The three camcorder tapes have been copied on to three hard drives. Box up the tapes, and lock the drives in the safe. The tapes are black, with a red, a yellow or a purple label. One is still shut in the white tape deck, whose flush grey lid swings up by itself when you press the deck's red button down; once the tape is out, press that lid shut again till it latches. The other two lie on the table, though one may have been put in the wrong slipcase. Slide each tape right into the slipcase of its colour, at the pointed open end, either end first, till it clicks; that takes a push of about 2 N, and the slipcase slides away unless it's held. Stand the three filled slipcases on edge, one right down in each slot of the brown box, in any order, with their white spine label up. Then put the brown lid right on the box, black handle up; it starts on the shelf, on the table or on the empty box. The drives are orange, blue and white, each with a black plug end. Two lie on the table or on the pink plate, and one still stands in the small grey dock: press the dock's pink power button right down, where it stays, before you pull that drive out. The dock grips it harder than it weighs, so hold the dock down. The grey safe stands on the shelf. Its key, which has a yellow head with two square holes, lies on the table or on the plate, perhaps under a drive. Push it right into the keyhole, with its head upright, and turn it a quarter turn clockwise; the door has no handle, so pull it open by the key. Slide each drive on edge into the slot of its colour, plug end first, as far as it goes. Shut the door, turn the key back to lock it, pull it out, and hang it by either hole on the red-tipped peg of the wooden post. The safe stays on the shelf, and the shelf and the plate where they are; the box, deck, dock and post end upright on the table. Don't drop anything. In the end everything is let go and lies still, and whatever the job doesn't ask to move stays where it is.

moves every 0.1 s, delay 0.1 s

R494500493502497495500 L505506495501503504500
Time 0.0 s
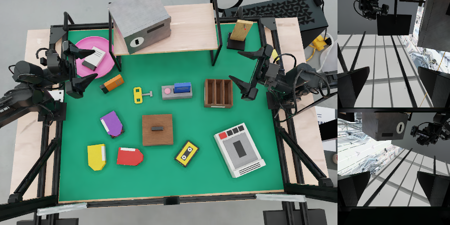C575 R551676336408483534463520409080 L441671335596478518483505598080

R487501487503493490500 L510511490502506507500
R475504473506485481500 L516521477505512513500
R466508462508480474500 L520530468507517518500
R461516453508477470500 L520537459510523520500
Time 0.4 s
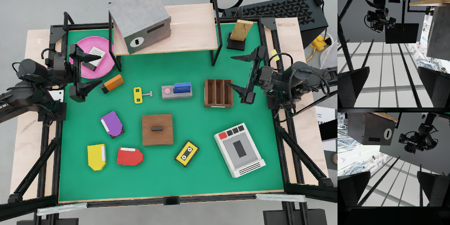C575 R542678326401504516486534407080 L447679327600494503497499600080

R460522450507476469500 L517540454511526520500
R463530450505476470500 L509541449511528519500
R467535451504476471500 L503541447511528518500
R472540453502478472500 L496539448511529516500
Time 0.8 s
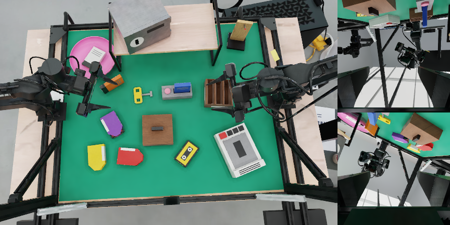C575 R528691306412546488532538413080 L452696308591525467536491593080

R475542453501479472500 L490537447511531514500
R482547453500480473500 L482535449510532512500
R485550455499481474500 L476535449509533512500
R491550460498484476500 L470533452508533511500
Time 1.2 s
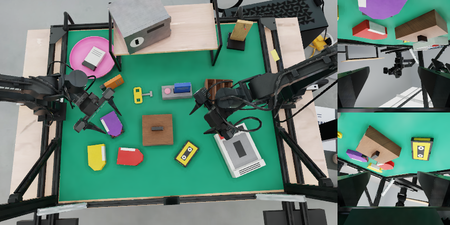C575 R521709287442575468566520428080 L445711287562546437574491566080

R495547464497486477500 L466532454507534510500
R499536474498490483500 L463527461505532508500
R500525483499493489500 L463523466504530507500
R500512492499496495500 L471517477502521506500
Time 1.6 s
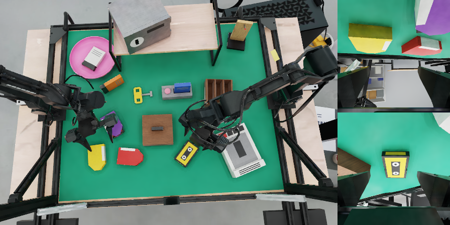C575 R521725276468586459579500438080 L430722269519558420597499522080

R501504497 L479512485501515504500
L490505493501507502500
L497502498
hold
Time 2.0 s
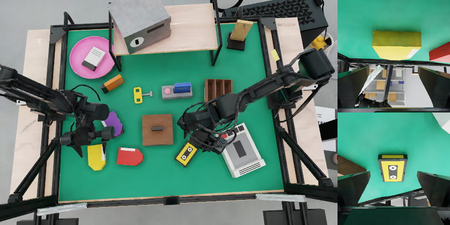C575 R521725276469586459579499439080 L426724266509559420599502513080

hold
hold
hold
R498506499 L500507499
R496513498500500502500 L500515498
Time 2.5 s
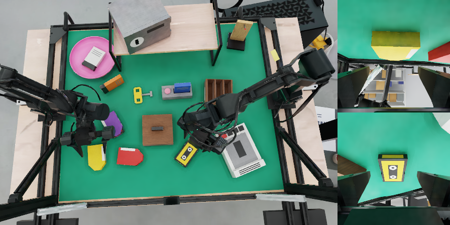C575 R521727276468585459579500439080 L426726266509559420599502513080

R498519498 L500521499
R500521500 L500524500
R500515500 L500517501
R501509500 L500509501
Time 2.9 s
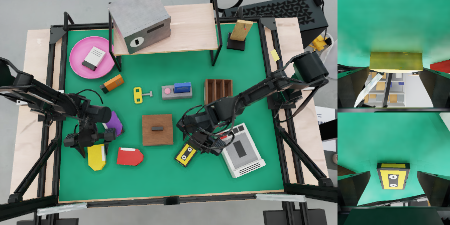C575 R520733275467585458579501439080 L426733266510558419599502513080

R501505500500500499462 L500504501500500500470
R500503500500499500462 L500502500499500500470
R500501500500500500474 L500501500500500500480
R501501501500500500487 L499500500500500500487
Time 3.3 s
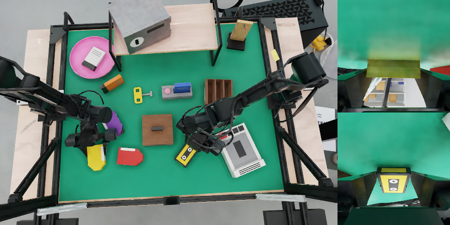C575 R520734275468585458580501440056 L426734266509558419599502513063

R501501500500500499486 L499501500500500501487
R501501500500500499486 L499501501500500500487
L500500500
hold
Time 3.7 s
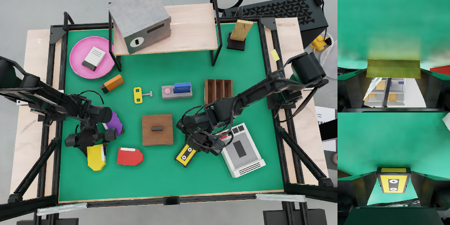C575 R520733275468585458580500440056 L426734266509558419599502513063

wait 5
R500492501 L499492500
R500484501 L499484500
R500471502502510498490 L516477503504493500490
R500462504504519495490 L531473506507486501490
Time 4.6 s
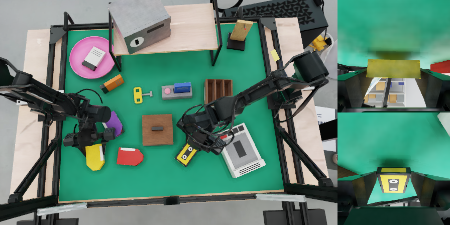C575 R521728275468586460578499437056 L427729267511560420599502515063

R502457508505534495490 L549475510509477501490
R505457513506543496490 L557480514510472500490
R508451517504548500490 L559478517508469499490
R510446520503548504490 L557475519506468498490
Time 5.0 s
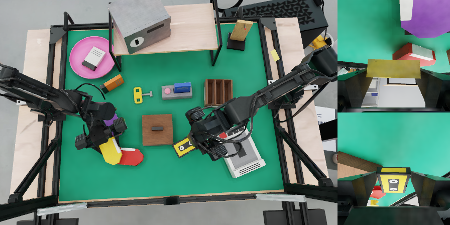C575 R522710280458590489533504406056 L448722273536571439587499550063

R505450520502541508490 L553471521503467497490
R500455518501533510490 L551466522501467496490
R491472514501519507490 L547462524498467495490
R486485510500509504490 L544458525497467493490
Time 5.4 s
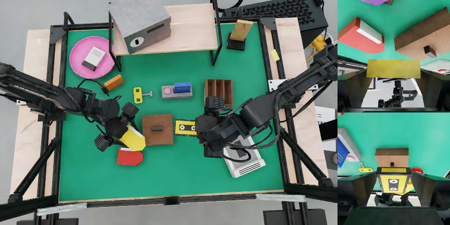C575 R522693287448584514486508401056 L468710283562571465556492583063

R489495504500502502490 L536459524495471492490
R496498500 L530462523494473492490
L520471517495481494490
L514478511496487496490
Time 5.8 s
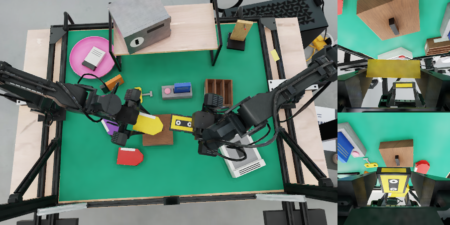C575 R519692288447584515485508401056 L481696292578562489520493598063

L507490506498494498490
L503495502
hold
L500498499
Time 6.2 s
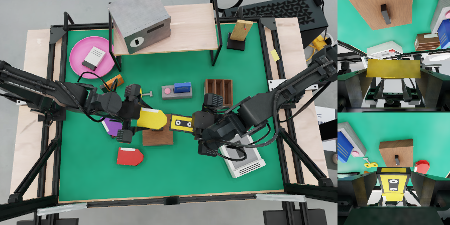C575 R519692288447584515485508401056 L482694293579561491516494599063

L500498499
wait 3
R500503500
R501505501
R502508502501499501490
R502507503
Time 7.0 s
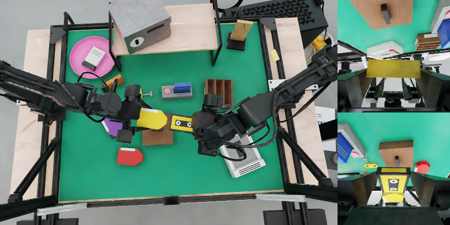C575 R520694288447583515485508401056 L482694293579561491516494599063

R501505502
hold
hold
hold
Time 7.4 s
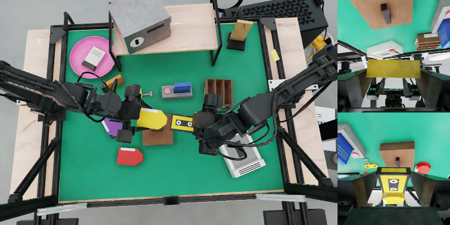C575 R520695289446583515486509401056 L482694293579561491516494599063

hold
R495499501
R490497502501500499490
R487498502
R487499502
R485499502
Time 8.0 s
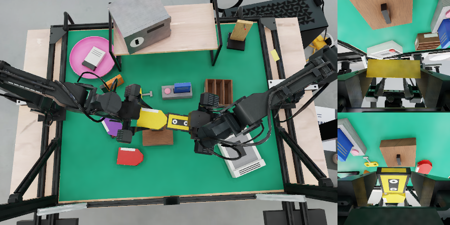C575 R515694290447583516486510402056 L482694293579561491516494599063

R483498503
R480499503
R478499505
R474498504
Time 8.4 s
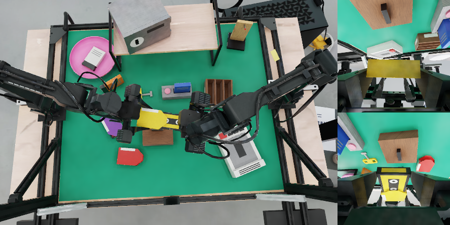C575 R507694291447583516486509401056 L482694293579561491516494599063

R471498505
R472497505
R474497504
R481499503
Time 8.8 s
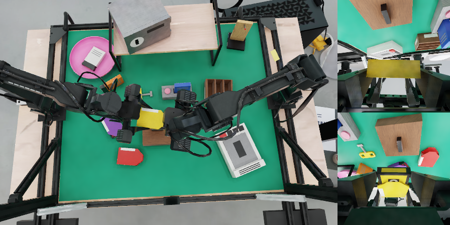C575 R496693292447584515486509401056 L482694293579561491516494599063

R486499503500499501490
R493500501
R498500500
hold
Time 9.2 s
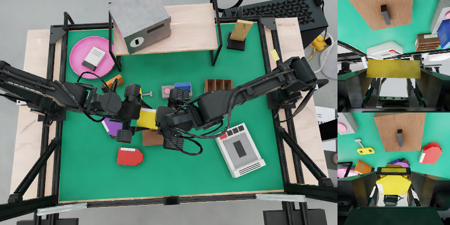C575 R493693292447583515487509401056 L482694293579561491516494599063

hold
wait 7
R500500501500500500514
R500501500500500500513
R506496498500500500511
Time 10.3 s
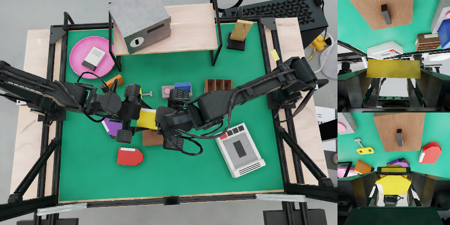C575 R493693292446583515486509401067 L482693293579560491516494599063

R515494496 L500502501
R520488498492502500475
R522484499484504500474
R519477502470506501484 L503498499504502499490
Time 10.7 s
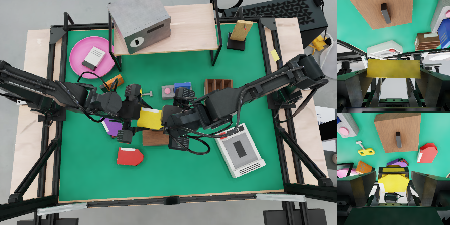C575 R499689292447584508484499401045 L482693293579560491516494599063

R515472503461507502500 L506496498508503497490
R513469504461506503500 L513491497517506493490
R514468503465505503500 L517488496523509491490
R512475502475502502500 L522483494530510489490
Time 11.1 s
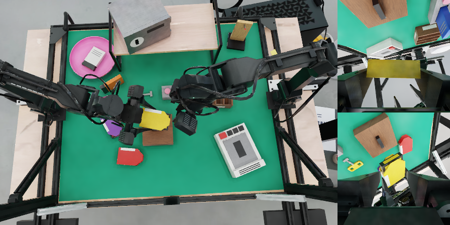C575 R505677293444578472474451416043 L487691292582557496524472593063

R509481501483501501500 L525480492535511487490
R505492500492500500500 L522482492534509489490
R502497501 L519484494529507491490
L512489495520505494490
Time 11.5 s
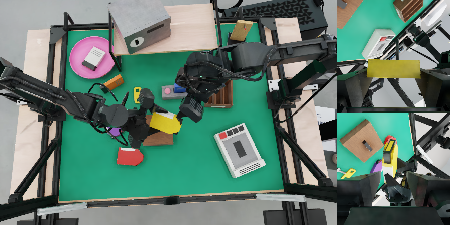C575 R506672294443572461473439426043 L496685290589546506531432566063

L509492496514503496490
L504496498507501498490
L501498499
hold
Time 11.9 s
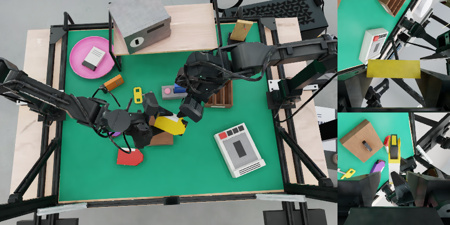C575 R507672294443572461473439426043 L498683289590542508531423556063

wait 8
R497505496500501500500
R494510492
R491513491
R489513492500501500500
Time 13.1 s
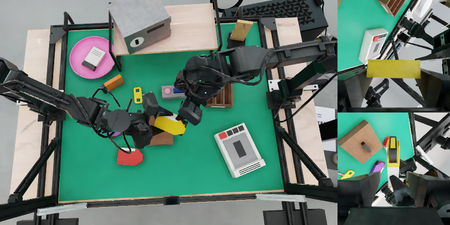C575 R504676291443572461473439426043 L498683289590542508531423556063

R491509496
R495506497
R498503500500500500465
R499502499500500500465
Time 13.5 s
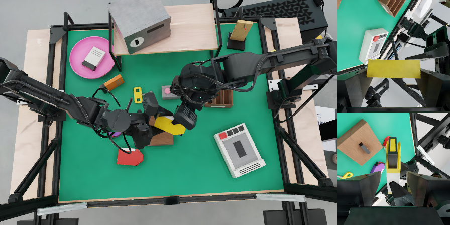C575 R502678290443572462472439426031 L498683289590542508531423556063

R500500500500500500477
R500500500500500500488
R500500501500501500488
R500501500500500500488
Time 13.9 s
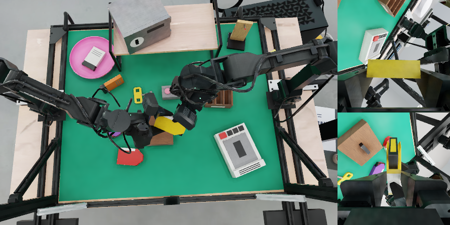C575 R502678290443572462472439426021 L498683289590542508531423556063

hold
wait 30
L500500501500500500515
L500500500500500500515
L493497500500500500512
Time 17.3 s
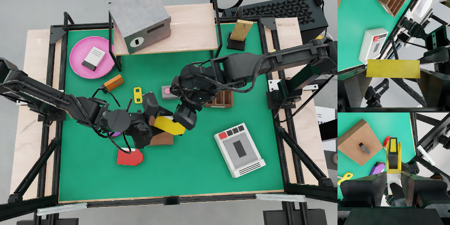C575 R502678290443572462472439426021 L498682289591541508530423556076

L485495500
R506506504500505496490 L471495501501501502500
R512513508500509491490 L460495503501501504500
R524524517500518483490 L469520515504505512500
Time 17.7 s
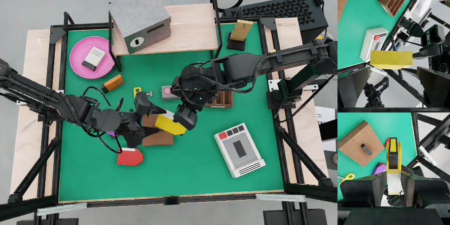C575 R505681291445576466465441427021 L488679289590543507532423555077

R534533523500525478490 L481545526507508519500
R545535529502530476490 L483557531506510522500
R549535532504532476490 L479556527503511522500
R553530533507533477490 L473552526499510521500
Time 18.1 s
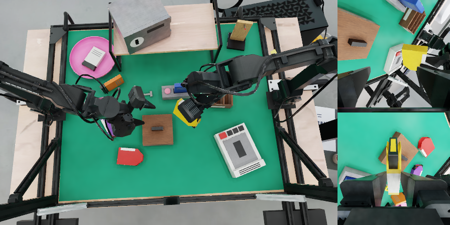C575 R521693303462592488425462446021 L479697300575566500558433547077

R555526533509532479490 L468550524497510521500
R557520534512532482490 L460549520493510522500
R558516535514531483490 L455545517489510521500
R555515533516528486490 L449539511483509520500
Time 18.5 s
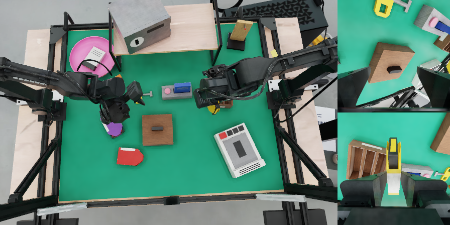C575 R543701317488598517402491482021 L463716307552584483580459545077

R551516531516524488490 L445533505478507519500
R531518520511515493490 L446521498474504515500
R515519510505508497490 L448512493471502511500
R504512502 L463503492476500506500
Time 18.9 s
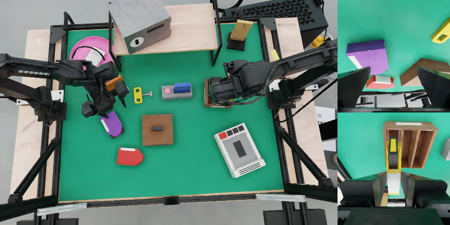C575 R557708326503594534400502504021 L440724306534577447587495549077

R502505501 L477499493483498503500
L490499496492499501500
L496500498497500500500
hold
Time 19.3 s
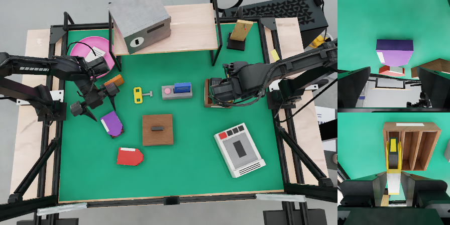C575 R557709326503594534400502505021 L436723304535571439586501551077

hold
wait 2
R500505499499499501490 L500509500
R498509498498499502490 L502516502
R499512499 L501522501
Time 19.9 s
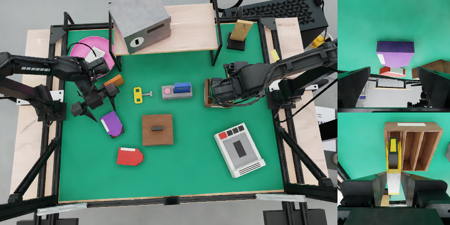C575 R557710326502594533400501504022 L436726304535571439586502551077

R500513499 L501524501
R500516500 L499518499
R499518500 L500510500
R499518500 L500504500501500500473
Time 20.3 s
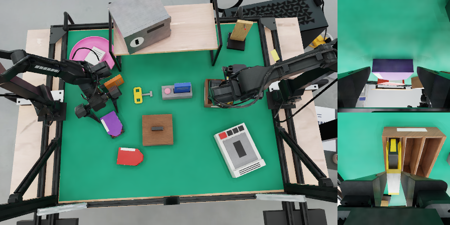C575 R557716326502595533400500504022 L437733304535571439586501550077

R500518500 L499502500500500500473
R500513499 L500500500500500500482
R500509500 L500500500500500500487
R500504500 L500500500500500500487
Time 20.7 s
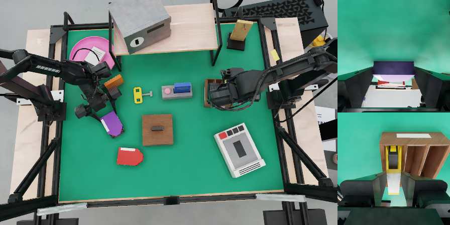C575 R557722326501595533400500504022 L436734304535571439586501551063

L499500500500500501487
hold
hold
hold
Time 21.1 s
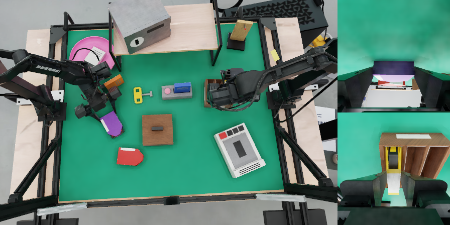C575 R557722326501595533400500504022 L436733304534571439586502551063

hold
hold
R501501500500500499514 L500492500
R501501500500500499506 L500484500
R501493500 L513474504501498500490
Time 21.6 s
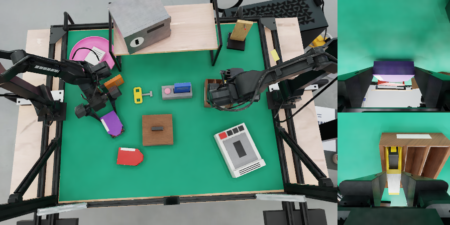C575 R557722326502594533400501504030 L436731304534572439586501550063

R500485500 L525469507502496500490
R492476497501494501540 L542469511504493500490
R484472493502489501540 L551473512504492501490
R469471485505479502536 L556475510504490500490
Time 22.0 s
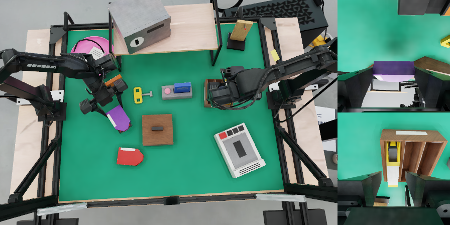C575 R554714324499594533400500497059 L451720309538575445582501557063

R458473478507471502516 L557475507503490499490
R453474472508468503506 L556474503502490499490
R455475469508468502500 L556472501501489498490
R458476465509469502500 L554472497500489497490
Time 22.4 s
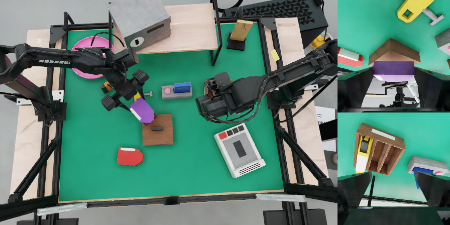C575 R535703312479590538413500451075 L476710312546576455572497570063

R460475462510469503500 L554471495499489497490
R467478464510473503500 L549473493498490497490
R473480466509476502500 L544474492498490496490
R481485474506484502500 L531481493498493497490
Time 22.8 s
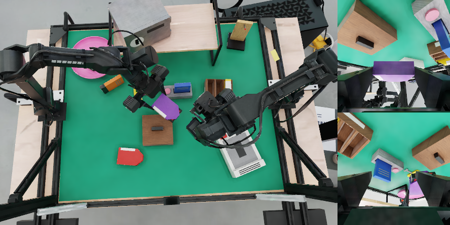C575 R523695297462584538436505423075 L495700310555574462561495579063

R488489482505489501500 L522486494498495498490
R494495492502495501500 L511493498
R498498497 L504497500
hold
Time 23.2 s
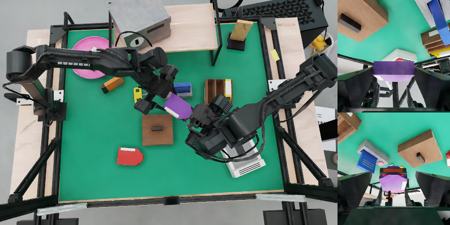C575 R521694294459583537442507419075 L499698309557573463558496581063

hold
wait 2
R494503505
R490506508
R488510511501499500500
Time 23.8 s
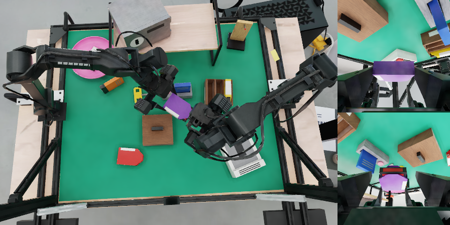C575 R519695296458583537441506419075 L499698309557573463558496581063

R487510511
R491508509
R495505505
R498502501500499500466
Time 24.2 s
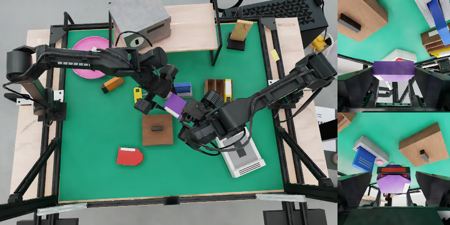C575 R515698299458583537442507419075 L499698309557573463558496581063

R499501500500499500466
R500500500500500500478
R500501500500500500486
R500500500500500500486
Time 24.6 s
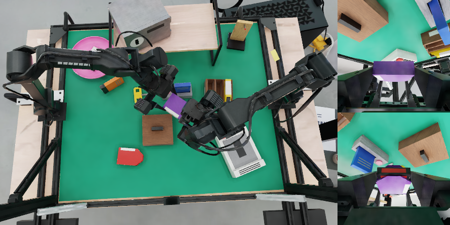C575 R515698299458583537443507418056 L499698309557573463559496581063

R500501500500500500486
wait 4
R505500497
R510501493
R517501487
R522501483
R526502479
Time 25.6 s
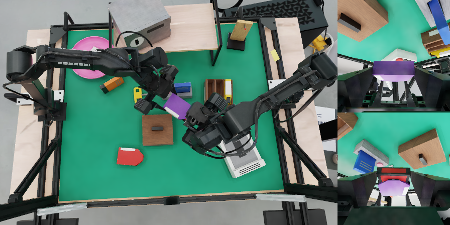C575 R521699295457583537443507418056 L499698309557573462559495581063

R528502478
R530502477499500499490
R530502477
R525501482
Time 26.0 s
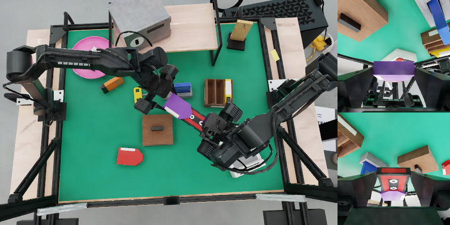C575 R533699286458583536443507418056 L499698309557573463559495581063

R520501486
R509500493
R503500497
hold
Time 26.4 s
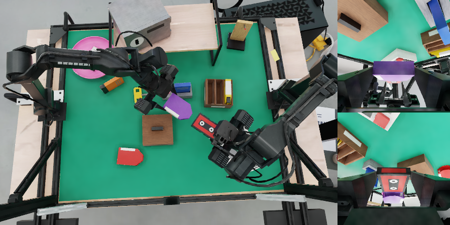C575 R538699283458583537443507418056 L499698309557573463559495581063

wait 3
L490504501501504501490
L481508502502507502490
L464515501502513503490
L451521500501517504490
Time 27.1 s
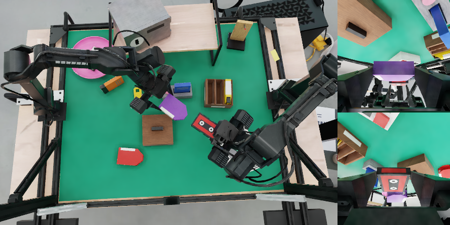C575 R538699283458583537443507418056 L492701309552575459566496575063

L444529497499520504490
L442533495498520503490
L443538493497519501490
L445540491495517500490
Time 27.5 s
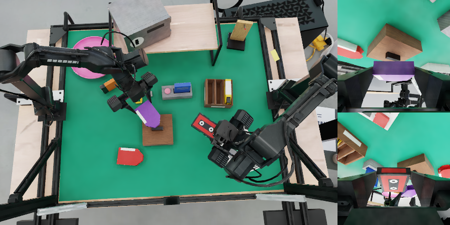C575 R538699283458583537443507418056 L468713306536575444584501554063

L452542491495513499490
L460541491495510498490
L478535494497506499490
L492530498
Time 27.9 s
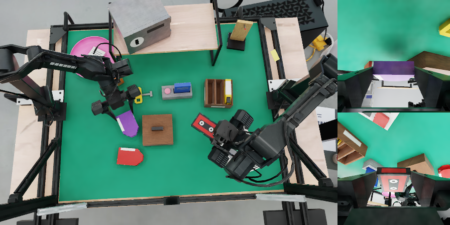C575 R538699283458583537443507418056 L452728302528570434591502541063

L499520500
L499513500
L500505500
L500502500
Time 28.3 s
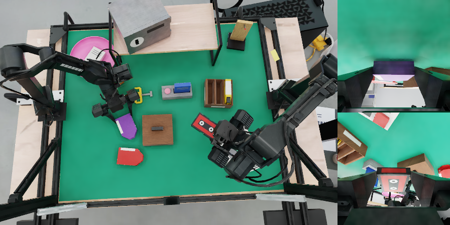C575 R538699283458583537443507418056 L452733302528570434591502541063

hold
hold
hold
L500501500500500500517
L500500500500500500517
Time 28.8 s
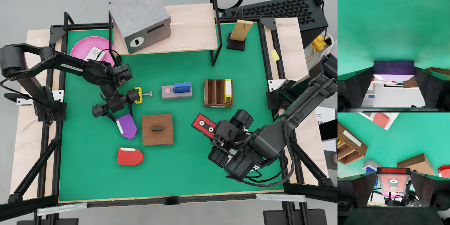C575 R538699283458583537443507418056 L452733302528570434591502541065

L499492500500500500514
L499483500
L500475492501500502500
L500471484502499505500
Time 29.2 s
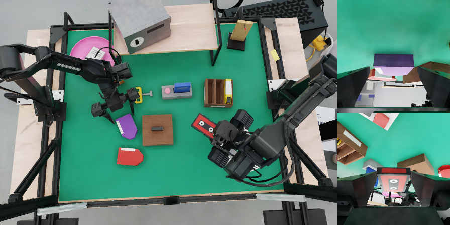C575 R538699283458583537443507418056 L452728301527570434591503541079

L499477465506495510500
L498485450510492514500
L495497448512485515500
L495503457514478513500
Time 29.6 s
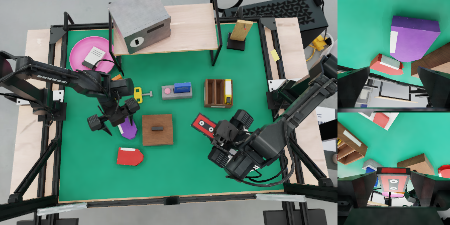C575 R538699283458583537443507418056 L452722285520582446585513551079

L496509467513471508500
L498510474513466504500
L499508479509462498500
L499505480506460494500
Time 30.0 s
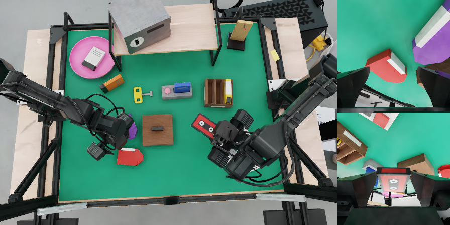C575 R538699283458583537443507418056 L451726272535591478548502588079

L499501482501464490500
L498496483497468487500
L498494487496477489500
L498494491496485491500
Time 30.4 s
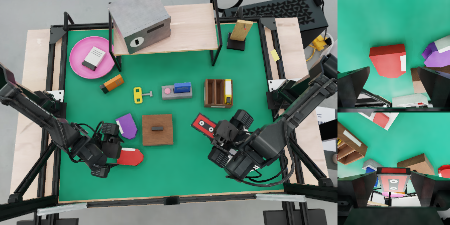C575 R538699283458583537443507418056 L451724266554584495512498599079

L499497497498493496500
hold
hold
hold
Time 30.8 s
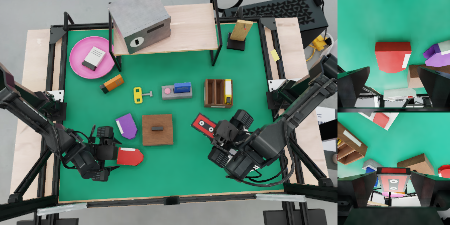C575 R538699283458583537443507418056 L451724266557582497506499600079

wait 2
L500508499
L500516498
L500522499
L500524499500499499500
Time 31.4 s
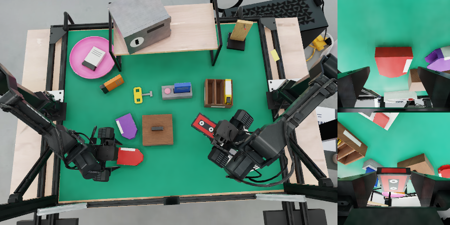C575 R538699283458583537443507418056 L451729265557582497507499600079

L500518500
L500510500
L501503500499500500470
L500501501500500501470
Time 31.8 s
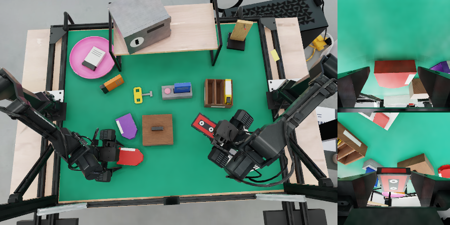C575 R538699283458583537443507418056 L451734265558582497506499600069

L500500500500500500481
L499500500500500500487
L499501501500500500487
L500500500500500500486
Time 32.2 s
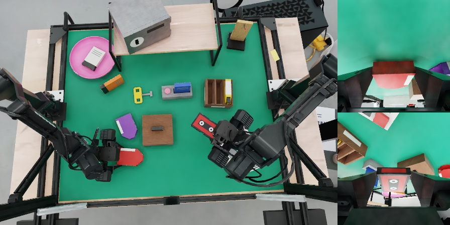C575 R538699283458583537443507418056 L451734265558582497506499600064

hold
hold
hold
hold
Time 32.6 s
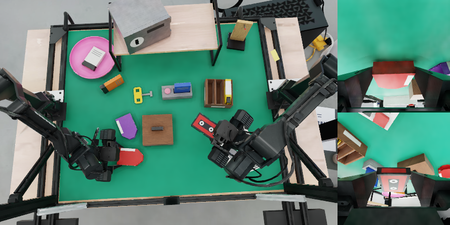C575 R538699283458583537443507418056 L451734265558582497506499600064

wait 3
R504497503499495497490 L500492501
R506494506498491495490 L500483501
R512488510496482492490 L513471502
R516484513494475490490 L527464503498500499490
R514483513494470492490 L542464510498500498490
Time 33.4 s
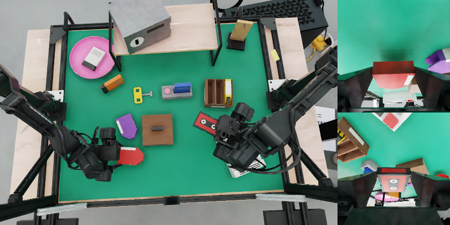C575 R542695287461589523463507407056 L456724266557582497505499600064

R509484512494469495490 L551467515498501496490
R498491508496479498490 L553469521499501496490
R488496505498489500490 L551471525499501495490
R490499502499497500490 L548470529500500494490
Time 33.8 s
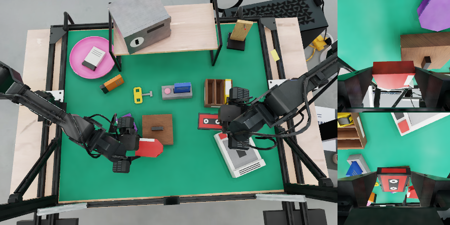C575 R542691290462592505492502400056 L476713274561579495506502600064

R496499500 L546470533500500494490
L540472534501501495490
L534475533502501495490
L524480525501500496490
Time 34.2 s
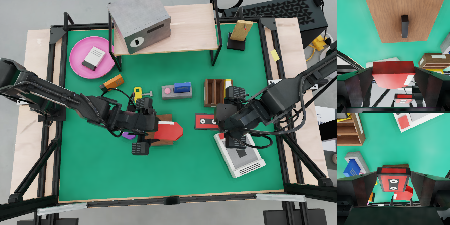C575 R541691290462592504494502400056 L492702288566575495507500600064

L516486518501500497490
L507494508
L502498502
hold
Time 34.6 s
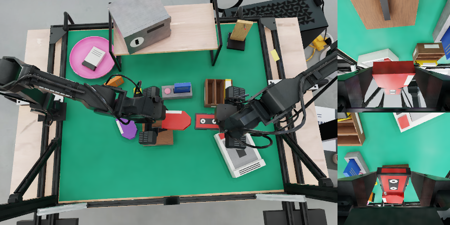C575 R541691290462592504494502400056 L496699293568573496507499600064

hold
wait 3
R495500500
R490500499498500501490
R486502501
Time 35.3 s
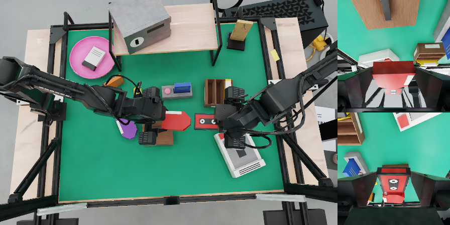C575 R539691290461592504493501400056 L496699293568573496507499600064

R486502501
R484502501
R482502501
R480503503
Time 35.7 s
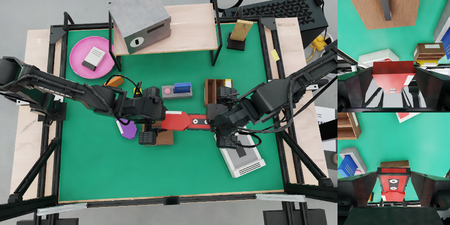C575 R532692290461592503493500400056 L496699293568573496507499600064

R478503503501500501490
R475504503
R472504503
R472504504
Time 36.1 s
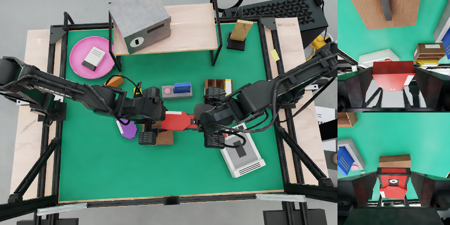C575 R523694291461592503493501400056 L496699292568573495507499600064

R473503504
R480502502
R486502502
R494501501
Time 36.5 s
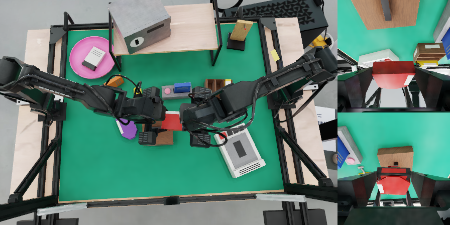C575 R514695292461592503493501400056 L496699293568573496507499600064

R498500500
hold
hold
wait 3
R499500500500500500514
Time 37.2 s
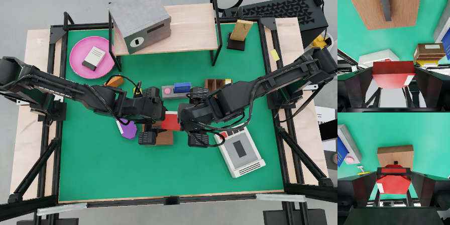C575 R514695292461592503493501400056 L496699293568573496507499600064

R500499501500500500513
R506496500500500500511
R513493499
R518490502494503498475
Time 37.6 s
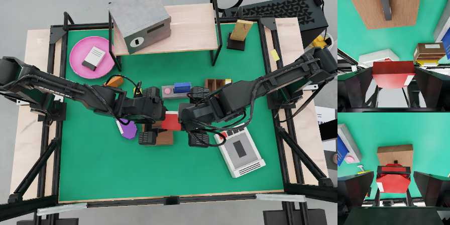C575 R516693292461592503493501400068 L496699293568573496507499600064

R521490505487506495475
R517492511475510492484 L504499501505502498490
R511494515466514491500 L508499503510504496490
R507492515466514492500 L515498505521508493490
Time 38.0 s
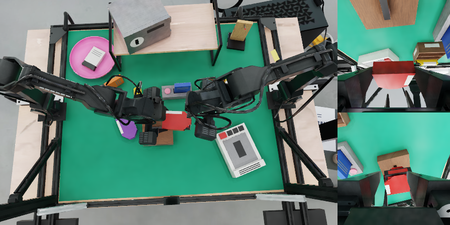C575 R521690296469593480478472407043 L497699293569572498510493599064

R506488511470512494500 L520497507529510491490
R504489508478508496500 L524495508539512491490
R503491506484506498500 L527495510545512491490
R502495502493502499500 L522493509543510493490
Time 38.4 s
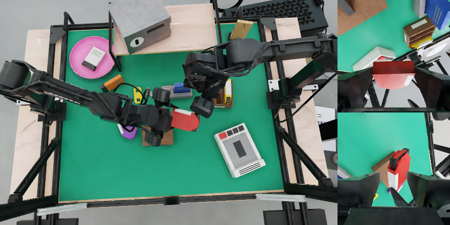C575 R523686300470584455462447424043 L506698297577561518525445580064

R501499501 L517494508538507496490
L511495505527503498490
L507496504519502499490
L503499501508501500490
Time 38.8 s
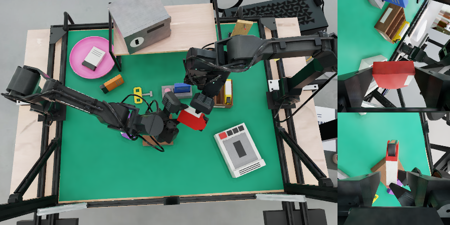C575 R523685300470584454462445425043 L512696299581548533530418548064

L501500500
hold
L499502501
hold
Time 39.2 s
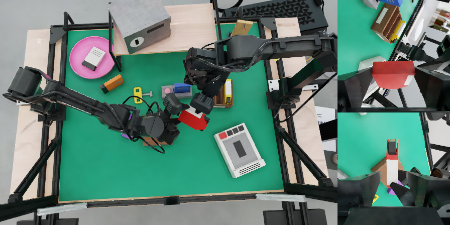C575 R523685300470584454462445425043 L512696299581548534530417546064

hold
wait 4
R499505497499501501500
R496511496
R495514493
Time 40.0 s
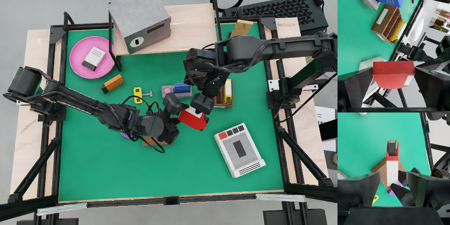C575 R522687299470583453461445426043 L512696300581548534530417546064

R494514492
R496510494
R498506497
R499502499500500501465
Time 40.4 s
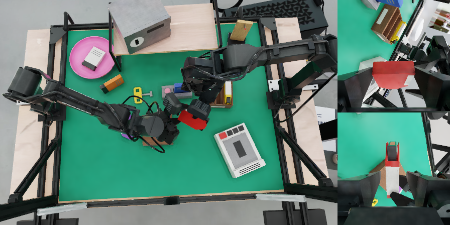C575 R521692297470583453461444426043 L512696300581548534530417546064

R500501499500500500465
R500501499500500500478
R500499500500500500488
R500500500500500500488
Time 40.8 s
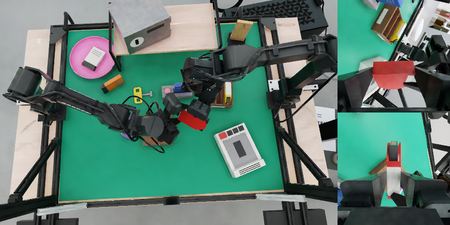C575 R521692297469583453462444426021 L512696299581548534530417546064

R500499500500500500488
hold
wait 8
L500500500501500500515
L500499500501500500515
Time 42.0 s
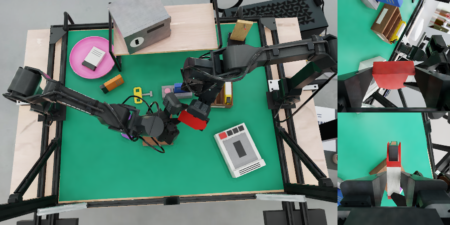C575 R521692297470583453461445426021 L512696299581548534530417546065

L492496496500500500512
L484492494
R503503504500504497490 L474506503499507510500
R506506509501509494490 L468520514499513520500
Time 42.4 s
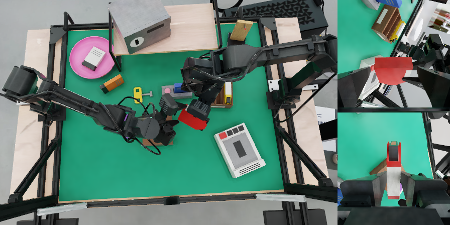C575 R521692297470583454461445426021 L506694299581550532533418546077

R513510519502518488490 L462537522495518528500
R518513525503524483490 L458545523491521531500
R527516534505533479490 L452545518485520528500
R533517539507539476490 L446543512481519526500
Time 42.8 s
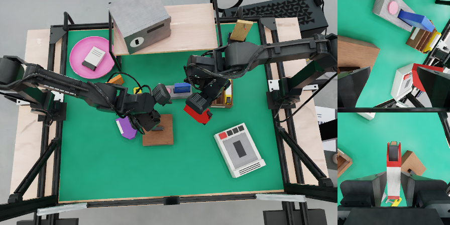C575 R528697307476592468429461441021 L488710307558581503573447543077

R539515541509542476490 L442537504476517522500
R542513541511542477490 L439534500472514519500
R538515535510537482490 L441525493469511514500
R533517529510531486490 L443518489467508511500
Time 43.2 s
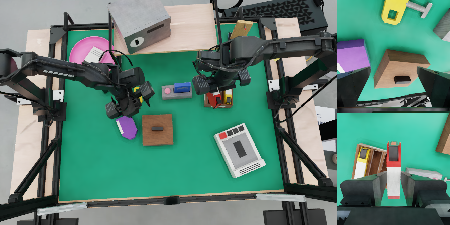C575 R543702323495600493401494488021 L464722306534585460589485543077

R520519517506518492490 L459508489473504506500
R510519507503508497490 L473502492480502503500
R503512502 L488499495490501500500
R501503501 L496499499497500500500
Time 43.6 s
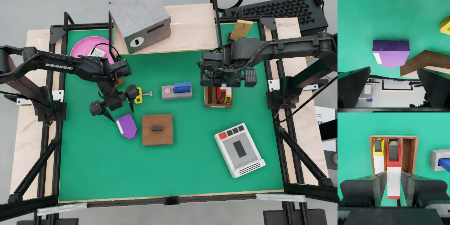C575 R549709328500600500400500503021 L452723302529570435591501542077

hold
hold
hold
hold
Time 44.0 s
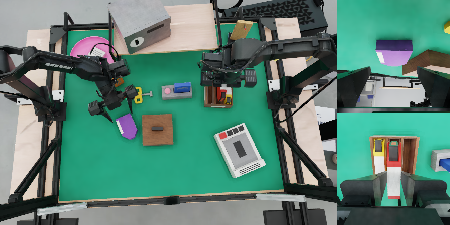C575 R549709328501600500400501504021 L452723302529571436591501542077

hold
R500505499
R499510499498500500490
R499513500
R500514500
R500516499
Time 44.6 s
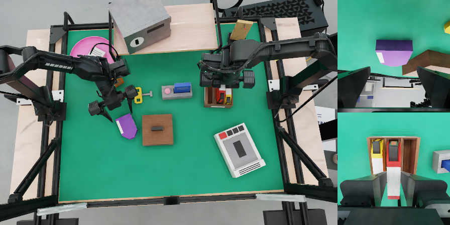C575 R549713328500600498400500504021 L452723302529571436591501542077

R499517500
R500518500
R500518500
R500513499
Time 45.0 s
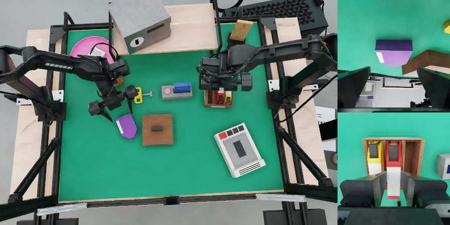C575 R549720328500600498400500504021 L452723302529571436591501542077

R500509499
R500504500
R501502500
hold
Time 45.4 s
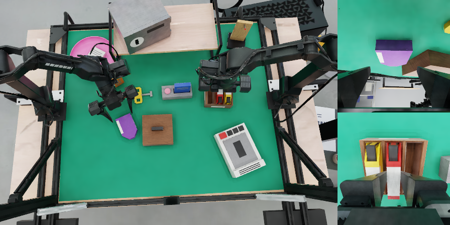C575 R548722327500600498400500504022 L452723302529571436591501542077

hold
hold
R501501500501499499514
R500500500500500500506
R500492500
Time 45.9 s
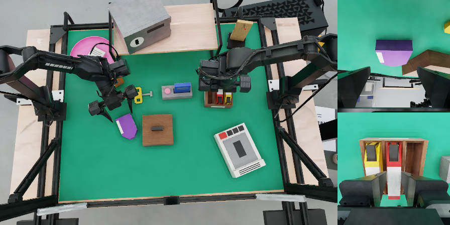C575 R549722328501600499400501504030 L452723302529571436591501542077

R500484499
R495480488498494502472
R493482475496489502472
R490490456493482504485
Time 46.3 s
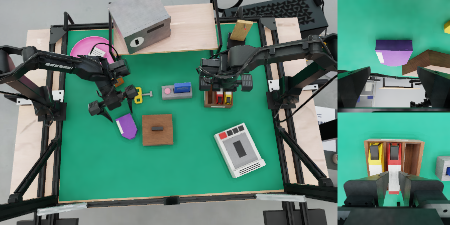C575 R547715321499600495400499494000 L452723302529571436591501542077

R490498444490478505500
R495501437489475505500
R498500437489475505500
R504500442490477504500
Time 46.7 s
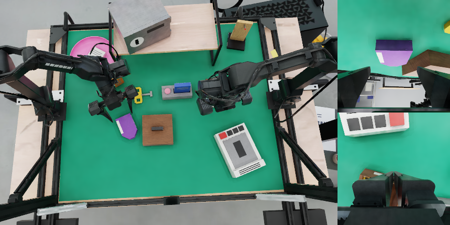C575 R546716297497598479408489463000 L452723302529571436591501542077

R506499449490480504500
R507499464493486502500
R507500475495490501500
R503500487498495501500
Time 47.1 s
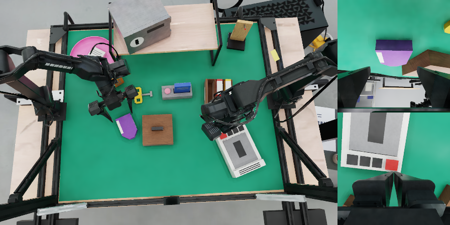C575 R549715284500595470416484449000 L452723302529571436591501542077

R501500496
hold
hold
hold
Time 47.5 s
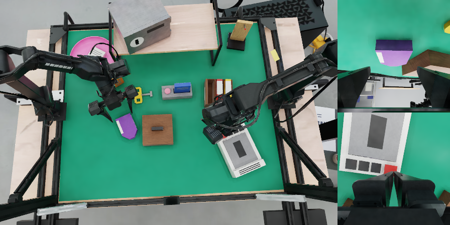C575 R549716283500595469417483447000 L452723302529571436591501542077

hold
R500506500
R500514500
R499517500
R499517500
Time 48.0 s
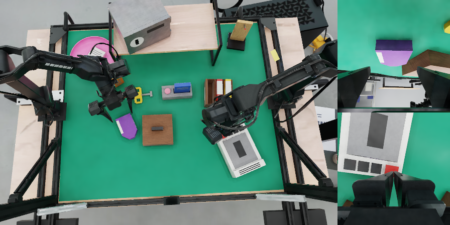C575 R550721283500595469417483447000 L452723302529571436591501542077

R499513500
R499509500
R500507499
R500507499
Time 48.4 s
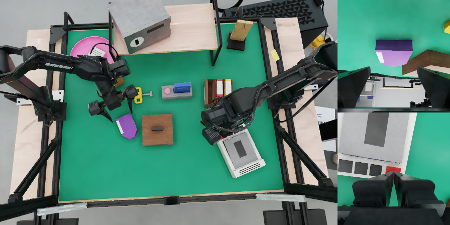C575 R549724283499595469417482447000 L452723302529571436591501542077

R500504500
R501503501
R501502500
R501502500
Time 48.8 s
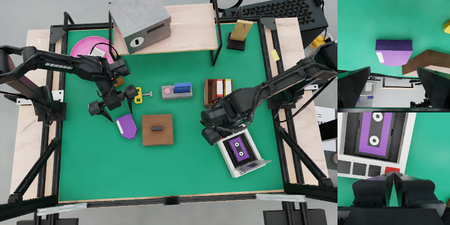C575 R549724283499595468417481448000 L452723302529571436591501542077

R502503501
R502503500
R501502500
R501502500
R502503501
R501502500
R501503500
R501503500
R502503501
R501502501
R501502500
R501503500
R502503500
R501502500
R502503501
R502496501 L501500499
R502491501
R505482498502502497540
R509474495503504496540
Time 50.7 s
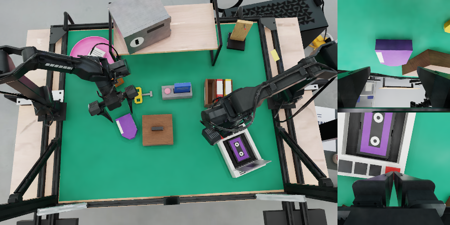C575 R550721283500595470417484447009 L452723302529571436591501542077

R521481491507509493540
R530493489511513491538
R525499491511512493525
R518499494508509496512
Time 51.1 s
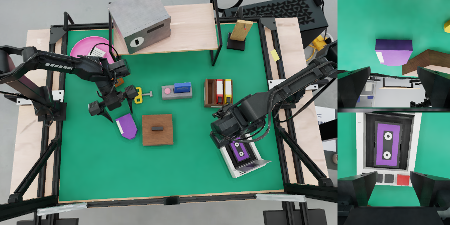C575 R560716280506598483408499460065 L452723302529571436591501542077

R508499497503504498500
R502499498
hold
hold
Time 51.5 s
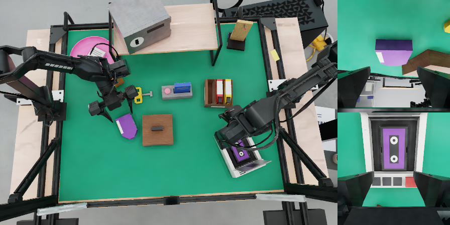C575 R561716280507599485407501463067 L452723302529571436591501542077

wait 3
R500506500 L500508501
R500513500 L501516501
R500522500 L500522500
R500526500 L500524500
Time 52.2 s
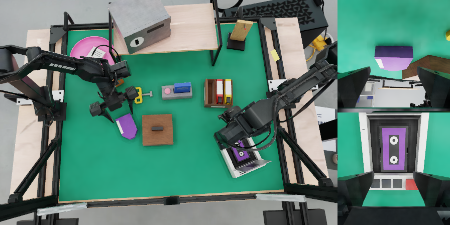C575 R561720279507599485407501463067 L452729302529571436591501542077

R500524500 L500518501
R500520500 L500510500
R500513500 L500503500501501500472
R500508499 L500501500500501500472
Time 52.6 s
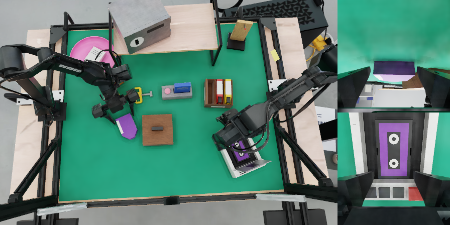C575 R561728279507599485407501463067 L452734302529571436591501542067

R500503500500499500474 L501500500500500500482
R500501500500499500475 L501500500500500500487
R501501501501500500484 L500500500500500500487
R501501500500500500486 L499500500500500500487
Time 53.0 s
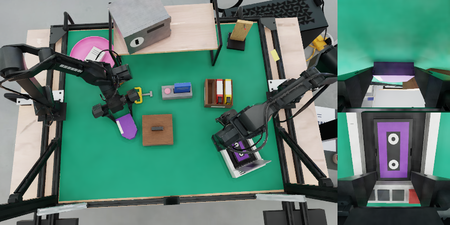C575 R561729279506599485408500462056 L452734302529571436591501542063

R501501500500500500486
R502501501500500499486
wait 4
R501491500 L500491500
R501481500 L500482500
R495468506500509500490 L506467492502498502490
R490460512499517501490 L511457484504497504490
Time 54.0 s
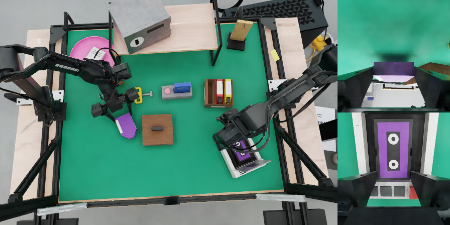C575 R561723280507599486407502464056 L452727301528572437591502542063

R483466525498535500490 L517450474506491507490
R479476536497547498490 L519449468507486508490
R479481543496554498490 L530459476507473508490
R482481544496554498490 L538469487507463508490
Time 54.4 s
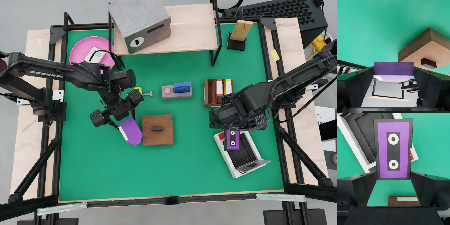C575 R553712293499598482403504524056 L461709291530581450580507560063

R486482545495554498490 L550481502505454504490
R489482546494555499490 L556488511503450500490
R490484540494548499490 L556492515499449496490
R489485533495542499490 L554489515496449492490
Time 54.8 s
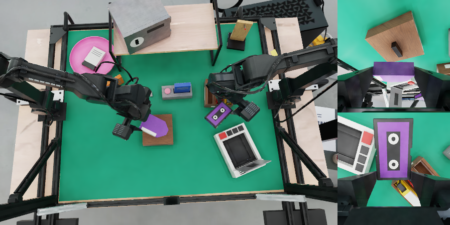C575 R548706310488598481445509583056 L482705295551585485525502597063

R483488517497526500490 L544488511493457490490
R478492506498514501490 L536488509492464488490
R485496500499504501490 L524491506494475491490
R494497500 L516493502496483493490
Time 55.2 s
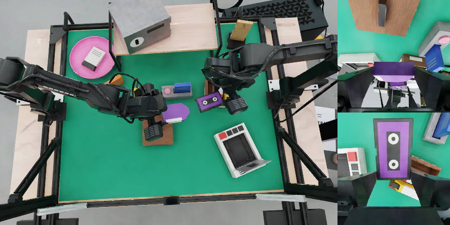C575 R542703314484597482467512594056 L497702299564576510473509596063

R499498500 L508495501498493496490
R498498500 L503497501
R499498500
R499498500
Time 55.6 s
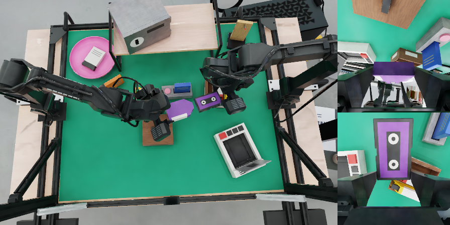C575 R542703314484597482467512594056 L499701300566574513468511594063

L501498499
hold
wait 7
R496498499
R492497498500501500490
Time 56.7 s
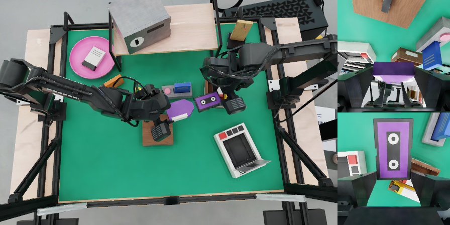C575 R541702314483597482467512594056 L499701300566574513468511594063

R488497496
R487499496
R485499496
R483499495
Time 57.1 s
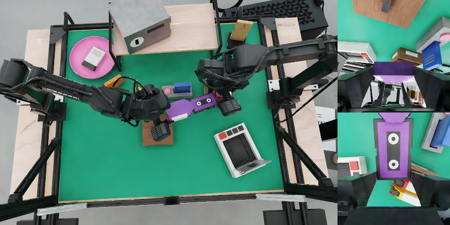C575 R536702312483597482468512594056 L499701299566574513469511594063

R480498494
R479499494
R475498493
R473498492
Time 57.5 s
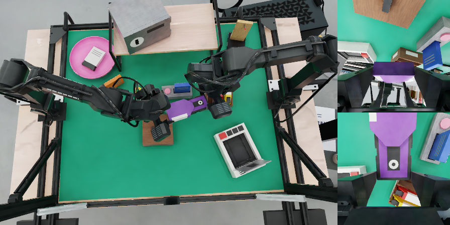C575 R527701309483597482468511594056 L499701299566574513469511594063

R474498492
R476499492
R482499494
R488499496
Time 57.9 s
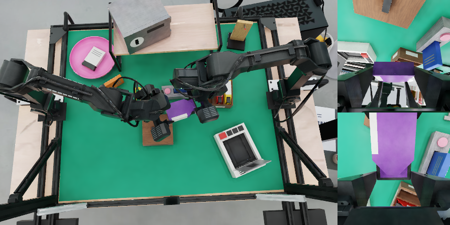C575 R518701306483597483468511594056 L499701299566574513469511594063

R494499498
R498500500
hold
hold
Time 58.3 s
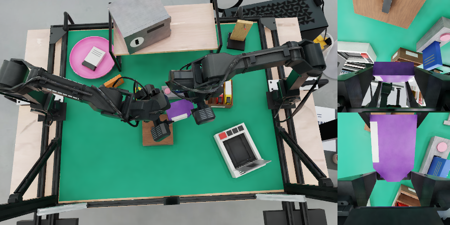C575 R516701306484597483468511594056 L499701299566574513469511594063

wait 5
R500500500500500501514
R500500500500500501513
R506496502500500500511
R512492504
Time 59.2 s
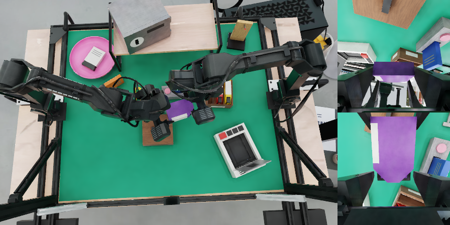C575 R516700306483597483468511594068 L499701299566574513469511594063

R516486508504496502475
R519484511508492505475
R515482514517482510484 L503499502498496498490
R510482515525475513500 L507498503495493496490
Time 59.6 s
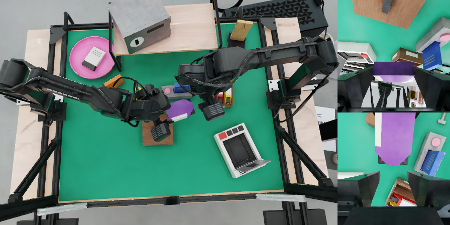C575 R523694310478597490456499590044 L499701300566574513468512594063

R507480516530471513500 L513495506490487491490
R508478517532471513500 L518494509487482488490
R507478516529476510500 L522490512481477483490
R506481514526481508500 L525487516477473480490
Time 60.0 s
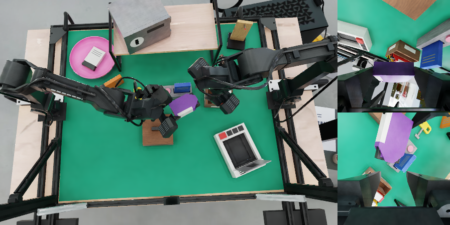C575 R525685317459590515429458556043 L506698303574565519450533580063

R505485509518487505500 L524487517474474478490
R504490507513492503500 L522485518473474477490
R502495504507496501500 L517487515477479480490
R501499502 L513488514481483482490
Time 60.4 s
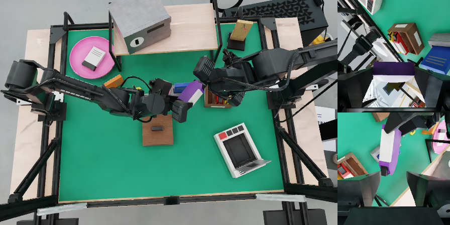C575 R527681319451583525426445538043 L515693310583547530444572542063

L508492509486489487490
L505494506490493491490
L502497503495497496490
hold
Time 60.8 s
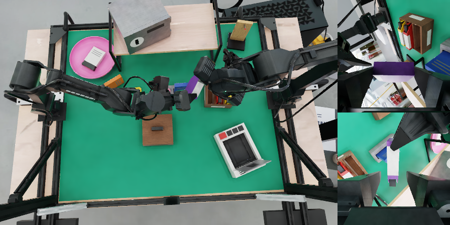C575 R527681319451583525425445537043 L518691313585539534451583526063

hold
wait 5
R497504502
R494510503
R492514505
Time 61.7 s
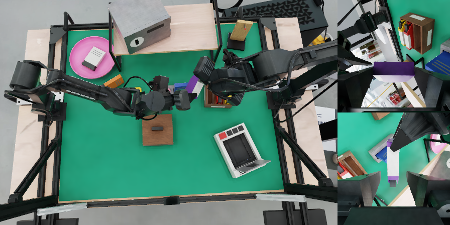C575 R526682320451583526426444537043 L517691313585540534451583526063

R492514504501500500500
R495510503
R497507502
R498503501500500499465
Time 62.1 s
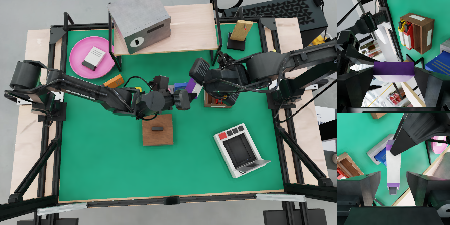C575 R523686321450583526426444537043 L517691313585540535451583526063

R500503500500499499465
R500500499500499500478
R500500500500500500488
R500501499500500499488
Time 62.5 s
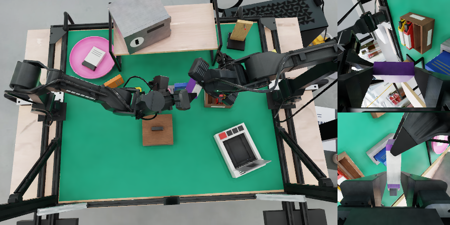C575 R523687322451583526426444537021 L517691313585540535451583526063

R500501500500500500488
hold
hold
hold
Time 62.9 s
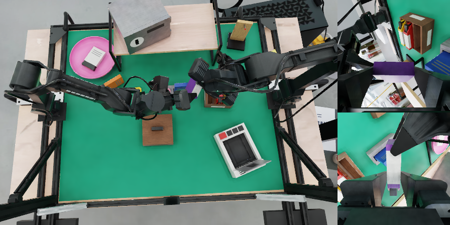C575 R523687322451583526426444537021 L517691313585540535451583526063

hold
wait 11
L500500500500500500515
L500502501500500500515
L492497498500500500512
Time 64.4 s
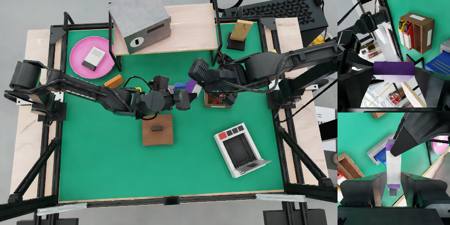C575 R523687321451583526425445537022 L518691313585539535451584525075

L484495494
R503503502500498496490 L481494492
R506508504501495492490 L481493493
R512517508500491484490 L488498496
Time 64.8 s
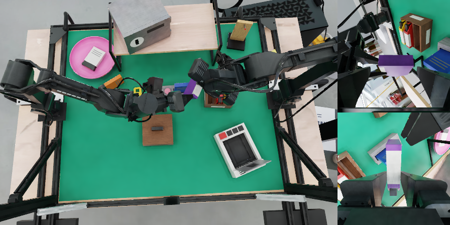C575 R525689322455586525421448534022 L511688311585539534451584526077

R516523511499488479490 L496500500
R524527512495483474490
R529528512492480471490
R529528509489482475490
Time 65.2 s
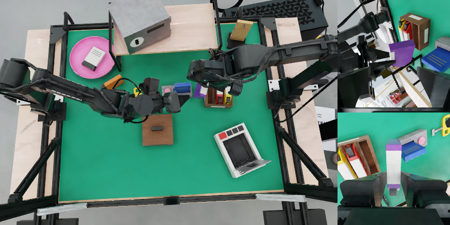C575 R534699327483598513403481517022 L510687310585539535451583526077

R525528505488485480490
R514524502492492489490
R506520500496497495490
R501510499
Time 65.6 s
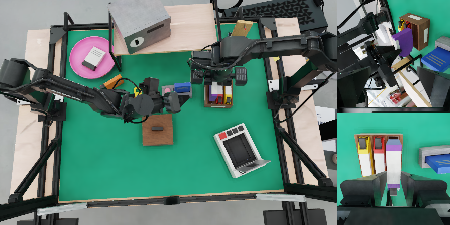C575 R540708329501600501400500504022 L510687310585539535451583526077

R500503499
hold
hold
hold
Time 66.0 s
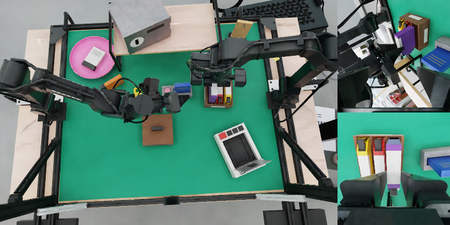C575 R541709329501600500400501504022 L510687310585539535451583526077

R499506500
R499511501
R500517500
R500519500
R500521500
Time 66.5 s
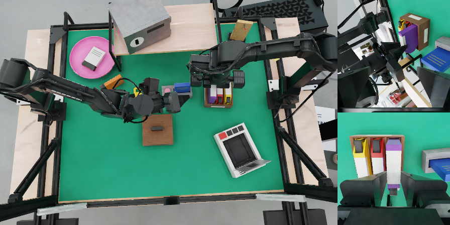C575 R541715329501600500400501504022 L510687310585539535451583526077

R499522500
R499518500
R499512500
R499505500
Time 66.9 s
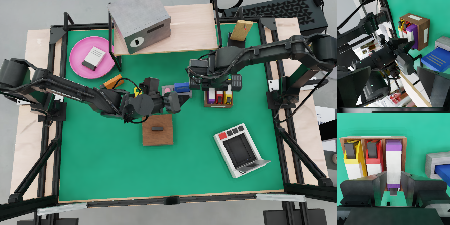C575 R540721329501600500400501504022 L510687310585539535451583526077

R500502500
hold
hold
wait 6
R500500500500500500514 L498506503504502505500
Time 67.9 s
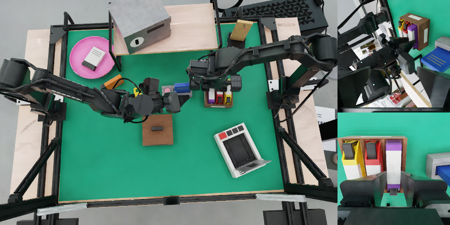C575 R540722329501600500400501504022 L510688310585539535451583526077

R500500500500500500506 L497513506508504510500
R500491500 L493524512514509518500
R501481500 L489533517519512525500
R496473485501489501472 L478544523523519534500
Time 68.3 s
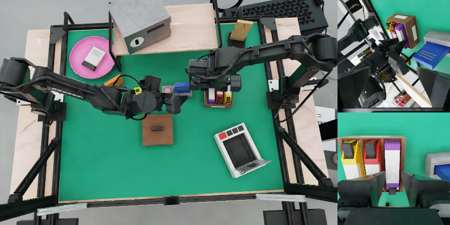C575 R540717328501600501400501503021 L505698316575557532435559548077

R492471470503478500472 L470549524524524539500
R490474451505465501485 L460548525520528541500
R490477441506459501500 L454545522516530541500
R496479436506457500500 L445539518509532541500
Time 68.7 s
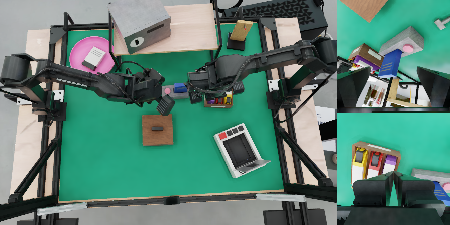C575 R537707308498600506410501456000 L487716324544587522443507582077

R501479437506458500500 L440533516504534540500
R509479438506458501500 L443522510497531534500
R513480438506459502500 L446515505494528529500
R519480439505459502500 L461507501493520519500
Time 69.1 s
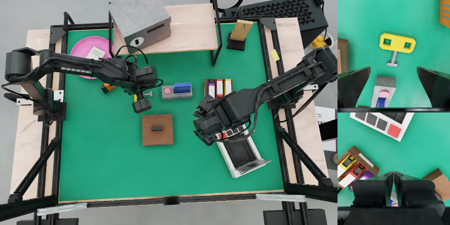C575 R540700287493599511444505417000 L466723327510599506477496597077

R524480441505460502500 L472504500494514513500
R531482444506460502500 L488501500497506506500
R535483447506460502500 L497501500499502502500
R542490450507460501500
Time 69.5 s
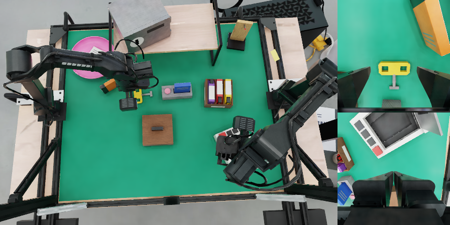C575 R555693261483598511504512401000 L459723327500600500490500599077

R546497454508460501500
R547514464508464501500
R544527473508468501500
R520527500505486500500
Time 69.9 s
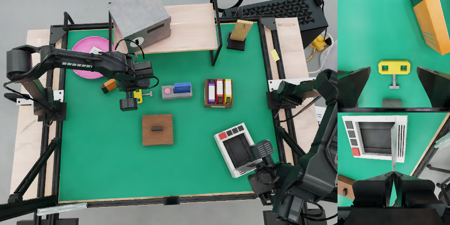C575 R571698250478597512545521413000 L459723327500600500490500599077

R498518523502501500500
R484511540500512500500
R484508543500514500500
R484513543500515500500
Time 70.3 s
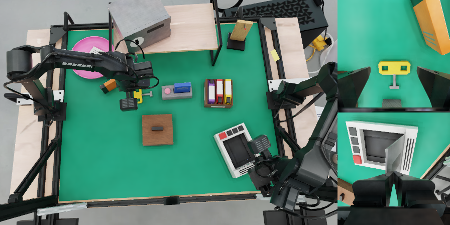C575 R568704262479596516538523410000 L459723327500600500490500599077

R485521541500514500500
R487531534500512500500
R489537529500511500500
R492538519500508500500
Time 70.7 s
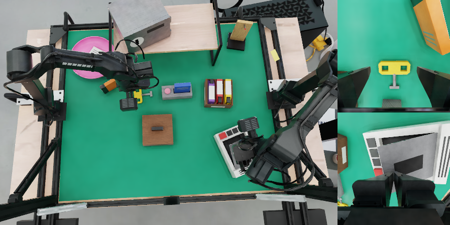C575 R562715276482596520521523405000 L459724327500600500490500599077

R495537512500505500500
R498526506
R499516502
R499505500
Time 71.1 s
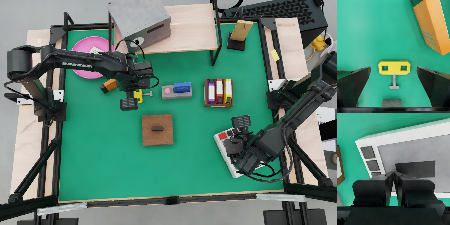C575 R561726280483596521516523404000 L459724327500600500490500599077

R501503501
hold
hold
R501492500
R501484501
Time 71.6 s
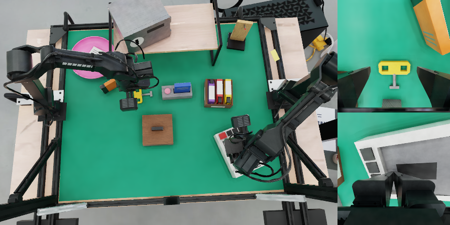C575 R561725280483596520516523404000 L459724327500600500490500599077

R484477497496501502534
R470476495494502504534
R452483493491503506525
R443492495491503507506
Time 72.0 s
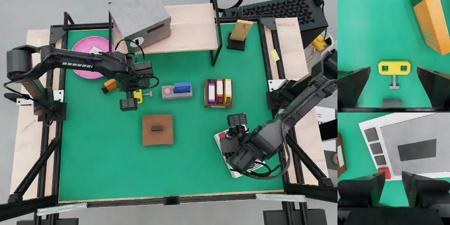C575 R550718278480597514513517402032 L459724327500600500490500599077

R437495501491503509500
R437494505492502510500
R439494512493502510500
R440493516495502510500
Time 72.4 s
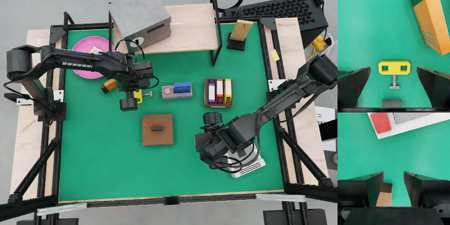C575 R525717278469595503508506401033 L459724327500600500490500599077

R442492521496502511500
R443491523496502511500
R450492526497502510500
R455492527499502510500
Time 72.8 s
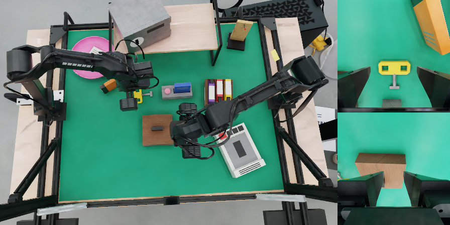C575 R500714288455589499504501400033 L459724327500600500490500599077

R468494519499501507500
R478495514500501505500
R491497506
R497499502
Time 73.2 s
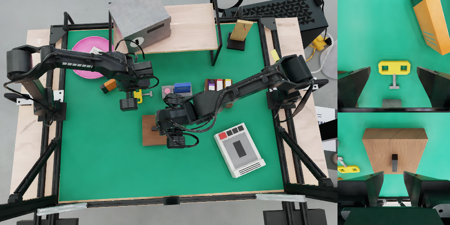C575 R493713293450587499502500400033 L459724327500600500490500599077

hold
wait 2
R495503499
R491507498
R486515497
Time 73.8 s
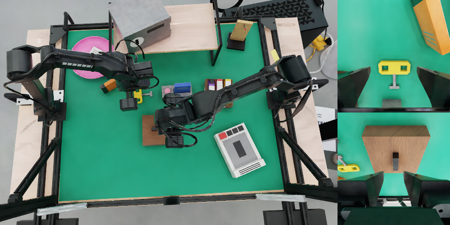C575 R491715292450587499503500400033 L459723327500600500490500599077

R482520496
R488521498
R496518499
R500512500
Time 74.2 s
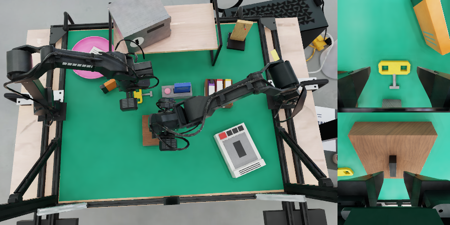C575 R487722291450587499503500400033 L459723327500600500490500599077

R500507499
R500503499499500500467
R500502499499499500467
R500501500500500500479
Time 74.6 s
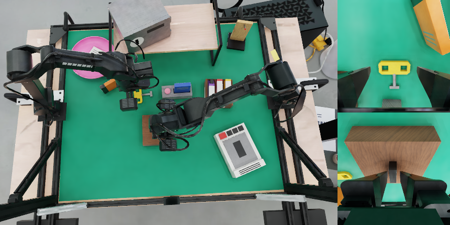C575 R487724291450586499503500400012 L459723327500600500490500599077

R501501500500500499488
R501501500500500500488
R500500500500500500488
hold
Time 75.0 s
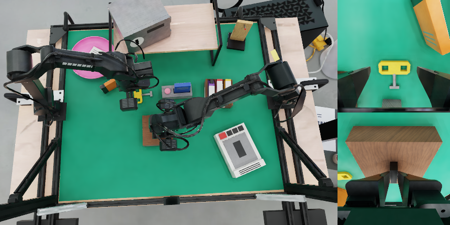C575 R487724291450586498503500400012 L459723327500600500490500599077

hold
hold
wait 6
R500491500
R500481500
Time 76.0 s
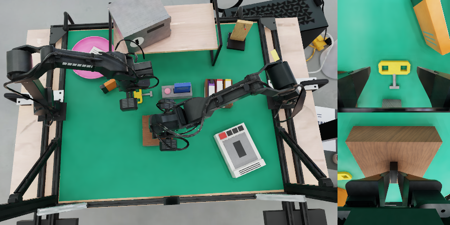C575 R487723291450587499503500400012 L459723327500600500490500599077

R507468508
R514458517
R525455527500501500490
R533459532
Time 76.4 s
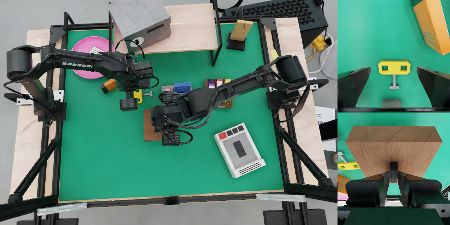C575 R492708297450587499502500400012 L459723327500600500490500599077

R540464534500502499490
R543466533
R548473532501502500490
R551479530
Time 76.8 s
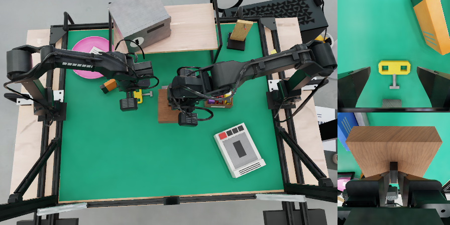C575 R508694312450587500500500400012 L459723327500600500490500599077

R555490528501501500490
R558499527500502499490
R558510522
R558518519500502500490
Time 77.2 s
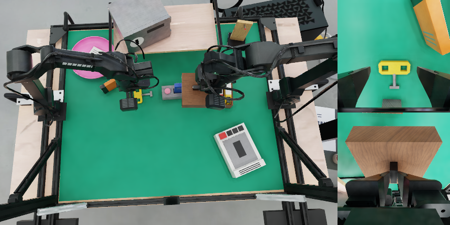C575 R530692323451587502497501400012 L459724327500600500490500599077

R551527513
R543530510501501501490
R526528506
R513523502
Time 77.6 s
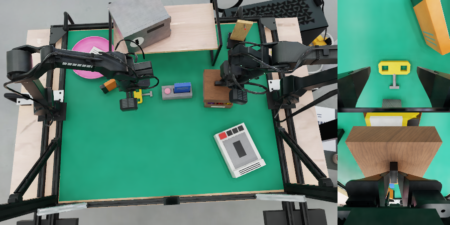C575 R548703328451587503496502400012 L459724327500600500490500599077

R504511500
R501504500
hold
hold
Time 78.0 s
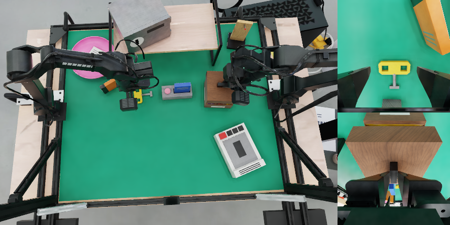C575 R549706328450587503496501400012 L459724327500600500490500599077

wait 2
R500507499 L505503501
R500514499 L509507501
R500517500 L515516501
R500518501500500501490 L518522501
R499515500 L513522501
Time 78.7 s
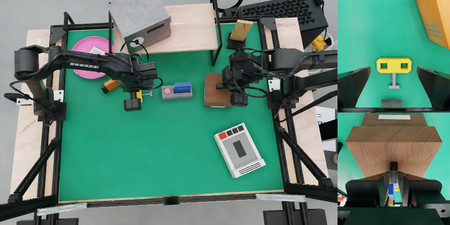C575 R549712328450586503496501400012 L464729328500600500490500599077

R499513501 L505518500
R500510500 L500512500
R500508500 L500508500
R500504500 L500503500501500500479
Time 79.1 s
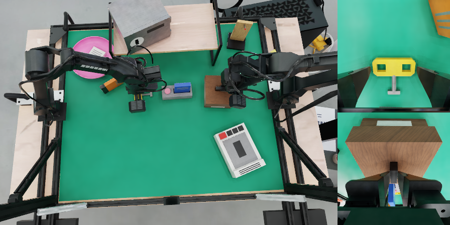C575 R548716328449586503496501400012 L466734328500600500490500599077

L500501500501500500479
R501502500 L499501499500500501487
L499501500500500501487
L499500500500500500487
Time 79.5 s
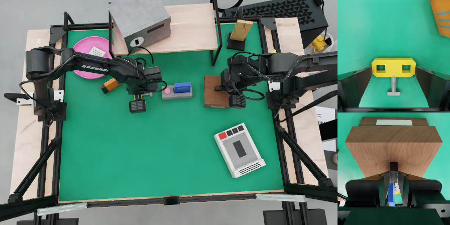C575 R548716328448586503496501400012 L466735328500600500490500599069

hold
R501502500
R502502500
hold
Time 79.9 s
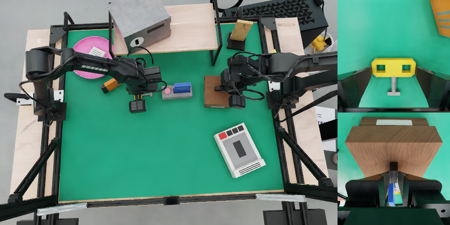C575 R548716328448586503496501400012 L466735328500600500490500599069

hold
R501502500
hold
R501502500
R501502501
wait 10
R501501500500501499522 L500491500
R502502500500500499522 L499483500
R501497501500500500518 L506473501503489494490
R500491500 L513467502506479488490
R495481502500503501500 L520469500506467480490
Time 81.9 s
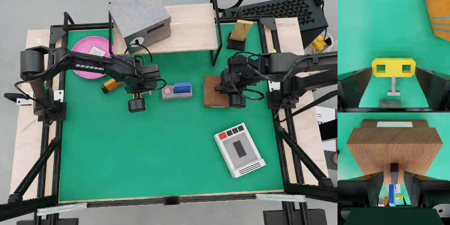C575 R548715328449586503496501400033 L468725328508599507471496595069

R490475504501506501500 L523473500505461475490
R476471508502514503500 L523473498500458471490
R466469512503520505500 L521470497497458469490
R454468512503526510500 L518467497492460467490
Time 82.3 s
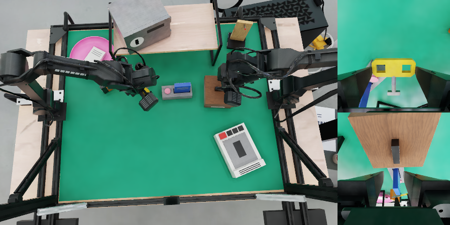C575 R540705331447584514480503402033 L476716327533592522428509569069

R448470511503529512500 L515467496489462467490
R444472505502529516500 L512465495485464466490
R443472501501529519500 L511462495483465465490
R444475493500528522500 L507462495479468465490
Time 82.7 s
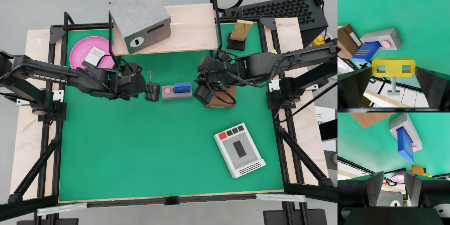C575 R515693332441569542439496421033 L482701326560571536421559515069

R445474488499528525500 L504462496477471464490
R449477482498526528500 L501467496479477469490
R454480477497524529500 L499472497480481473490
R464484477497519526500 L498479498485487481490
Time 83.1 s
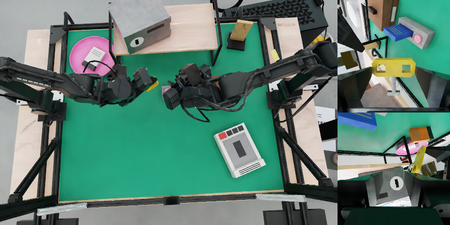C575 R496686325437549560423472443033 L483691324573554542449584479069

R472487479497515522500 L498486500489491487490
R483493486498509515500 L499492500496496494490
R490495490499505509500 L500496500
R496498496500502504500 L501498500
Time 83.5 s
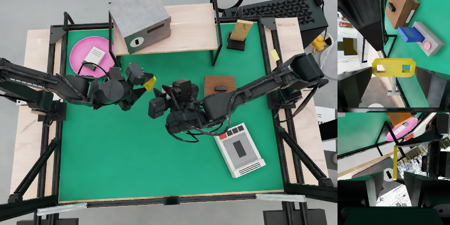C575 R488684318437537568424453455033 L483687324575549544462587469069

R499498498 L501498500
L500498500
L500498500
hold
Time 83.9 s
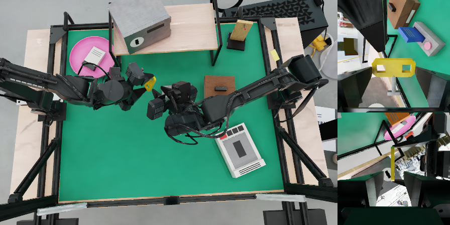C575 R488683318437536568425451456033 L483687324575549544462587469069

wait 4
R495503505499501500500
R490508511
R486510516
R485510517
R489508513
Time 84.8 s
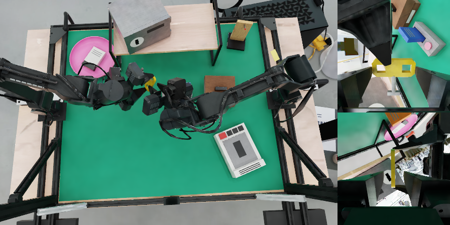C575 R483686323438537569424451457033 L483687324575549544462587469069

R493504508
R497502501500500500466
R499500500500500500466
R500500500500500500479
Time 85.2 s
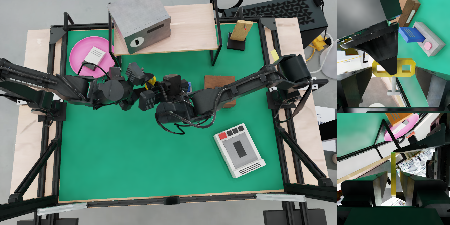C575 R482688325438537569424451457007 L483687324575549544462587469069

R500501500500500500493
R500501500500500500493
R500501500500500500493
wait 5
L500500500500500500514
L500500501500500500511
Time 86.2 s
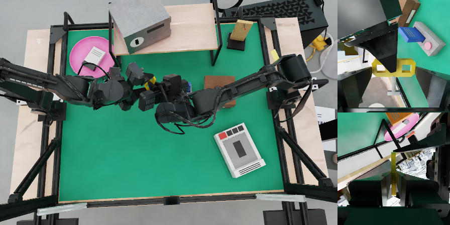C575 R482688325438537569424451457007 L483687324575549544462587469070

L494496497500500500509
L487492493
R499498505503501496493 L475485486499506500500
R498497511506502492493 L466478483499511498500
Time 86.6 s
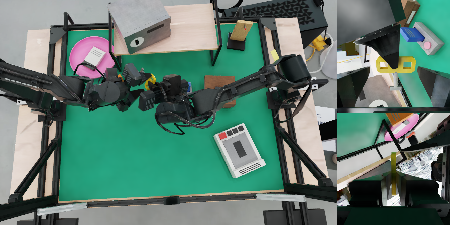C575 R481688325438537569423453457007 L478683321577548543462587469079

R498494522511504485493 L458475478500522496500
R497491530515505480493 L453475474501529494500
R497489534516505477493 L454479474503530492500
R498490537516504476493 L456484475504528491500
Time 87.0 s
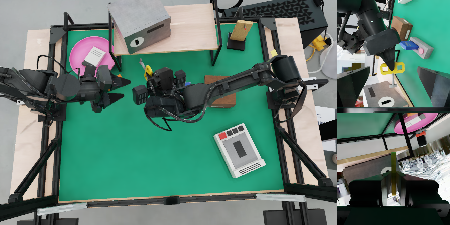C575 R480685336451536580413482455007 L461673310590541513461590483079

R498493530510503484493 L467491483503520493500
R497496522505502492493 L477495487502514494500
R497498509 L489499494501506497500
R499499503 L496500498
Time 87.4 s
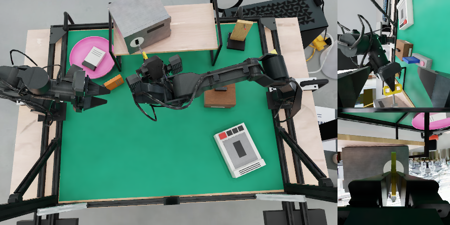C575 R479683345459534585410501456007 L452670305594534494466594494079

hold
hold
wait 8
R498499505
R496498509501501500493
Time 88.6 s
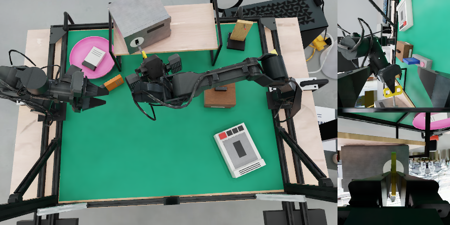C575 R478683346459534585410500457007 L451670305594534494466594494079

R495499512
R495499512
R495499513
R495500512
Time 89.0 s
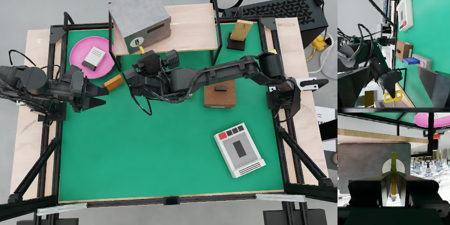C575 R476682350460534585410501457007 L451670305594534494466594494079

R496500510
R497500508
R498500504
R500499502
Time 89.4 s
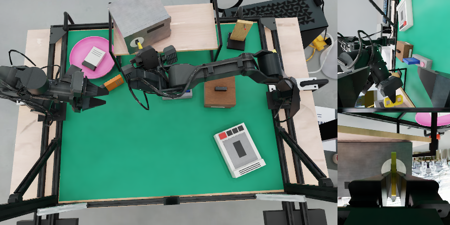C575 R475682353460534585410501457007 L451670305594534494466594494079

hold
R499501502
hold
R500500502
R500500502
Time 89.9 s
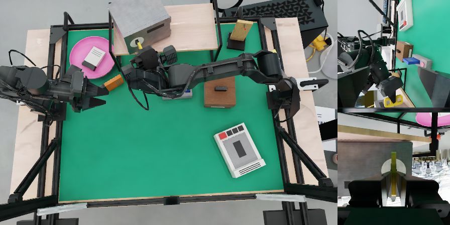C575 R475682353460534585410501457007 L451670305594534494466594494079

R500499502
R500500502
R500499502
hold
hold
R500500502
R500500502
R500500502
hold
R500500502
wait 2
R500500502
hold
R500499502
hold
R500500502
R500499502
hold
R499500501498499505493
R500500502496499510493
R500500500492500519493
R500499500488500526493
R500499501486500531493
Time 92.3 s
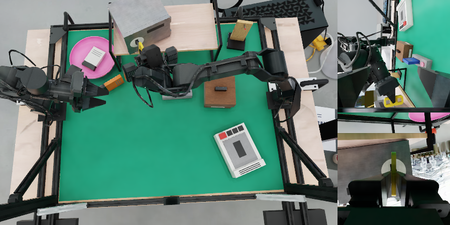C575 R475683353452533581412476458007 L451670305594534494466594494079

R499500500486499532493
R499500500486499533493
R500500500485499533493
R500499501485499533493
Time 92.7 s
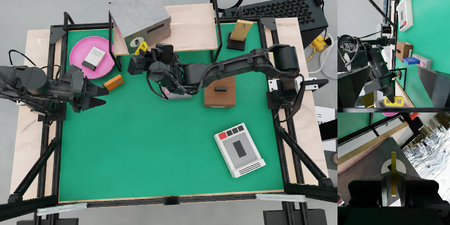C575 R474683353439525575433433468007 L451670305594534494466594494079

R500500501485499532493
R500500500486499532493
R500499500486499533493
R500501501486499531493
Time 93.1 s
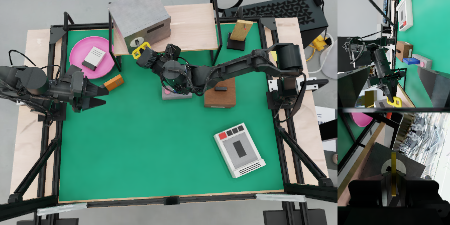C575 R474682353430512571470405486007 L451670305594534494466594494079

R501501501487499529493
R501500501490500521493
R500500501493500515493
R500500500497500507493
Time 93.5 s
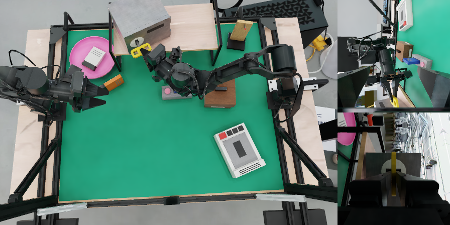C575 R474682352428501570501400502007 L451670305594534494466594494079

hold
hold
hold
hold
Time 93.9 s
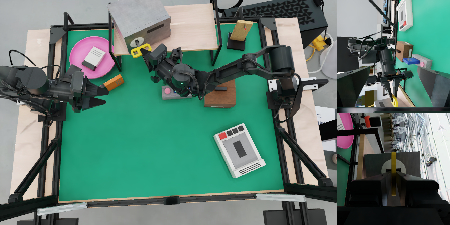C575 R474682352428499570504400503007 L451670305594534494466594494079

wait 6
R504501495501495499493
R509501491501489498493
R517500484502480498493
R522501479502475498493
R527501480502472499493
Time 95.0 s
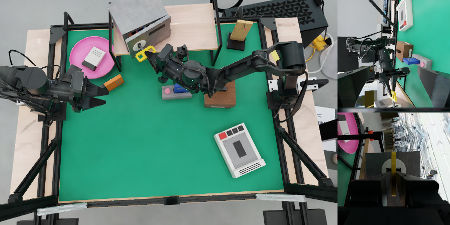C575 R480682348414501550501400502007 L451670305594534494466594494079

R529500482502471499493
R531500486502471500493
R532502488502472500493
R526502492501478499493
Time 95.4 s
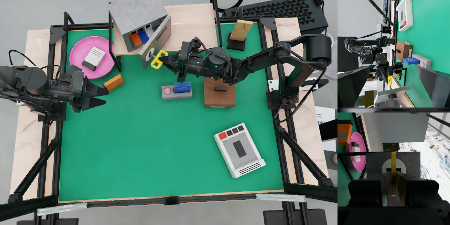C575 R493682342401500513500400502007 L451670305594534494466594494079

R519501495501483499493
R509501497500491500493
R503501499
hold
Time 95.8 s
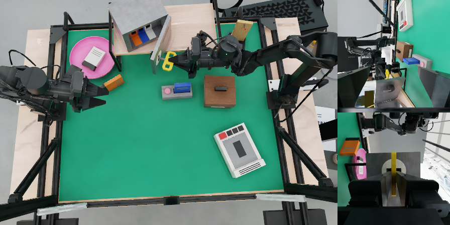C575 R498682342400500498499400501007 L451670305594534494466594494079

hold
hold
R500500499500500499523
R500500499500500499523
R508500500500500500518
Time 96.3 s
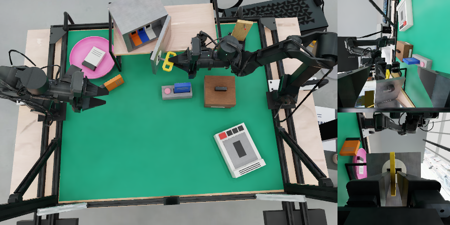C575 R498683341400502498498400502026 L451670305594534494466594494079

R517499500
R527495499500501499500 L507498507504497500460
R533492497500502498500 L514493512508495499460
R534483495499504496500 L527488525515491499460
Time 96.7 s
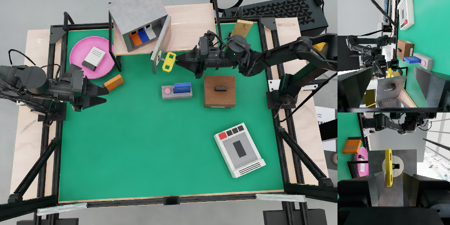C575 R507681341400502500498400502029 L453667307595532499468595497048

R533475494499506493500 L537486535520488500460
R536475492499508492500 L543487546524485503465
R540478491499508492500 L544489549525484504480
R548484491499508492500 L542494554524484506500
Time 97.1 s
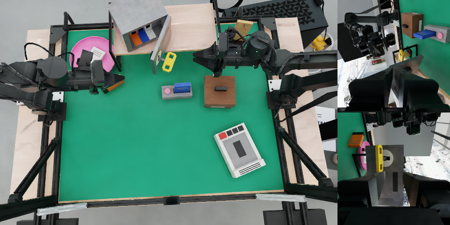C575 R522671339401511510489401504029 L469664325590534527460590519000

R553489491499507492500 L539499555523485507500
R553498491500506492500 L531514545517489507500
R551502492500506493500 L525528532512492506500
R539505494501505495500 L532520506506499503500
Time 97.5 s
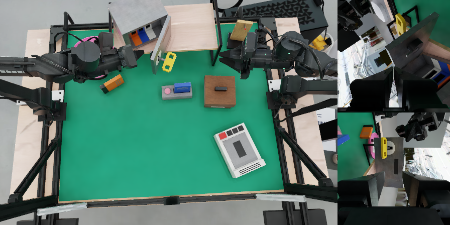C575 R545668336404522519479402505029 L483670343581534549447578534000

R527504496501503496500 L541507487502505500500
R512502498 L547498484500506499500
R504501500 L549498489500505500500
L549498497
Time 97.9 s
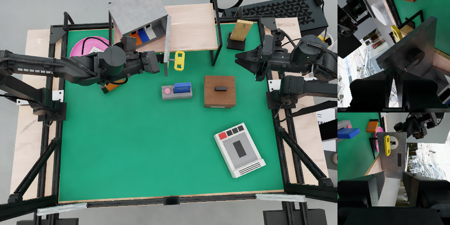C575 R550668336405523521478403504029 L499671340583533544449578537000

L549498503
L548498511500499499500
L546498517500498499500
L542498524501496500500
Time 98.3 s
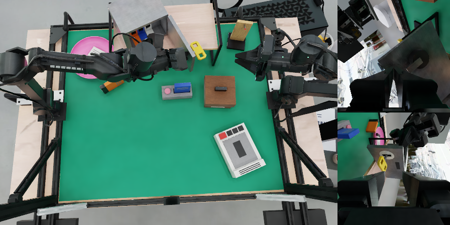C575 R550668336405523521478403504029 L519671344583533545450578537000

L539497530501495500500
L534498535500495500500
L529498540500494500500
L522498538500494500500
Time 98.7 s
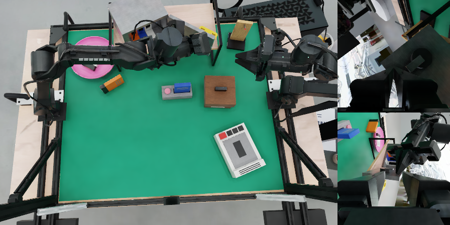C575 R550668336405523521478403504029 L532671359580533551447578534000

L516500535500494500500
L509499524500496500500
L505500515
L502501506
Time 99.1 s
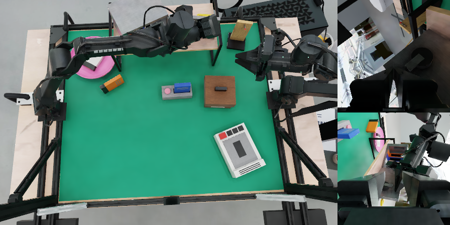C575 R550668336405523521478403504029 L536671370576533556445578530000

L501502501
hold
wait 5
L499501492
L498502484
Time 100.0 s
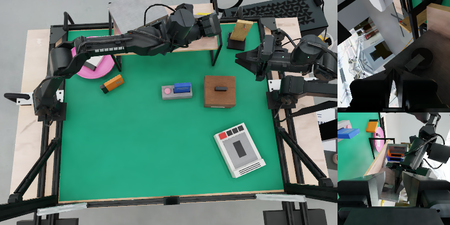C575 R550668336405523521478403504029 L536671369576533555444577530000

R497501500495501498508 L491512476498502504500
R493502500489502496508 L484521471496504508500
R484504499479503491505 L474534474493507514500
R478506500473505487500 L467544478491508517500
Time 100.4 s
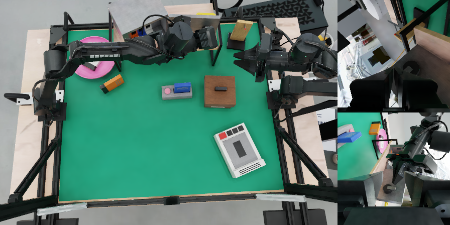C575 R546669336408535519469408523036 L529681357575547547437572529000

R468513499465510483500 L461545480489508517500
R461519499460514479500 L459544481489508517500
R457527499460519476500 L458541480489507516500
R457533498462523475500 L456540479490506516500
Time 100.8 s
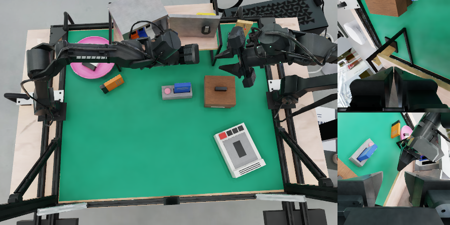C575 R532677335427567510455441567036 L514696349567567532426562526000

R459540495466526474500 L459540476493505514500
R461546495469528473500 L463541471497505512500
R468545495477526476500 L475538469505504507500
R474544495482524478500 L484535468510504503500
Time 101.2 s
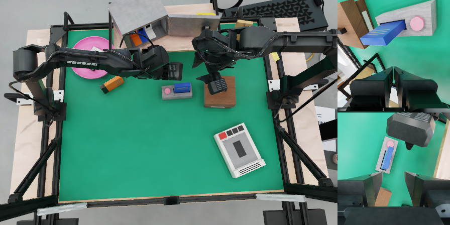C575 R518694332459591500474488596036 L499712337556579524418550528000

R483533496489517484500 L493524476512502500500
R489523497492512489500 L498515482510502498500
R495511498497506495500 L500506492506501498500
R499504499499502498500 L499502498
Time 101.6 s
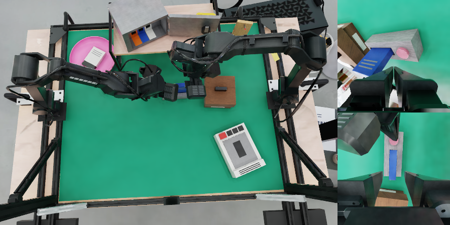C575 R513704331476597497491501600036 L498719329559574533420546538000

hold
hold
hold
hold
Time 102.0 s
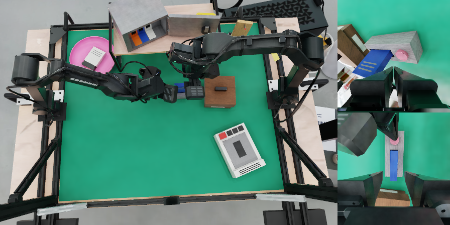C575 R513705331476597497491501600036 L498719329558574533420546538000

R499508500 L500508500
R499516500 L501516499
R499521500 L500519499
R500522500 L500516500
R500516499 L500512500
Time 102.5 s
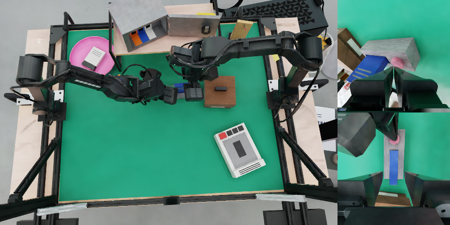C575 R513711331476597497491501600036 L498724329559574533420546538000

R500510499 L500509500
R499503500 L500508500
L500508500
R500500500500500501469 L498508500
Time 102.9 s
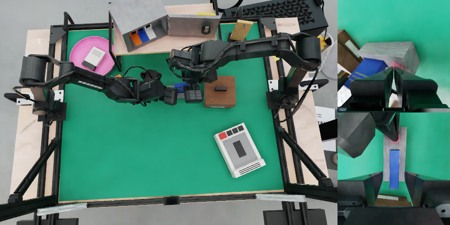C575 R513714331476597497491501600036 L499726329560572534421548538000

R500501500500500500469 L498505500
R500500500500500500480 L498506500
R499499500500500500491 L498506500
R500500500500500500491 L497506501
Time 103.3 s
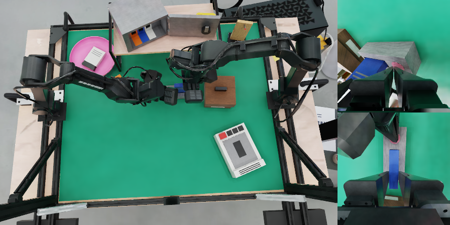C575 R513714331476597497491501600015 L499726330560572534421548538000

R500500500500500500491 L497505500
L497505500
L498505500
L497506500
L497506500
L497506500
L498506500
L498505499
L497506500
L497506500
L497506500
L498505500
L498506500
L498505500
L498505499
L497505500
L497505500
L497506500
L497506500
L497505499
L497505500
L497506500
L498505500
L498506500
L497506499
L498505500
L498505500
L497506500
R500495500 L497506499
R501490500 L497506499
R501480500 L497506499
R500473500 L497506500
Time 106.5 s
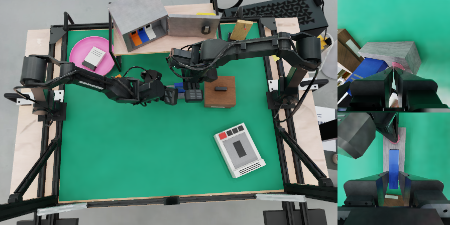C575 R513710331476597497491501600015 L499726330560572534421548538000

R500474501 L497506500
R501479500 L497506499
R500489500 L497505499
R500497500 L498505499
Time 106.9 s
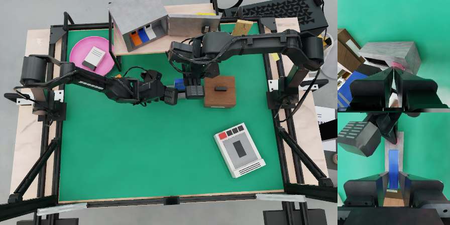C575 R513702331476597497491501600015 L499726330560572534421548538000

L498506500
L497506501
L497506500
L497506499
L497506499
L498505500
L497506500
L497505500
L498506500
L498505500
L497506500
L498505500
L497505500
L497506500
L498506500
L497506499
L497506500
R500497502504496501490 L495496499
R499494503508491502490 L493487498
R499488506517482502490 L489468496499500500500
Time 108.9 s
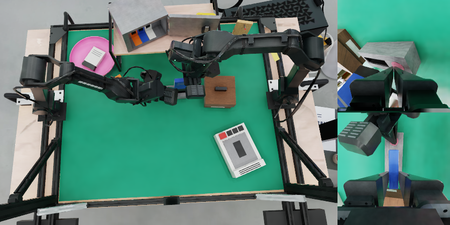C575 R512701332474597502482494598015 L496723329558574533420546538000

R498483509524476502490 L487450495498500497500
R498474512532470501490 L480441493496502492500
R498468513536466499490 L472442491495504490500
R498465514540465496490 L464444490494506487500
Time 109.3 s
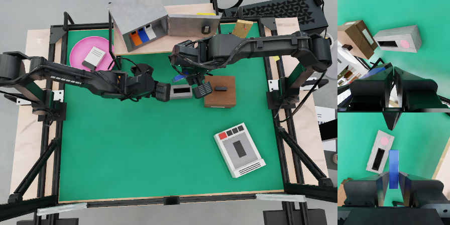C575 R512692335467591525449460576015 L490703326566569529426555538000

R497463513541466494490 L461445490494506486500
R489469513543470491490 L455451489494507485500
R482474513544472488490 L452454490494507485500
R473486513545476484490 L450463489495507485500
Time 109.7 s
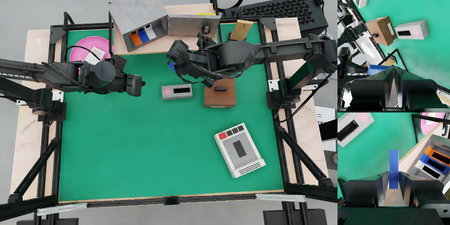C575 R505679341455567558419441505015 L471680320583553516445574539000

R466496511545480482490 L450469489495507485500
R466505508545485478490 L461481491496506488500
R469509505545489475490 L473488493497505492500
R474509513537495476490 L487495497499502496500
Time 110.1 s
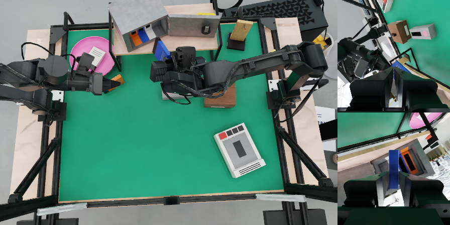C575 R493681344453540579412472462015 L458672317591541508459583539000

R476509522530498479490 L496498499
R483504525516500489490
R489500522507500496490
R495498512
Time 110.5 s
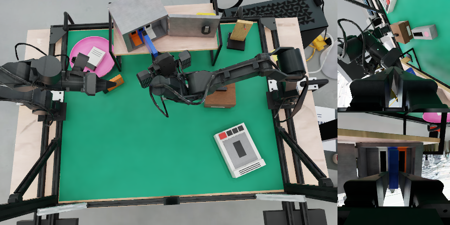C575 R486683352457525587410500456015 L457672316591540508460583539000

R498499504
hold
hold
hold
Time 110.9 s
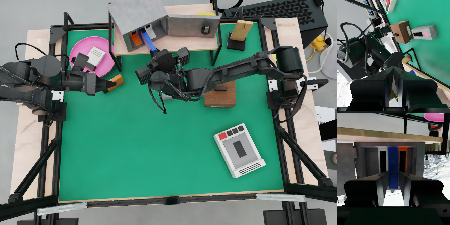C575 R485683353457525587411501455015 L457672316591540508460583539000

hold
R497500508
R494499517500501500490
R493498520
R493498516
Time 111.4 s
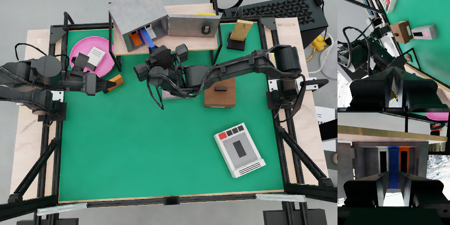C575 R483683359458525587410501457015 L457672316591540508460583539000

R491499517
R491499521501500501490
R490499524
R489499524
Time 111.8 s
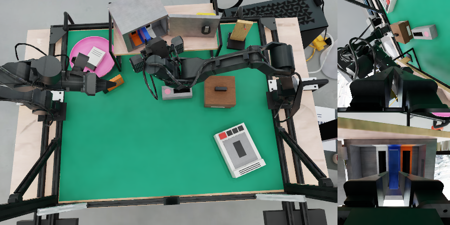C575 R479683367458524587410500456015 L457672316591540508460583539000

R489497524
R489498522
R492499516
R495499511
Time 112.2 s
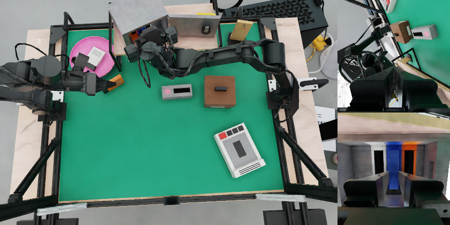C575 R475683375458524587410500457015 L457672316591540508460583539000

R498498505
R499498501
hold
R500499502
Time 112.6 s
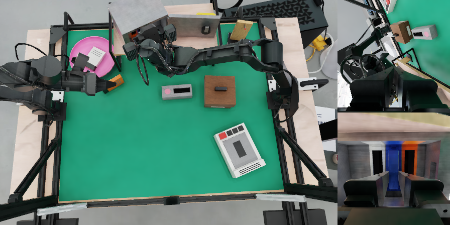C575 R474683375458524587410500456015 L457672316591540508460583539000

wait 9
R500499502500500500514 L500507504504500503537
R500499501501500500507 L499513507507500505537
R503500495500500500505 L497528514514501511528
R506501486 L495538519519501515509
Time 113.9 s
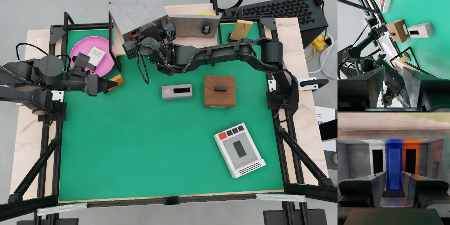C575 R475683375458524587410501456022 L456677319588545511455576546035

R510501477 L491548524523503520500
R512501472 L487552525525505523500
R511502475 L481552526524507526500
R508501479 L477551525523508527500
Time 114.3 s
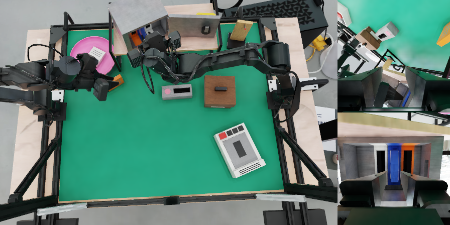C575 R479683365457524587410501456022 L450696329572566523441541569036

R505501490 L475546522519509525500
R502500497 L475541519516509523500
L480529512511507517500
L485520507507505513500
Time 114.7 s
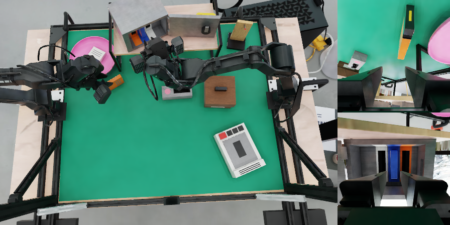C575 R480683364458524587410500456022 L440712336551580530443505582036

L493509504503502506500
L497504501
hold
hold
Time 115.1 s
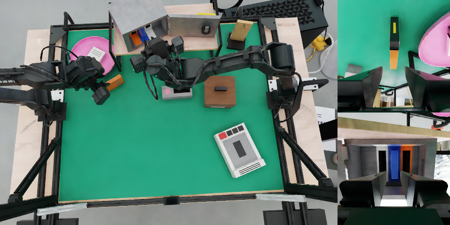C575 R481683364458524587410500456022 L438714337548582531445501583036

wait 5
L501508500
L502515500
L501521500
L500523500
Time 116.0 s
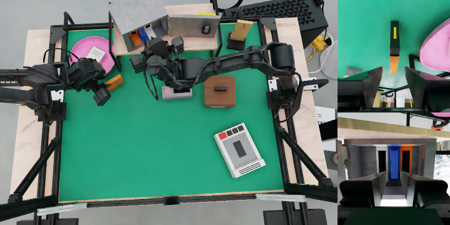C575 R481683363458524587410500456022 L438719337548582531444501583036

L500517500
L500510500
L500504500500500500469
L500501500500501500469
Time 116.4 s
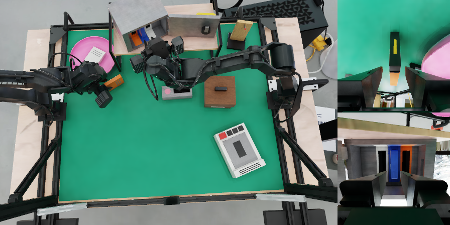C575 R481683363458524587410500456022 L438724336548582531445501583025

L500501500500500500480
L500500500500500500491
L500500500500500501491
L501500501500500500491
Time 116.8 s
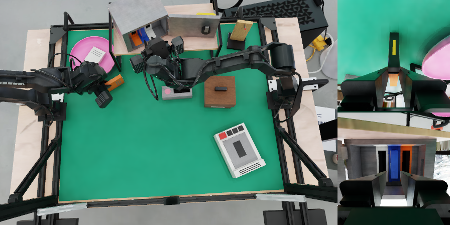C575 R481683363458524587410500456022 L438724337548582531444501583015

hold
hold
hold
hold
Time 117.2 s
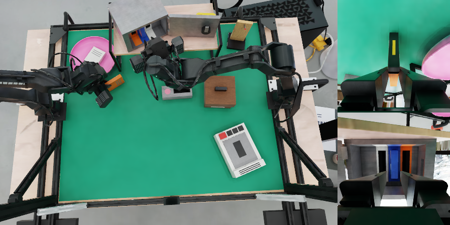C575 R480683363458524587410500456022 L438724337548582531444501583015

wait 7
R498499491499497499514
R497498483499494498514
R495497467498489497509 L499492501
R495496455497484495500 L499483500
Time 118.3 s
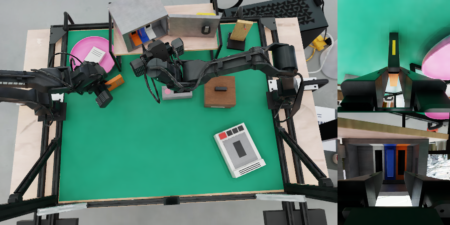C575 R480682357452526584414502450036 L438724336548582531445501583015

R497496443496480494500 L510471493500506498490
R500497439496478494500 L522464487501512495490
R505497438496478493500 L535462477501520492490
R508497437496478493500 L542464470502525490490
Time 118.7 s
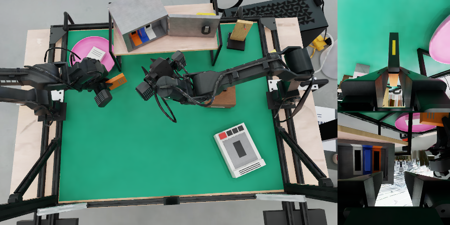C575 R480680333432536564432505426036 L446711332556579524457503590015

R513499439496478493500 L542465464503527488490
R516499439496478493500 L541465463503527487490
R519499444497479493500 L537464461504526487490
R520500450498481494500 L535463460504526487490
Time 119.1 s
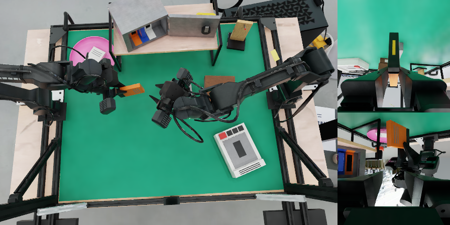C575 R488679309421546540458506410036 L463698319573568502494503600015

R516501465498486496500 L529466460504524487490
R512501476499491497500 L525468464504522487490
R506501490499496498500 L517476472503516490490
R502500497 L510483481502510493490
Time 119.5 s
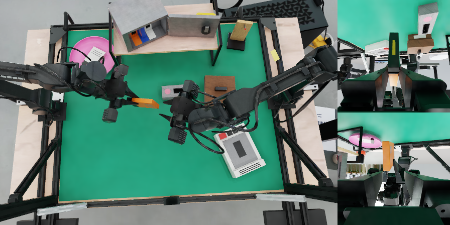C575 R493679298418550527472506404036 L474687305581556481525497597015

L504492490501505497490
L502496497
hold
hold
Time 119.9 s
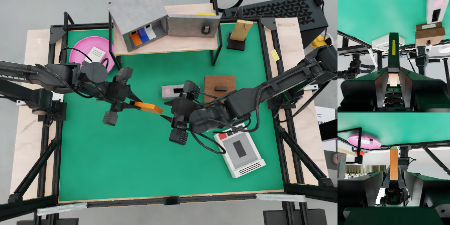C575 R493679298418551527472506404036 L475685303581555479528496596015

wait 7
R495503502
R490507505
R486509505
R485509505
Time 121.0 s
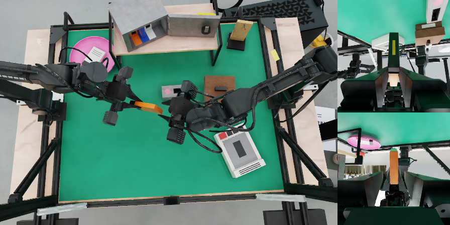C575 R490682300418551527471505404036 L475685303581554479528495596015

R489506503
R493504502
R497501501500499501469
R499501500500499500469
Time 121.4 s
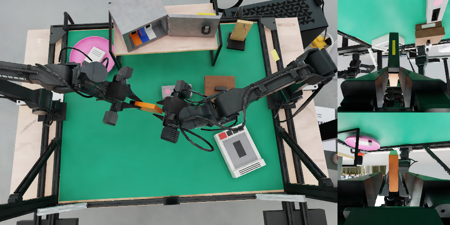C575 R487683300418551527472505404025 L475685303581554479528495596015

R500500499500500500481
R500500500500500500491
R500500500500500500491
R500500500500500500491
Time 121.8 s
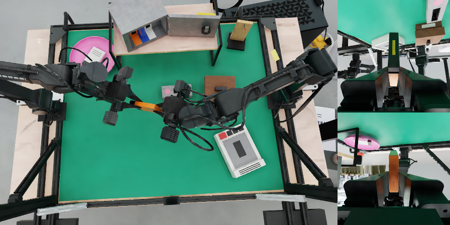C575 R487683301418551527472505404015 L475685303581554479528495596015

hold
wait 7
L500501500500500500515
L500501500500500500515
L492496503500500500512
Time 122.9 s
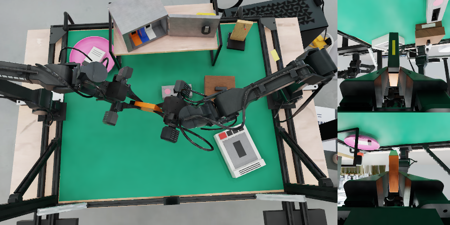C575 R487684300418551527472505404015 L476685303581554479528495596027

L484491505
L472489515500497501540
L463489523500494502540
R497500508501504501490 L462504539499486505539
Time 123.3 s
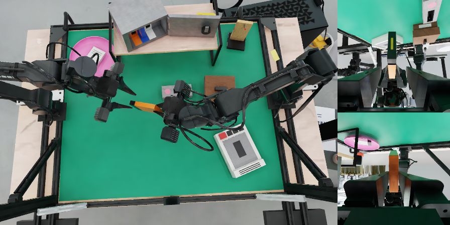C575 R487684300418551527472505404015 L465680308582555482524496597060

R494500515502508503490 L466520548498480508520
R490501531505517506490 L466530551498475509508
R488501541506523509490 L463530548497474508500
R490501553507529512490 L462533547496473508500
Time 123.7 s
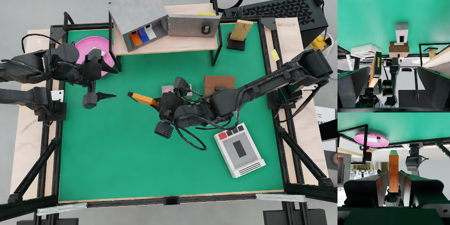C575 R483684311422542545453508412015 L450689326577563506493499600079

R494501558508532513490 L463534547496472509500
R500501560509534514490 L466536549496470509500
R505503558509534513490 L468535550496469509500
R503503553507526510490 L469535552495468508500
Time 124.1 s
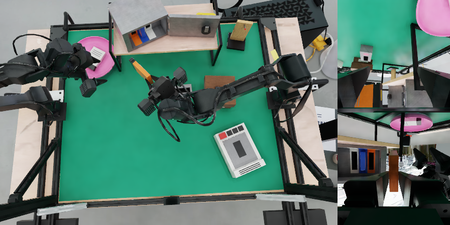C575 R481685334444521580419505442015 L435703345562573530454502589079

R499503549505518507490 L470535552494467508500
R495500535503508504490 L470533547494469507500
R494501523502503501490 L470530542495472506500
R496499510 L475522530497479505500
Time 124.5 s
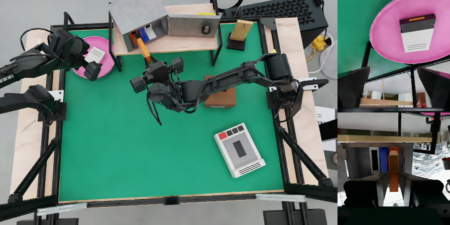C575 R479685349456513589410500456015 L422715363537581546420502561079

R499501503 L480516519498486504500
L491507509499493502500
L497504503
hold
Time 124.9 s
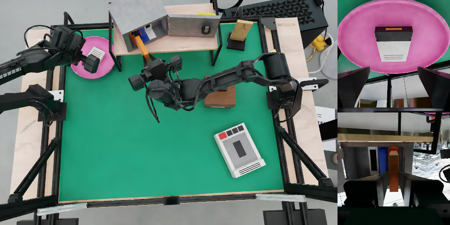C575 R479685349456513589410501456015 L417719367528583548414500550079

hold
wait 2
R497497509 L500507499
R493497516 L500513500
R492498519 L500521500
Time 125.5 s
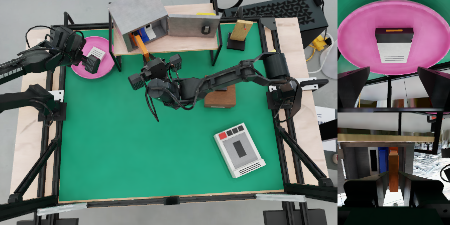C575 R477685353457513589410501456015 L417722367528583548413500550079

R492498516 L500526501
R492499517 L500525500
R490498520 L501519500
R490498524 L500512500
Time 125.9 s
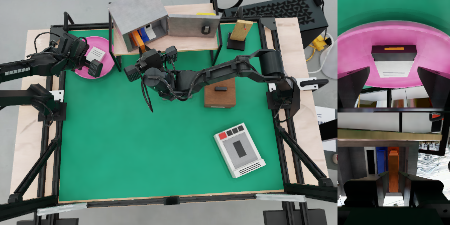C575 R474685360457514589410501456015 L417731367528583549413500550079

R489498524 L500507500
R489499523 L500503500500500500469
R489498523 L500501500500500500469
R492498517 L500501500500500500480
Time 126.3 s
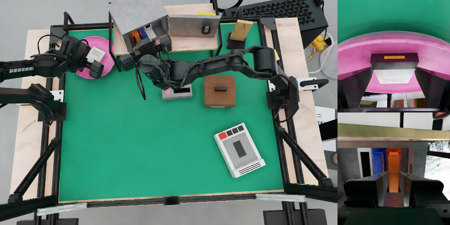C575 R469685371457514589410501456015 L417733367528583549413500550062

R495499510 L499501500500500500487
R498500503 L500500500500500500487
R499499502 L500500500500500500487
hold
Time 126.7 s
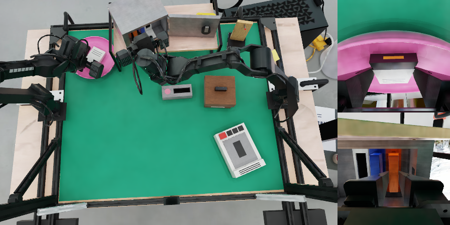C575 R468685372457514589410501457015 L417733367528583549413500550062

hold
R500500501500500500514 L500491499
R500500502500501500507 L499482499
R504499494500501500505 L497469492500503501490
R507501483 L496461485501505501490
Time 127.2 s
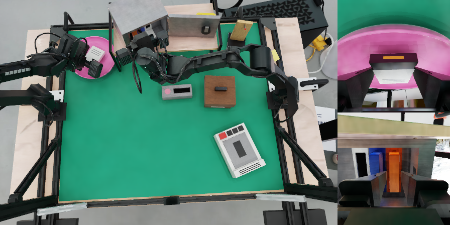C575 R468684372458514590410501457022 L417726366528583549414500550062

R511503471500499500500 L498469467506519501490
R513503466 L500481452510531502490
R508507455495496509514 L518486454514542503490
R502511446491493517514 L533484463516547503490
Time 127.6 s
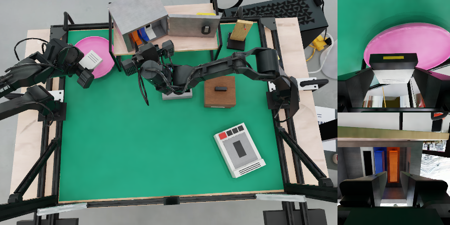C575 R473686355453514587412492454031 L420717349546579541446488583062

R500515439487491522509 L542480468519549501490
R500515436485490524500 L544477468522550499490
R504516436483489524500 L542476464523549497490
R507516437481489524500 L539476460523547495490
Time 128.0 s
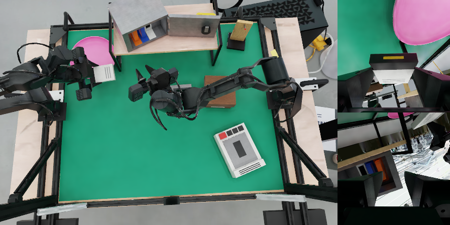C575 R474691333439515578424459449036 L436709339567570524503465594062

R510515441481489521500 L544475460523543493490
R511513445481490519500 L549475462522539492490
R510510460486492514500 L551480470517530493490
R508507473490495509500 L551485476512522494490
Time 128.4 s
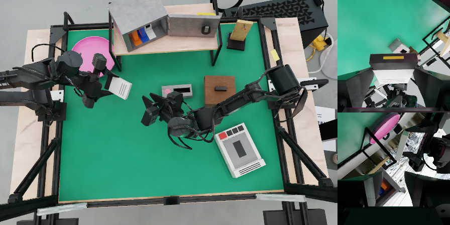C575 R480696311425516564446428455036 L457701325580560500547439564062

R504503489496498504500 L539492484507513496490
R501501496 L527497490505508497490
L513499496502503498490
L505499499
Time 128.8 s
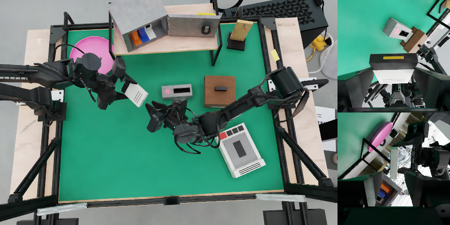C575 R480697309424516563449426457036 L467700321581558495551434555062

hold
hold
L500498499
L500498500
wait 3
R495501504
R490502509499499501500
R487502512
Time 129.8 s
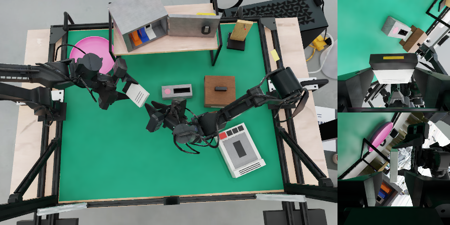C575 R479697311424516563449426457036 L467700321581558495551434556062

R487501512
R491500508
R494500504
R497500502500500500469
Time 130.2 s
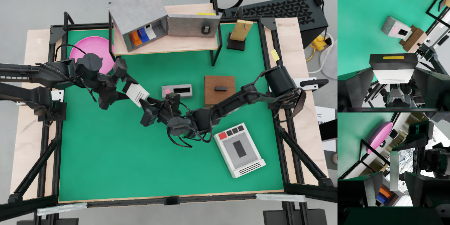C575 R475698314424516563449425457036 L467700321581558495550434556062

R499500500500500500469
R500500500500500500481
R500500501500500500491
R500500501500500500491
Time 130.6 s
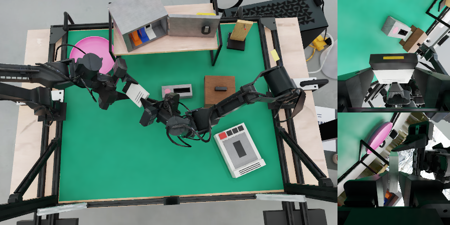C575 R474698314424516562449425457015 L467700322582558495550434556062

R500500500500500500491
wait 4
L501499500500501500515
L500500500500500500515
L495496500500500500512
L490495501
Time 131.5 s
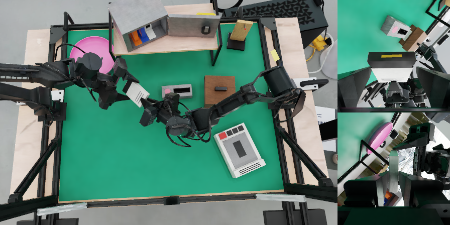C575 R474699314424516562449426457015 L467699321582557494550434555075

L483489502
L478484503
R503494506503501498490 L480487502
R505489511506503495490 L485491502
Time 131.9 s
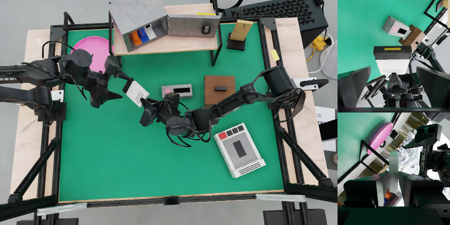C575 R475698315424516563448426456015 L459694322582558494550434556075

R512481522511506489490 L493495501
R517474530514508484490 L498497500
R525473540518511478490
R531475544521512475490
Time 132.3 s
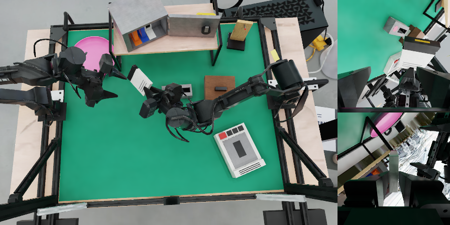C575 R482687329436517575428453449015 L457693322582558494551434556075

R536486546521513472490
R539496547521514470490
R526502546515511475490
R511503546510507482490
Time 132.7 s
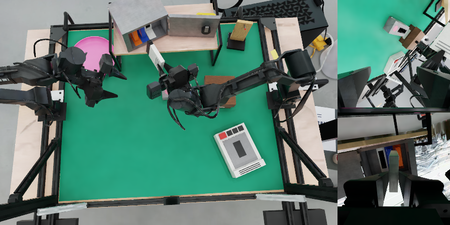C575 R493685346454514588411494454015 L457693322582558494551434556075

R499500535505503492490
R495500523502501497490
R496500510
R499500503
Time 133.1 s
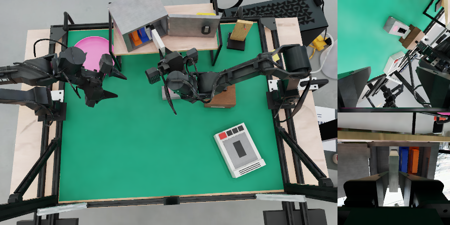C575 R492685357457514589410501457015 L457693322582557494550434556075

hold
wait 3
R496499508
R492499516
R492499518
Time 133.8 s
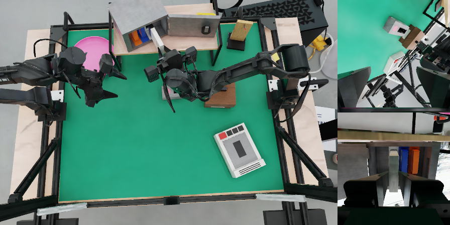C575 R490685359457514589410501457015 L457693322582557494550434556075

R493499516
R492499517
R490499521501500500490
R489500523
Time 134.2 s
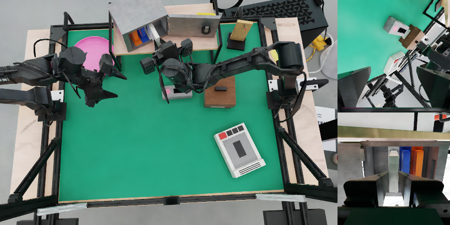C575 R487685367457514589410501457015 L457693322582557494550434556075

R489499524
R489499524
R490499522
R493500516
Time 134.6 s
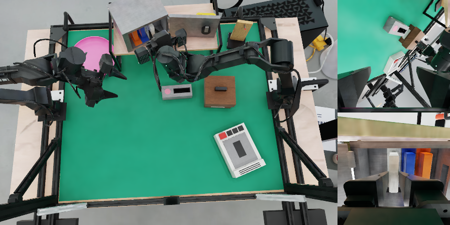C575 R482685376457514589410501457015 L457693322582557494550434556075

R495499510
R497500503
hold
R500501502
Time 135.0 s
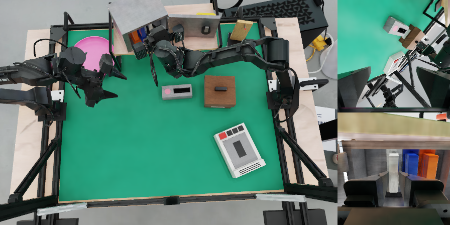C575 R481685378458514589410501457015 L457693322582557494550434556075

hold
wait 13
R500500501501500501514
R500500501501500501507
R503500492500500500505
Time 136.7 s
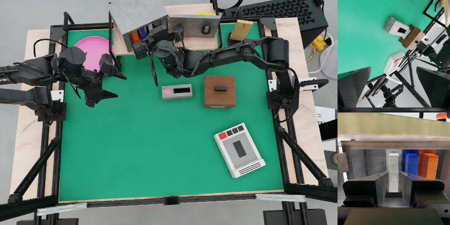C575 R481684379457513589410501457024 L457693322582557494550434556075

R507502482
R513501472
R516498468500500500500
R522477480499498496477
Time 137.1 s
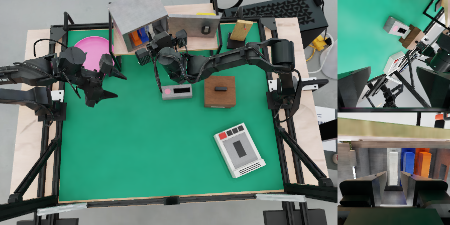C575 R487683368457514589410502456017 L457693322582557494550434556075

R526456493498497493477
R533450511495495487489
R535457520493493483500
R538474531488489479500
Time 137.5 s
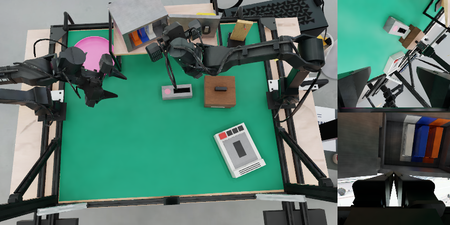C575 R497667372455527585414513450000 L457693322582557494550434556075

R539488535485487476500
R546504534478487475500
R551510528473487477500
R557512513468487484500
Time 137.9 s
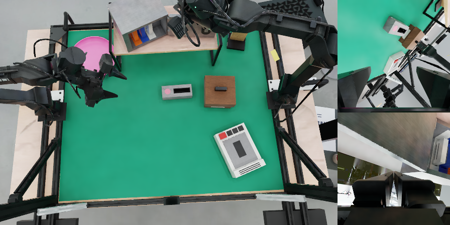C575 R519666387458569559433520429000 L457693322582557494550434556075

R561509501465488489500
R543517487475491494500
R524523479486493498500
R506518466495491500500
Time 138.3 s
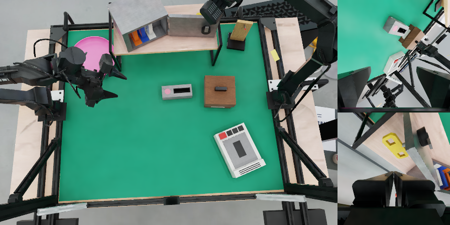C575 R534672383461587531442503419000 L457693322582557494550434556075

R500505456499488501500
R491500451500486501500
R487501453500486500500
R480501456500486500500
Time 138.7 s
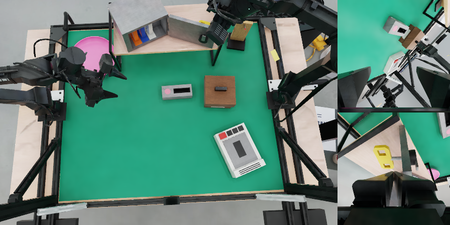C575 R533672365455587522457500410000 L457693322582557494550434556075

R475502457500486500500
R468501461501487500500
R464501465501487500500
R459499472500489501500
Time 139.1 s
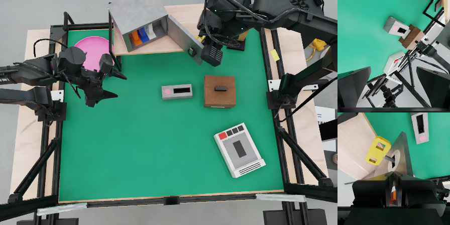C575 R522673348452587513474501403000 L457693322582557494550434556075

R456499478500491501500
R452499484502493507500
R450499489503495512500
R449498498505497520500
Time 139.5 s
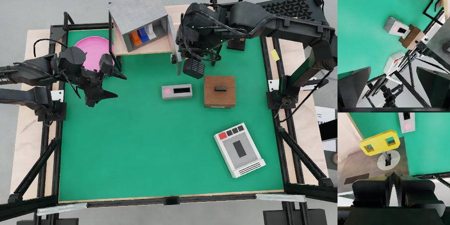C575 R504673340444582509485500401000 L457693322582557494550434556075

R449498503505499525500
R451497511504501519500
R453497516503502511500
R456497523502503505500
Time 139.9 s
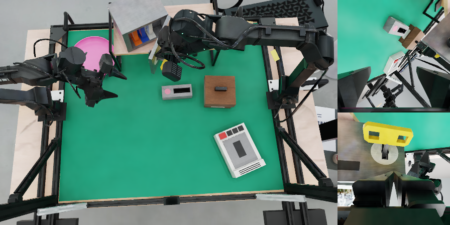C575 R485672343426566512484500401000 L457693322582557494550434556075

R459498529501504502500
R467498529500505501500
R474499527500505500500
R483500519500503500500
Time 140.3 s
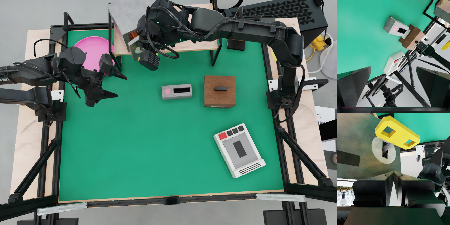C575 R470672354425564517478500402000 L457693322582557494550434556075

R490500513
R496500506
R498500501
hold
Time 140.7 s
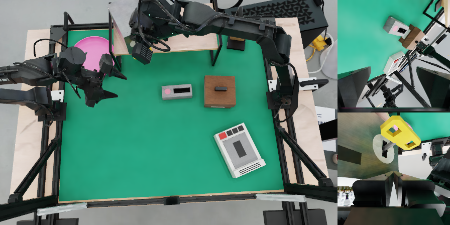C575 R468672357426565518476500403000 L457693322582557494550434556075

hold
R499502501
hold
hold
hold
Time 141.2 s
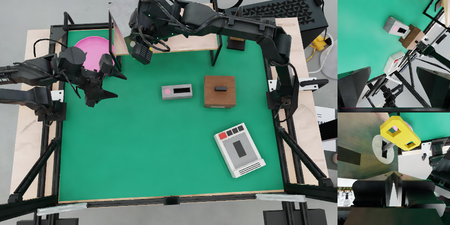C575 R468672357426565518476500403000 L457693322582557494550434556075

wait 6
R504501492 L497494502502499498500
R507501483 L495489505504497496500
R504497480495510508536 L489479509506494492500
R499493482491520516536 L484472512507492489500
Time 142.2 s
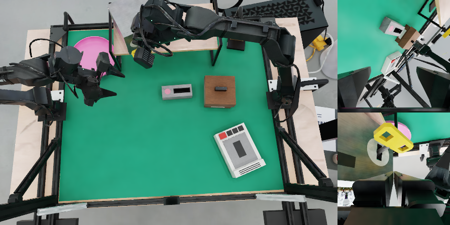C575 R470672352425563520473498404008 L455688324585553500544428554075

R494487489484529526527 L480470512507491487500
R493484496479532531508 L478470511507491487500
R498483498475531536500 L482477509505493490500
R504482497474529538500 L487485506503495493500
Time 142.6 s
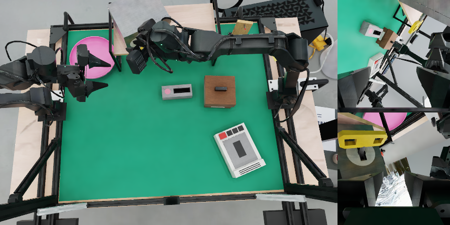C575 R467667349418539542444457429035 L448676328592537516525417550075

R509486495474524539500 L494494503501498497500
R513489494473522541500 L498499500
R517508494473518540500
R520526495474516539500
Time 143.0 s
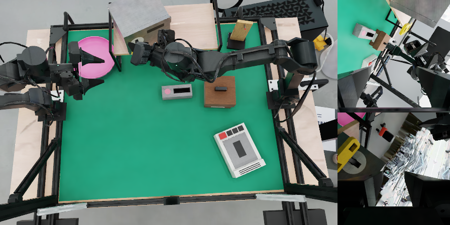C575 R472663346421513560464411471035 L446675329592534517522416549075

R521543496479512531500
R522548496484508524500
R518538498490505515500
R514526499494503510500
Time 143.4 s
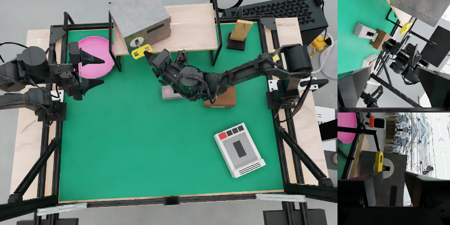C575 R480680345427502568496400498035 L446675329592534518522416549075

R506510500497501504500
R502504500
hold
hold
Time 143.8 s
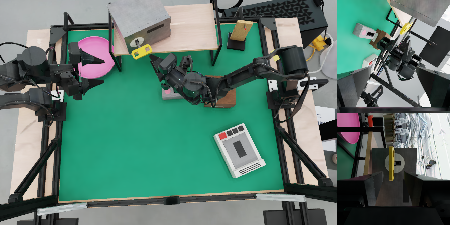C575 R482683345428501569498400500035 L446675329592534518522416549075

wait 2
R494499506
R487498512
R483498517
R481498519
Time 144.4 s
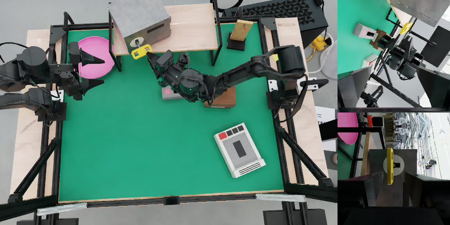C575 R478682349428501569499400500035 L446675329592534518522416549075

R486499514
R492499508501500501500
R497500502501500501464
R499500501500500500464
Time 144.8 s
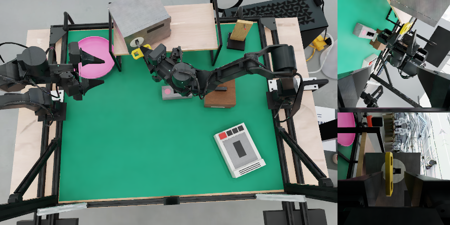C575 R474682353428500569499400500023 L446675329592534518522416549075

R500500500500500499477
R499501500500500500494
R500499500500500501494
R500499500500500500493
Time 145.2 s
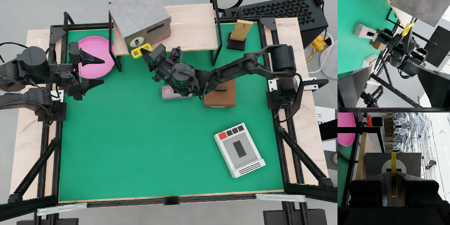C575 R474682353428501569499400500007 L446675329592534518522416549075

hold
hold
hold
hold
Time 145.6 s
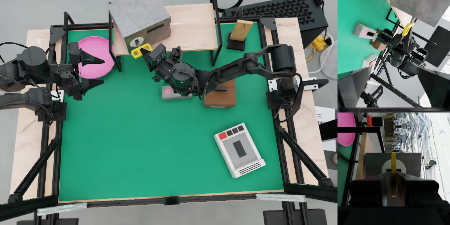C575 R474682353428501569499400500007 L446675329592534518522416549075

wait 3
R499499502
R498501503
R499500502502500496493
R499500501504501491493
R500499501508501482493
R500500502511501475493
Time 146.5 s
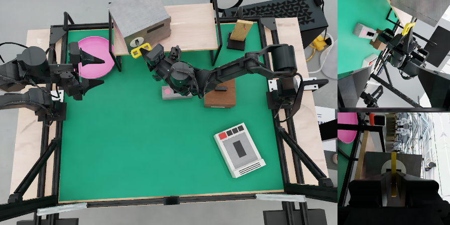C575 R474682353428506570487401494007 L446675329592534518522416549075

R499500502514500470493
R499501501514500469493
R500501501514501468493
R501501502514501468493
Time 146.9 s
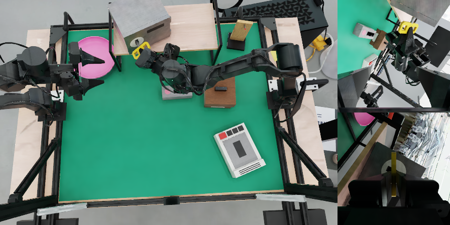C575 R474683353434521572447419475007 L446675329592535518522416549075

R500500502514501468493
R500499502514501468493
R500500501515501468493
R500499502515501468493
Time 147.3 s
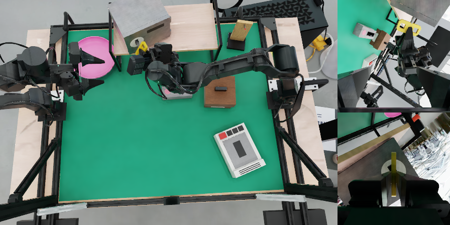C575 R474683353447532579417463459007 L446675329592535518522416549075

R501500502514501469493
R501500502512501472493
R500500502509500479493
R500500501506500485493
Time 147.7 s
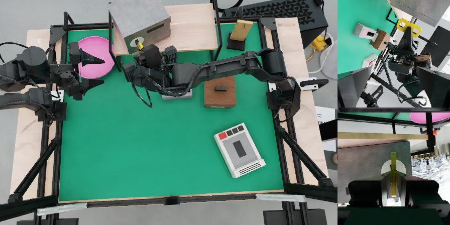C575 R475683353458534584410498456007 L446675329592535518522416549075

R500500501503500493493
R499499502
R499500501
hold
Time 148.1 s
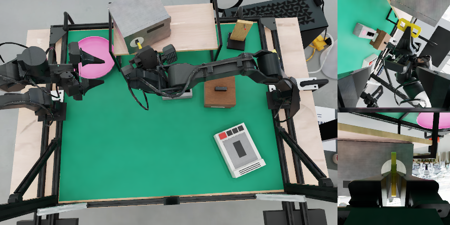C575 R475683353460534585410505456007 L446675329592534518522416549075

R500499502
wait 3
R500500498499500502493
R502500497
R503500495499500503493
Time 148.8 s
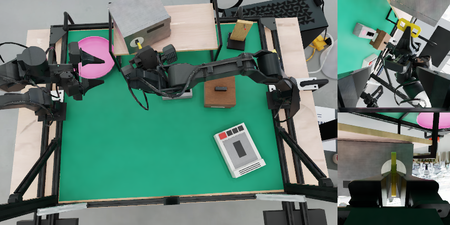C575 R475683353460534585410504456007 L446675329592534518522416549075

R503501493
R501501496
R501500499
hold
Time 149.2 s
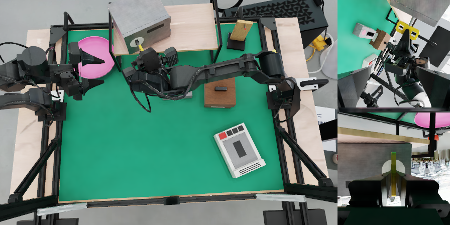C575 R475683351459534585410502456007 L446675329592534518522416549075

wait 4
R503500492
R506500483
R518503484493499499493
R527504488486497499493
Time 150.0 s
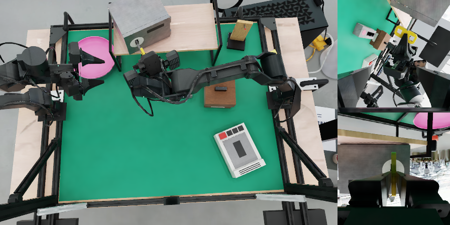C575 R479683346459536583411501455007 L446675329592534518522416549075

R543509497474497498493
R554512501466497497493
R561514498464499497493
R562514491466500497493
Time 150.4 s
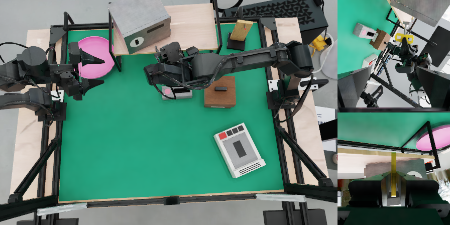C575 R499686347460569560411486457007 L446675329592534518522416549075

R562514484467502496493
R560512481468505497493
R560514483466511498493
R560516488464517499493
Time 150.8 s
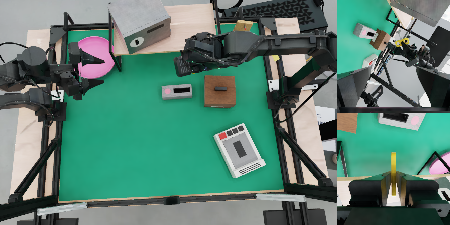C575 R524691341468591526407475474007 L446675329592534518522416549075

R553517501464527501493
R544517511465535502493
R535516520467539504493
R529515525469541505493
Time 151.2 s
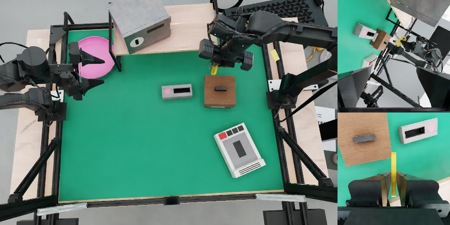C575 R545698346469595491411475539007 L446675329592534518522416549075

R526512526470542506493
R526509525471542507493
R525505523471542510493
R525504521471541511493
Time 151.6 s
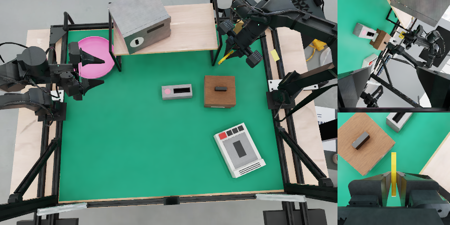C575 R553701355454586478447493584007 L446675329592534518522416549075

R525500521472541513493
R526498521472541515493
R527495521473540518493
R528493521473539519493
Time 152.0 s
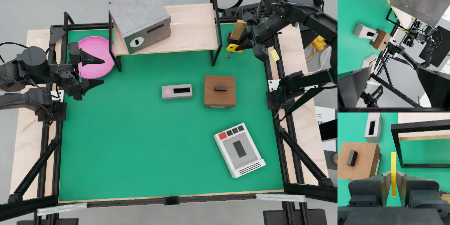C575 R563700364427566483501525597007 L446675329592534518522416549075

R526494521478534518493
R524496522482529517493
R517502520489517511493
R511507519494509506493
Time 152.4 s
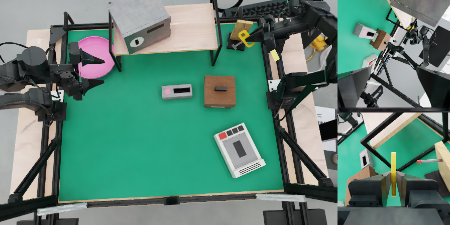C575 R572698373412547502530553580007 L446675329592534518522416549075

R504505510498503502493
R501502504
hold
R500500500
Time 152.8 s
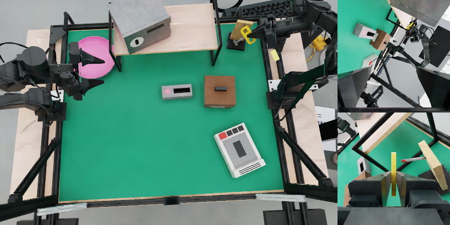C575 R573700376411546504531554579007 L446675329592534518522416549075

hold
R501503504
R502505508
R502506510
R502506510
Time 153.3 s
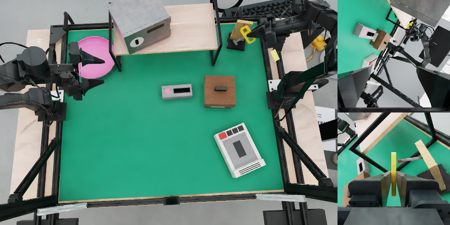C575 R573701378411546503531554578007 L446675329592534518522416549075

R502506510
R502507510501500500493
R502505509
R502505508
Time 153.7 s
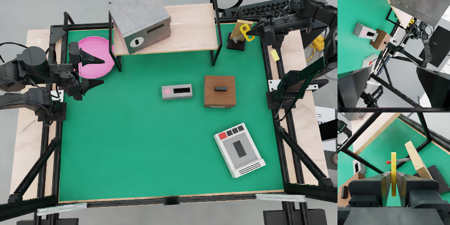C575 R574704382411546504531553579007 L446675329592534518522416549075

R501502504
hold
hold
hold
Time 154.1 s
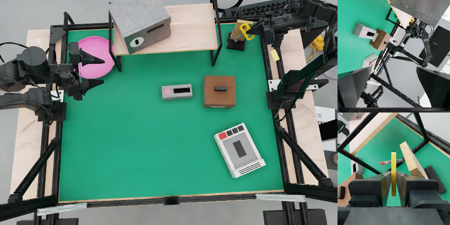C575 R574705383411546504531554579007 L446675329592534518522416549075

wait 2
R500500500500500500517
R500500500500500500517
R506497500500500500514
R512495499
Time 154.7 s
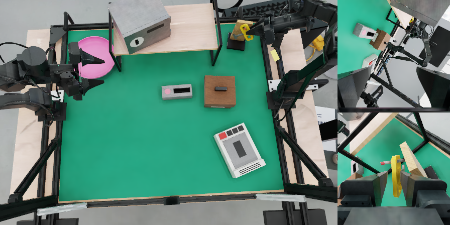C575 R575704383411545504531553579023 L446675329592534518522416549075

R516492498
R517492498
R514489493501498498540
R510486487503496496540
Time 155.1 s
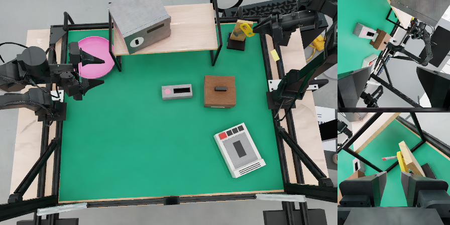C575 R581700382411546504530553580035 L446675329592534518522416549075

R497482470508491493540
R485480455512487490524
R479489446519479485512
R478499445525473482500
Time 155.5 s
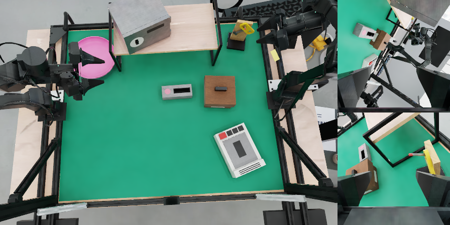C575 R578693366418557496520535591078 L446675329592534518522416549075

R480509460533469481500
R481513476537468482500
R479509490542470486500
R475503495544471491500
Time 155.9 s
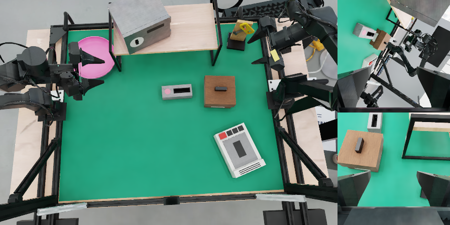C575 R570697354435576498479485596079 L446675329592534518522416549075

R469491496545473497500
R465481494546474501500
R466472490541479507500
R469469486535482511500
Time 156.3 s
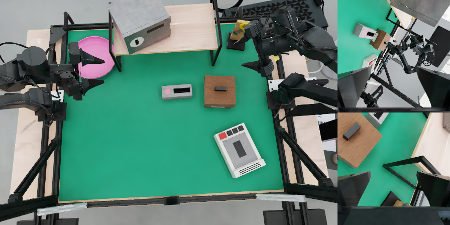C575 R557691352429568519451433556079 L446675329592534518522416549075

R478474487523488510500
R486480490515492508500
R494490494507497504500
R498498498
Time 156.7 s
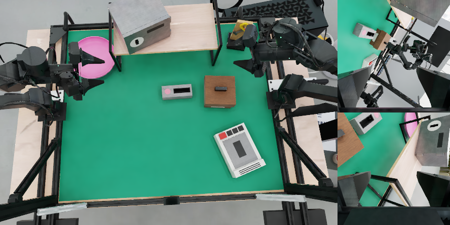C575 R550683347419553524455417532079 L446675329592534518522416549075

hold
hold
hold
hold
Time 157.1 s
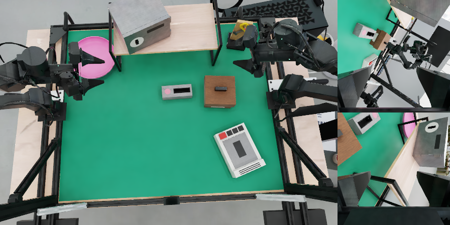C575 R550683347419553524455417532079 L446675329592534518522416549075

hold
hold
hold
hold
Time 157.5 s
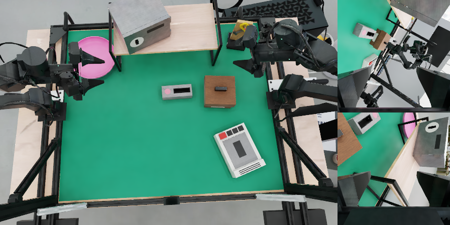C575 R550683347419554524455417532079 L446675329592534518522416549075

hold
hold
hold
hold
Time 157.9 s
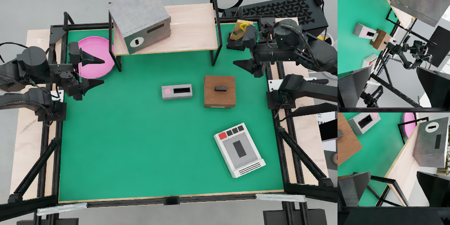C575 R550683347419554524455417532079 L446675329592534518522416549075

hold
hold
hold
hold
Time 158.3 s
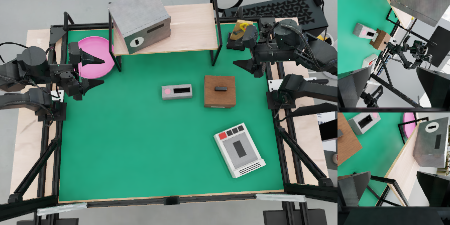C575 R550683347419554524455417532079 L446675329592534518522416549075

done
